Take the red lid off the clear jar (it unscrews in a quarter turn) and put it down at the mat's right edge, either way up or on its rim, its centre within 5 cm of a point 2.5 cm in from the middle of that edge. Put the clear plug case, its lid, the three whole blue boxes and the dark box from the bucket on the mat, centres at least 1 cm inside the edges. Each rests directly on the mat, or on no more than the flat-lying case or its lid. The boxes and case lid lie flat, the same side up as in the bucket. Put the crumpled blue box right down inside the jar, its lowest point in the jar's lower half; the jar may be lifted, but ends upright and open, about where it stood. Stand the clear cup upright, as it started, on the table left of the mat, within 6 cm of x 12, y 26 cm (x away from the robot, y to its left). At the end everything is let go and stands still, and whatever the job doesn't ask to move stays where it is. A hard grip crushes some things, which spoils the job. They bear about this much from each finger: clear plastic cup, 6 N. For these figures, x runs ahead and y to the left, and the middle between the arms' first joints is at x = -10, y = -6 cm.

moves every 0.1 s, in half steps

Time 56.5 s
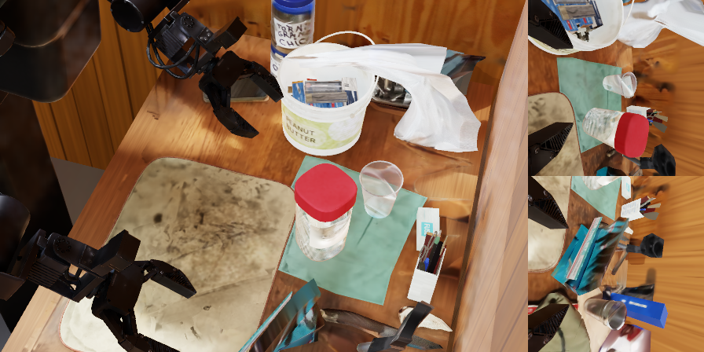C551 R477780397580558485482499402103e357692420 L509783510572559465456500410103e402691565

L503490512504508504494
L503478522510516508494
L514452549523532511494
L515438567531544517500
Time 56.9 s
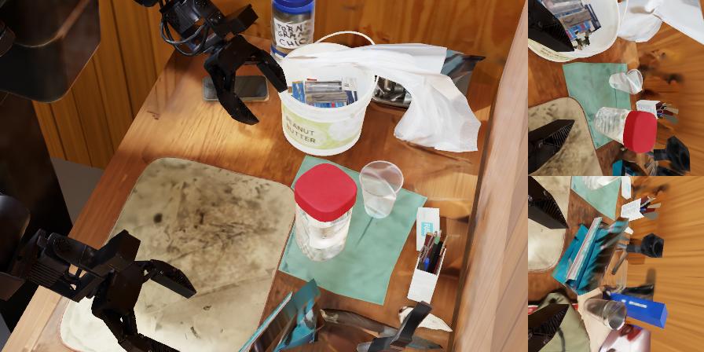C551 R477780397580558485482499402103e357692420 L509778517561570461442505418097e407686575

L534440579535552516500
L540458576537556520500
L558482577539554518500
L573498573537554518500
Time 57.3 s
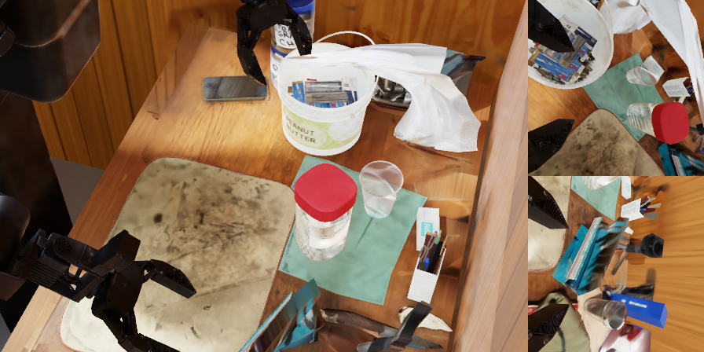C551 R477780397580558485482499402103e357692420 L515773532532587463415509449097e431676594

L577518575537554520500
L584522576539556518500
L579520570535550516500
L581512566531544513500
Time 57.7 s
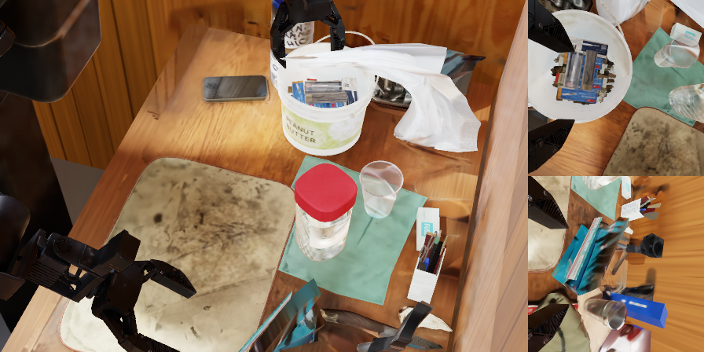C551 R477780397580558485482499402103e357692420 L526780547504598479401501486097e462669597

L566504539520528505500
L551498518510514502500
L522498501502508502500
L512498499
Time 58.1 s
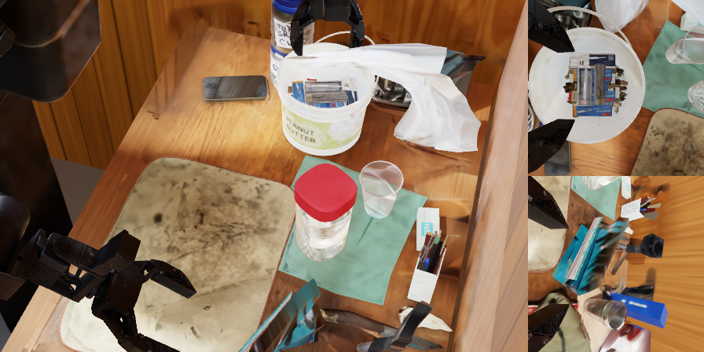C551 R477780397580558485482499402103e357692420 L534780551500599486400500497097e469671594

hold
hold
hold
hold
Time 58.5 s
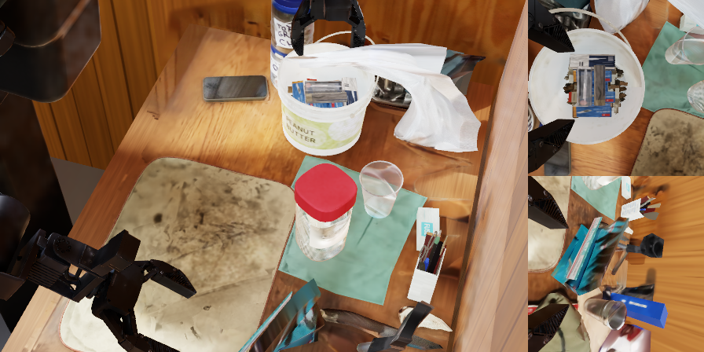C551 R477780397580558485482499402103e357692420 L534780551500599486400500497097e469671594

hold
hold
hold
hold
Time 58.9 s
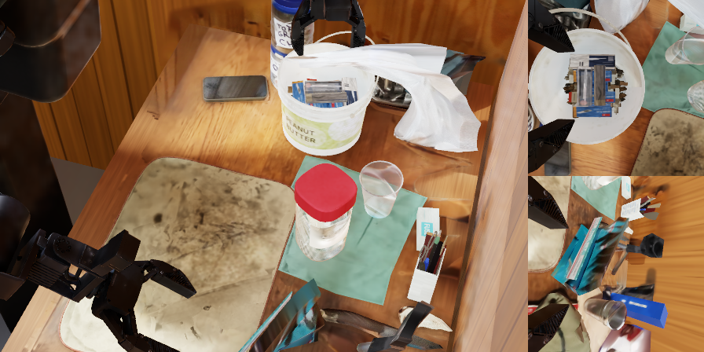C551 R477780397580558485482499402103e357692420 L534780551500599486400500497097e469671594

hold
hold
hold
hold
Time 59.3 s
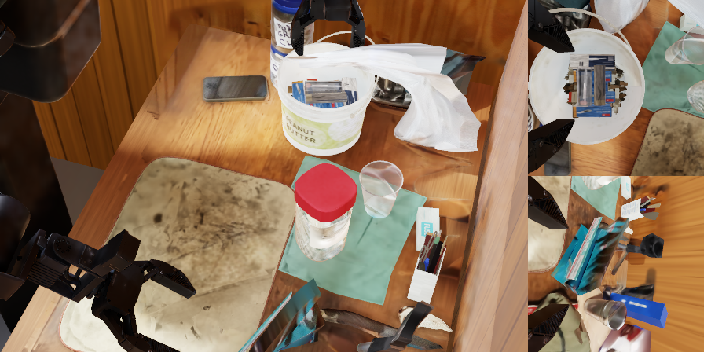C551 R477780397580558485482499402103e357692420 L534780551500599486400500497097e469671594

hold
hold
hold
hold
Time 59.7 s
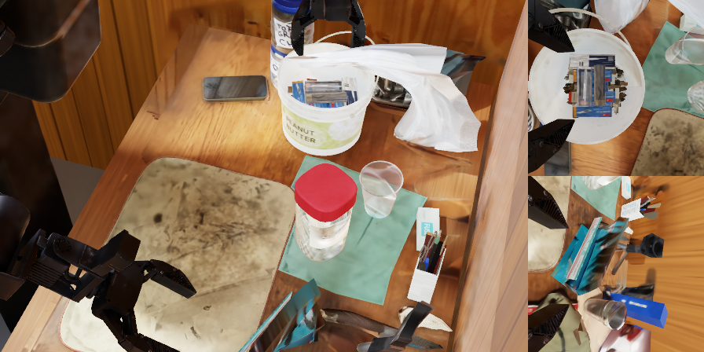C551 R477780397580558485482499402103e357692420 L534780551500599486400500497097e469671594

hold
hold
hold
hold
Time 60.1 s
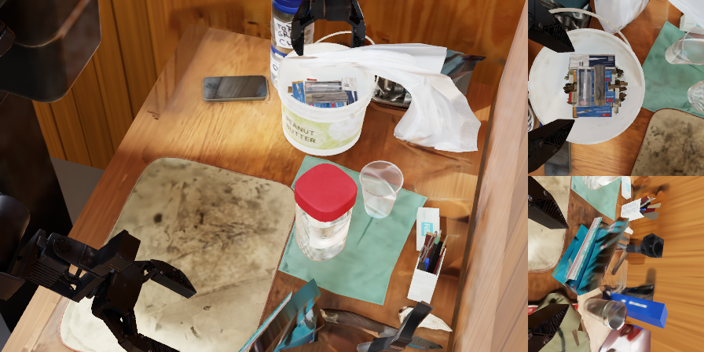C551 R477780397580558485482499402103e357692420 L534780551500599486400500497097e469671594

hold
hold
hold
hold
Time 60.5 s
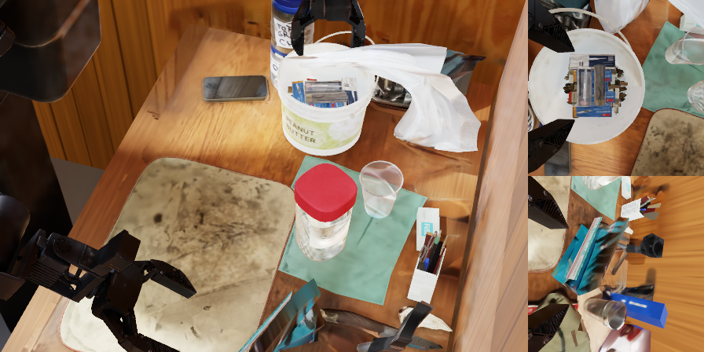C551 R477780397580558485482499402103e357692420 L534780551500599486400500497097e469671594

hold
hold
hold
hold
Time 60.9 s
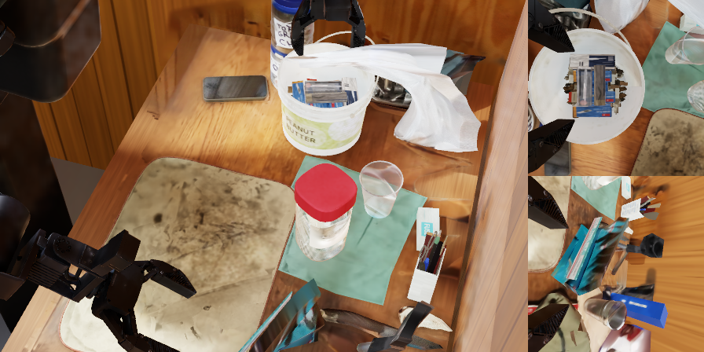C551 R477780397580558485482499402103e357692420 L534780551500599486400500497097e469672594

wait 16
L500510498
L500520496502500500500
L498540492504500500500
L498556490
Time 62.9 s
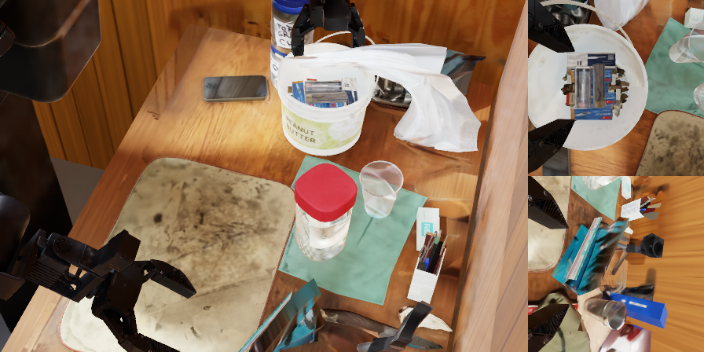C551 R477780397580558485482499402103e357692420 L534786551501599488400500497097e469676591

L495558488502500502500
L500552490
L504538490
L502530494
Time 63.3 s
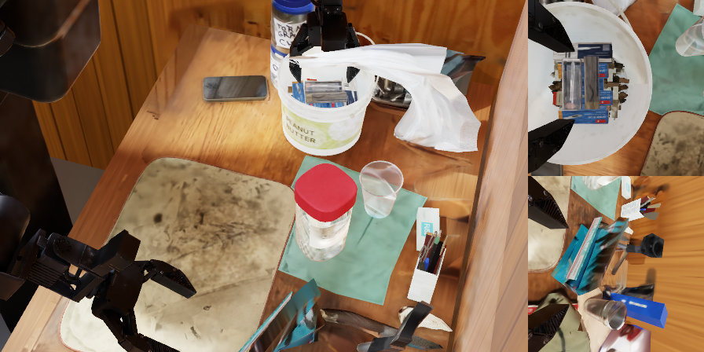C551 R477780397580558485482499402103e357692420 L533795549500599489400499498097e469683587

L504522496
L502516496
L504508498502500498494
L502502500502500498494
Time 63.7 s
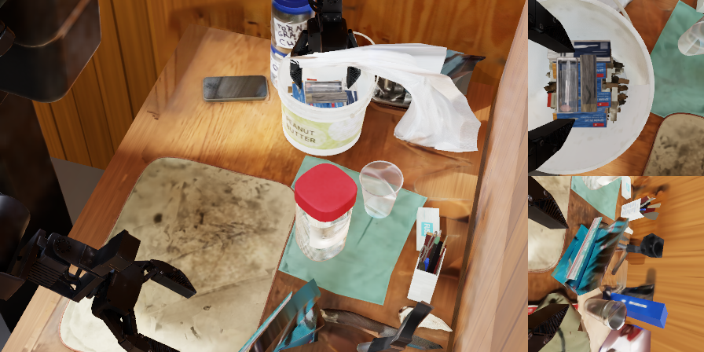C551 R477780397580558485482499402103e357692420 L534798549500599490400500498094e469685585

L502500500500500500488
L500500498500500500488
L500500500500500500488
L500500498500500500488
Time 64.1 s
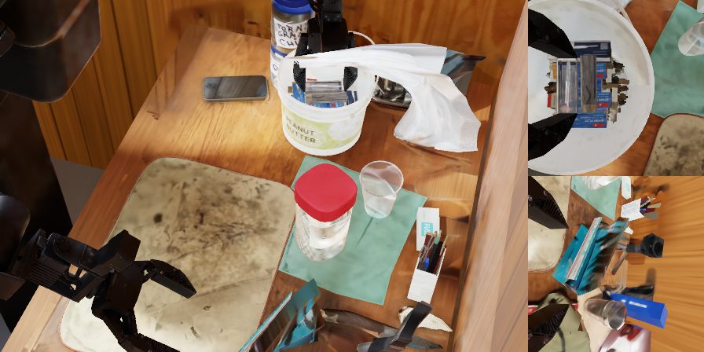C551 R477780397580558485482499402103e357692420 L534798549500599490400500498082e470685585

L500500498500500500488
L500500498500500500494
L500500500500500500494
L500500500500500500494
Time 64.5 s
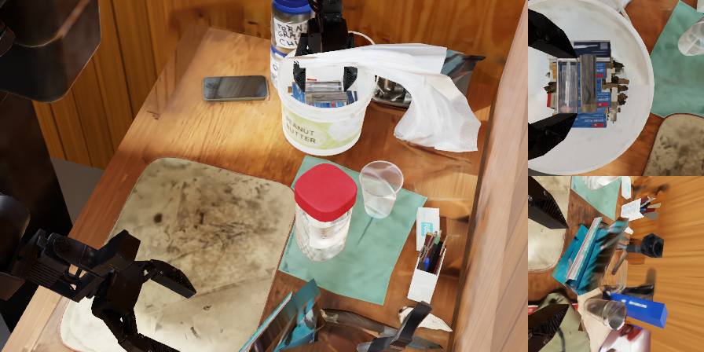C551 R477780397580558485482499402103e357692420 L534798549500599490400500498081e470685585

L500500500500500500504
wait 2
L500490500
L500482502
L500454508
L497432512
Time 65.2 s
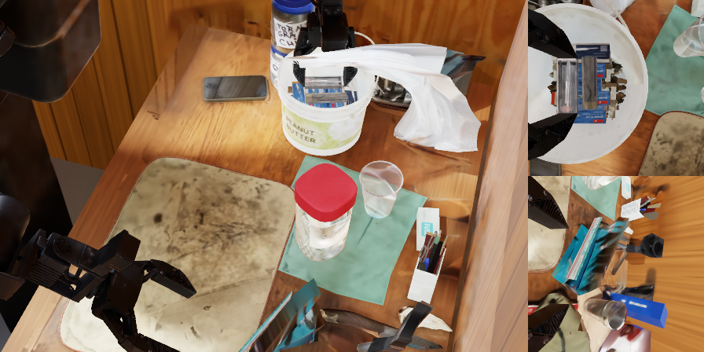C551 R477780397580558485482499402103e357692420 L533792548500599489400500497081e469681588

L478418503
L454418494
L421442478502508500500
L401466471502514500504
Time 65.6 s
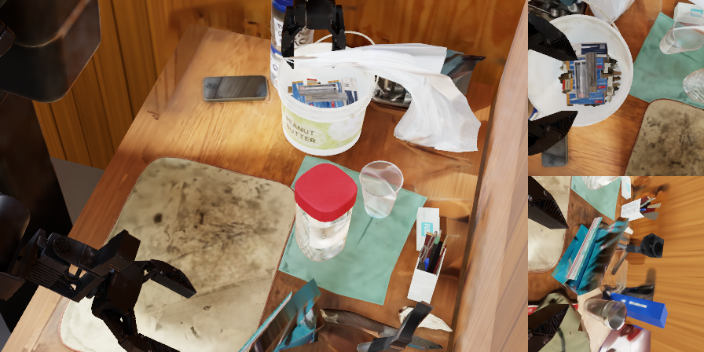C551 R477780397580558485482499402103e357692420 L524777545502599489400502499076e467669595

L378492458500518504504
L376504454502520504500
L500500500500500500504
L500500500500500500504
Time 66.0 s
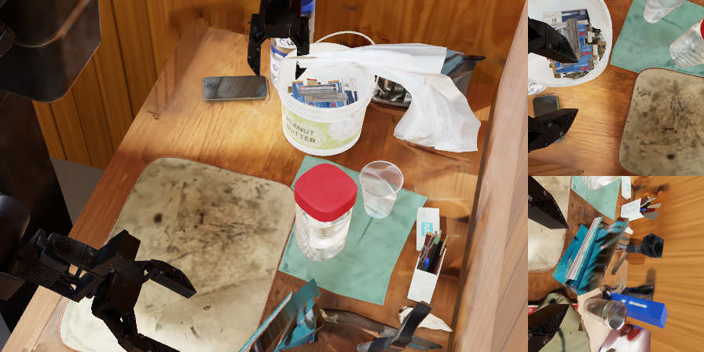C551 R477780397580558485482499402103e357692420 L511777539500599489400501507069e465665598

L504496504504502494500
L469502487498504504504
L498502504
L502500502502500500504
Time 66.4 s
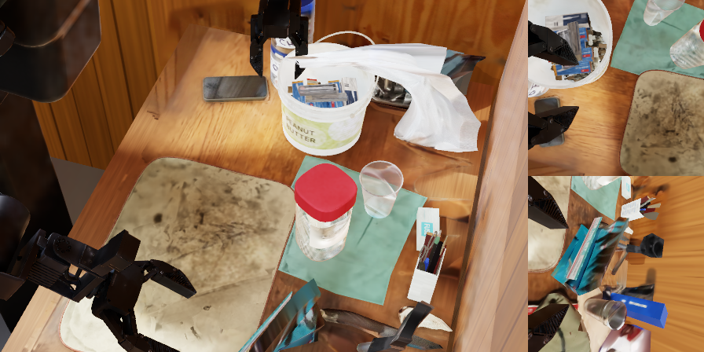C551 R477780397580558485482499402103e357692420 L510777539500599490400501508063e465665598

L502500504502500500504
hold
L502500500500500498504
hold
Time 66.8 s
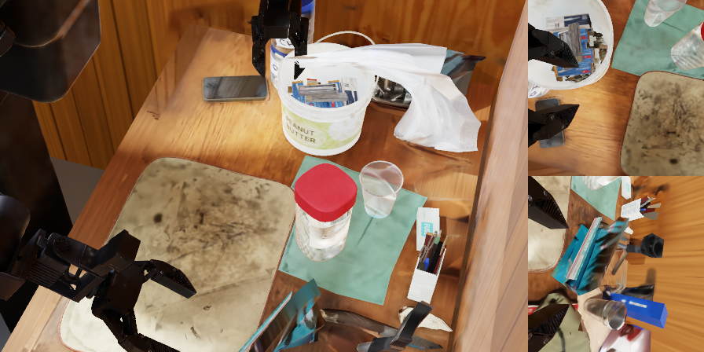C551 R477780397580558485482499402103e357692420 L510777539501599490400502508056e465665598

L498500502500500500504
L500500502500500500504
hold
L500500500500500500504
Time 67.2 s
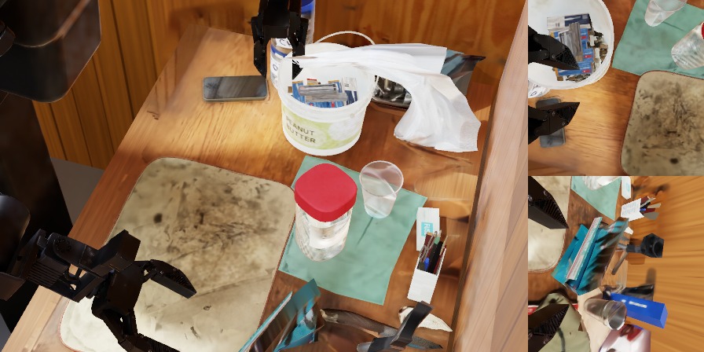C551 R477780397580558485482499402103e357692420 L510777539501599490400502508050e465665598

hold
L500500500500500500504
L500500500500500500504
hold
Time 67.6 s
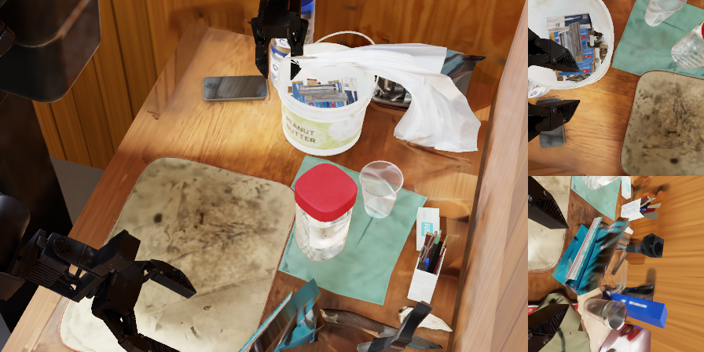C551 R477780397580558485482499402103e357692420 L510777539501599490400502508043e465665598

L500500500500500500504
hold
L500500500500500500504
L500500500500500500504
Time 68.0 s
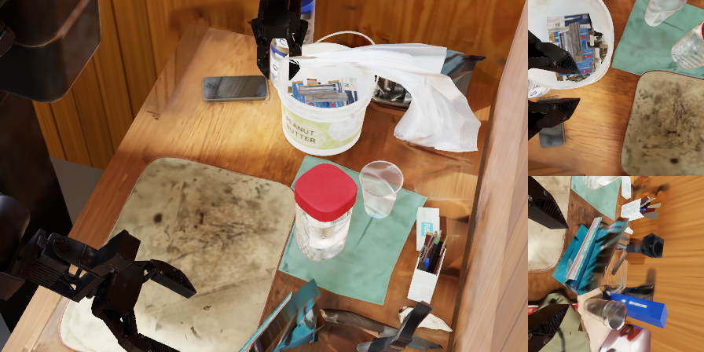C551 R477780397580558485482499402103e357692420 L510777539501599490400502508037e465665598

hold
L500500500500500500504
hold
L500500500500500500504
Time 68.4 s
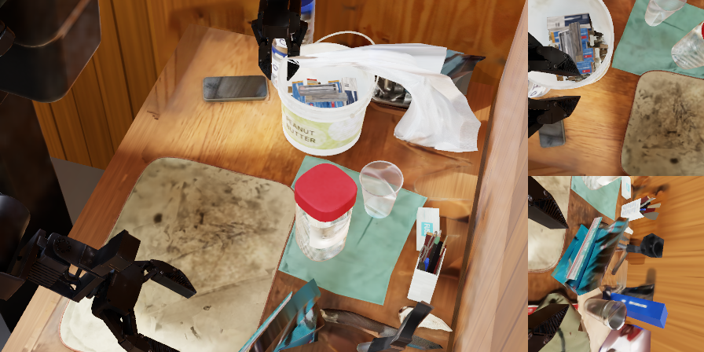C551 R477780397580558485482499402103e357692420 L510777539501599490400502508030e465665598

L500500500500500500504
hold
L500500500500500500504
hold
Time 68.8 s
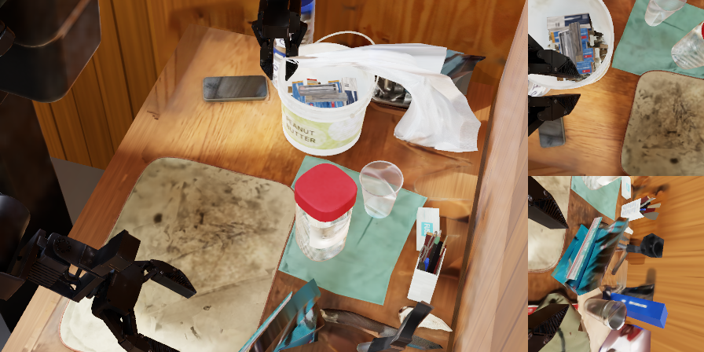C551 R477780397580558485482499402103e357692420 L510777539501599490400502508025e465665598

L500500500500500500504
L500500500500500500504
hold
L500500500500500500504
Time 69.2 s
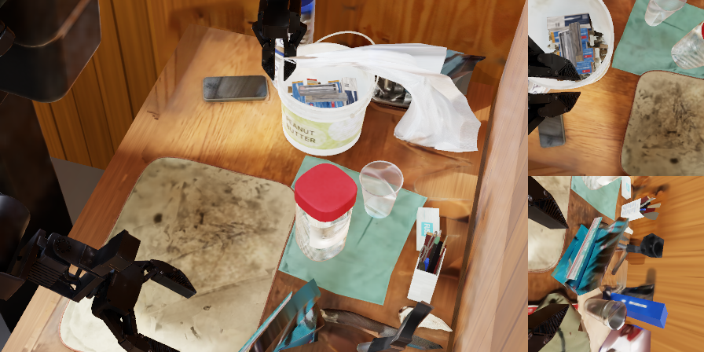C551 R477780397580558485482499402103e357692420 L510777539501599490400502508017e465665598

hold
L500500500500500500504
L500500500500500500504
hold
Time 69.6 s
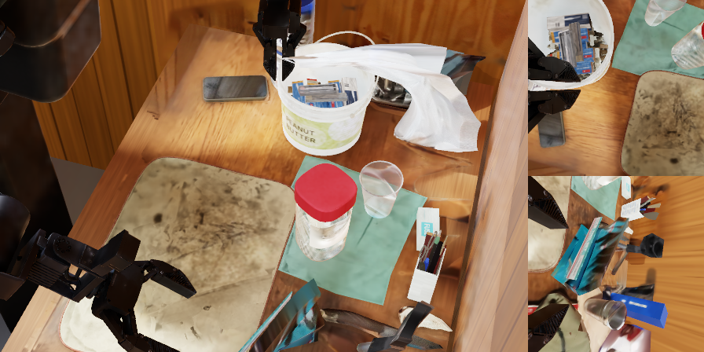C551 R477780397580558485482499402103e357692420 L510777539501599490400502508011e465665598

L500500500500500500504
hold
L500500500500500500504
L500500500500500500504
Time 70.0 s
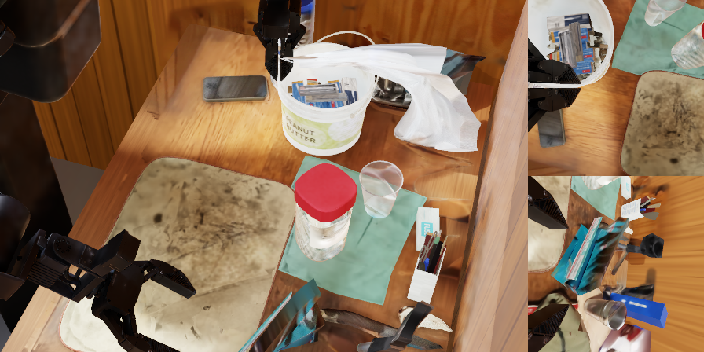C551 R477780397580558485482499402103e357692420 L510777539501599490400502508004e465665598

hold
L500500500500500500504
hold
L500500500500500500504
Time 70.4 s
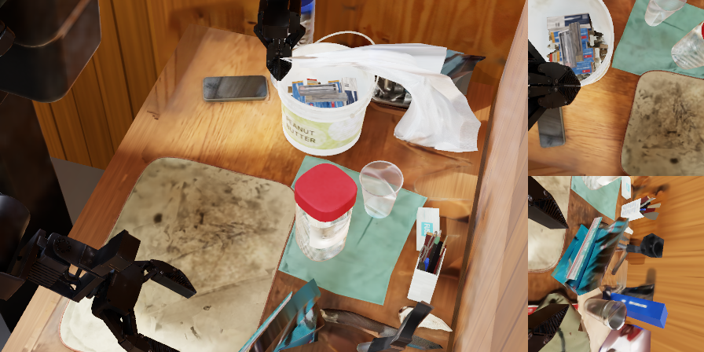C551 R477780397580558485482499402103e357692420 L510777539501599490400502508000e465665598

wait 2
L510500504498498500540
L518500509496496500540
L543500526494490500540
L560502537490486502540
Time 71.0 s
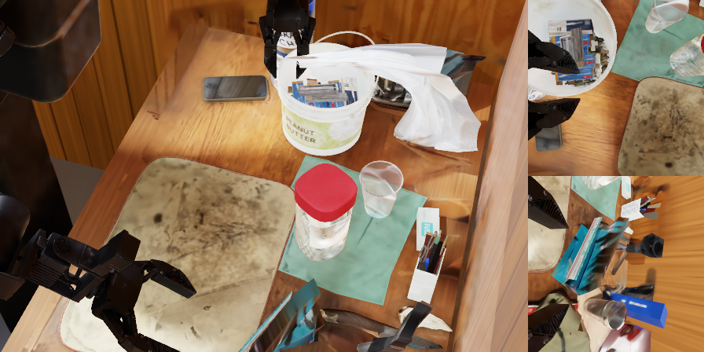C551 R477780397580558485482499402103e357692420 L515777541500599485400501503044e466664598

L570508545492484500540
L566514543492484500540
L555526529492488500529
L549534526494490500517
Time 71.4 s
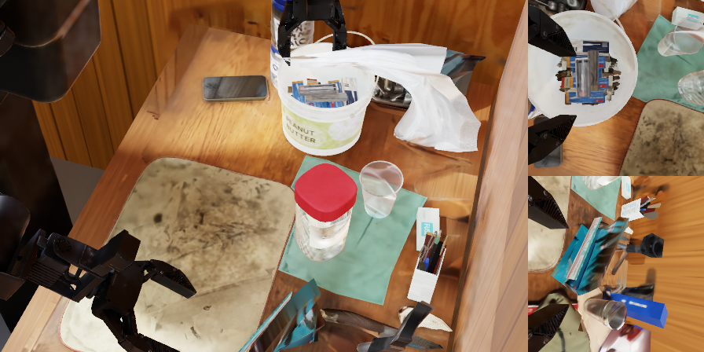C551 R477780397580558485482499402103e357692420 L527781549501598480400500494090e465668597

L529532511496494500507
L520522505
L508510500
L504504500
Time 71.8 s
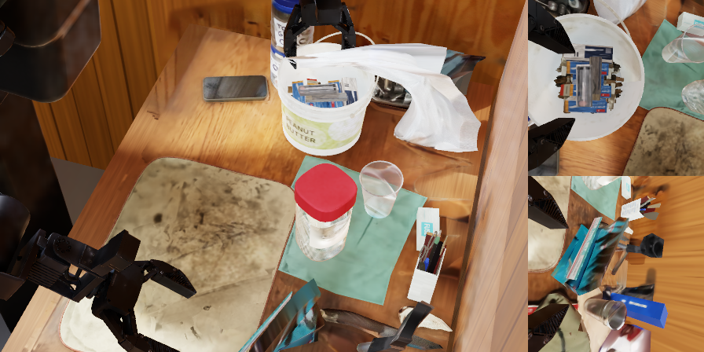C551 R477780397580558485482499402103e357692420 L530785550502598479400500492094e465673594

hold
hold
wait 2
L500514496496500500500
L500526492494500500500
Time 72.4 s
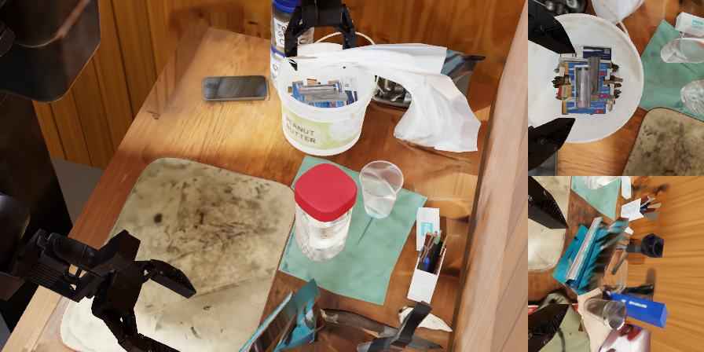C551 R477780397580558485482499402103e357692420 L531786549502597477400500493094e465675593

L500542490494498502500
L501548486494498500500
L503540486
L503530488
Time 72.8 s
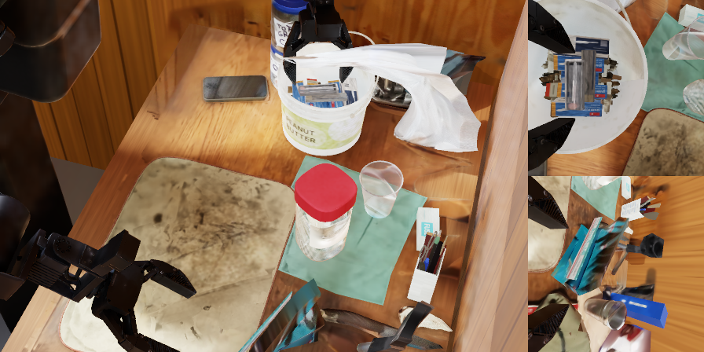C551 R477780397580558485482499402103e357692420 L530795547501597474400499492094e464681590

L506520492
L502514492
L502508496500500500494
L502502498500500500494
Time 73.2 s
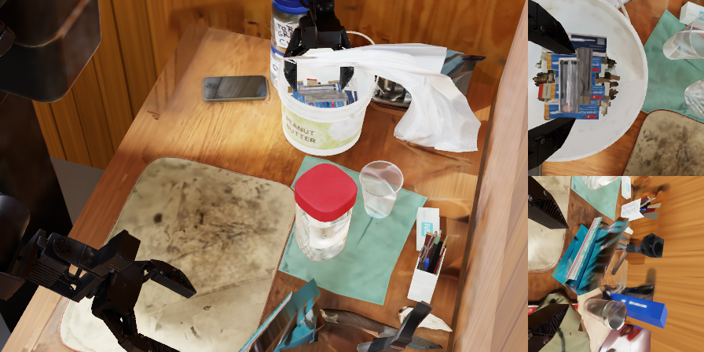C551 R477780397580558485482499402103e357692420 L531797546501597474400499492093e465684588

L502500500500500500488
L500500500500500500488
L500500500500500500488
L500500500500500500488
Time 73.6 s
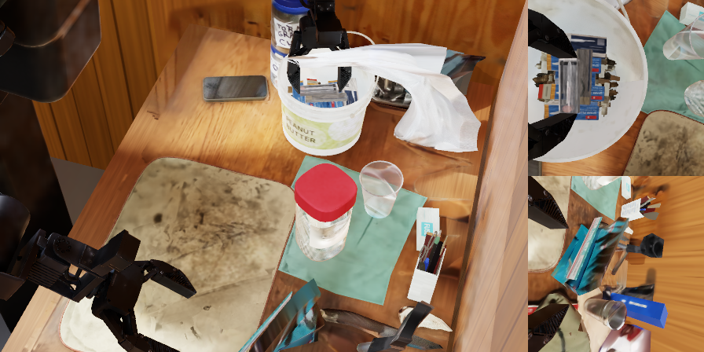C551 R477780397580558485482499402103e357692420 L531797546502597474400499492082e465684588

L500500500500500500488
L500500500500500500494
L500500500500500500494
L500500500500500500494
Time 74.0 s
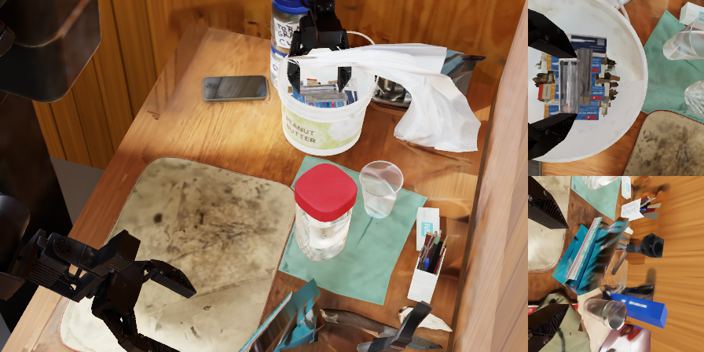C551 R477780397580558485482499402103e357692420 L531797546502597474400499492081e465684588

L500500500500500500504
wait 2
L500494502
L500486504
L500466510
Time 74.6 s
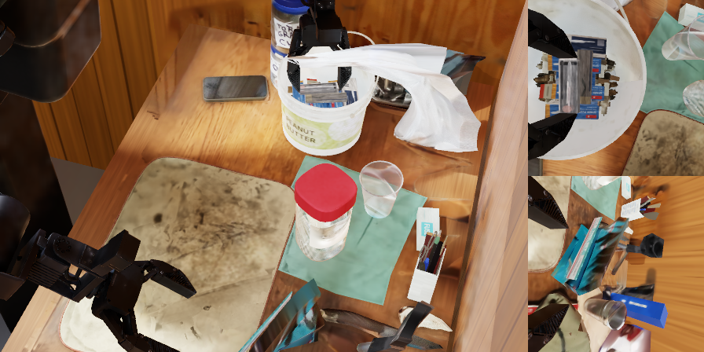C551 R477780397580558485482499402103e357692420 L531795546501596474400499492081e465682589

L499450516
L499452518
L499462516
L498480510
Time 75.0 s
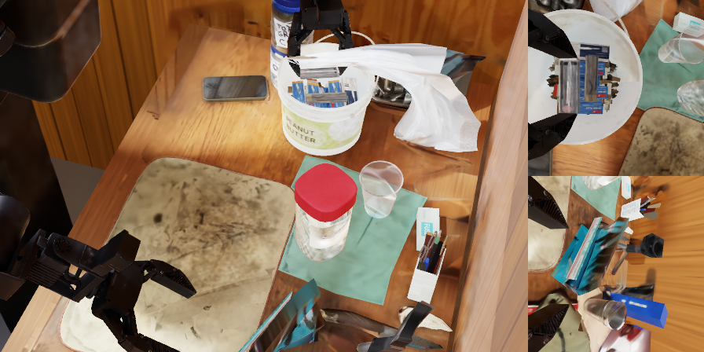C551 R477780397580558485482499402103e357692420 L531787549501596474400499492081e465676593

L500494506
hold
hold
hold
L494484498
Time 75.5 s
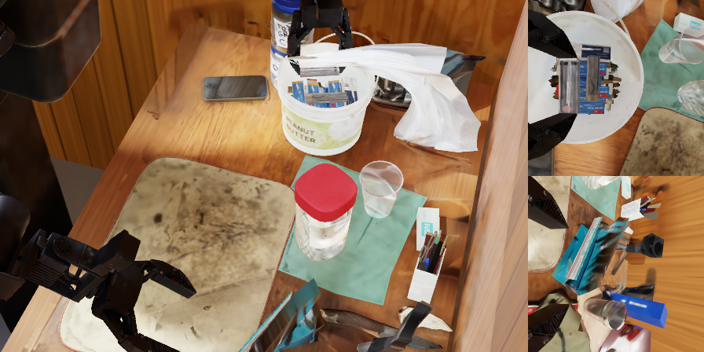C551 R477780397580558485482499402103e357692420 L530786549501597474400499492081e465674594

L488468497
L469452489502504500500
L451446482504506500500
L422468464510514500500
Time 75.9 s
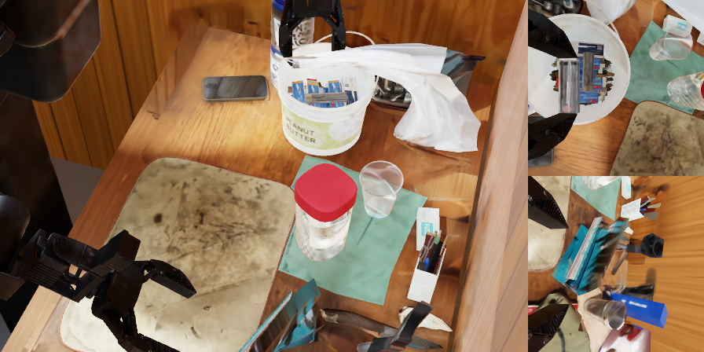C551 R477780397580558485482499402103e357692420 L526777546503597474400501492081e465665598

L400492451516520501500
L389504433514522503500
L399504427512520501500
L408512414508516500500
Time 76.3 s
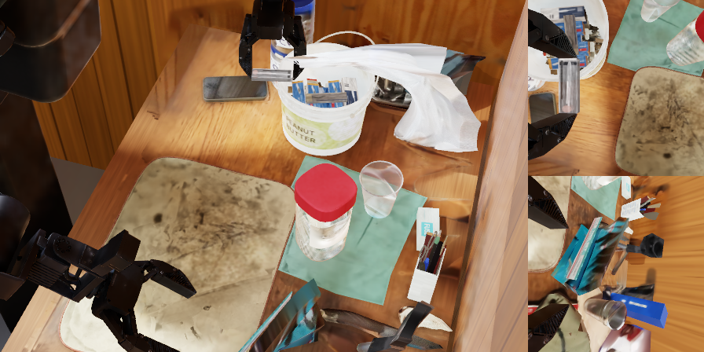C551 R477780397580558485482499402103e357692420 L504778535500599488400501508081e464668597

L416520408506514500500
L421534399504512500500
L429544397502510500500
L431554393502508502500
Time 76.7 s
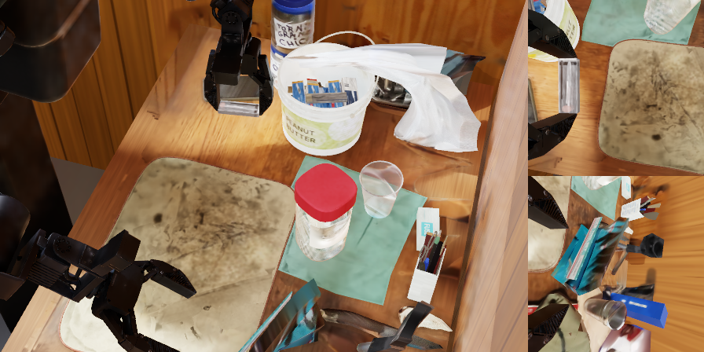C551 R477780397580558485482499402103e357692420 L488786518500600494401501515081e461687587

L435560399502508502500
L435562397502508500500
L435564401504506500500
L433564399502508502500
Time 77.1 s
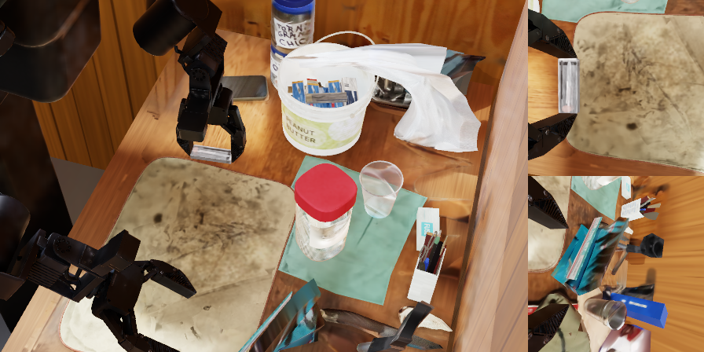C551 R477780397580558485482499402103e357692420 L477798502500600497402500519081e460702571

L437562401502508500500
L438562405504506500500e457554394
L435562403504506500500e447546390
L436558421504506502500
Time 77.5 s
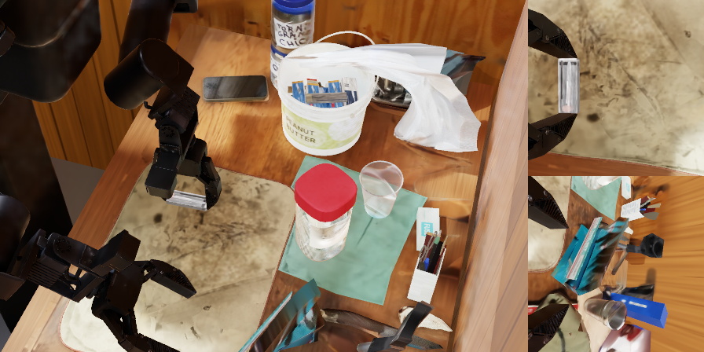C551 R477780397580558485482499402103e357692420 L464812481501600500403500524082e452713549

L449550436502506502500
L474540465
L487532487
L498524500
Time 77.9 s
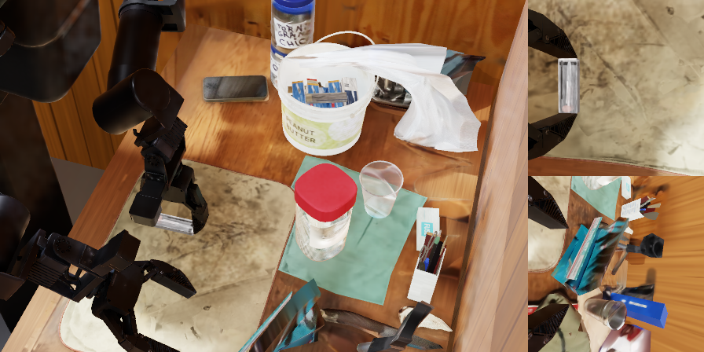C551 R477780397580558485482499402103e357692420 L459820475500600501404500526082e448716540

L498518500
L498510498500500500514
L500504500500500500512e488500497
L500500498500500500510
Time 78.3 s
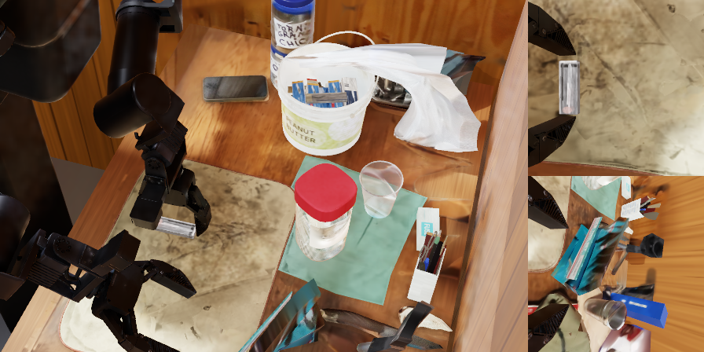C551 R477780397580558485482499402103e357692420 L459821475501600501404500527091e446716539

L494502502
hold
hold
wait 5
L502482500
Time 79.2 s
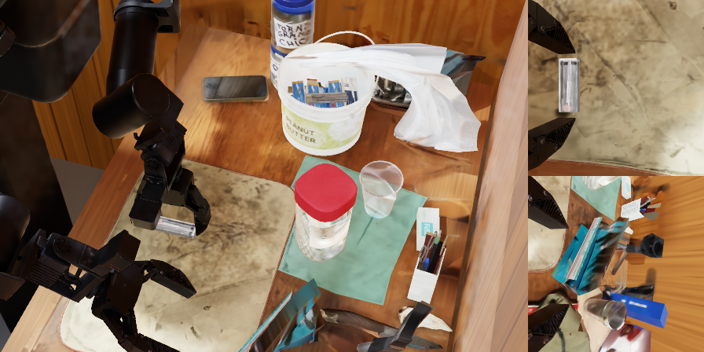C551 R477780397580558485482499402103e357692420 L459821475500600501403500526093e446715540

L502464502
L522446533496498500507
L541440566496496500507
L557440598498494500506
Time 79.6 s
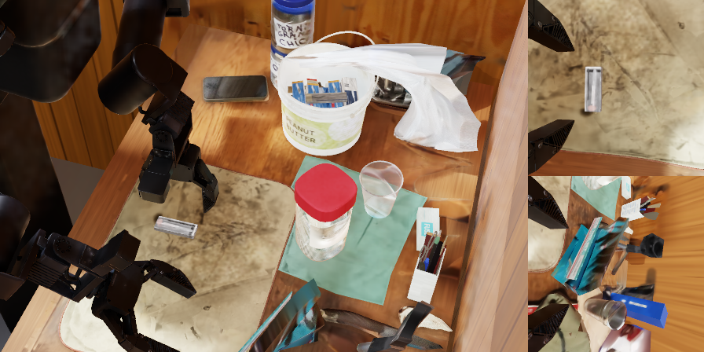C551 R477780397580558485482499402103e357692420 L463810483499600499403499524099e449712551

L559438599496494500500e509456614
L559438605494494498500e501446614
L549442608496494500500
L553440610498494500500
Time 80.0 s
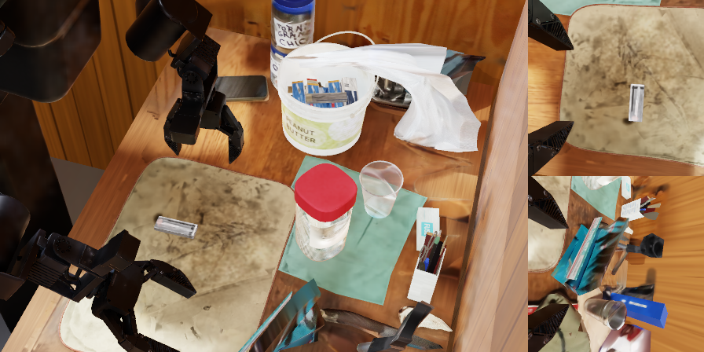C551 R477780397580558485482499402103e357692420 L475798503499600495402500520101e452701573

L557438604496494500500
L561440603496496500500
L563440603496496498500
L573450597496492498500
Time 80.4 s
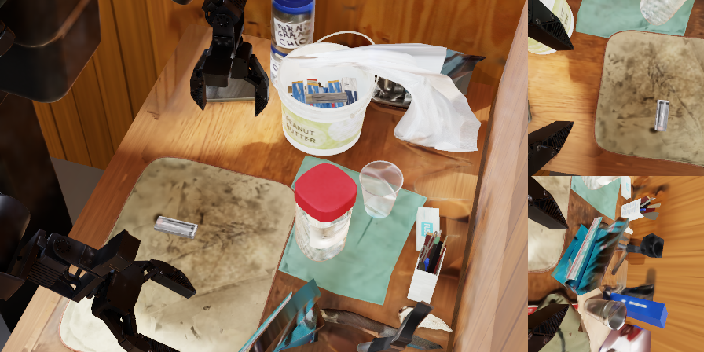C551 R477780397580558485482499402103e357692420 L487786521498599490401500515101e454684590

L578460589494492500500
L596472576494490498500
L607482571494488498500
L617492555490486500500
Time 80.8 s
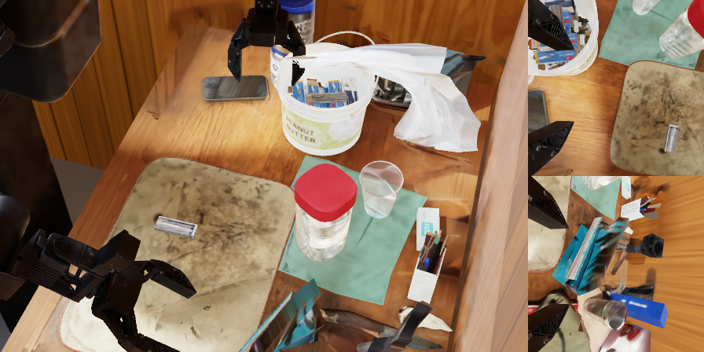C551 R477780397580558485482499402103e357692420 L506781534498598483400500508101e458673596

L624498548490484500500
L630500540488484499500
L630500532488486499500
L595514522492490498500
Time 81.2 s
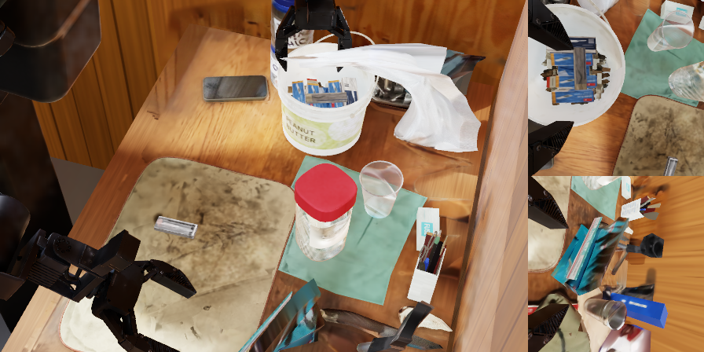C551 R477780397580558485482499402103e357692420 L528782543499597475400499498101e462677593

L564526505496494496500
L528520497
L512504493
L504498496
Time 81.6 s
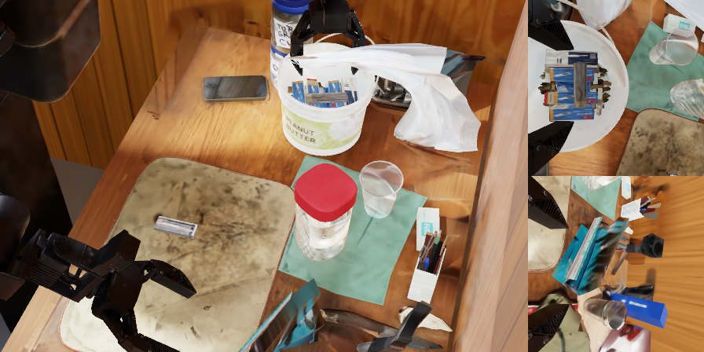C551 R477780397580558485482499402103e357692420 L534785543501597474400500496101e465682590

hold
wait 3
L500512496
L502526492
L499540486
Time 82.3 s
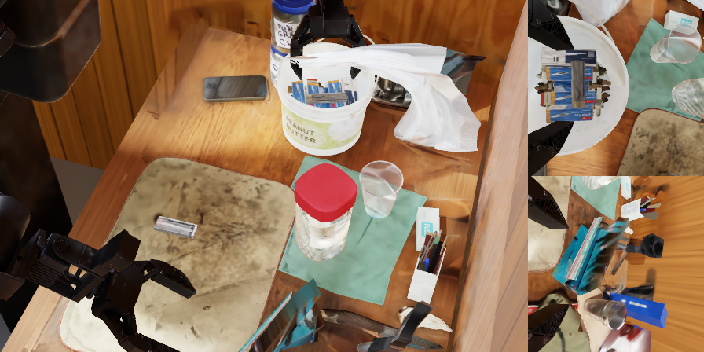C551 R477780397580558485482499402103e357692420 L534789542500597474400500497101e465684588

L501544484498498500500
L503538486
L504530490
L504520492
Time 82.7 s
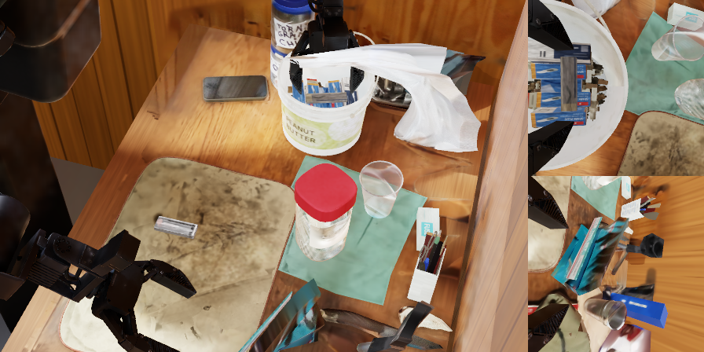C551 R477780397580558485482499402103e357692420 L534796540500596474400499496101e465688584

L502516494
L504508496500500500494
L502502498500500500494
L502500500500500500488
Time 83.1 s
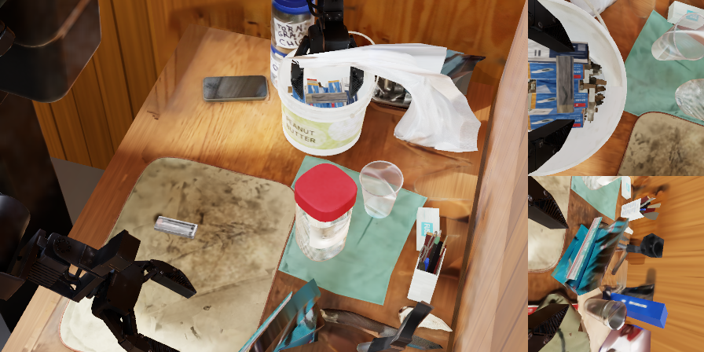C551 R477780397580558485482499402103e357692420 L534798539500596474400499496096e466690583

L500500502500498500488
L500500500500498500488
L500500500500500500488
L502500498500500498488
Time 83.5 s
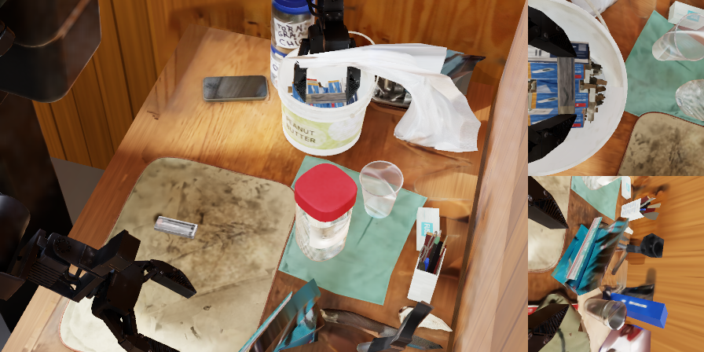C551 R477780397580558485482499402103e357692420 L534798540500596474400499496085e466690583

L502500500500500500488
L500500500500500500494
L500500502500500500494
L500500500500500500494
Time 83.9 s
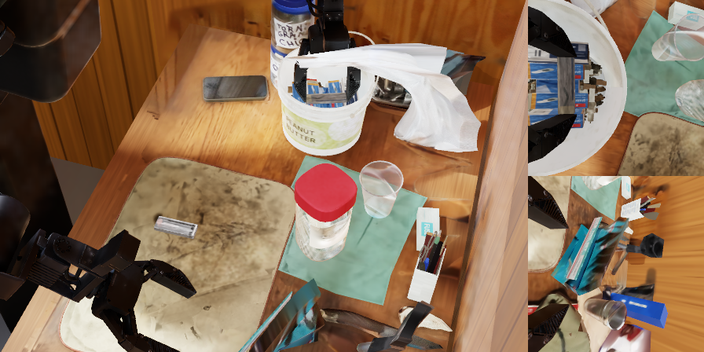C551 R477780397580558485482499402103e357692420 L534798539500596474400499496085e466689583

L500500500500500500504
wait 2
L500492502
L500484504
L499458514
L497436520
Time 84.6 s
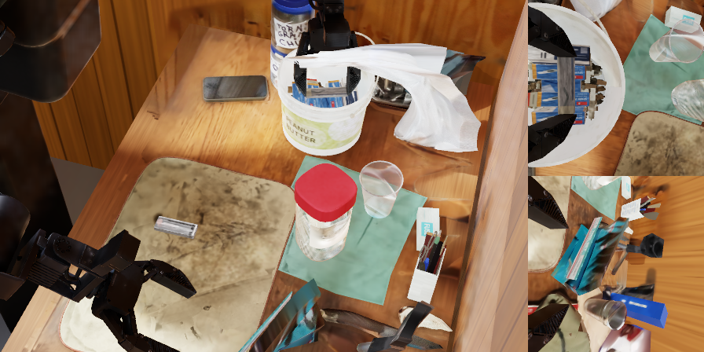C551 R477780397580558485482499402103e357692420 L534792540501596473400499495085e465686586

L485422517
L468420509
L438444493502508500500
L413468480502512500500
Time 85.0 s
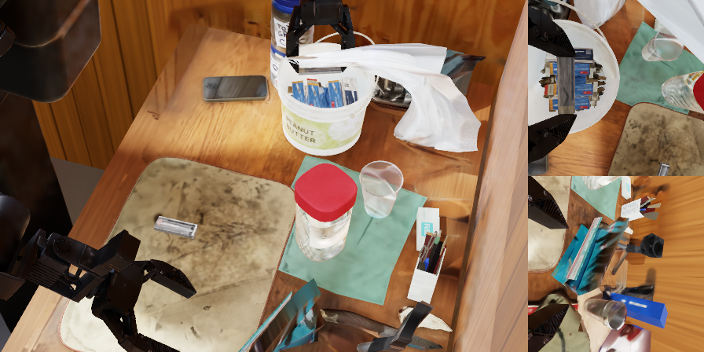C551 R477780397580558485482499402103e357692420 L528778540502596473400501498085e461675595

L386490465500514504500
L378500462500516504500
L376510456500516504500
L380514453500516504500
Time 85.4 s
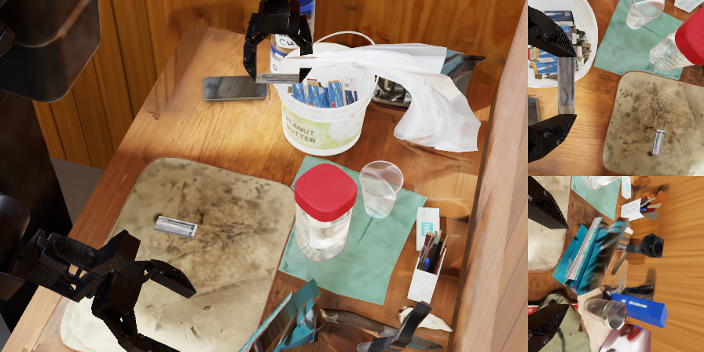C551 R477780397580558485482499402103e357692420 L506777531498596473400501508085e455670598

L391524443498514504500
L399534435498512502500
L414546422496510502500
L426554413496508502500
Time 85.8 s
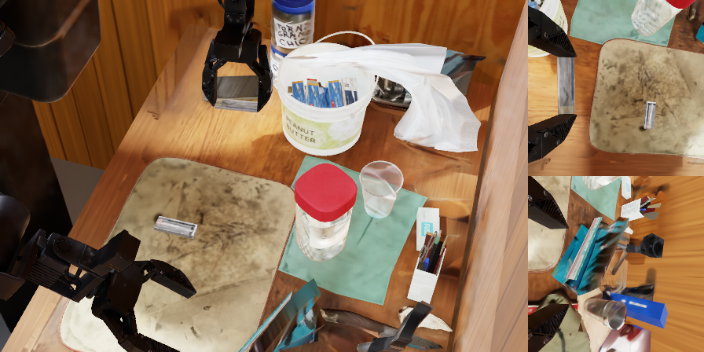C551 R477780397580558485482499402103e357692420 L487786519495596473401500517085e451677595

L436564409498506500500
L439570403496506502500
L437572401496506502500
L442572405498506500500
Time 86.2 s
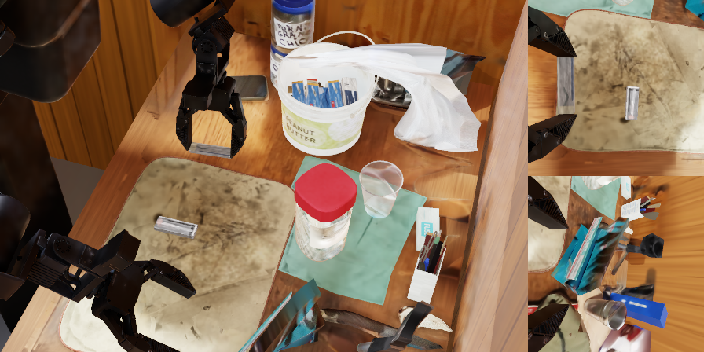C551 R477780397580558485482499402103e357692420 L474800501494596473402500522085e446694582

L437570403498506502500
L440570405498506502500
L452564420
L461556436498504500500
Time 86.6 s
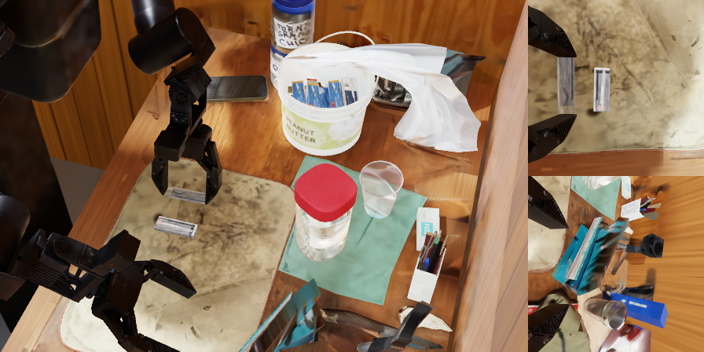C551 R477780397580558485482499402103e357692420 L463814485492596473403499525085e442705568

L480544463
L491534482
L502524496
L500518498
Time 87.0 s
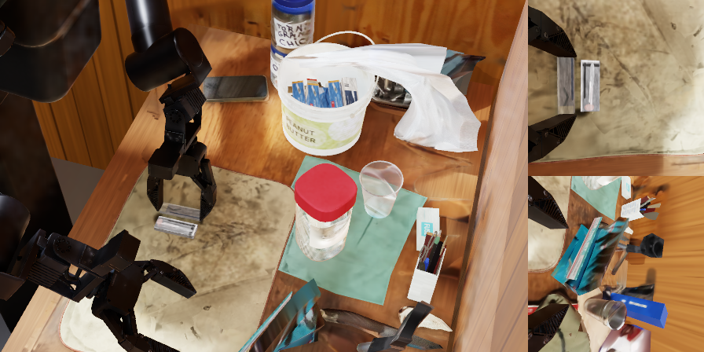C551 R477780397580558485482499402103e357692420 L461821482492596472403499526085e441708563

L502508498500500500514
L502502498500500500513
L500500498498500500510
hold
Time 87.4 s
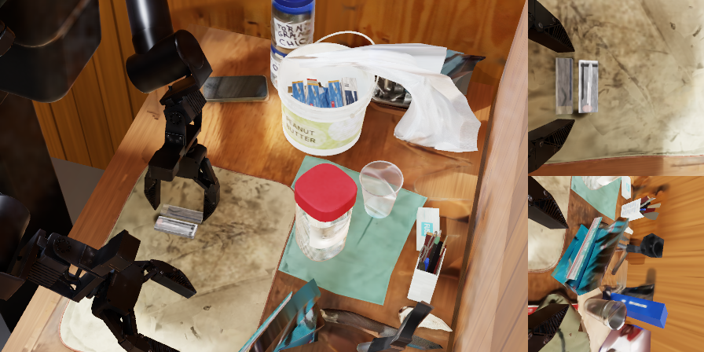C551 R477780397580558485482499402103e357692420 L461821481492596472403500526097e442709562

hold
hold
hold
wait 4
L502482506
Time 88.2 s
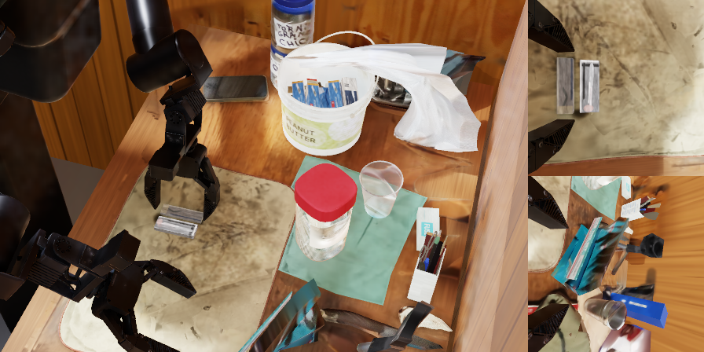C551 R477780397580558485482499402103e357692420 L461821482492596472403500526097e442708563

L505464514
L524442541502498500494
L539428568502496502494
L554422586502494502488
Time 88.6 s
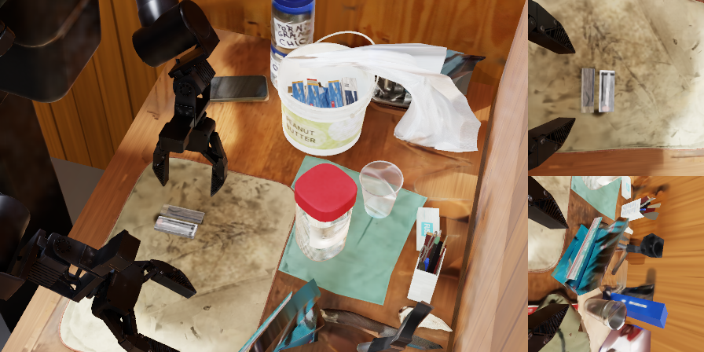C551 R477780397580558485482499402103e357692420 L466809491491596472403498524092e444701574

L556422594502494502488
L556422594502496502488
L554420596502496502488
L554420594502494502488
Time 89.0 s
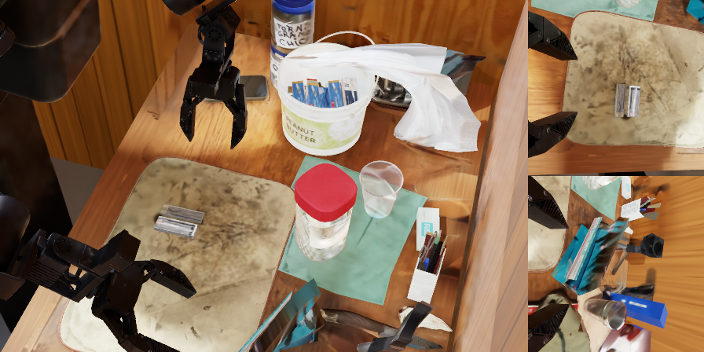C551 R477780397580558485482499402103e357692420 L478793509490595472402495519077e449686589

L554422596504496502488
L560430591504496502488
L566436589504494502488
L578450583504492502488
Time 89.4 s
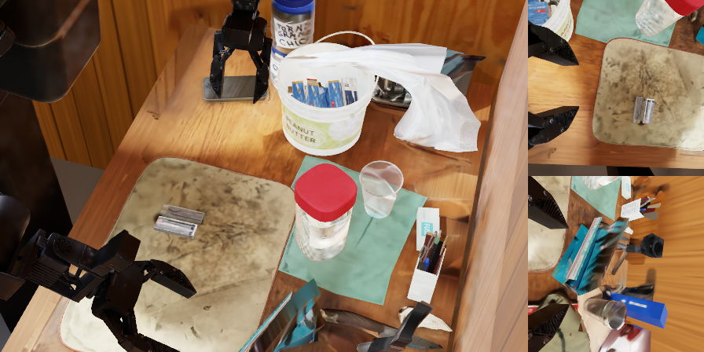C551 R477780397580558485482499402103e357692420 L491778526490595472401493514061e456668599

L586464576506490504488
L599482570506486508488
L615490559504484508488
L622500546504484504488
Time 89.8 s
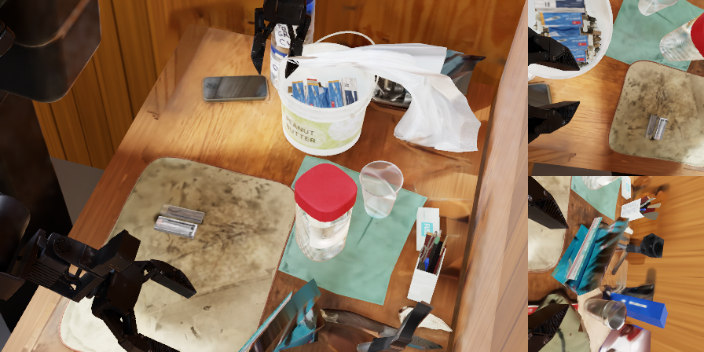C551 R477780397580558485482499402103e357692420 L509776540485596475401486504046e462666598

L622508534502486502488
L597526516500490500488
L576542505498492498492
L546558492
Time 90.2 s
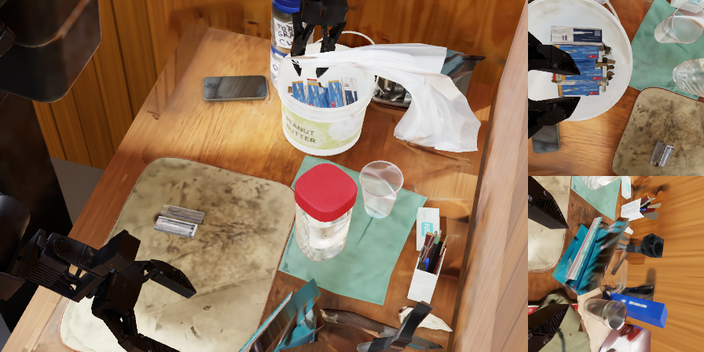C551 R477780397580558485482499402103e357692420 L526783545486596476401485497034e467677591

L530566491
L515550487
L510532490
L508514494
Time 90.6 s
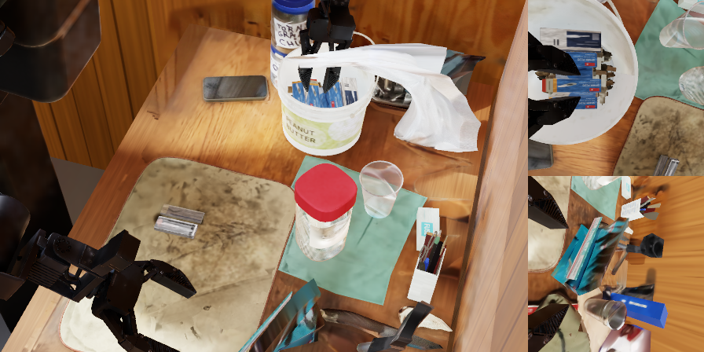C551 R477780397580558485482499402103e357692420 L529792545486596475401485497033e469685586

L502504494
L500500496
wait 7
L502502498
L502504498
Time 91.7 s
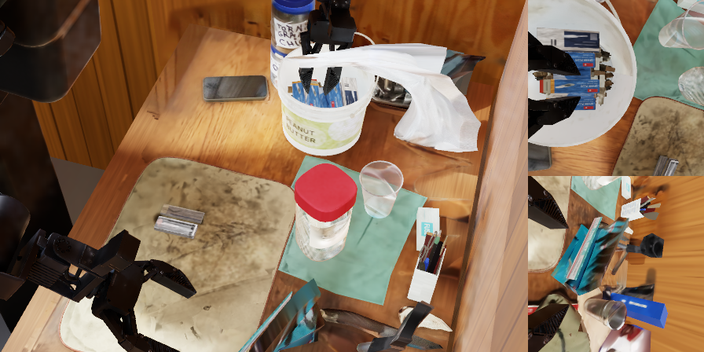C551 R477780397580558485482499402103e357692420 L529793544486596475401485497033e469686585

L500510498
L498516498
L498520496
L500520494
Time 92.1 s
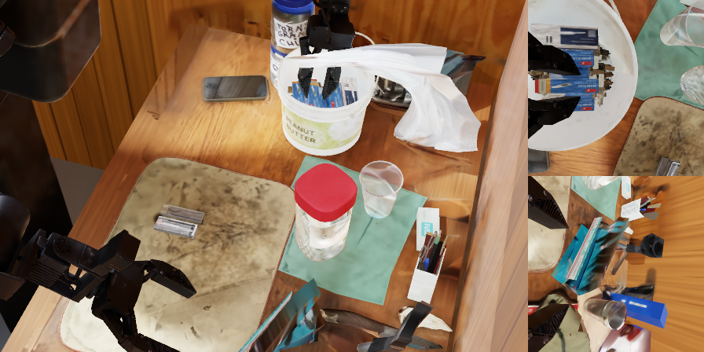C551 R477780397580558485482499402103e357692420 L529796543486596475401484497033e469687584

L500516496
L500512496
L500506500500500500494
L502502500500500500494
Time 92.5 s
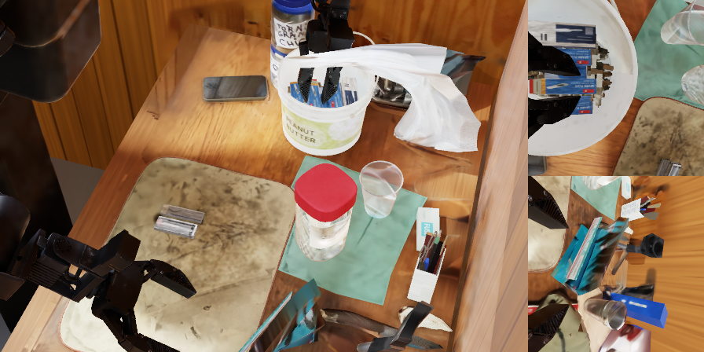C551 R477780397580558485482499402103e357692420 L528798543486596474401484497030e469689582

L502500502500500500488
L500500500500500500488
L500500500502500500488
L500500502502500500488
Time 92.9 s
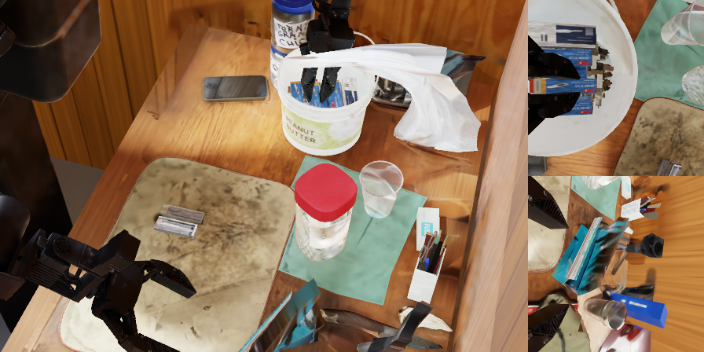C551 R477780397580558485482499402103e357692420 L529797543485596475401484497019e469689582

L500500500500500500490
L500500500500500500490
L500500500500500500494
L500500500500500500494
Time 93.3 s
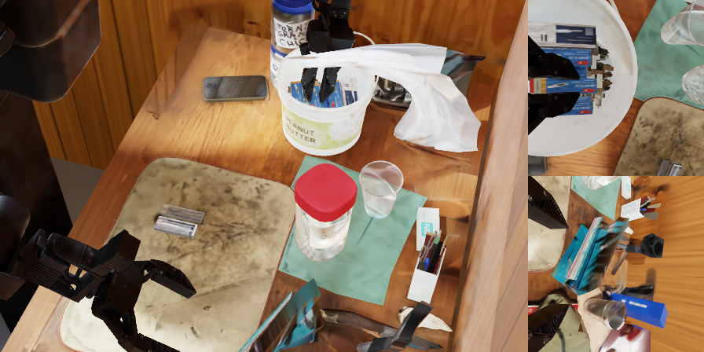C551 R477780397580558485482499402103e357692420 L529797543485596475401484497019e469689582

L500500500500500500494
L500500500500500500504
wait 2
L500494502
L502488504
L506468510
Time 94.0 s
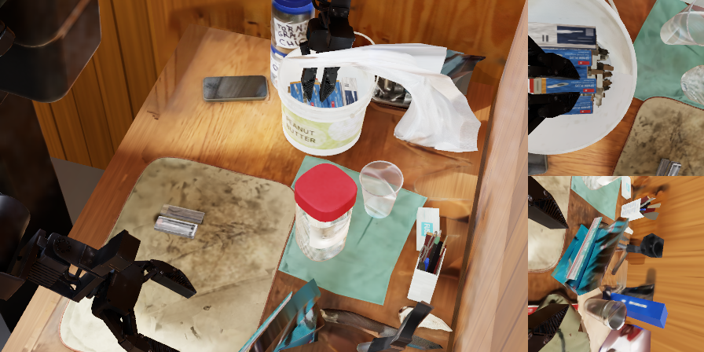C551 R477780397580558485482499402103e357692420 L529796543485596475401484497019e469687583

L509450516
L511450518
L507460514
L500480508
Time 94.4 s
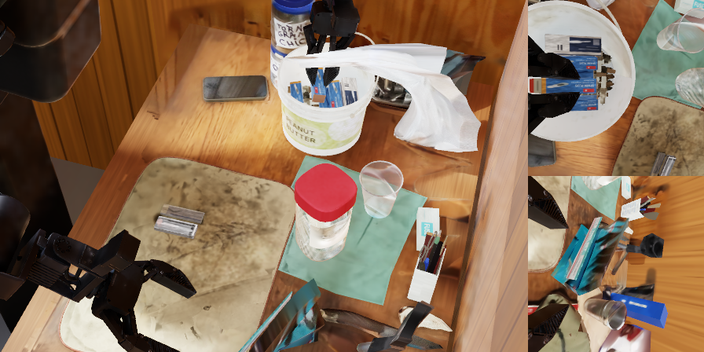C551 R477780397580558485482499402103e357692420 L530787545486596475401484497019e469683587

L500492504
hold
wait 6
L498488500
L496474500
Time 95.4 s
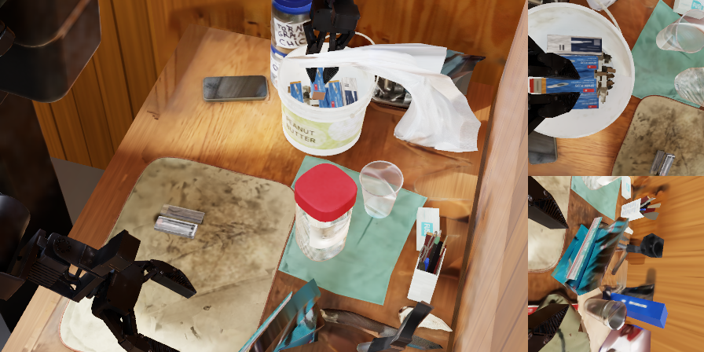C551 R477780397580558485482499402103e357692420 L530785545485596475401484497019e469681589

L490448500
L482428501
L461436490502506496500
L441454479502510494500
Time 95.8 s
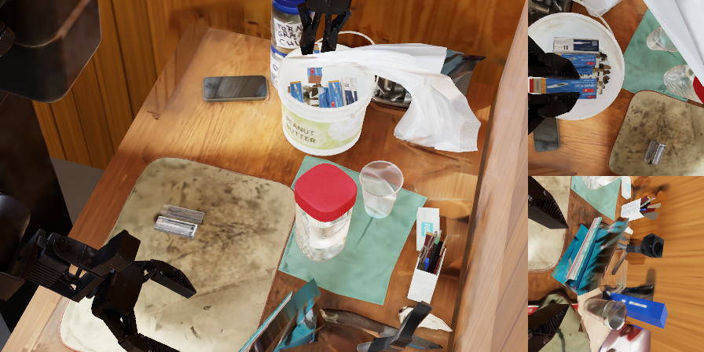C551 R477780397580558485482499402103e357692420 L526772543488596474401487498019e467671595

L406480462500516496500
L392496455502518494500
L385512441502518496500
L391520433500516498500
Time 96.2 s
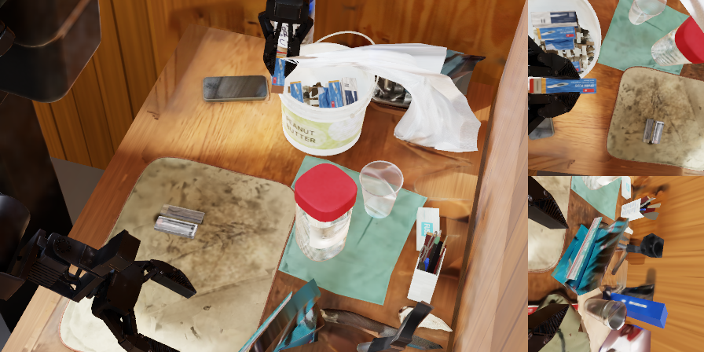C551 R477780397580558485482499402103e357692420 L507771533490597477401492510019e463664598

L412530420498514496500
L428538409496512496500
L449546390494508496500
L463556382496506496500
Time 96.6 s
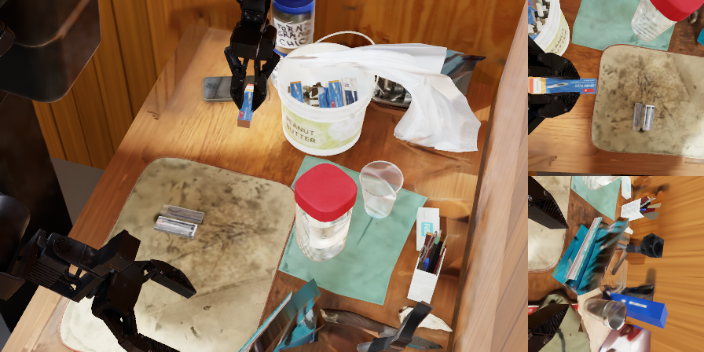C551 R477780397580558485482499402103e357692420 L493781516491597478402495517019e459679592

L470562375494506496500
L472564375494506498500
L472566379498506498500
L470566377498506498500
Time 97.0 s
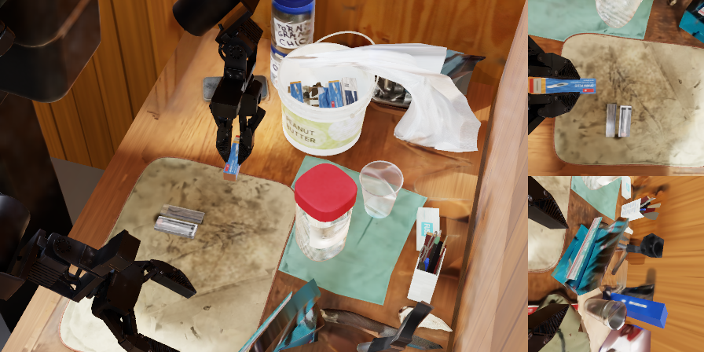C551 R477780397580558485482499402103e357692420 L487795494492597477402497521019e458698576

L470566377496506498500
L473566381496506496500
L475560399498506496500
L478554417498506498500
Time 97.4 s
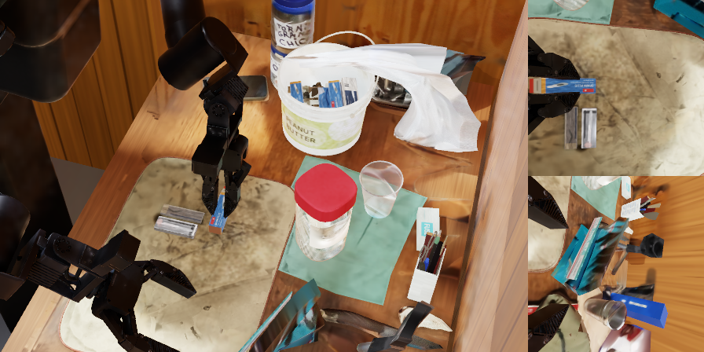C551 R477780397580558485482499402103e357692420 L481808473493597476403499525019e457710558

L492542450
L499532476
L502524494
L502518496
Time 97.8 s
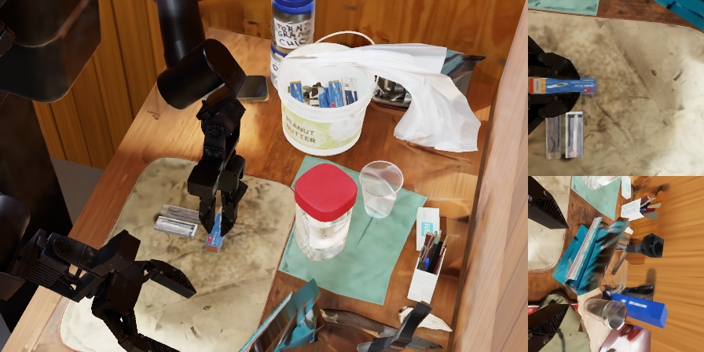C551 R477780397580558485482499402103e357692420 L480814469493597476403499526019e457712552

L504510496500500498517
L504502496500500498517
L502500496500500500512
hold
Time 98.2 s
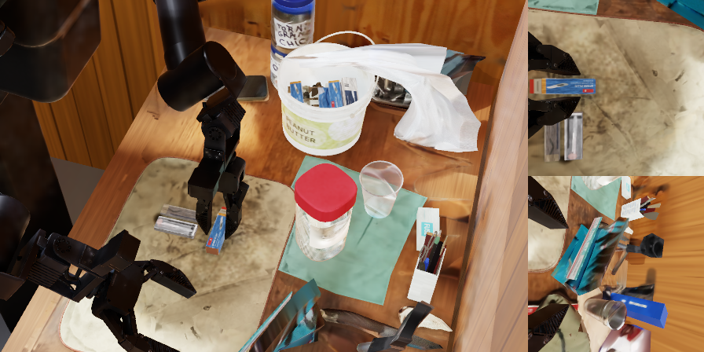C551 R477780397580558485482499402103e357692420 L480815469493597476403499526034e457712551

hold
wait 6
L502480506
L505460514
L512442551500498502500
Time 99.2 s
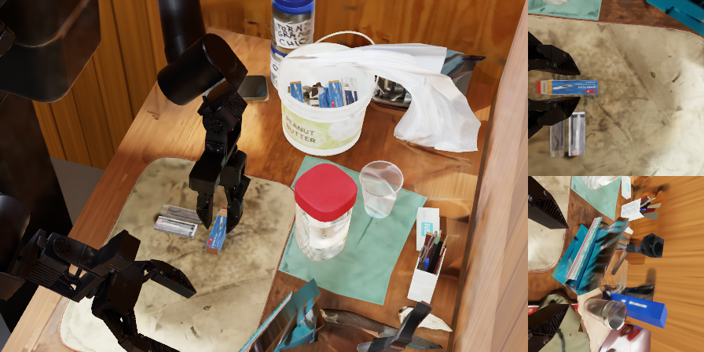C551 R477780397580558485482499402103e357692420 L481809471492597476403499526034e458710555

L518432587500496504500
L527430615502494504500
L525430619502494506500
L526428621502494506500
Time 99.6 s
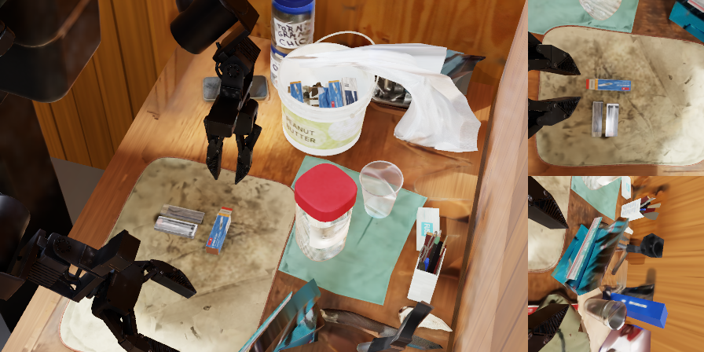C551 R477780397580558485482499402103e357692420 L485795491489596476403494522034e459699574

L525428619502494504500
L526428621504494504500
L524428621504494506500
L537436616504494506500
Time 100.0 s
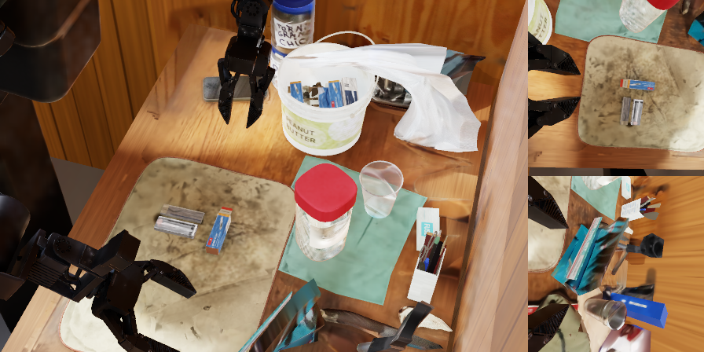C551 R477780397580558485482499402103e357692420 L490780514485596476402489516034e460681591

L547446614506492508500
L565462605506490510500
L579474601507488512500
L596488592507484514500
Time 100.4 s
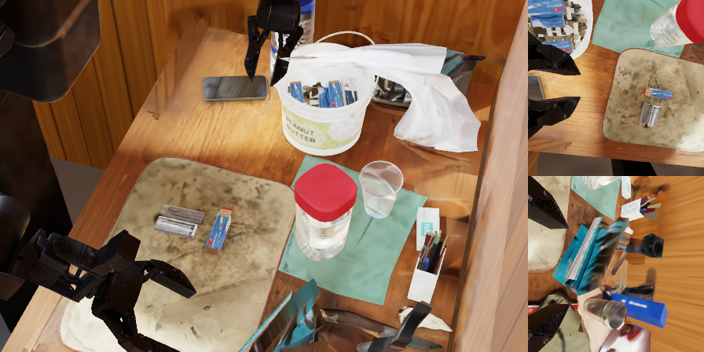C551 R477780397580558485482499402103e357692420 L503773534477595478403479508034e464669597

L610498581507482516500
L603516557504484510500
L594528538500486504500
L559548519498492504500
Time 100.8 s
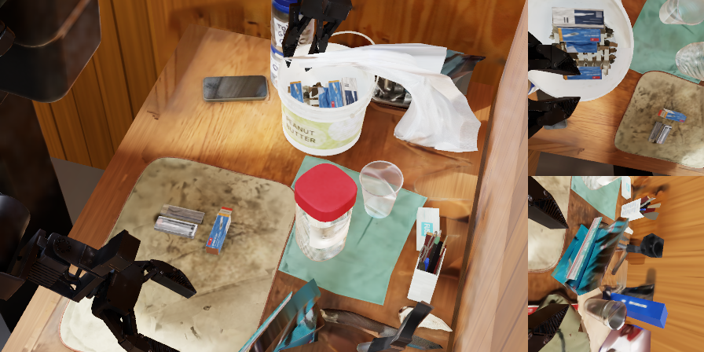C551 R477780397580558485482499402103e357692420 L520778547472593478405470498034e469676591

L538562508
L518552497
L510534498
L506514498
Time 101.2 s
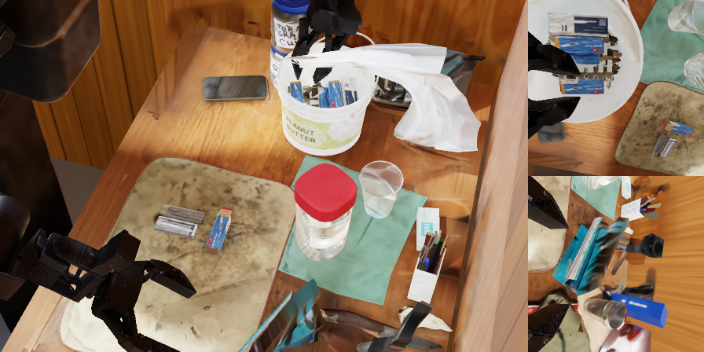C551 R477780397580558485482499402103e357692420 L523787547471593478405470497034e472683586

L502504498
hold
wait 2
L498512496500500504500
L492524494500500508500
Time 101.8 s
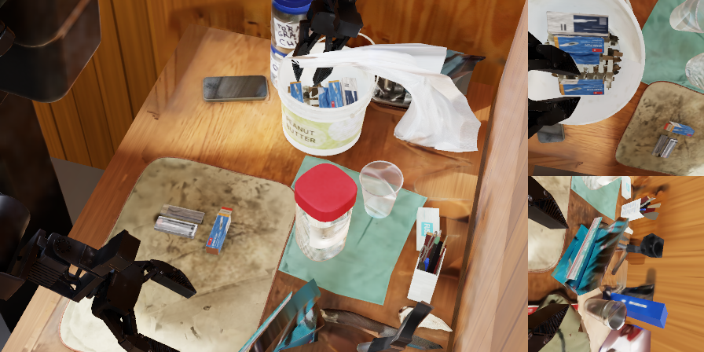C551 R477780397580558485482499402103e357692420 L523789547470593478405468497034e472685584

L487538487499500512500
L485544485499498512500
L487538485498498508500
L491528486
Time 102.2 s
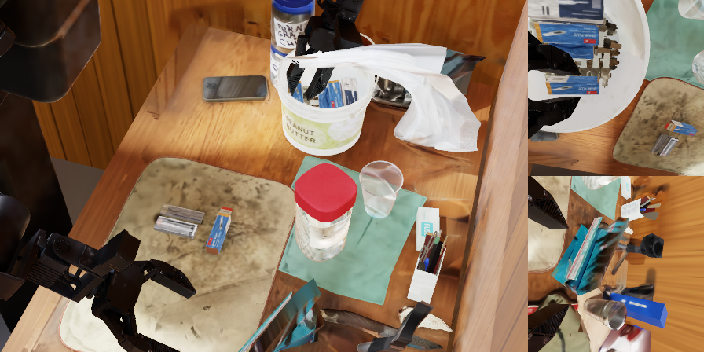C551 R477780397580558485482499402103e357692420 L520797545464590477408462496034e474690579

L494520492
L496516494500500498500
L504506498501500482500
L508500500503500468500
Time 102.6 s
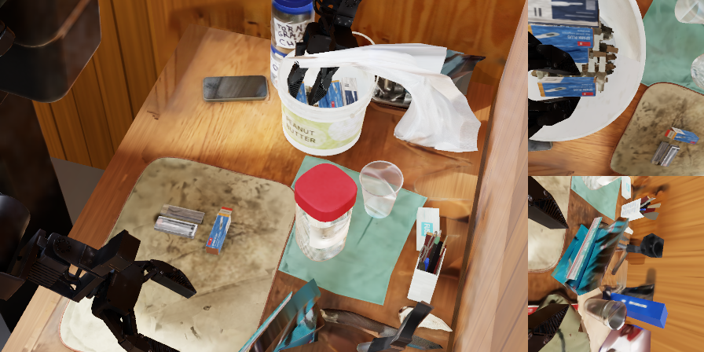C551 R477780397580558485482499402103e357692420 L522799543473593477404471496034e472690580

L502496506502500462500
L500496508502502462500
L492498510503502472500
L490500508503500478500
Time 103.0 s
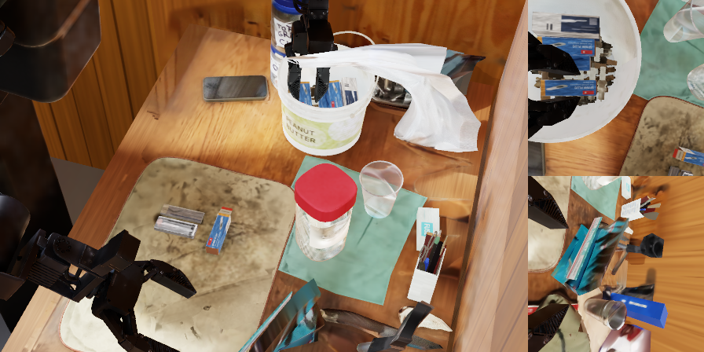C551 R477780397580558485482499402103e357692420 L525798544498598478400497496034e463685587

L492500506502500490494
L490500502500502500494
L500498502500500500488
L500500502500500500488
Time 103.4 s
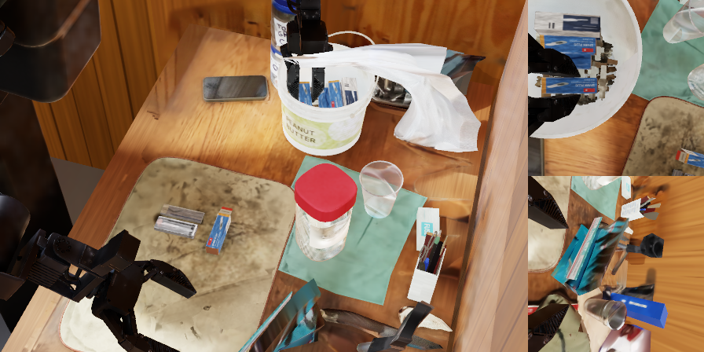C551 R477780397580558485482499402103e357692420 L524798544500598478400499496025e461684589

L500500502500500500488
L500500502500500500488
L498500502500500500489
L498500502500500500490
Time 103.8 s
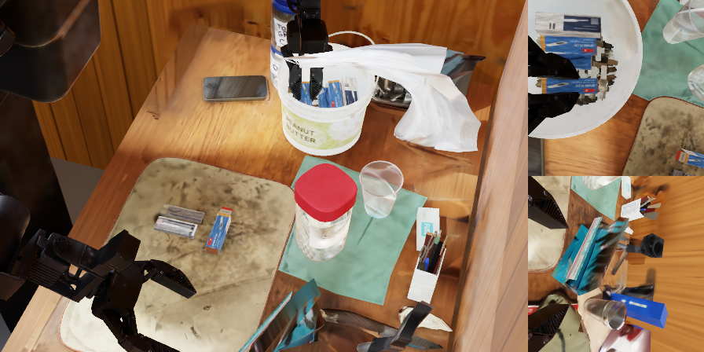C551 R477780397580558485482499402103e357692420 L524798544500598478400499496019e461684589

L500500502500500500494
L500500500500500500494
L500500500500500500494
L500500500500500500504
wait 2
L500492502
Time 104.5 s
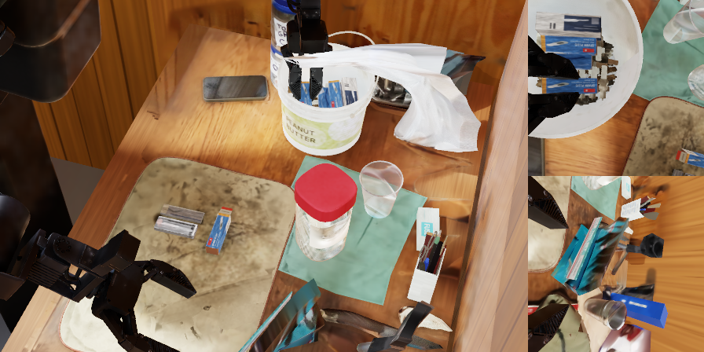C551 R477780397580558485482499402103e357692420 L523798544500598478400499496019e461684589

L500484504
L508458508
L513436511
L509416512
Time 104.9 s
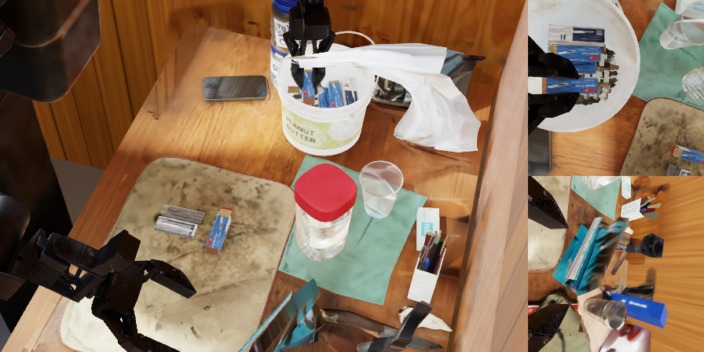C551 R477780397580558485482499402103e357692420 L525788546500598478400499495019e461677593

L496408508
L482412501
L472420495502506500500
L447442476502512502500
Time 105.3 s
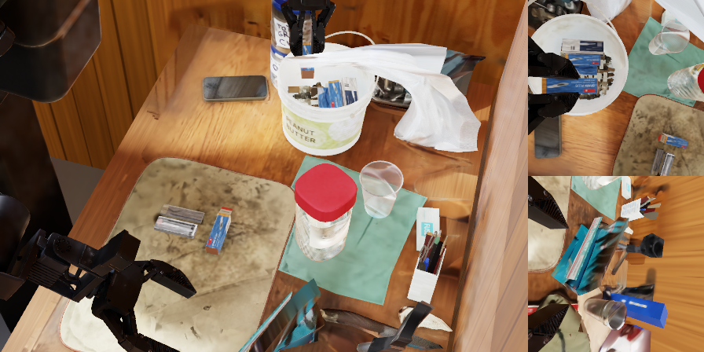C551 R477780397580558485482499402103e357692420 L523772546501597478400500496019e462664599

L432462461502514502500
L413488440500518502500
L409504428500522502500
L416528422498520502500
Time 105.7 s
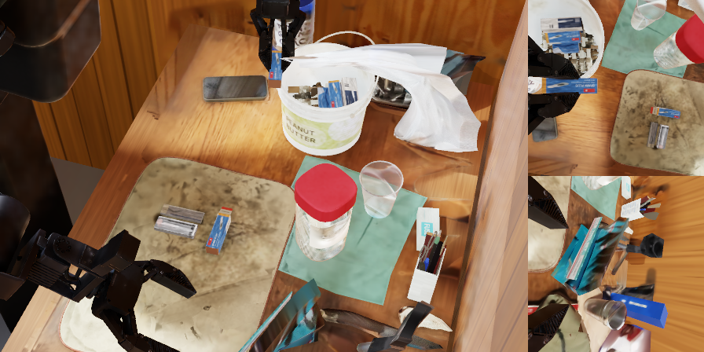C551 R477780397580558485482499402103e357692420 L506770534497598480400499510019e460663600

L438542419498518500500
L460562418498514498500e498596462
L474576405496510498500
L476590407496506500500
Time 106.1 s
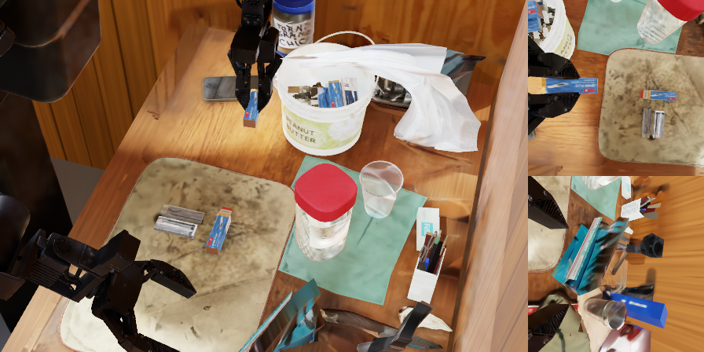C551 R477780397580558485482499402103e357692420 L496785520496598481402500519019e460679592

L474594405494506500500
L472596409496508500500
L470596413498508500500
L477582425498506502500
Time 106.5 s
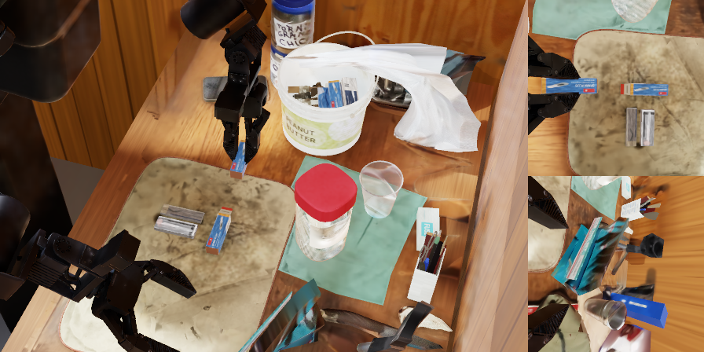C551 R477780397580558485482499402103e357692420 L490805504494598480403499524019e457696579

L481570439498504500500
L496550464
L495536480
L504524492
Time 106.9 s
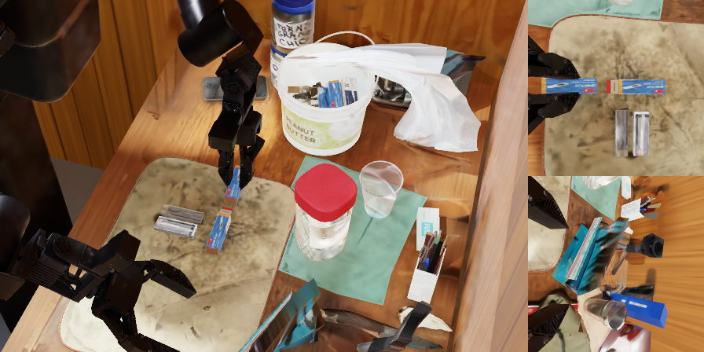C551 R477780397580558485482499402103e357692420 L488815498494598480403500526019e457703571

L502516494
L504506494498502500517
L504500496498500500517
L504498496500500500513
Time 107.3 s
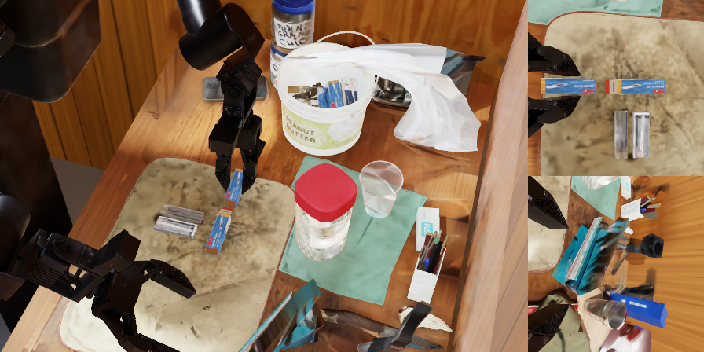C551 R477780397580558485482499402103e357692420 L488816498494598480403500526032e457703570

L504498498500500500505
L502498496
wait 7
L502482506
L502464510
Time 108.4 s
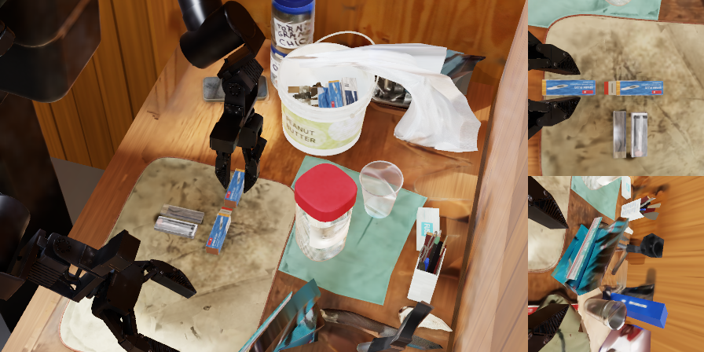C551 R477780397580558485482499402103e357692420 L489814498494598479403500526035e457702572

L508436540502496498500
L507416562502494496500
L510406582502492496500
L508406586502492496500
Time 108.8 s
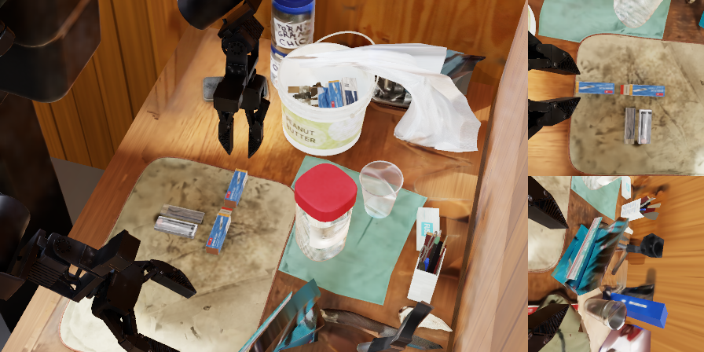C551 R477780397580558485482499402103e357692420 L491796509497598479402502521035e457690584

L514408589504492496500
L514410587504492496500
L534426585506490494500
L546442582506490494500
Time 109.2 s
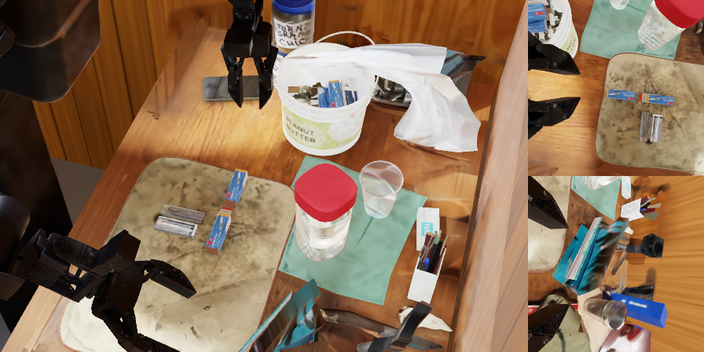C551 R477780397580558485482499402103e357692420 L497779524502598479401505513035e459672597

L568462575506488494500
L583476570506488494500
L601492567504486492500
L613500565504486492500
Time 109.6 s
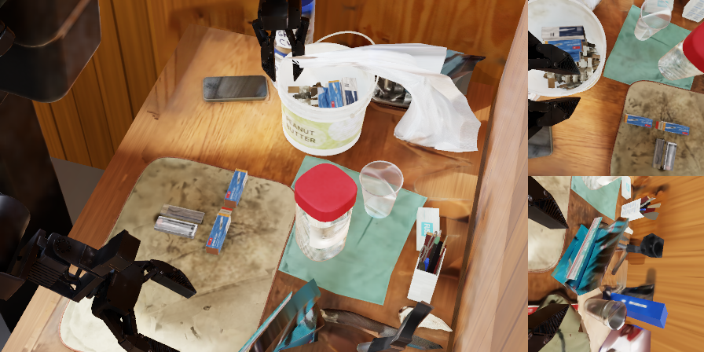C551 R477780397580558485482499402103e357692420 L515775537508598482401509504035e463663599

L605512555504486494500
L602516541502488492500
L579536524500490494500
L565550517500494496500
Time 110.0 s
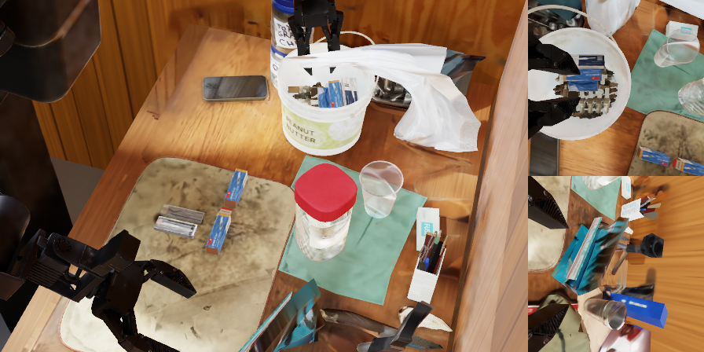C551 R477780397580558485482499402103e357692420 L532781545513598484401513498035e464671595

L542562504
L538562502
L524548499
L516532499
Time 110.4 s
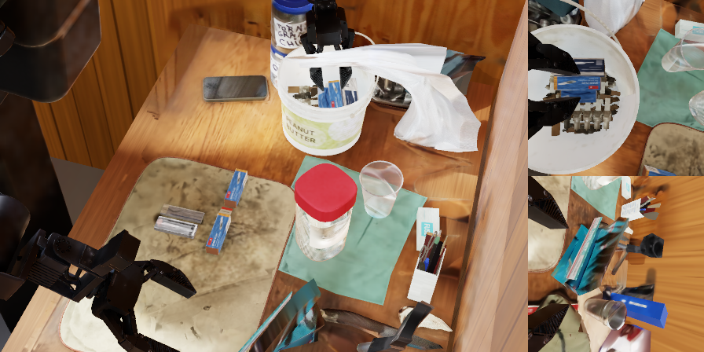C551 R477780397580558485482499402103e357692420 L538791546513598484401513497035e465681590

L508514500
L502504500
hold
hold
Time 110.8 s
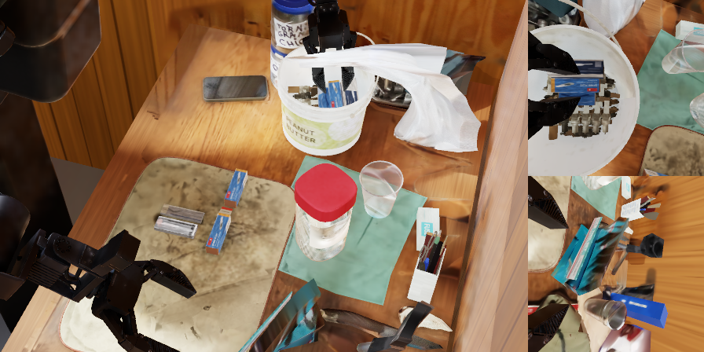C551 R477780397580558485482499402103e357692420 L539792546513598484401513497035e466682589

hold
L498504502
L496506502
L498512498
L500518498
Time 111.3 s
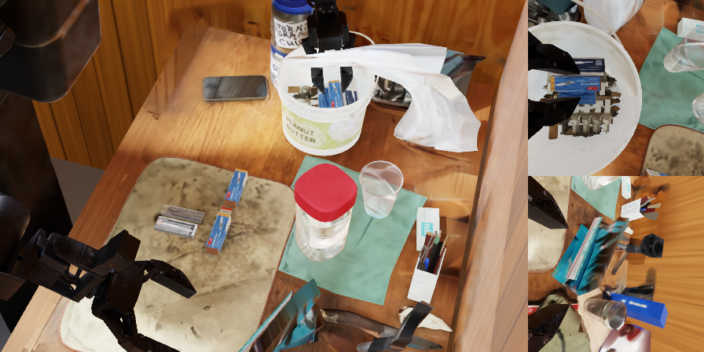C551 R477780397580558485482499402103e357692420 L538794546513598484401513497035e466683588

L502520496
L504518496
L504514496
L504512496
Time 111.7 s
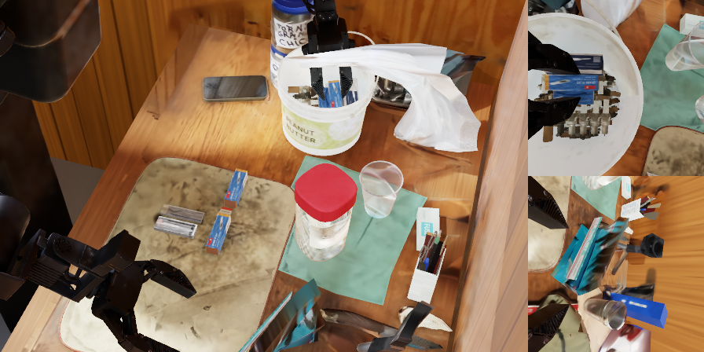C551 R477780397580558485482499402103e357692420 L539798546513598484401513497035e466685586

L504506498500500500494
L504502498500500500494
L502500498500500498488
L500500498500500500488
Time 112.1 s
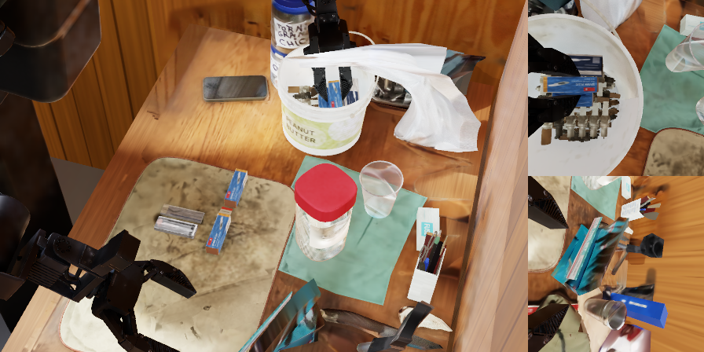C551 R477780397580558485482499402103e357692420 L539798545513598484401513497026e466686586

L498500498500500500488
L498500500500500500488
L498502500500500500489
L500502500500500500490
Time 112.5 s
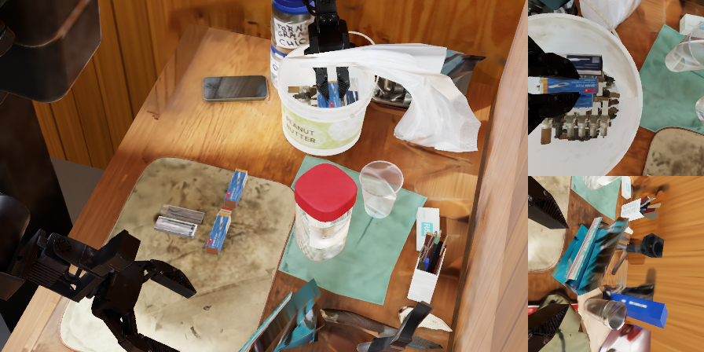C551 R477780397580558485482499402103e357692420 L539798545513598484401513497019e466686586

L500502500500500500494
L498502500500500500494
L498502500500500500494
L498500500500500500504
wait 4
L498492502
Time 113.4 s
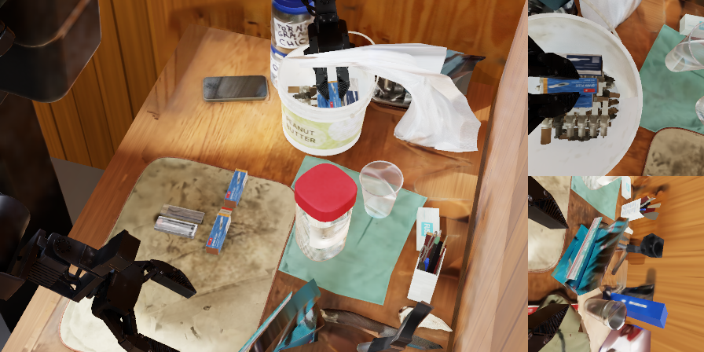C551 R477780397580558485482499402103e357692420 L539798545513598484401513497019e466685586

L498484504
L496452508
L495426512
L486410511
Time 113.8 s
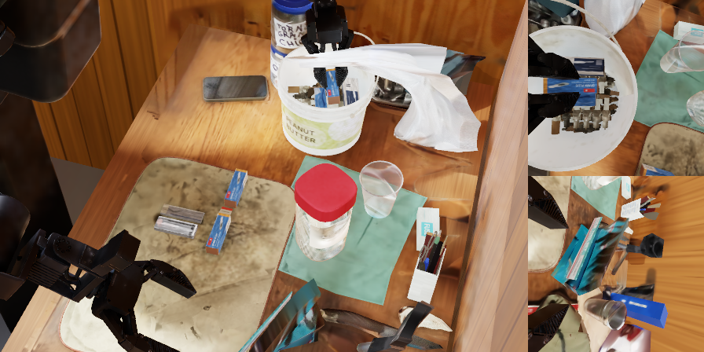C551 R477780397580558485482499402103e357692420 L537788546513598483401513496019e465678591

L474408507
L456420494502506500500
L441436487504508502500
L413464470502512506500
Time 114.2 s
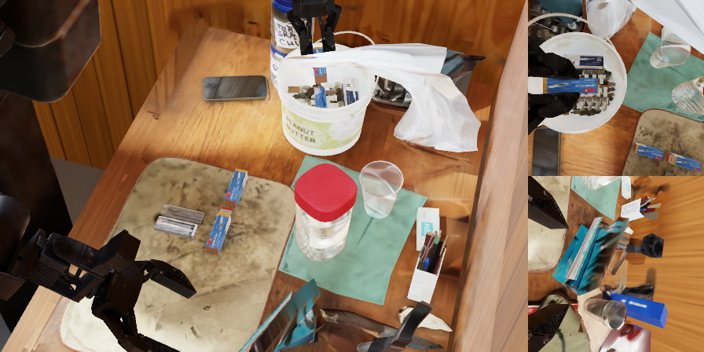C551 R477780397580558485482499402103e357692420 L528772543513598484401513498019e465663598

L398482459502516506500
L382498453502516508500
L381500447502516508500
L389514441500516508500
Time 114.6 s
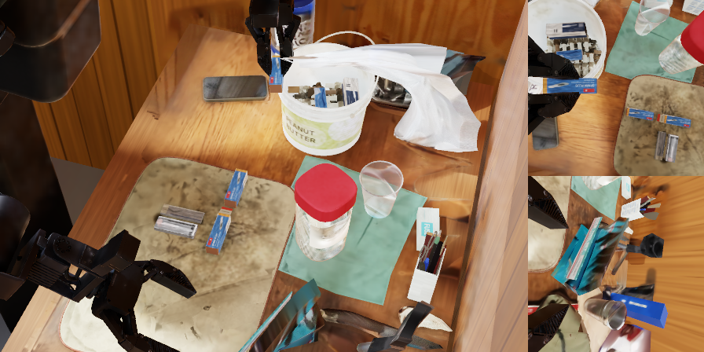C551 R477780397580558485482499402103e357692420 L505772534506599485401508509019e464660600

L401522436498514508500
L421540428498512506500
L434556421496510504500
L440578415494508504500
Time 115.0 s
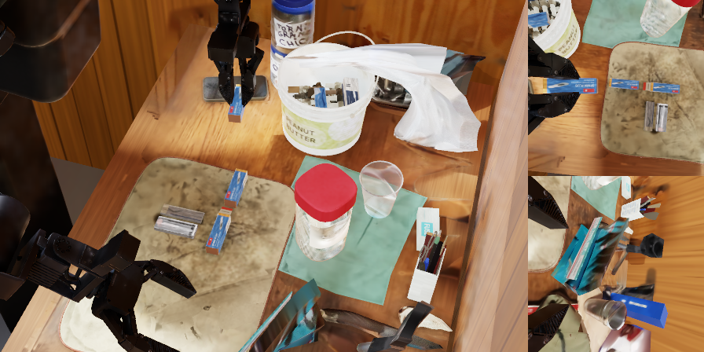C551 R477780397580558485482499402103e357692420 L488782522501599485402503518019e458675594

L452592422498508504500
L450600422498508504500
L456600420498508502500
L461592432498508504500
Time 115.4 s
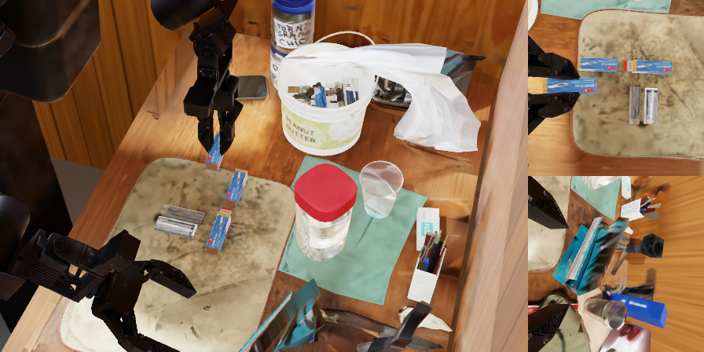C551 R477780397580558485482499402103e357692420 L477803508496599485403500524019e454694582

L469580441498506504500
L490558466
L499540480
L508526494
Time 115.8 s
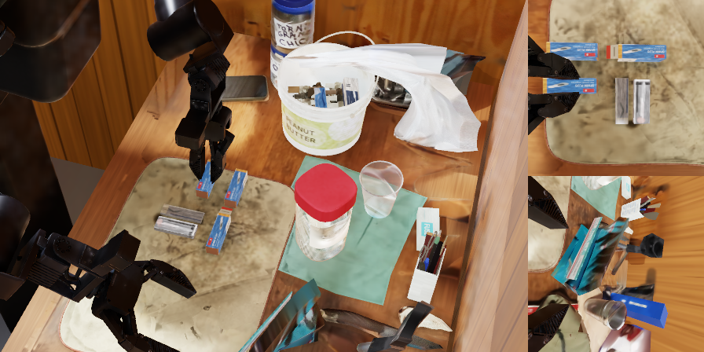C551 R477780397580558485482499402103e357692420 L473814502495599485403499526019e452701574

L506518498
L506510498500500498517
L506502498500500498517
L506500498500500498513
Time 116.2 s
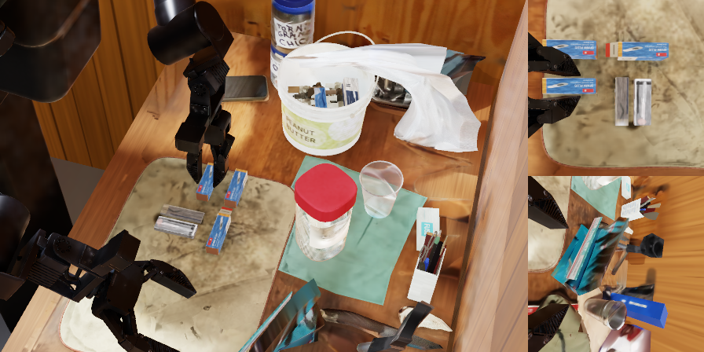C551 R477780397580558485482499402103e357692420 L473816502495599485403499526032e452702573

L508500500500500498505
L506500498
L506500500
L506500500
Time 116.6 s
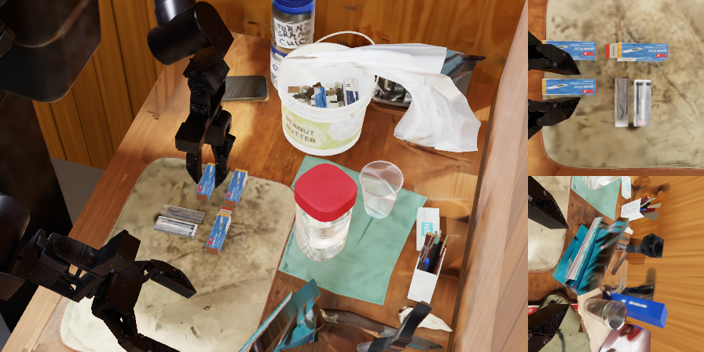C551 R477780397580558485482499402103e357692420 L474816502495599485403500526035e452702573

L504500500
hold
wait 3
L502482504
L504464508
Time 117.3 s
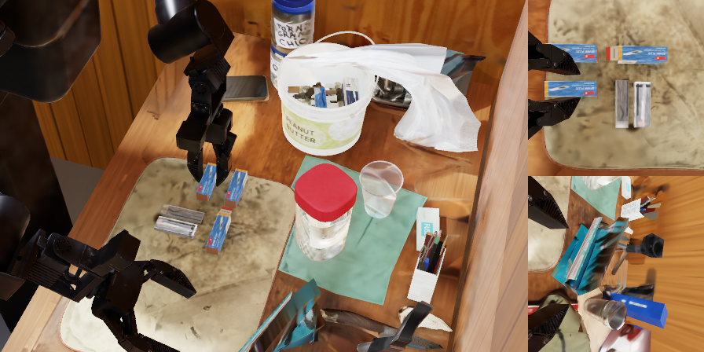C551 R477780397580558485482499402103e357692420 L475814502496599485403500526035e453700575

L523438529500498498507
L542420548500496494507
L559412565502494490505
L559412569504492490500
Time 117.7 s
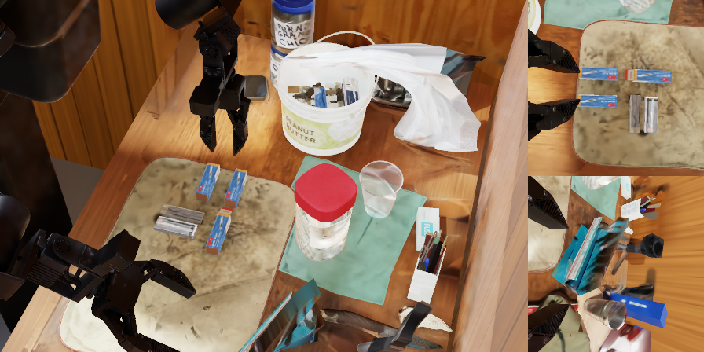C551 R477780397580558485482499402103e357692420 L484798511502599484403505522041e455690585

L561412571503492488500
L561412569501494488500
L565420571501492488500
L571428569503492486500
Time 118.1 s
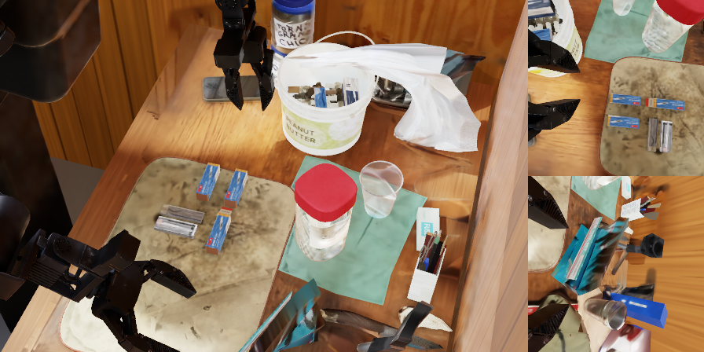C551 R477780397580558485482499402103e357692420 L497782523510598485402513516041e459676595

L577442567503490484500
L583456564503488482500
L593476564505486480500
L599490562505484478500
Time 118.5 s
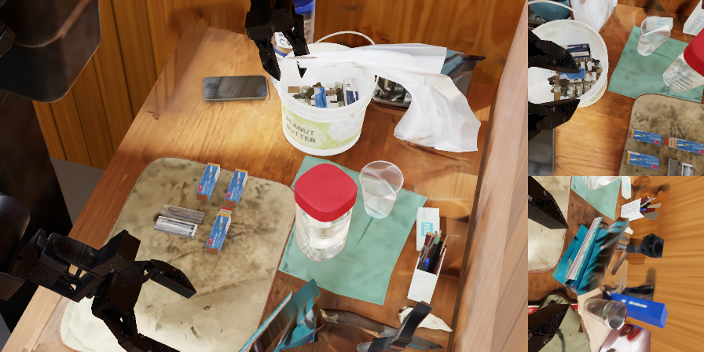C551 R477780397580558485482499402103e357692420 L518773537528595489404529506041e462664599

L597506554503484480500
L592516546501486482500
L580532532501490486500
L565544521500492492500
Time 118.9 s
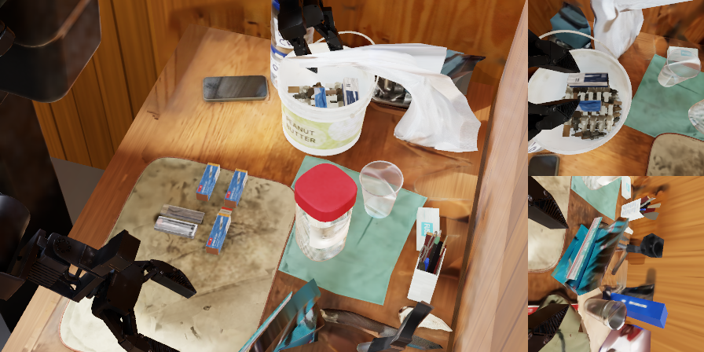C551 R477780397580558485482499402103e357692420 L534776545539592494408539499041e461669598

L548556510
L544558506
L530544503
L520526499
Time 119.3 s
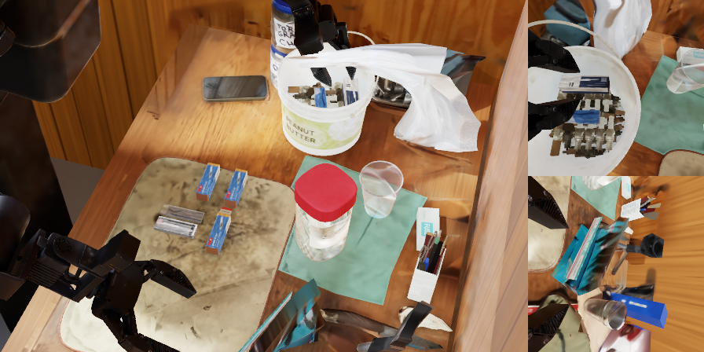C551 R477780397580558485482499402103e357692420 L543787547540591494408540497041e461679592

L510510498
L502504498
hold
hold
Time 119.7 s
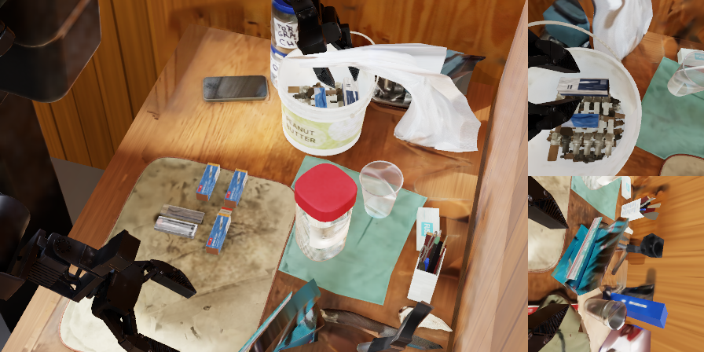C551 R477780397580558485482499402103e357692420 L544788547540591494409540497041e462680591

L496502498
L496502498
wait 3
L504514498
L510526498500502500500
L516536495
L522542497500502500500
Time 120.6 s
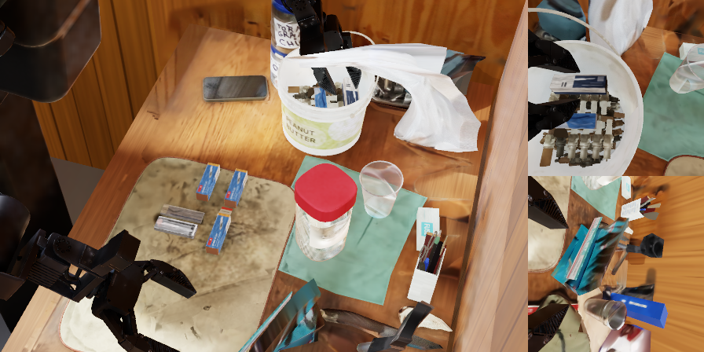C551 R477780397580558485482499402103e357692420 L545794547540591493408540499041e462684589

L520536495
L516526499
L514518497
L510514498
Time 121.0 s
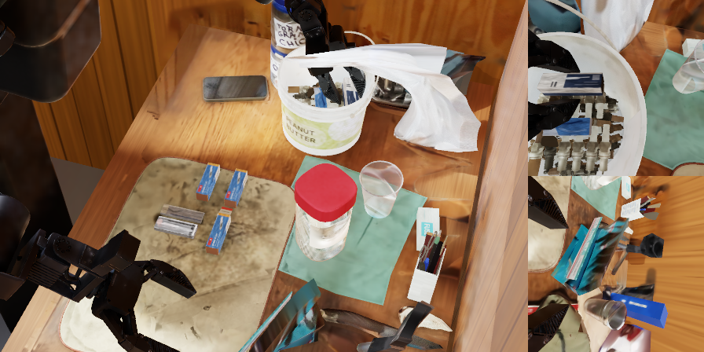C551 R477780397580558485482499402103e357692420 L548799546540591493408540499041e464688585

L498506498495500512500
L484502501491502524500
L480498505489502531500
L484492505487502529500
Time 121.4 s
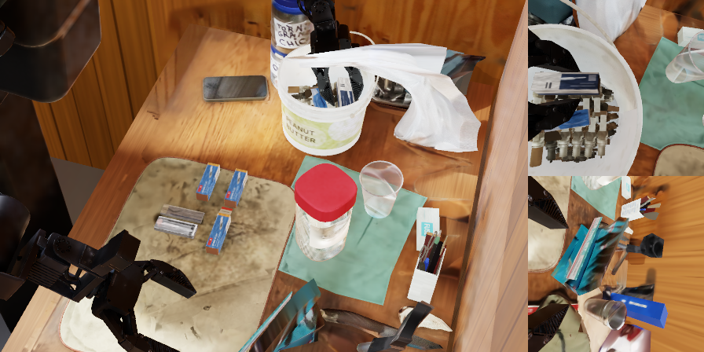C551 R477780397580558485482499402103e357692420 L544800544523596485403523498042e467687585

L496490506491502520500
L502492508495502514500
L504494504496500508494
L504496504500500502494
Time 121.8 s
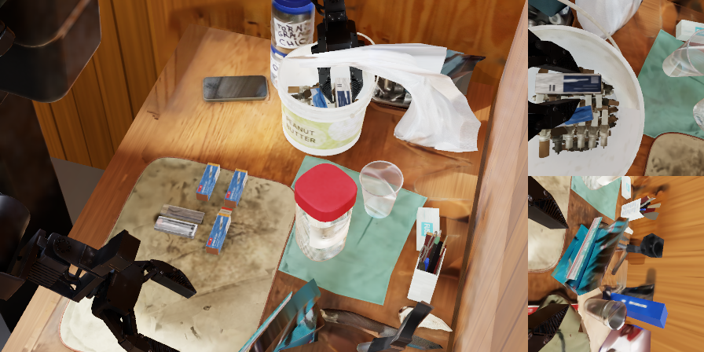C551 R477780397580558485482499402103e357692420 L544799545513597481401513499039e470686585

L502498502500500500488
L502500502500500500488
L502500502500500500488
L502500502500500500488
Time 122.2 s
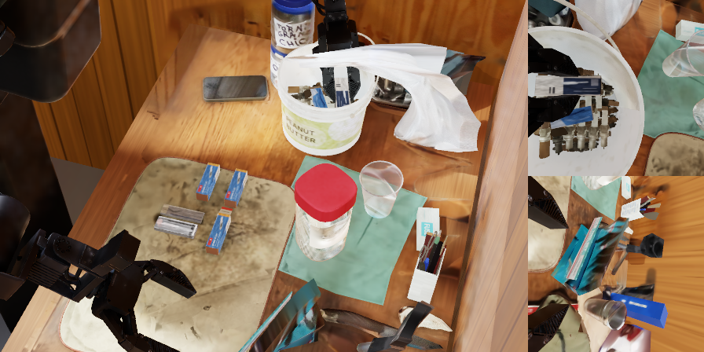C551 R477780397580558485482499402103e357692420 L544799545513597480401513499026e470686584

L500500502500500500488
L500500502500500500488
L500500502500500500494
L500500502500500500494
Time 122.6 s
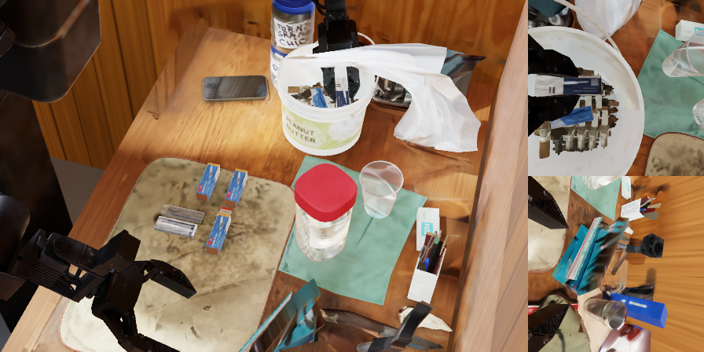C551 R477780397580558485482499402103e357692420 L544799545513597480401513499025e470686585

L500500502500500500494
L500500502500500500504
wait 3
L500492502
L498484502
Re498496462 L488456505
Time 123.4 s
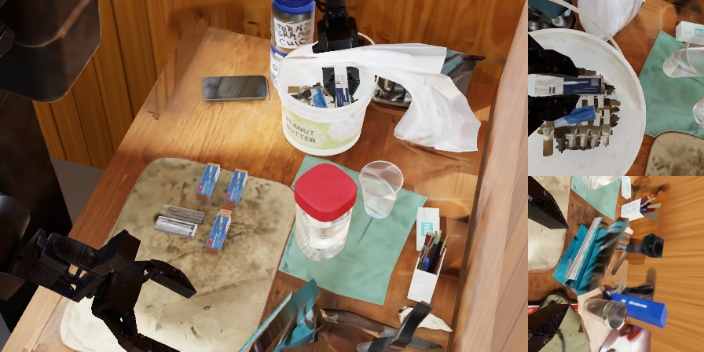C551 R477780397580558485482499402103e357692420 L543796546513597480401513499025e470683587

Re498494452 L478434509
R505500514500494500500 L472418511
R507500522500496500500 L466412508
R516500543500490498500 L454422496
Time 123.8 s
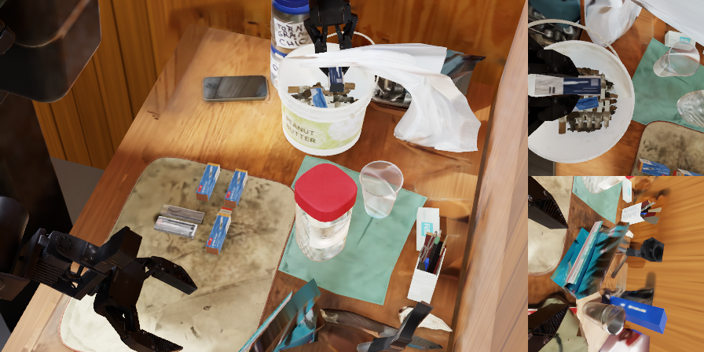C551 R479780400581557487486499401103e358692415 L538780546514597480401514497025e469668595

R525498565502482498500e512506459 L442436491504506502500
R532498581502478498500e516510455 L417462476504510506500
R532498585500478498500 L402478464502514506500
R534500587502478498500 L384494453502514508500
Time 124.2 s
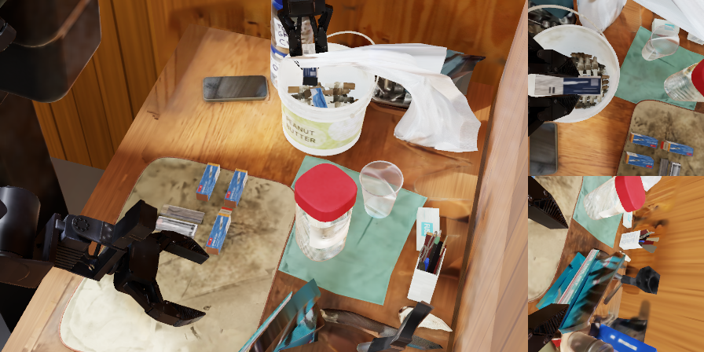C551 R485780417583556500501499400103e361695412 L523772541511597480401512503025e472652599

R536504584502478498500 L382498453502516508500
R540510578502480498500 L379506443500514510500
R542514578502482498500 L385510447502514508500
R545516574500484498500 L387526435496510508500
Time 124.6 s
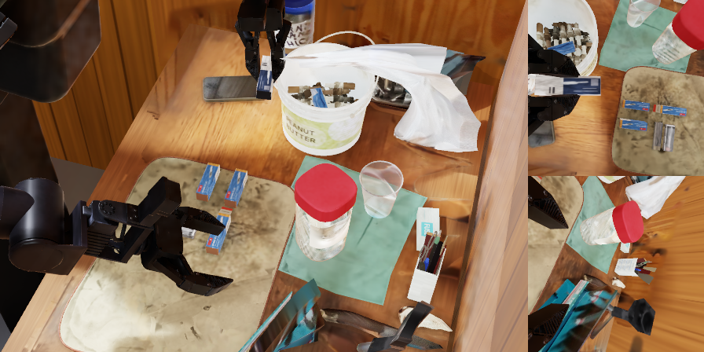C551 R494782433583555513516500401103e368701412 L501774532505598482401508513025e470655599

R547520574502486500500e555536487 L391538435496510508500
R551524570502486500500e563536487 L399558431496506508500
R553528566500486498500 L409568426494506506500
R555530564500488498500 L415580430496506506500
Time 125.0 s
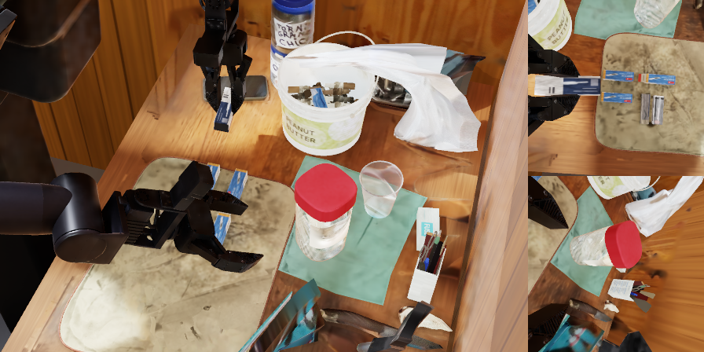C551 R505787449581554522526501403103e380708413 L481786520500598482402504520025e457675595

R555530566500488498500 L417586436498506506500
R549524554500490498500e570524491 L417588432496506506500
R540522544498492500500e565518483 L417588434498506506500
R525518525496494500500 L431578443498506504500
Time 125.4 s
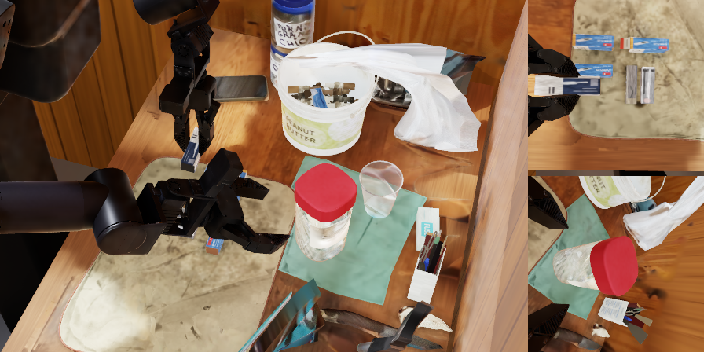C551 R515790461580553529534501406103e393713414 L465804510496598482403500524025e450691585

R515516511 L446568450498504504500
R500514498 L475550471
R496510492e513500467 L491536482
R491508488e512498459 L502524492
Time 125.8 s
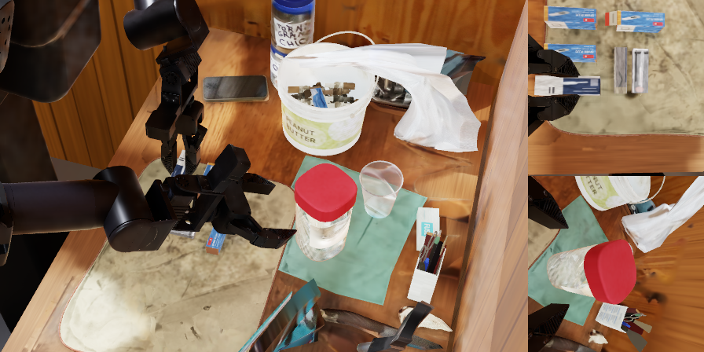C551 R517791464580553529534502406103e397714414 L459814505494598482403499526025e447698579

R491508484 L500518494
R491508486 L502508492498500498517
R491508486 L504500492498500498517
R491508488 L502498494498500500513
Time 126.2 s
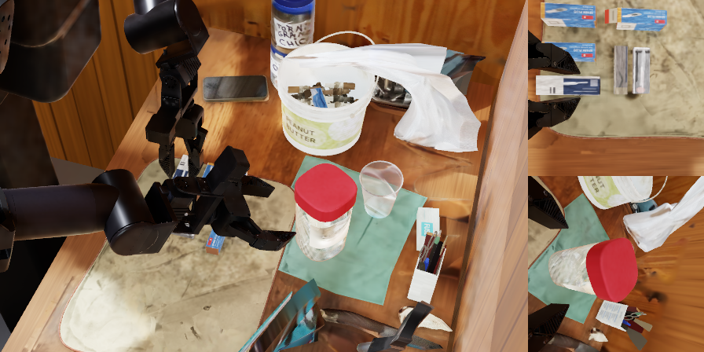C551 R516792462580553529534500406103e398713411 L460816505495598481403500526038e446698578

R494506494 L500498494498500500505
R498502496
hold
hold
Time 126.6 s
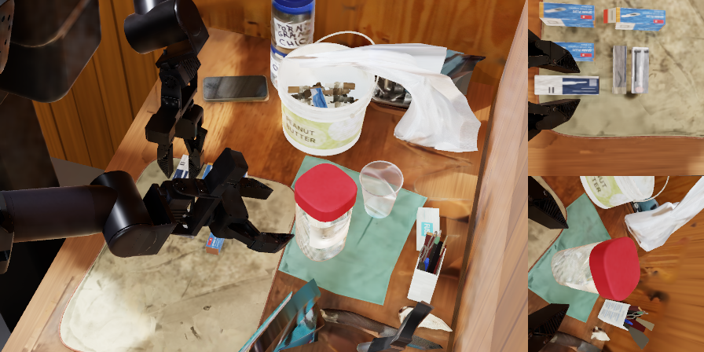C551 R516792462580553529534500406103e398713411 L459816505495598481403500526041e446698578

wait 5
R508506502 L500488502
R516512505 L500476504
R533518511 L505456512
R545524516e559508511 L509440514
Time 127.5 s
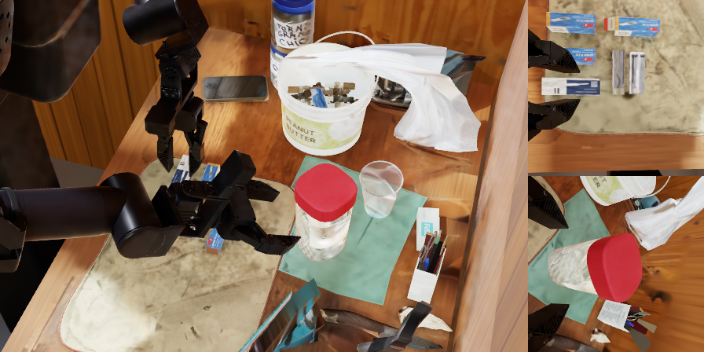C551 R520795463580554528533501406103e403714413 L460809505495598480403500525041e447695581

R553528518e571508513 L515426513
R555528518 L515420513
R551528518 L515428511
R549528518 L512436509
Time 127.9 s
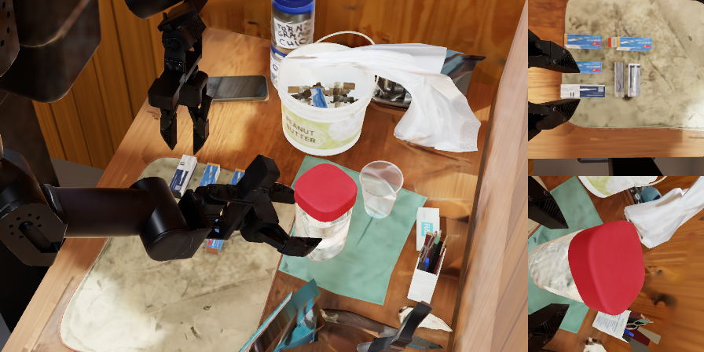C551 R530802466580553528533500406103e416715417 L463794506495598480403500525041e450689587

R541524514 L508456508
R535518514e565492515 L506472506
R524514509e554490506 L502488506
R518508507 L502496504
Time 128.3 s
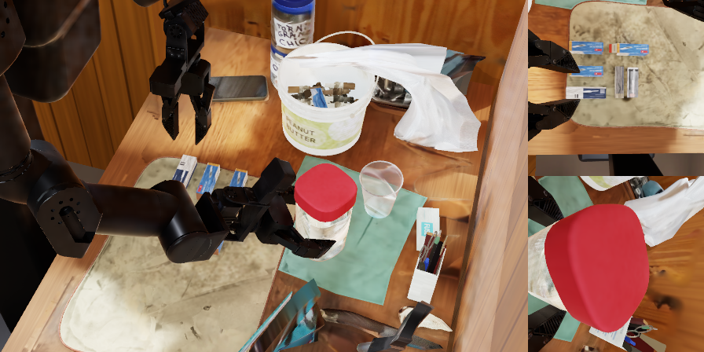C551 R536805468580553528533500406103e427714420 L464789507495598480403500526041e451687589

R510504506500500498460 L500500504
R502502506500502500460
R498502504500500500460
R498500502500500500460
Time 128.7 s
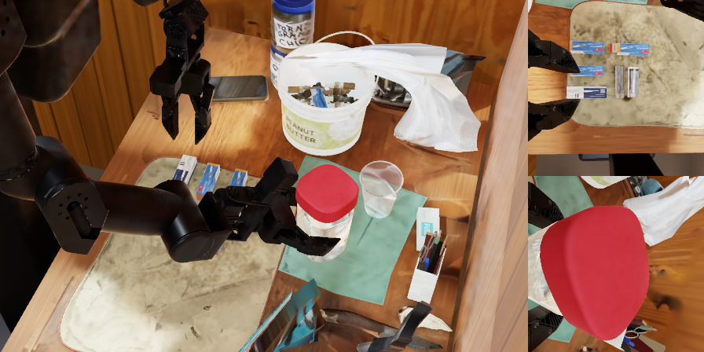C551 R537806468580553528532500405093e429713422 L464789507495598480403500526041e451687589

R498500502500500500460
R498500502500500500460
hold
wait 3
R500494502 L503488488500502502540
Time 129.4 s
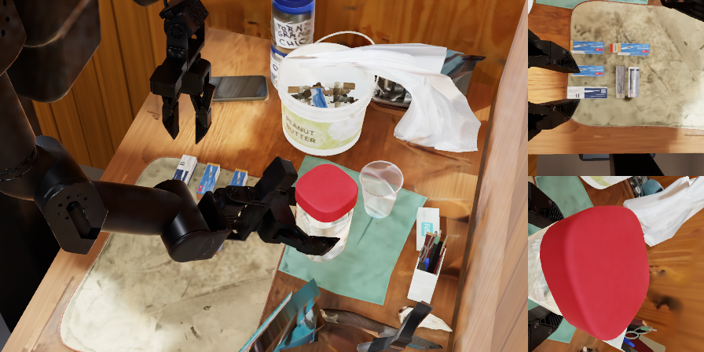C551 R536805468580553528533500405093e428714421 L464789507494598481403499526046e452687588

R500486502 L507478478498502502540
R490470494500496500490 L519450443494504500540
R476458491500494500490 L525428425492506502534
R453450480502486500490e446496406 L536412402488506503523
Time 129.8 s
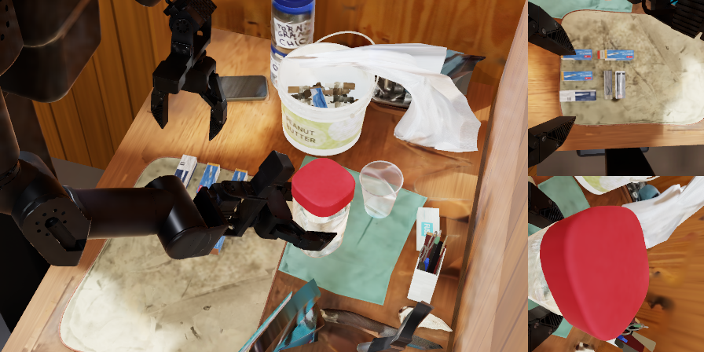C551 R533799467579553531536501407093e421714413 L467778498490597479404497529095e457691584

R435446479502478500490e445486390 L540410402488506501513
R424460463498466498490 L543414398486508501500
R420468464500458498490 L545422400484510503500
R418482448498452500490 L556438405480512503500e536524450
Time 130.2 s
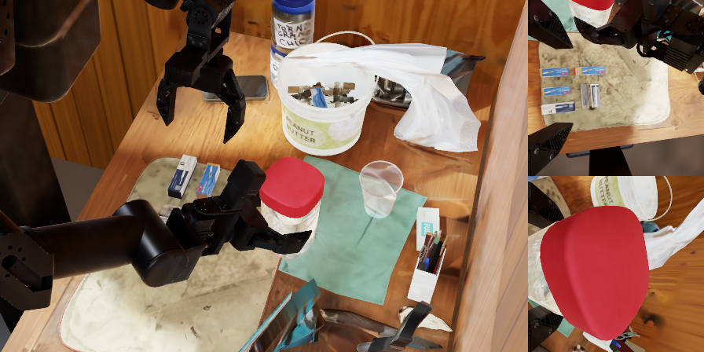C551 R517791461568553550559501419093e412709392 L474762479485595471407496536104e469698573

R417486444498448500490 L556452411478514505500e518520461
R421488438498448498490 L558476421474516509500
R421488440498446498490 L564486421470518511500
R431494443498454498490 L575502430471516513500
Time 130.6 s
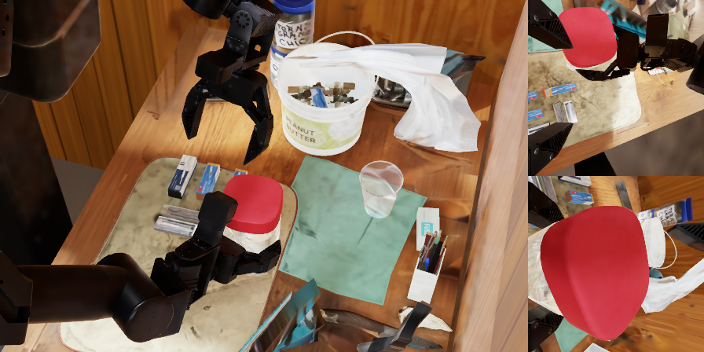C551 R499789451544552573585501448093e411701377 L483757462471585457414496550104e472701567

R443494447498460498490 L575508430469520515500
R460498464498472500490 L573512441473518513500
R481500473498486498490 L566510447476514511500
R492498490498494498490 L544506462482510507500
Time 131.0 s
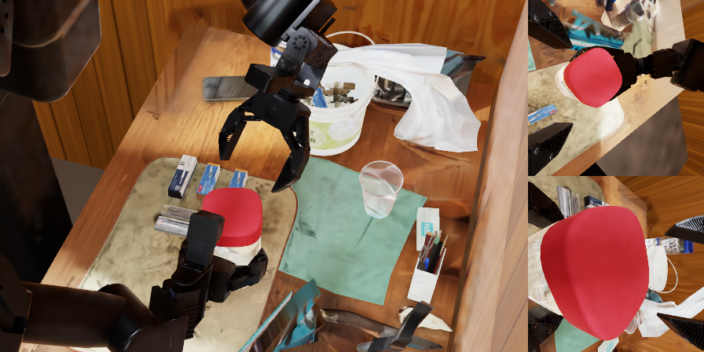C551 R491788445531553579593500463093e413698373 L495758451457573446422499562104e477703559

R498500494 L529502475490506504500
L513500487
L506498494
hold
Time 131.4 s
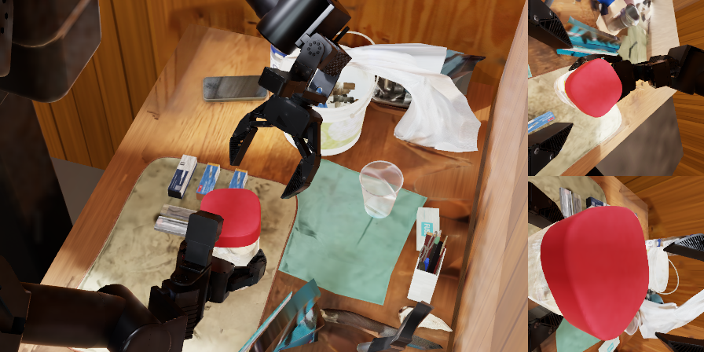C551 R491788445531553579593500464093e413698373 L497759448455571445423500563104e479703555

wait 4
L496506494
L492514490500498500500
L481524483500496500500
L475534479
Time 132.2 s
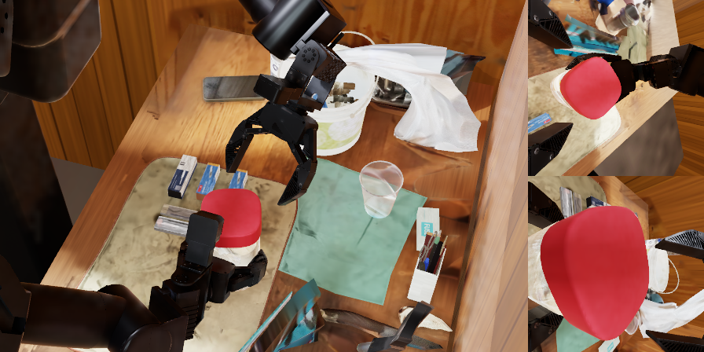C551 R491788444531553579593500464093e413698373 L495762446456571444422500562104e478704554

L475532481500498502500
L481524483
L487518487
L489516486
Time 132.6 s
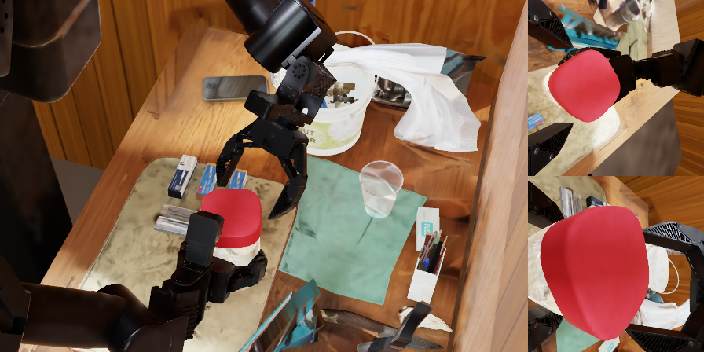C551 R491788444531553579593500464093e413698373 L492766443456570444422500562104e476706552

L494512492
L496506496
L500504498500498500460
L500502498500498500460
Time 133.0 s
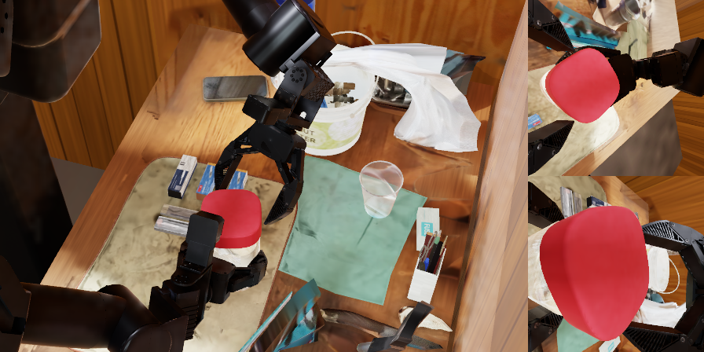C551 R491788444531553579593500464093e413698373 L491767442456570444421500562099e476706551

L500502500500498500460
L500502500500500500460
L500502500500500498460
hold
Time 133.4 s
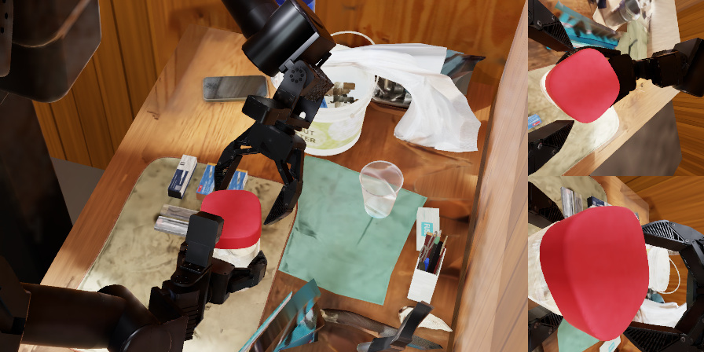C551 R491788444531554579593500464093e413698372 L491767442456570444421500562099e476706551

hold
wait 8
L500500500500498500490
R502498502502502500490 L500500500500496500490
R504500502502510500490 L498500500500488502490
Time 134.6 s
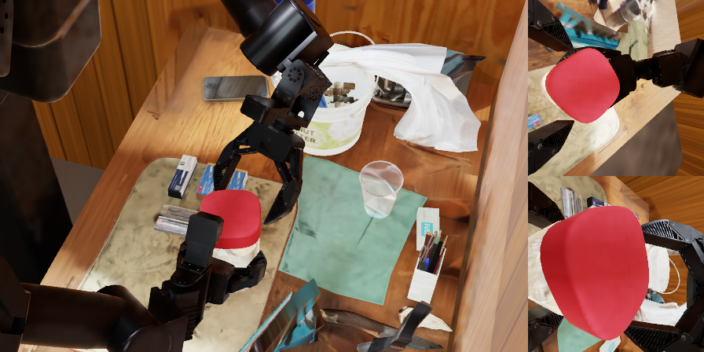C551 R492788444532553578593500462093e412698372 L491767442458570443420500560099e474707552

R504500500500516500490 L498500500500482502490
R500500500500522500490 L494500502500474502490
R500498500500526500490 L492500502500470500490
R496500500500530502490 L486502505500466502490
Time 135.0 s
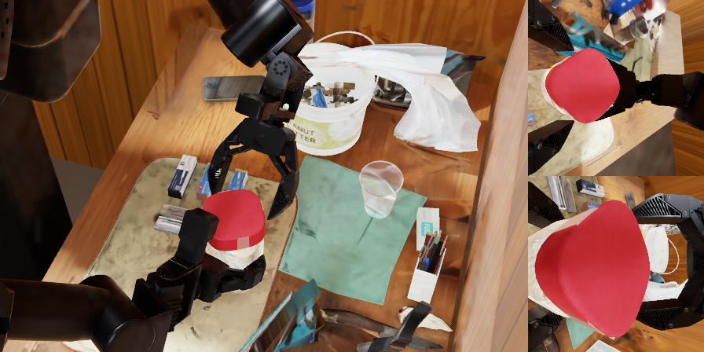C551 R494788443546553571584499446093e407697372 L492767442470571436410501543099e467708556

R496500500500532502490 L486502505500464502490
R494502502502532502490 L484502505500464504490
R494502500502532502490 L484504505500464504490
R496502498500532502490 L486504505500464504490
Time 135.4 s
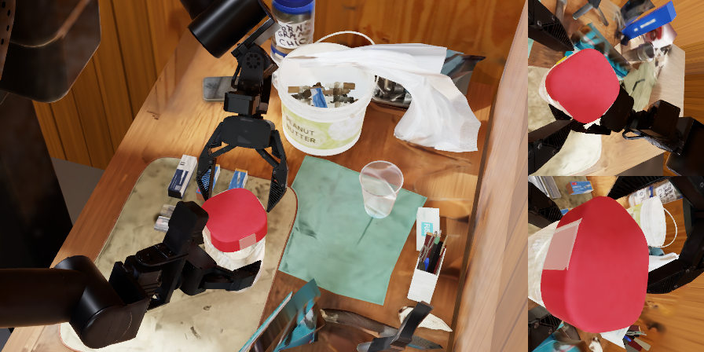C551 R495788442563553558568500426093e400697373 L491767442489570430401501517099e454710559

R494502500500532500490 L486504505500464504490
R496502500500530500490 L486504503500466504490
R492504500500530502490 L486506505500468504490
R494504500500526502490 L488504503500476504490
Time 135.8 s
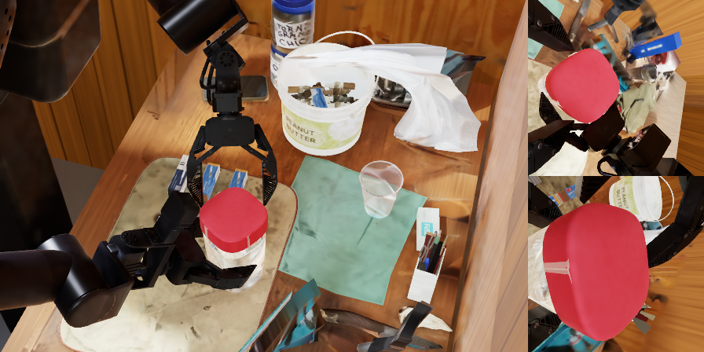C551 R496788441574552541549500413093e394699377 L490767442505570429400501494099e442711558

R494504500500520502490 L488506503500484504490
R496502500498512500490 L494496502500492504490
R496502502498506500490e485504515 L494488502
R496502500e488502511 L496474500
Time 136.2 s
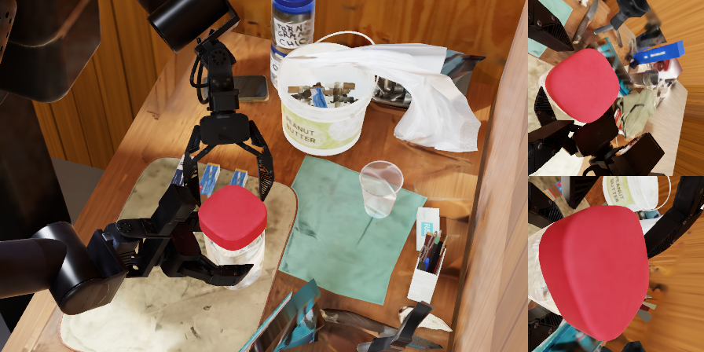C551 R496787442578552535541501409093e392700380 L489765443509571430401500488099e438711557

R494506496 L496468498
R492510492 L496466494
R492512492 L496472494
R494510494 L496482496
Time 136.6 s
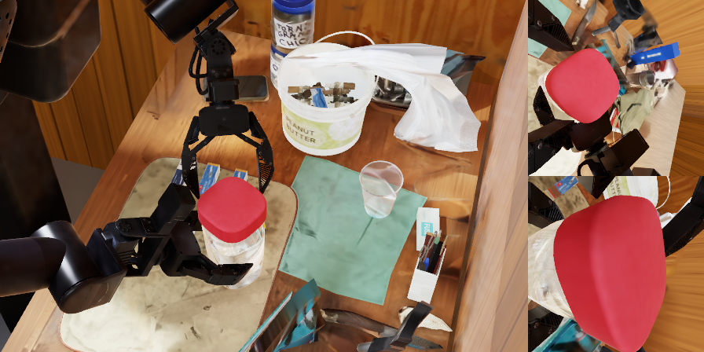C551 R496787442578552535541500409093e391700380 L489761443508571430401500488099e439711557

R494508496 L498484496
R496504498 L498484498
R498504498 L498482496
R498502498 L498482498
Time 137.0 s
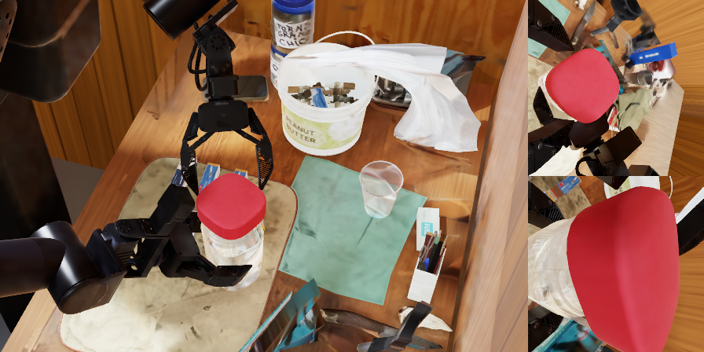C551 R495788442578553535541500409093e391700380 L489758443508571430401499488099e439711557

L500480498
L500486498
L500492496
L498496498
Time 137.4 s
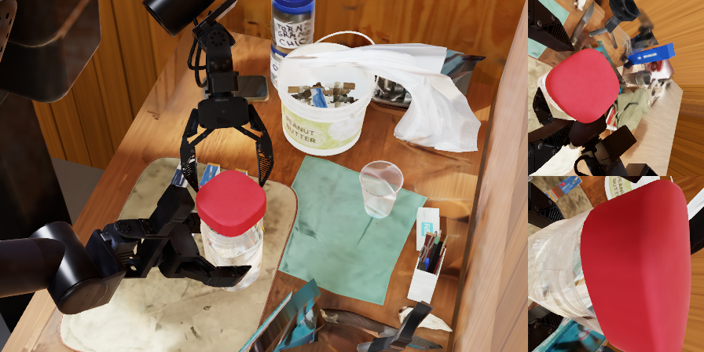C551 R495788442577553535541500409093e391700380 L489756443508571430401500488099e439711557

L498496498
L498496498
hold
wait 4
R500502496 L499498514
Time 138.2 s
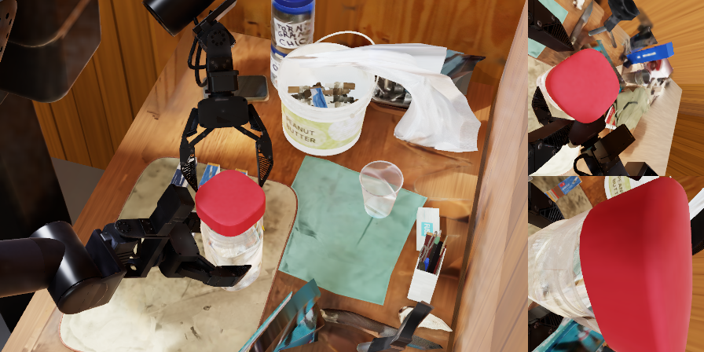C551 R495788442578553535541500409093e391700380 L489756443508570429401499488099e439710558

R500502492 L497496528
R497502482 L493496562
R497502474 L488492591
R495504468 L485498605
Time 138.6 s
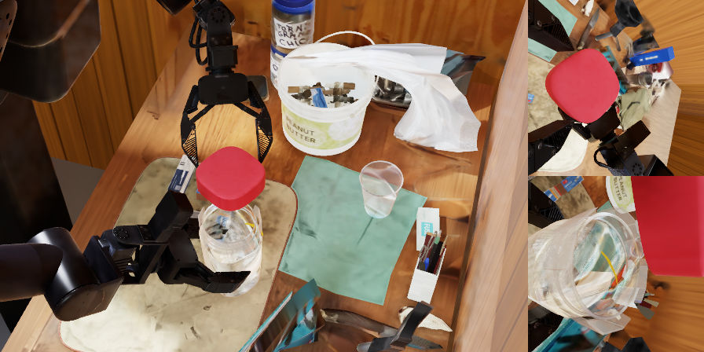C551 R494788438578553535541500409093e391699379 L488753455508569428401500489099e434705568

R494502466 L481502601504498500490
R494500466 L475518573
R494496466 L470528547
R494468466 L466544510500498504490
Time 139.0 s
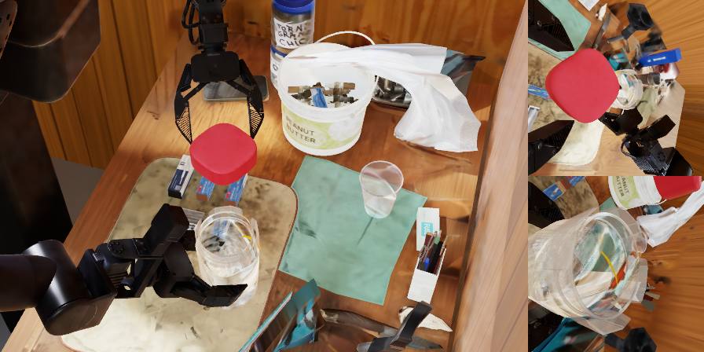C551 R493787431577553535541500409093e390695375 L484756467509570429401501488099e427696577

R494442464 L465556486
R496412460 L462558466500496502490
R496394458 L464556458
R512396453 L460556450
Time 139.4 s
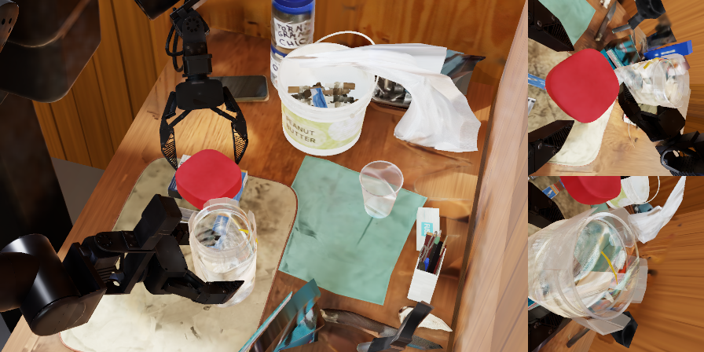C551 R493769423577553535541500409093e388682363 L477767461510570430401500486099e423698573

R528410451 L462558448500498500490
R553430441e513454467 L459558438
R573440437e517474479 L457556430498498502490
R581456436 L454556418
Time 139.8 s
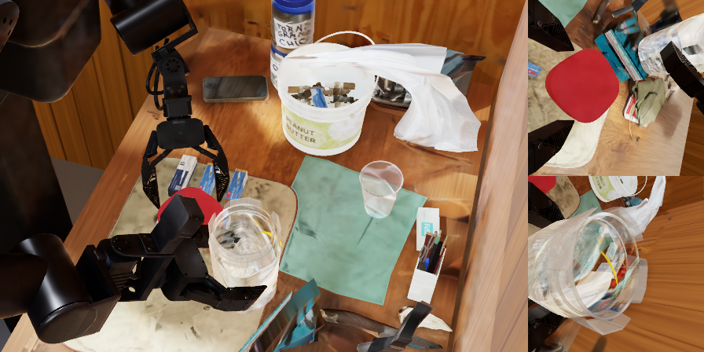C551 R503757412577554535541501409093e391673357 L470779449511571430401500484099e421704562

R581466440 L452558410500496500490
R560478457 L447558400
R543482472 L445558394
R519494487 L451566402498498502490e518528419
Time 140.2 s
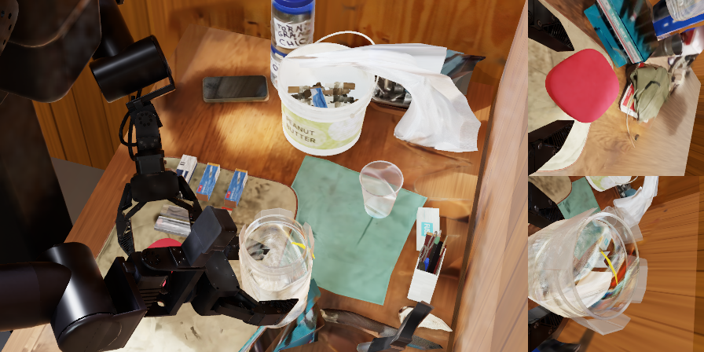C551 R513753404577553535541500409093e394674356 L459792430513571430402500482099e420710546

R510496494 L456572412e528526421
L463586430
L467594437
L478586459
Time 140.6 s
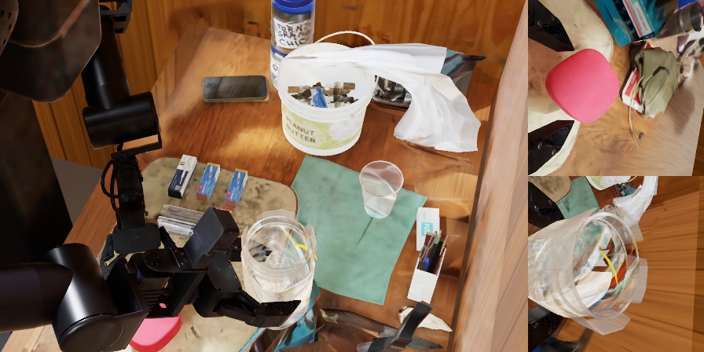C551 R514753404577553535541500409093e394674356 L452810417513570430402499481099e426714531

L487570473e553512441
L495548486e550510464
L504534496
L506520494
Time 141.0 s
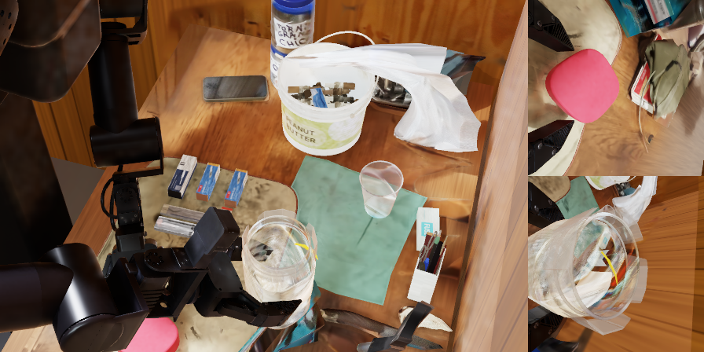C551 R514753404578553535541500409093e394674356 L451819415512571430402499482099e433715524

L500514496
L500506496500498498514
L498502498500500498506e512502499
L496498498500502500505
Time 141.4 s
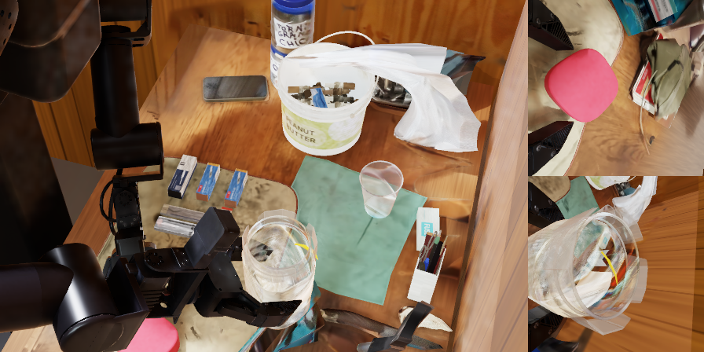C551 R514753404578553535541500409093e394674356 L450820414513570430402499481102e435715522

L502500502
hold
hold
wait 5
L498496508
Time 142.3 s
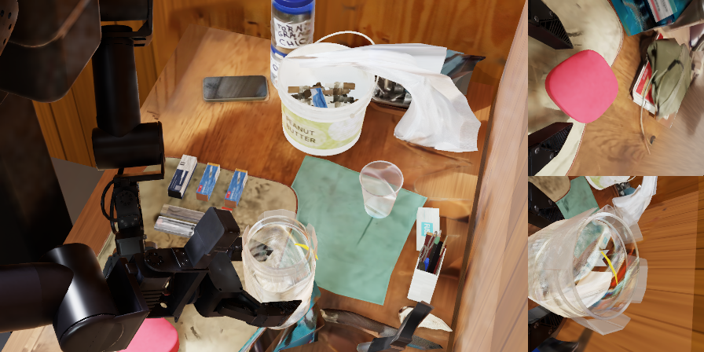C551 R514753404578553535541500409093e394674356 L451820415513571430402500481103e435715523

L497492516
L494480538
L495470556502498500500
L521456569512498499460e508496590
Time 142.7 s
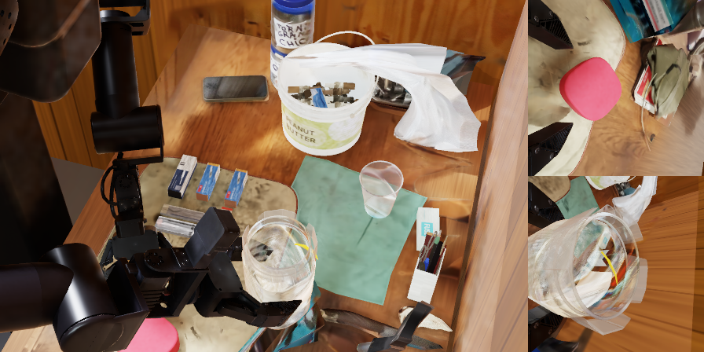C551 R514753404578553535541500409093e394674356 L451816423513572432402500481101e434715533

L543446570520498499460e522494583
L575426561524498495460
L585424562528496497460
L591422558526496497460
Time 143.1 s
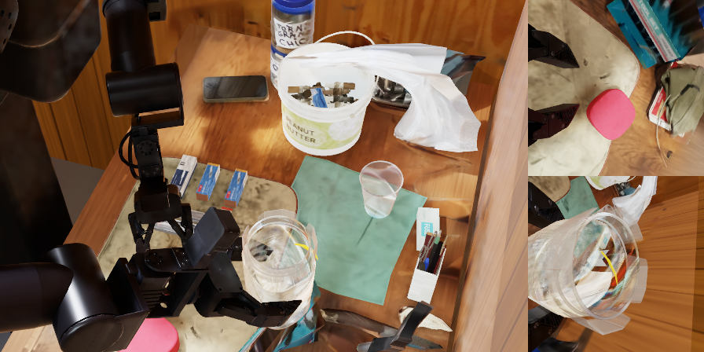C551 R514753404578553535541500409093e394674356 L464803438514585449402504480049e439714544

L595424556524498497466
L601432555524498497480
L609436555524496495491
L613446553524496495500
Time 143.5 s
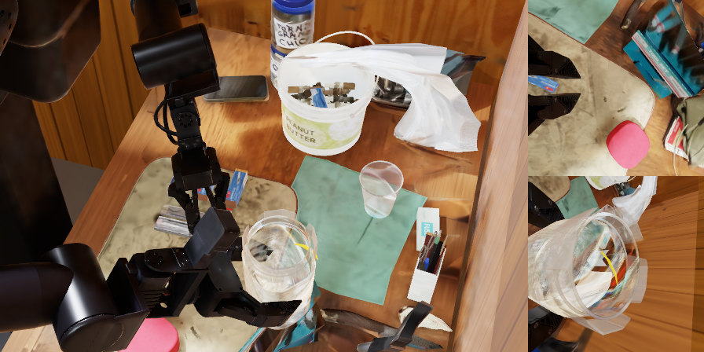C551 R514753404578553535541500409093e394674356 L481792451515593467402508480022e451714544

L614454551522498495500
L623462552520498493500
L629472552512500493500
L582482534514498495500
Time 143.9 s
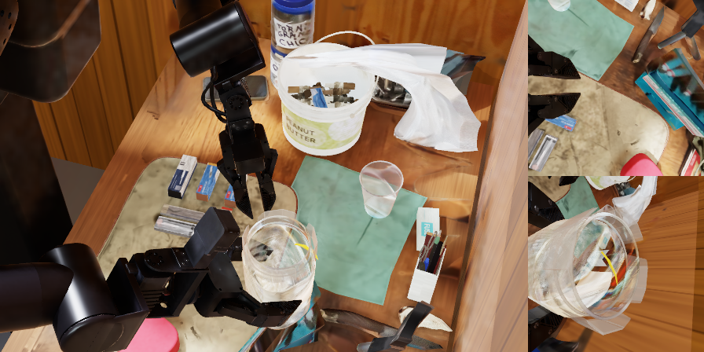C551 R514753404578553535541500409093e394674356 L502786461516596477403512481021e466712543

L584486540520496495500e482512453
L592486550526496499500e495510444
L613482565530496501500e536494450
L638476574532496499500e572478463
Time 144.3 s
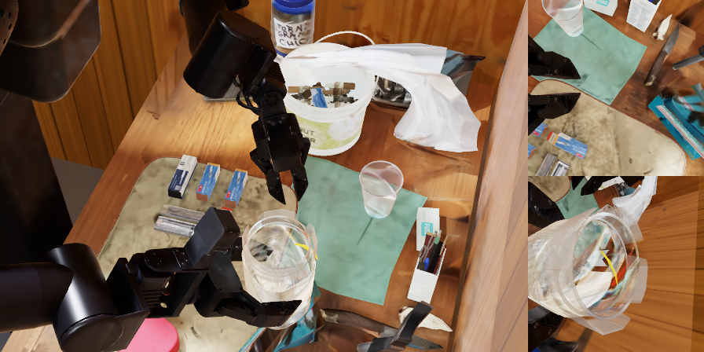C551 R514753404578553535541500409093e394674356 L518785470516598490403514481021e470711539

L648478573528496497500e581468476
L633486558518498493500
L596506550512498497500
L582518548508498498500
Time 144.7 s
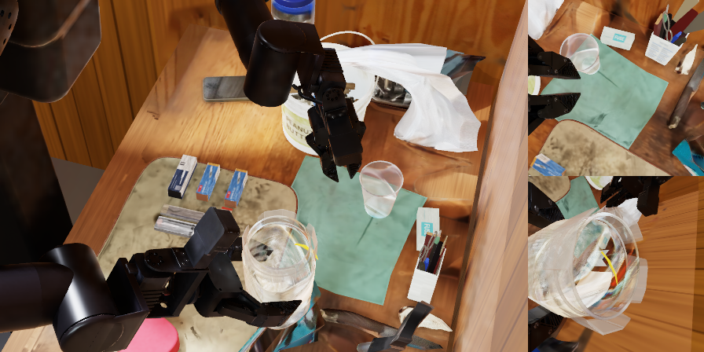C551 R514753404578553535541500409093e394674356 L541784481518598502403518482021e482706536

L556518533
L533514525
L514508509e492506494
L506504506e490506494
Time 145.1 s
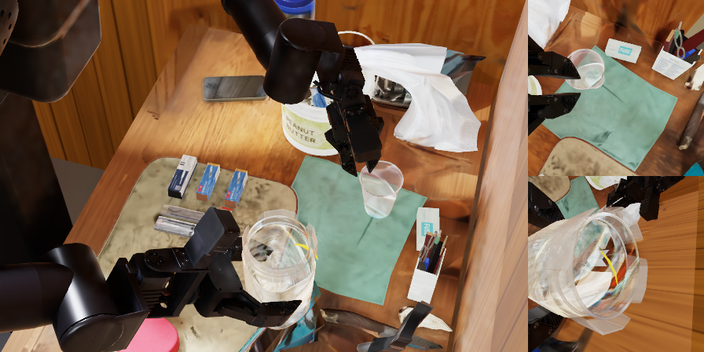C551 R514753404578553535541500409093e394674356 L548786486520598504404520482021e483706536

L492506498
L496502500
hold
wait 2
L502510498
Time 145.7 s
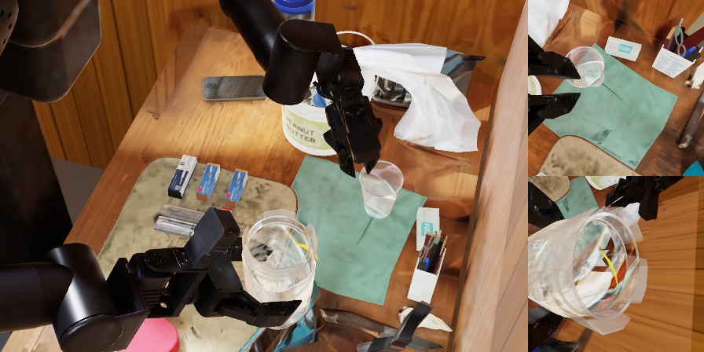C551 R514753404578553535541500409093e394674356 L548787486519598503404520482021e482707535

L504520496
L504530498
L506534500
L506534502
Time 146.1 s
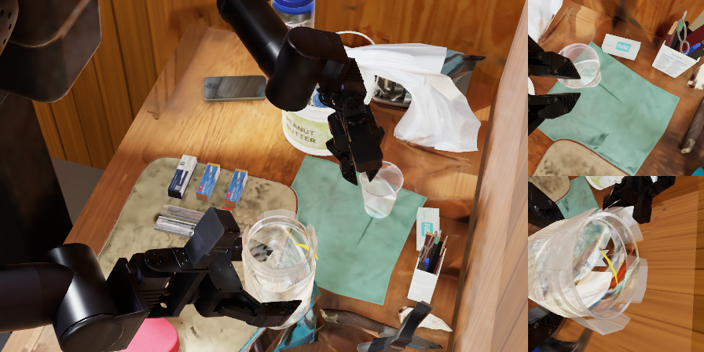C551 R514753404578553535541500409093e394674356 L549793485519598503404520482021e481707533

L504532502
L502524500
L500516500
L500506500500500500495
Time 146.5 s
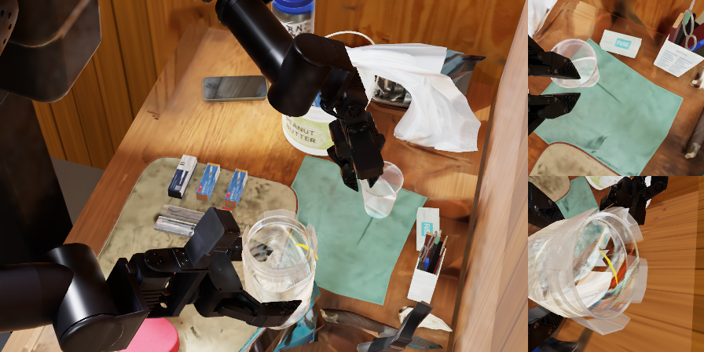C551 R514753404578553535541500409093e394674356 L550797485519598503404519482021e480708531

L500502500500498500495
L500502500500500500495
L500502502500500500495
L500500502500500500495
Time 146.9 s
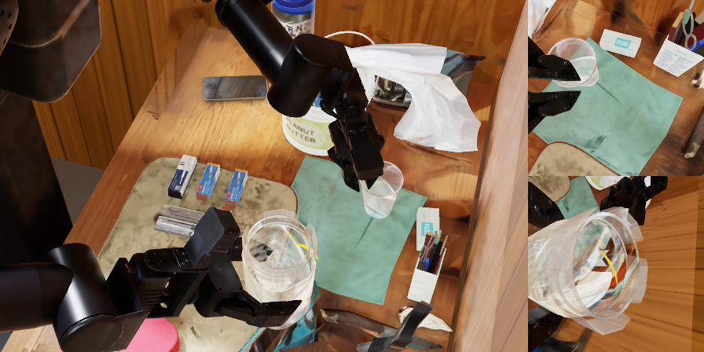C551 R514753404578553535541500409093e394674356 L549797485519598503404519482014e480708531

L500500502500500500495
L500500502500500500495
L500500500500500500495
hold
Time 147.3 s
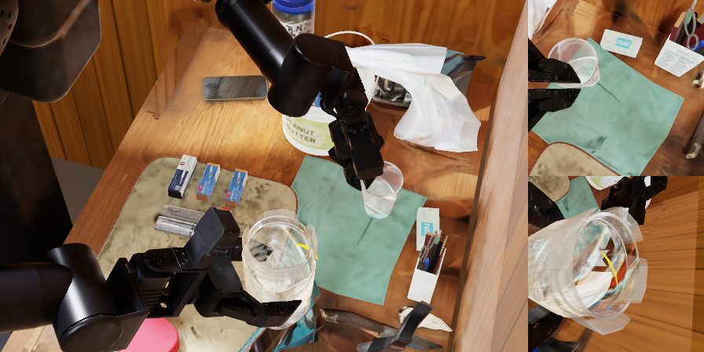C551 R514753404578553535541500409093e394674356 L549797485519598503404519482008e480708531

hold
hold
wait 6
L500492500
L500486500
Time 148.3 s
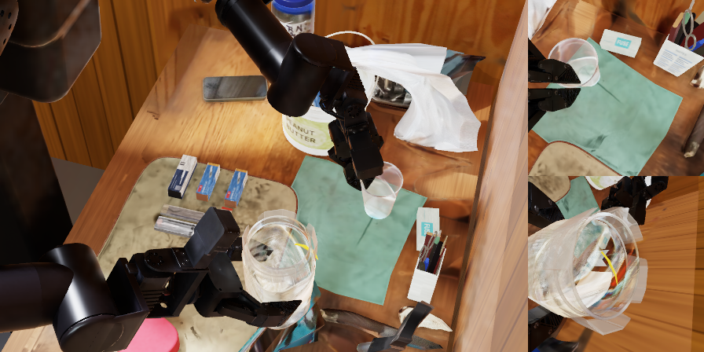C551 R514753404578553535541500409093e394674356 L549796485519598503404519481006e480708531

L498468502500500500509
L496452504
L496450502
L494456502
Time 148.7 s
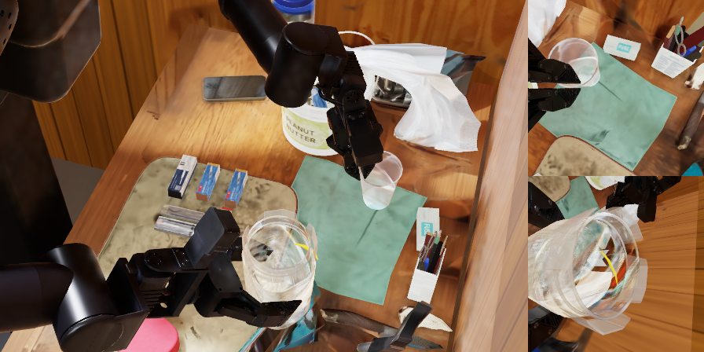C551 R514753404578553535541500409093e394674356 L548787485518598503404519481006e482707534

L496476502
L502492502
L502500504
hold
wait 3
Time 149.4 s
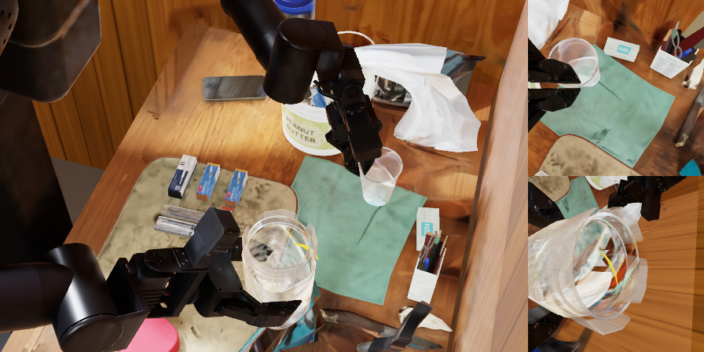C551 R514753404578553535541500409093e394674356 L547785485519598503404519481006e482706536

hold
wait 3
L480500497
L462500496
L415502488
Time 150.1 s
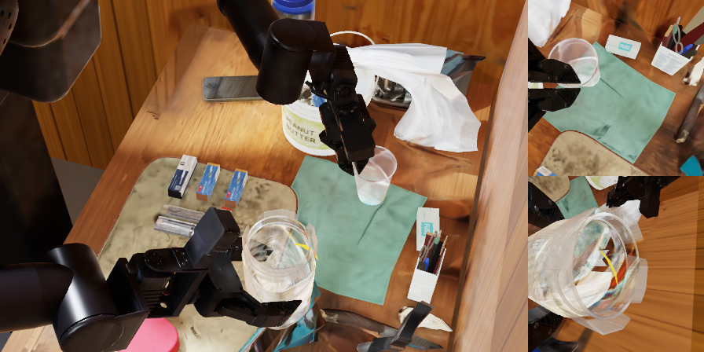C551 R514753404578553535541500409093e394674356 L543785485520598503404520481006e480707537

L383502485
L363504488e433528517
L364504498e413530518
L363510516498504506500
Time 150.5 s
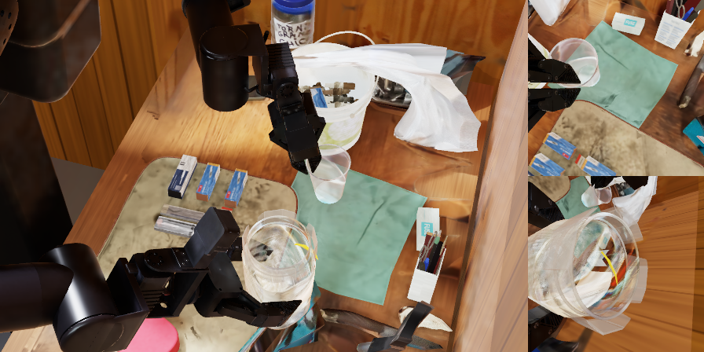C551 R514753404578553535541500409093e394674356 L520784484521598503404521482006e467712542

L365510528498506506500
L381508558500508504500
L383510573500508506500
L406510598502508502500e386472599
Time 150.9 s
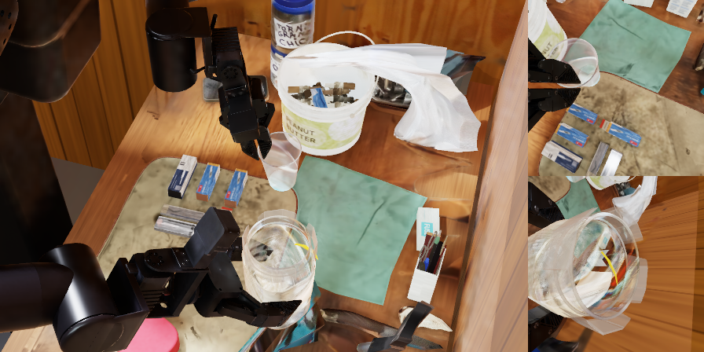C551 R514753404578553535541500409093e394674356 L499784495521598501403521488006e451711556

L417512610500508502500e375454604
L426522628502504506500
L442526633502504506500
L468528624e430424581
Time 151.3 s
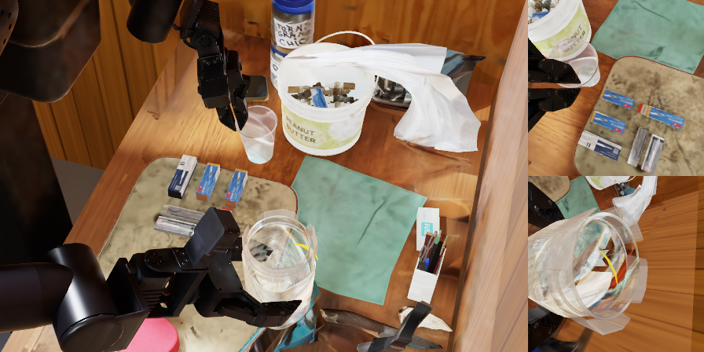C551 R514753404578553535541500409093e394674356 L489788515520598500402519492007e434701574

L477528613e441434559
L484530577
L492528546
L499528520
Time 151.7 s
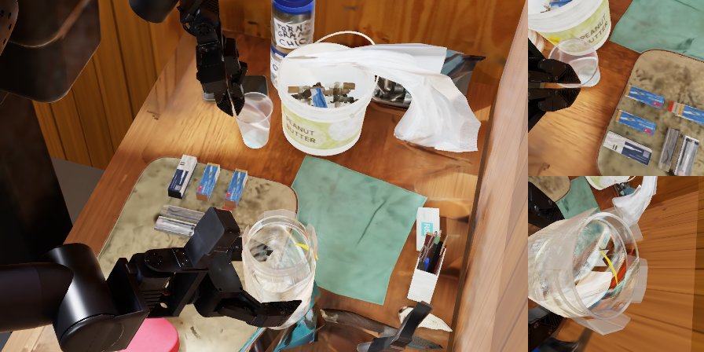C551 R514753404578553535541500409093e394674356 L487794531519598501402519492007e426692581

L503526512
L502518504
L504510502
L504504498500500498515
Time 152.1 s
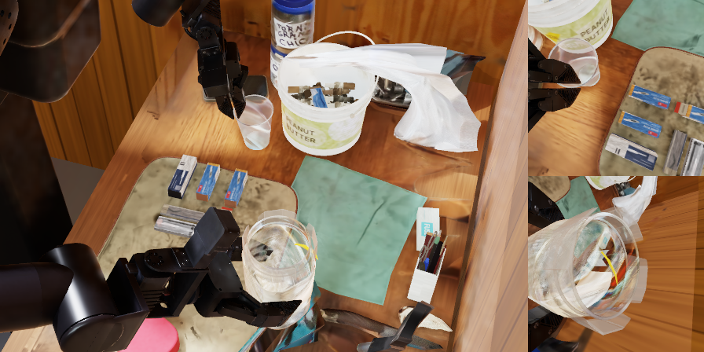C551 R514753404578553535541500409093e394674356 L487797532519598501402519492008e426693581

L502502498500500498515
L500502498500500500511
hold
hold
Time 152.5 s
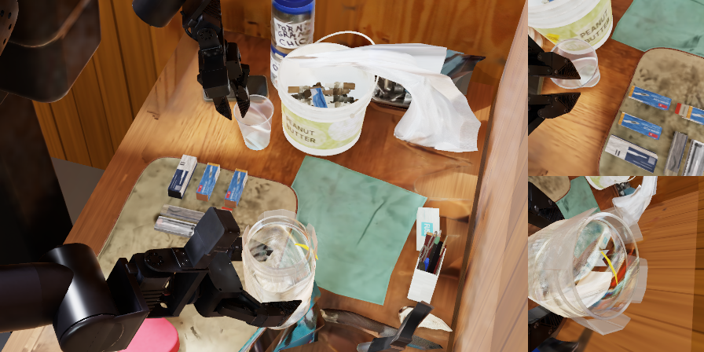C551 R514753404578553535541500409093e394674356 L488798532519598501402519492021e426693581

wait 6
L498490500
L496482500
L494458498
L492438500
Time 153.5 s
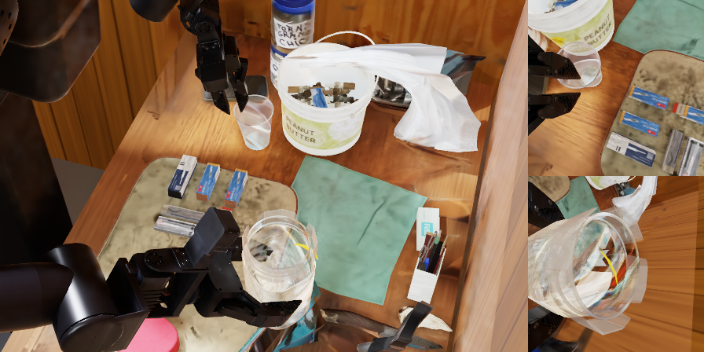C551 R514753404578553535541500409093e394674356 L487794532519598502402519491021e426692582

L527426513494498504515
L561422527490496508515
L604428543490496506511
L614440543488496509505
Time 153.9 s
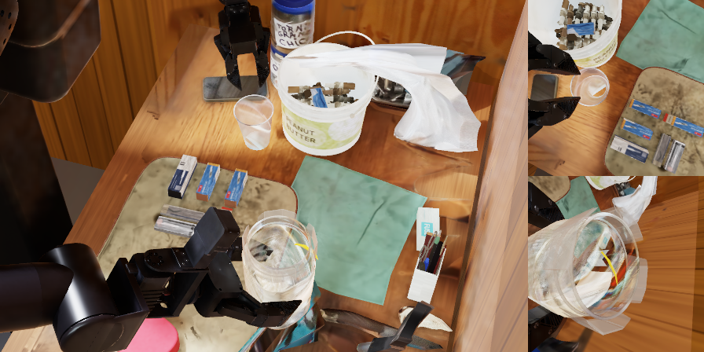C551 R514753404578553535541500409093e394674356 L498779537510599494401509487035e434686589

L630460550488492507500
L636476548488492509500
L622502540490494506500
L614518533494494502500
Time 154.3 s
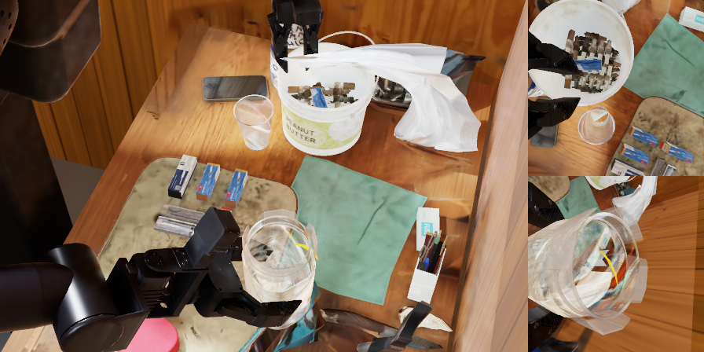C551 R514753404578553535541500409093e394674356 L520777545502599486402500483036e447687588

L577542520
L558552509
L534544500
L522530499
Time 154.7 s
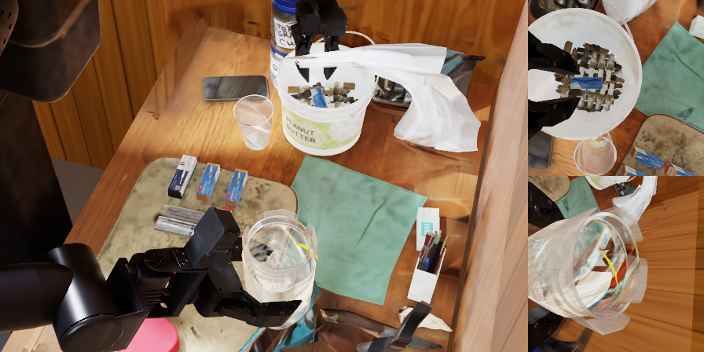C551 R514753404578553535541500409093e394674356 L530787547502599486402499481036e454692584

L512514497
L506504498
L504498498
hold
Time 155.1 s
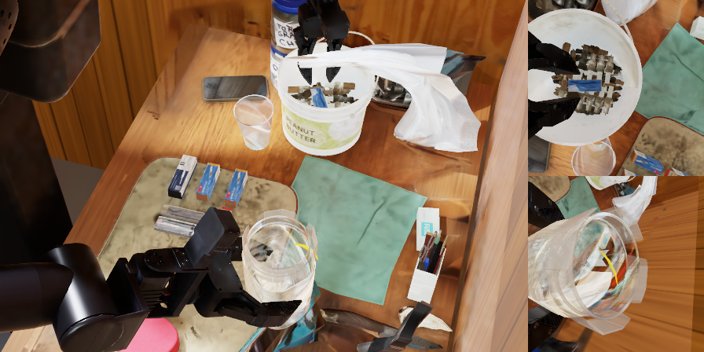C551 R514753404578553535541500409093e394674356 L531788547502599486402499481036e455693583

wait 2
L502512496
L504526492
L501542488498498500500
L503548486
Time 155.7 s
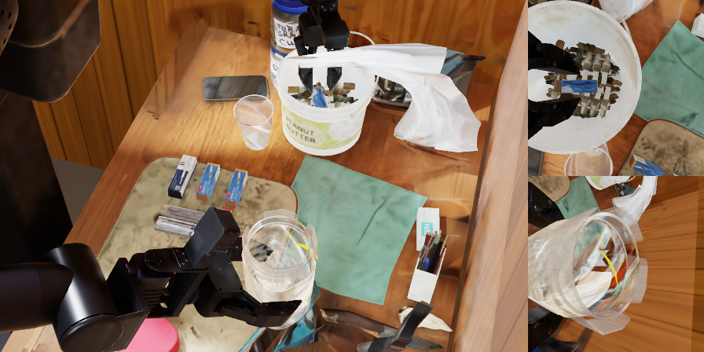C551 R514753404578553535541500409093e394674356 L531794546503599485402500481036e456695581

L502542490
L502532494
L504522496
L502518496
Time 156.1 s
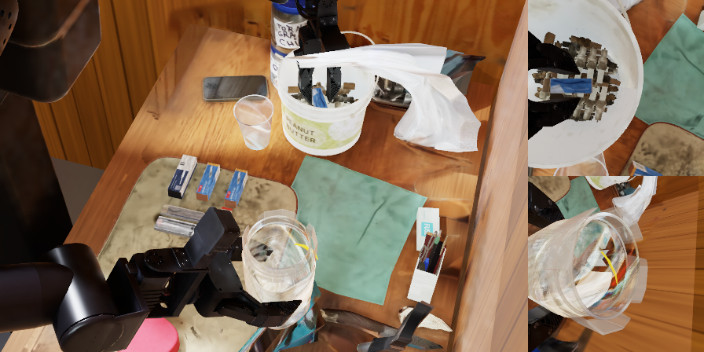C551 R514753404578553535541500409093e394674356 L531800544503599485402500481036e457698577

L502510498500500500494
L500504500500500502494
L500500500500500500488
L500500500500500500488
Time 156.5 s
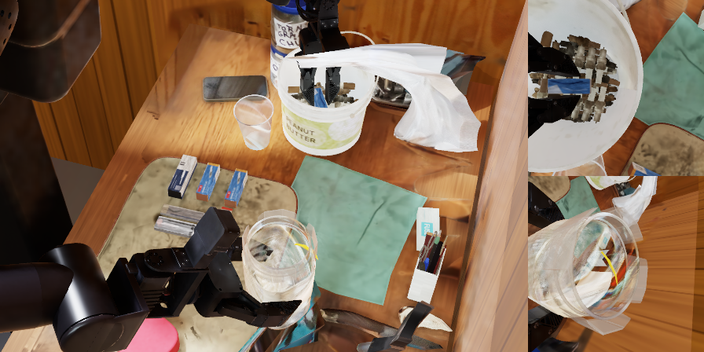C551 R514753404578553535541500409093e394674356 L531801544502599485402500481027e457698577

L500500500500500500488
L500500500500500500488
L500500500500500500488
L500500500500500500494
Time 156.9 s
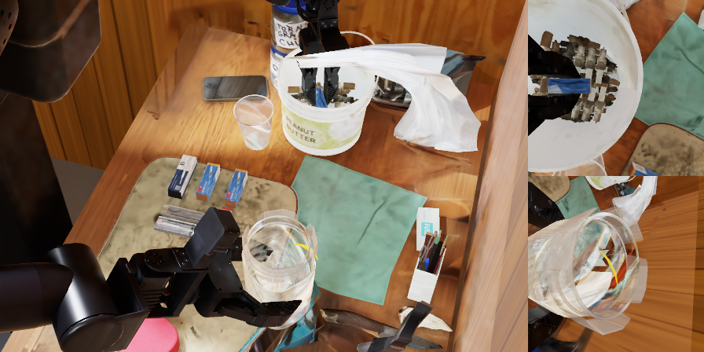C551 R514753404578553535541500409093e394674356 L531801544503599485402500481023e457698577

L500500500500500500494
L500500500500500500494
L500500500500500500504
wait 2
R505500512498500498490 L500492502
R507500524496498498490 L500484504
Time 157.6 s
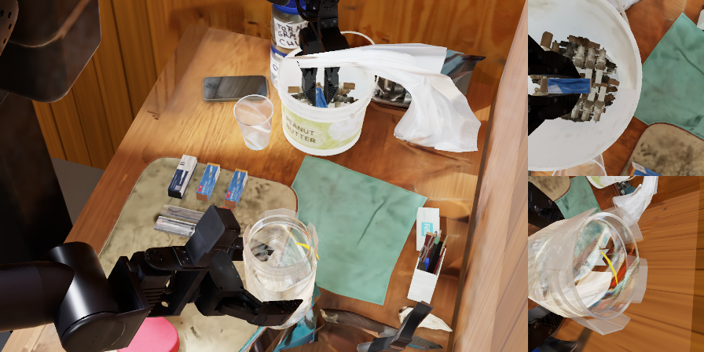C551 R514753405578553534541498409093e395676357 L532800544503599485402500481023e457697578

R517498555492496494490 L498458508
R528494577486496491490 L497438512
R530490597487494489490 L492420510
R532490597485492489490 L484412507
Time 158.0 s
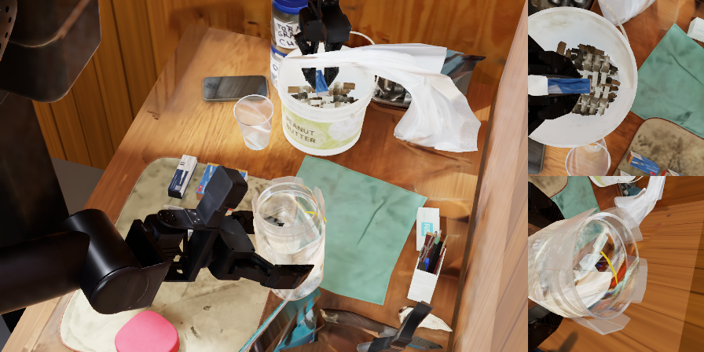C551 R519753420580552531543486411093e398685362 L531786545503599485402499480023e454693583

R532492597485494489490 L474418497498498498500
R535488599485494489490 L466426492494496496500
R533492599485492489490 L447450478482490493500
R532492597485492489490e539556556 L437466471475482489500
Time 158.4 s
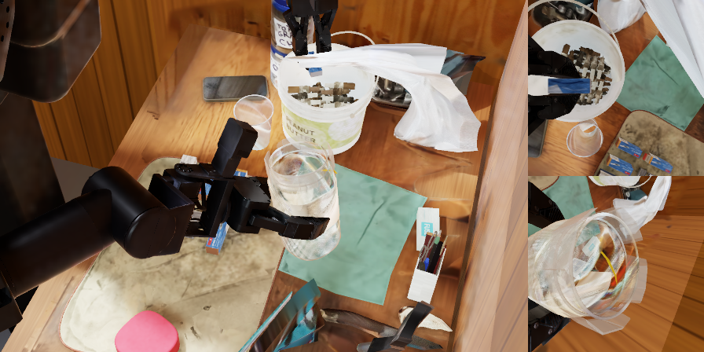C551 R526752438583549528546471416093e406696371 L525772542510597476403503475023e442689586

R526504585481492487490e535548556 L416490462467476487500
R523514575479492487490 L410500454459474482500
R515534555475490485490 L412504452461472486500
R512540543473490481490 L420502452465472490500
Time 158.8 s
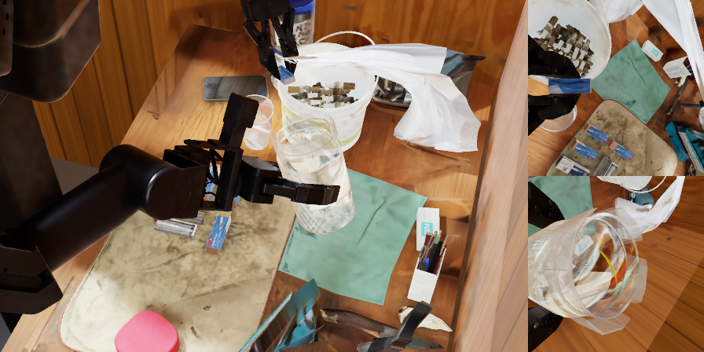C551 R531755451587543525546451425093e413703380 L511770531528585454410507457023e414690577

R503558524467488481490 L443492437469478487500
R501566516465486482490 L455490432473480489500
R498572506465488480490 L472480419478484493500e457484474
R498572504465488480490 L484478415482486495500e478486491
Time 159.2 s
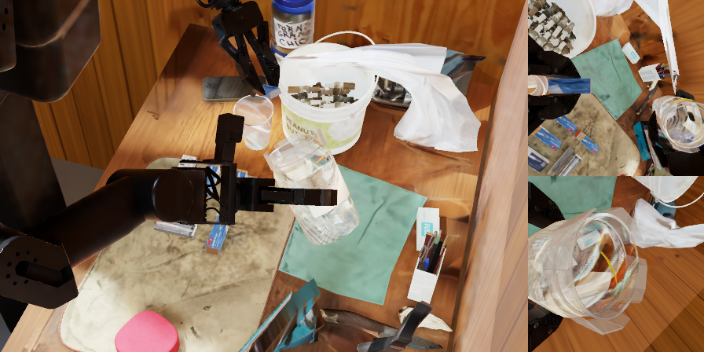C551 R532768453591535523542428445093e418706385 L504767516541573445417505444023e399688567

R496564504469488483490 L492474408486492493500
R498552502475490487490 L494474406484492495500
R498534502484494491490 L498472404484492495500e495504488
R498520502490498494490 L502470406484490493500e504504500
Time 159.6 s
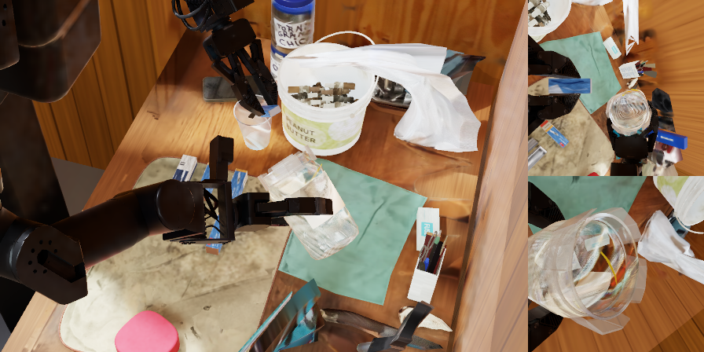C551 R531777453593531522537417459093e421708389 L504762498549565441422503438023e397688563

R500508502 L496470404484492493500
L496472404484492493500
L500472414486492493500e512514493
L501476426488494495500e520514509
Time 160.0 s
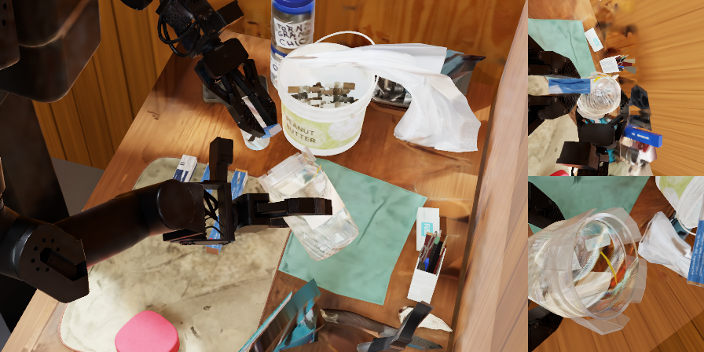C551 R531778453593530522537416460093e421708389 L504756481556556439426500432022e397690561

L496486448492500496500
L498492466
L501498486e512504509
L502498496e511500514
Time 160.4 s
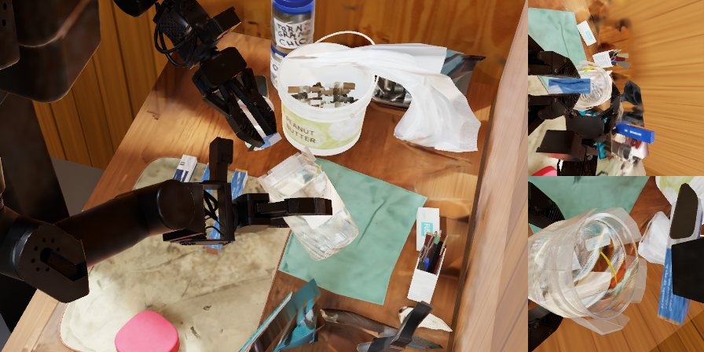C551 R531777453593530522537416460093e421708389 L504755475557553438427499432021e400692561

hold
L498498498500498500504
hold
hold
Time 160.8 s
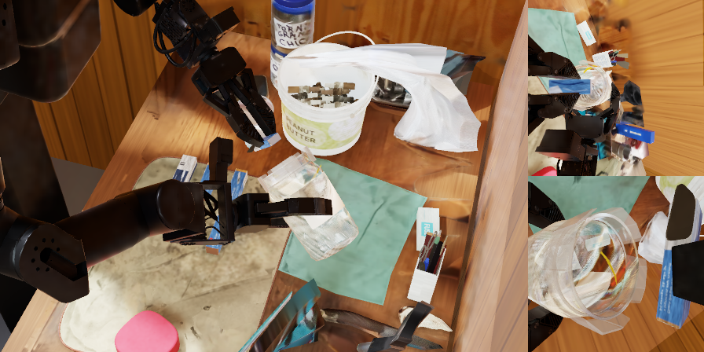C551 R531777453593530522537416460093e421708389 L504755475557553438427499432020e400692562

hold
hold
L504502498
L508504496
L518510489e529518511
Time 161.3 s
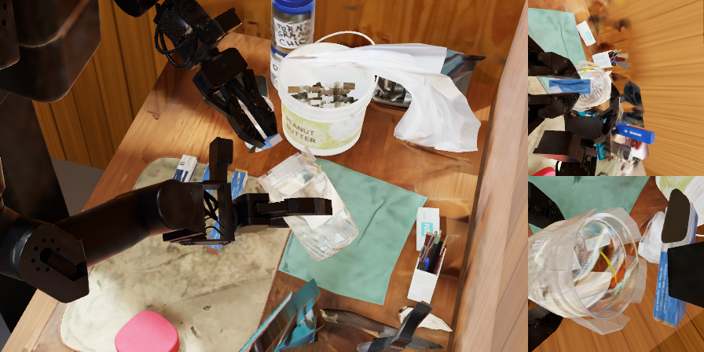C551 R531777453593530522537416460093e421708389 L505755474558553438427499431020e401693562

L521516483e539524510
L527518479
L529518475
L531520471
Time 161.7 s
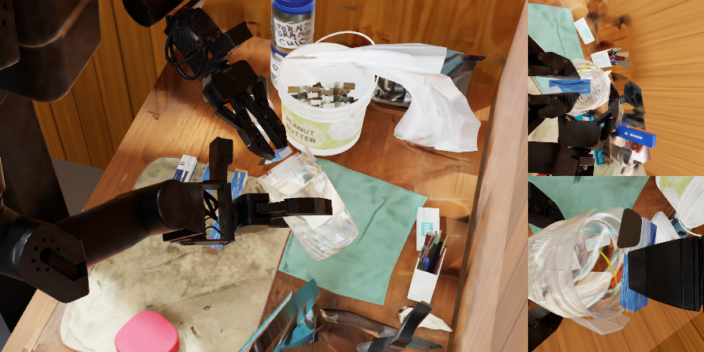C551 R531777453593530522537416460093e421708389 L509759470557554438427499432020e408698561

L531522469e544530490
L531524469e548530494
L531524469
L532528464
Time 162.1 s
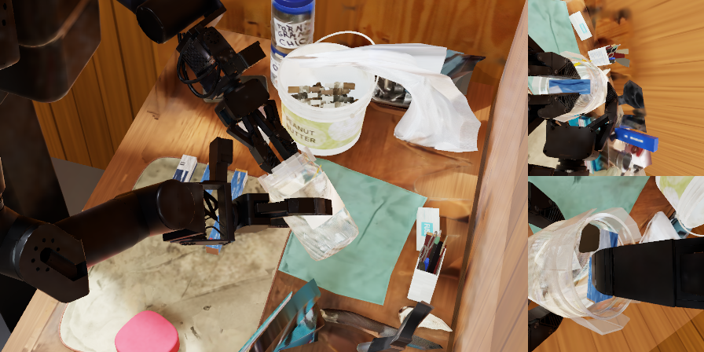C551 R531777453593530522537416460093e421708389 L515765464557554438427499432020e416704558

L534530462
L534528462e549526480
L532526462e551524486
L529522469
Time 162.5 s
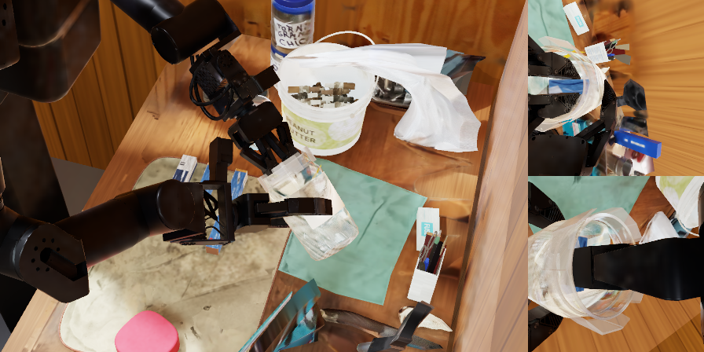C551 R531777453593530522537416460093e421708389 L520771457557554438427499432020e424709554

L525516475
L521510481
L515508485e528506501
L508504492498500498514e522502509
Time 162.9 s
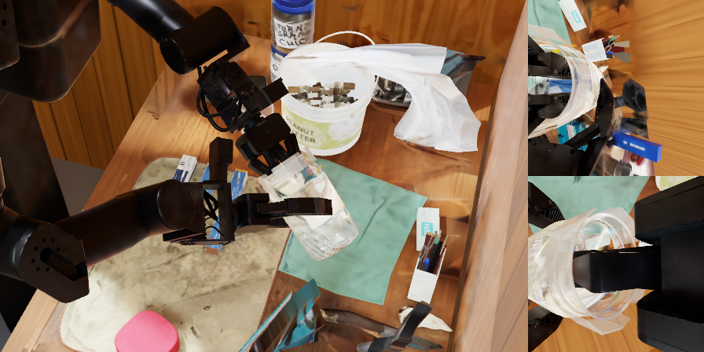C551 R531777453593530522537416460093e421708389 L523773454558553438427499431021e428711551

L506500500500502498512
L502502502502502500509
hold
L502498498
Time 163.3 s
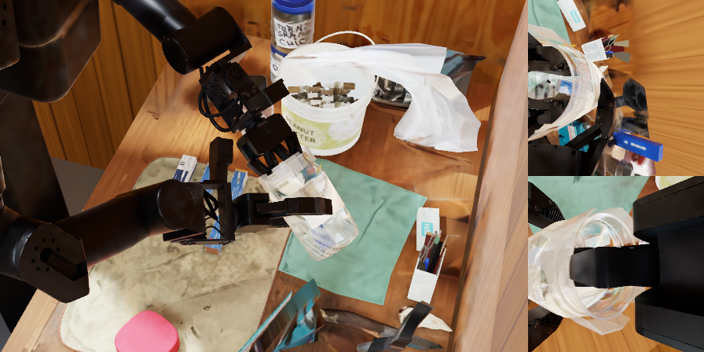C551 R532777453593530522537416460093e421708389 L524774454557553438427499432031e430711553

L502496500
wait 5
L496494506
L491490512
L475478527
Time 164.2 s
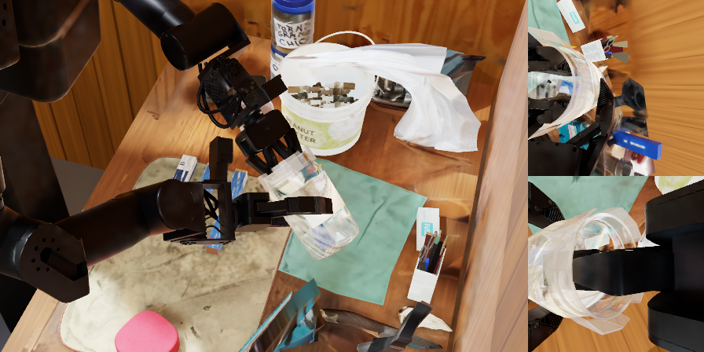C551 R532777454593530522537416460093e421708389 L522771455557553437426500432030e428709555

L462468540
L447456557
L435450569
L421456576
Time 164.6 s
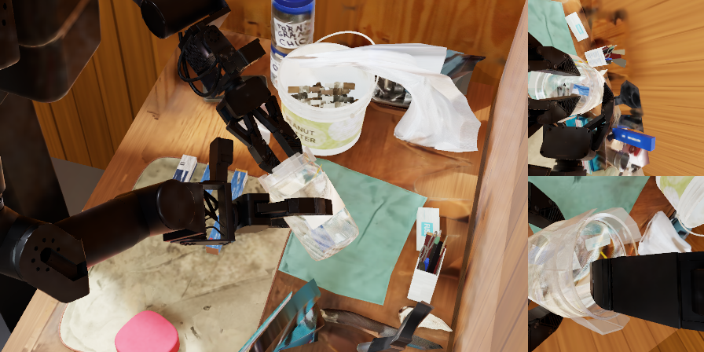C551 R532777453593530522537416460093e421708389 L513761466558552437427500432031e419701567

L417454576502500506500
R500500504502500502490 L411462574508506510500e462408582
R500502504504500502490 L407468574515510513500e474400581
R505508512518506509490 L411480566517510515500
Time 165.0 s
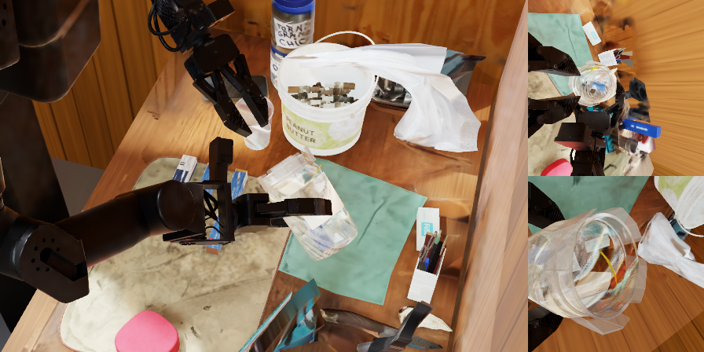C551 R531779454592532522539418457093e421708390 L498752481552559438424500435031e412684581

R509516520531514517490 L419482558517510515500
R511520530539518522490 L440490543513506511500
R512524534543520526490 L459494528506504508500
R513524531545520526490 L477502515504502506500
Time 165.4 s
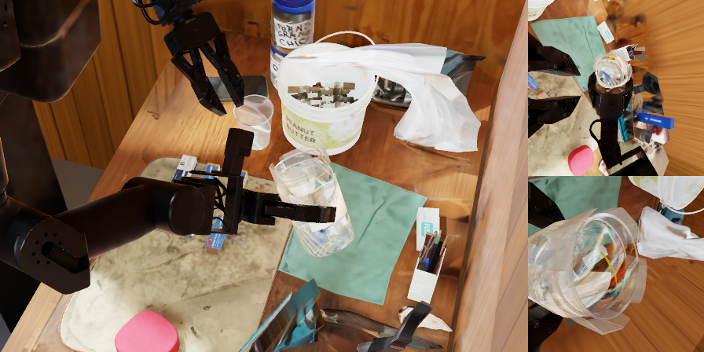C551 R533784459588542521544442432093e421711397 L488749488546566441421500438031e409672588

R514524533547520526490 L488502505
R513528529545522526490 L494502500
R513526531545522526490 L496504500
R511532528541518524490 L496504500
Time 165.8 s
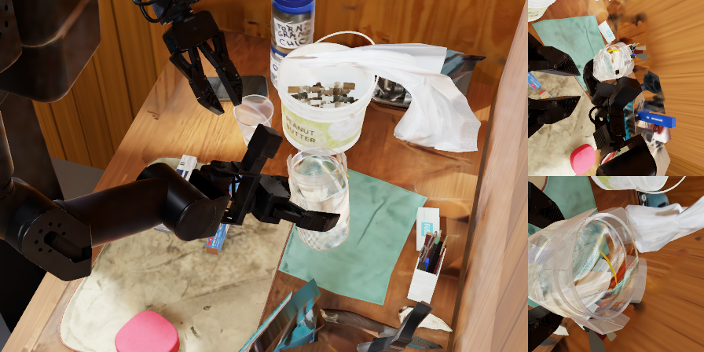C551 R535790466582551524541477412093e422713405 L487749488546567441421500439031e409672588

R511538522537516520490 L496504500
R508550510529514517490 L498502500
R506556506523512513490 L498502502
R504552500512508507490
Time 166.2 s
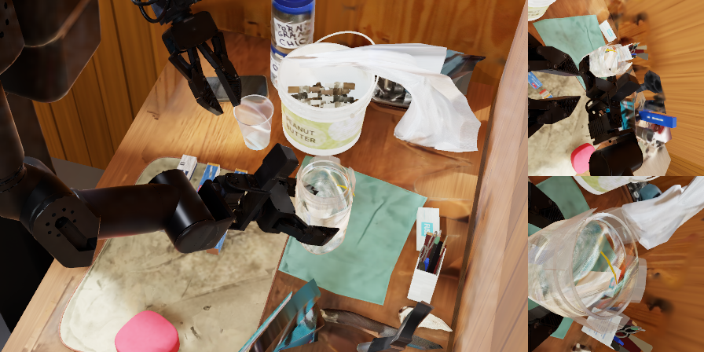C551 R535801469579555528534499406093e426714414 L487749488545567441421499439031e410672588

R506538500506504504490 Le508496508
R506524500e529494511 Le510498508
R506514498e526494503
R506504500
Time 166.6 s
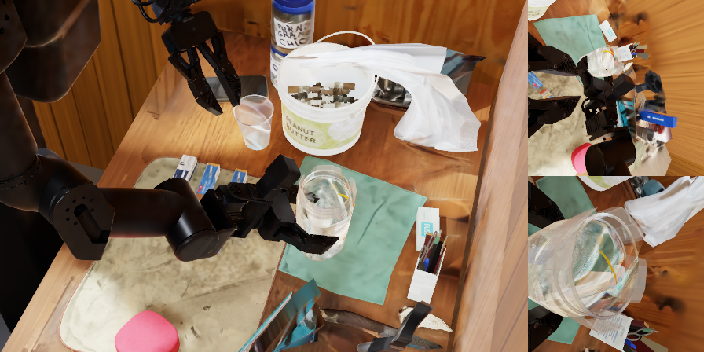C551 R536805469578555528533501406093e430713417 L487749488545567441421499439031e410671589

hold
hold
hold
R500500500500500500514
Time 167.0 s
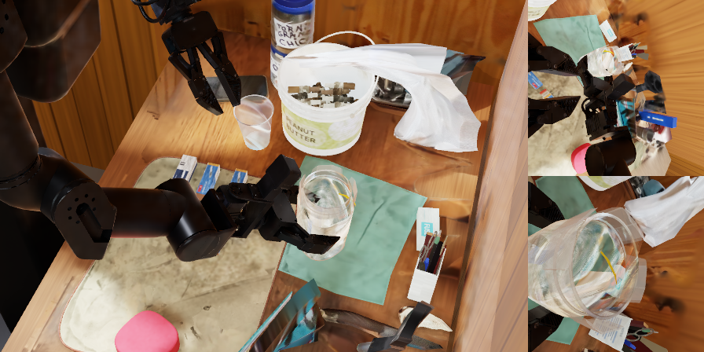C551 R536805469578555528533501406093e431713417 L487749488545567441421499439031e410671589

R500500500500500500511
R500500500500500500510
R500500500500500500506
hold
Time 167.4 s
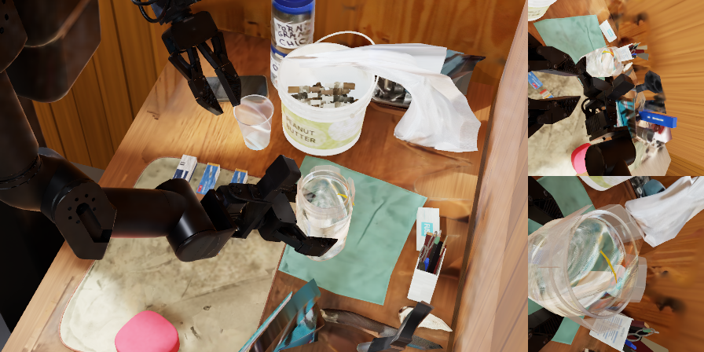C551 R536806469578556528533501406103e430713417 L487749488545567441421499439031e411671589

hold
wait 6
R490492496
R482486493
R461478488
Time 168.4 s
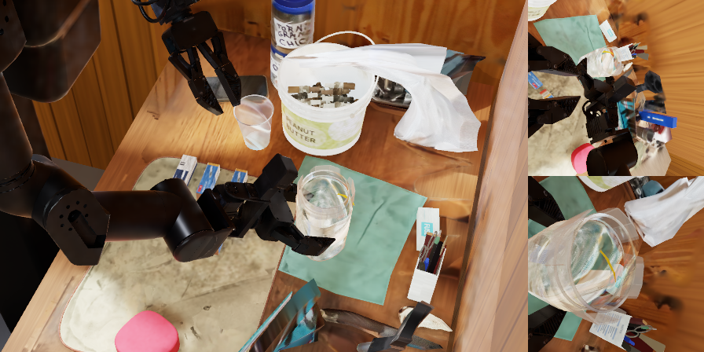C551 R534803467578556528533501405103e427713413 L487749488545567441421499439031e411671589

R449468486
R437462483
R431456481
R433458481e445486434
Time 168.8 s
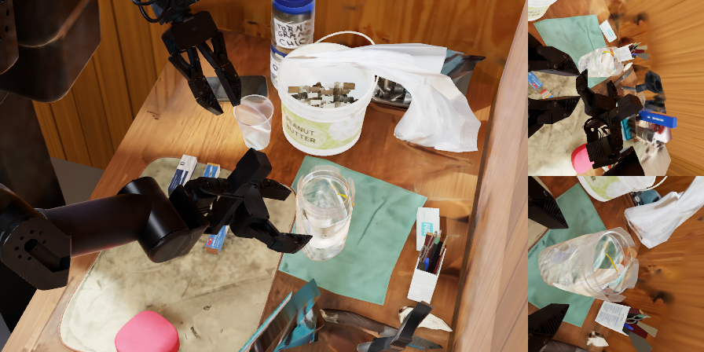C551 R522795463579556527532501405103e415713401 L487749488545567441421499439031e411671589

R439464483e453482444
R457474490
R472486495
R486492499
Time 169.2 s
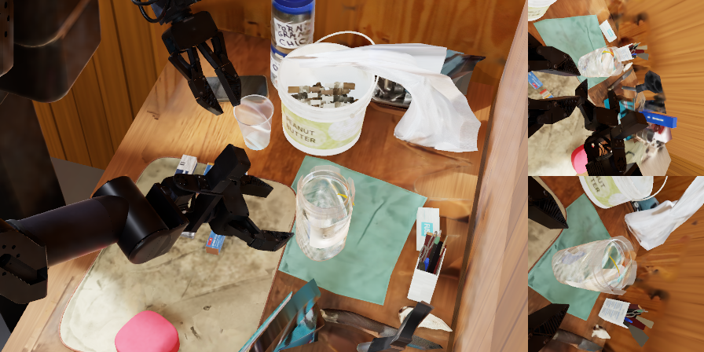C551 R515790461578555528533501406103e409710394 L487749488545567441421499439031e411671589

R494500500
hold
hold
hold
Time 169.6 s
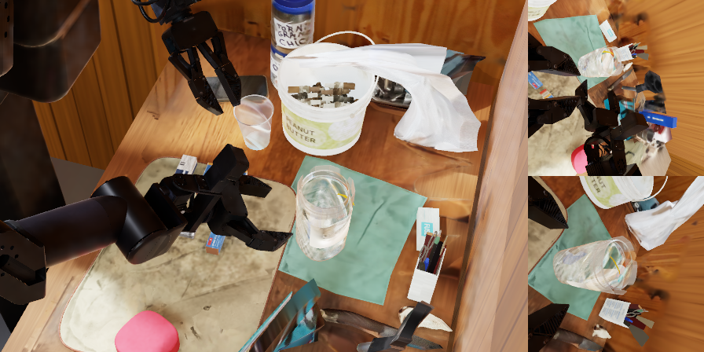C551 R515790461578556528533501406103e409710393 L487749488545567441421499439031e411671589

hold
hold
hold
hold
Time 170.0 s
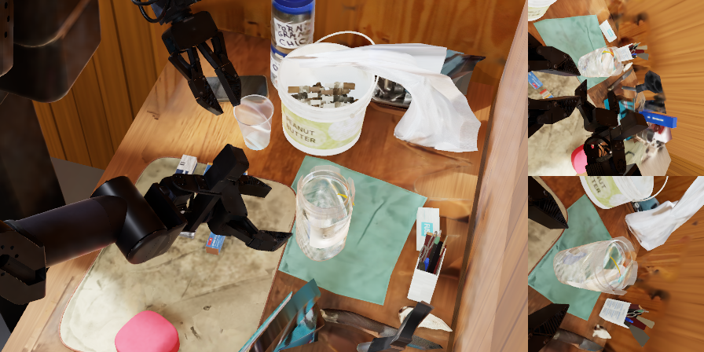C551 R515790461578556528533501406103e409710393 L487749488545567441421499439031e411671589

hold
hold
hold
hold
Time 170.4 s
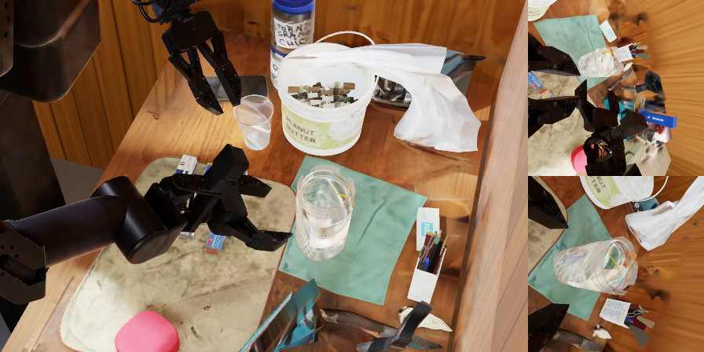C551 R515790461578556528533501406103e409710393 L487749488545567441421499439031e411671589

done
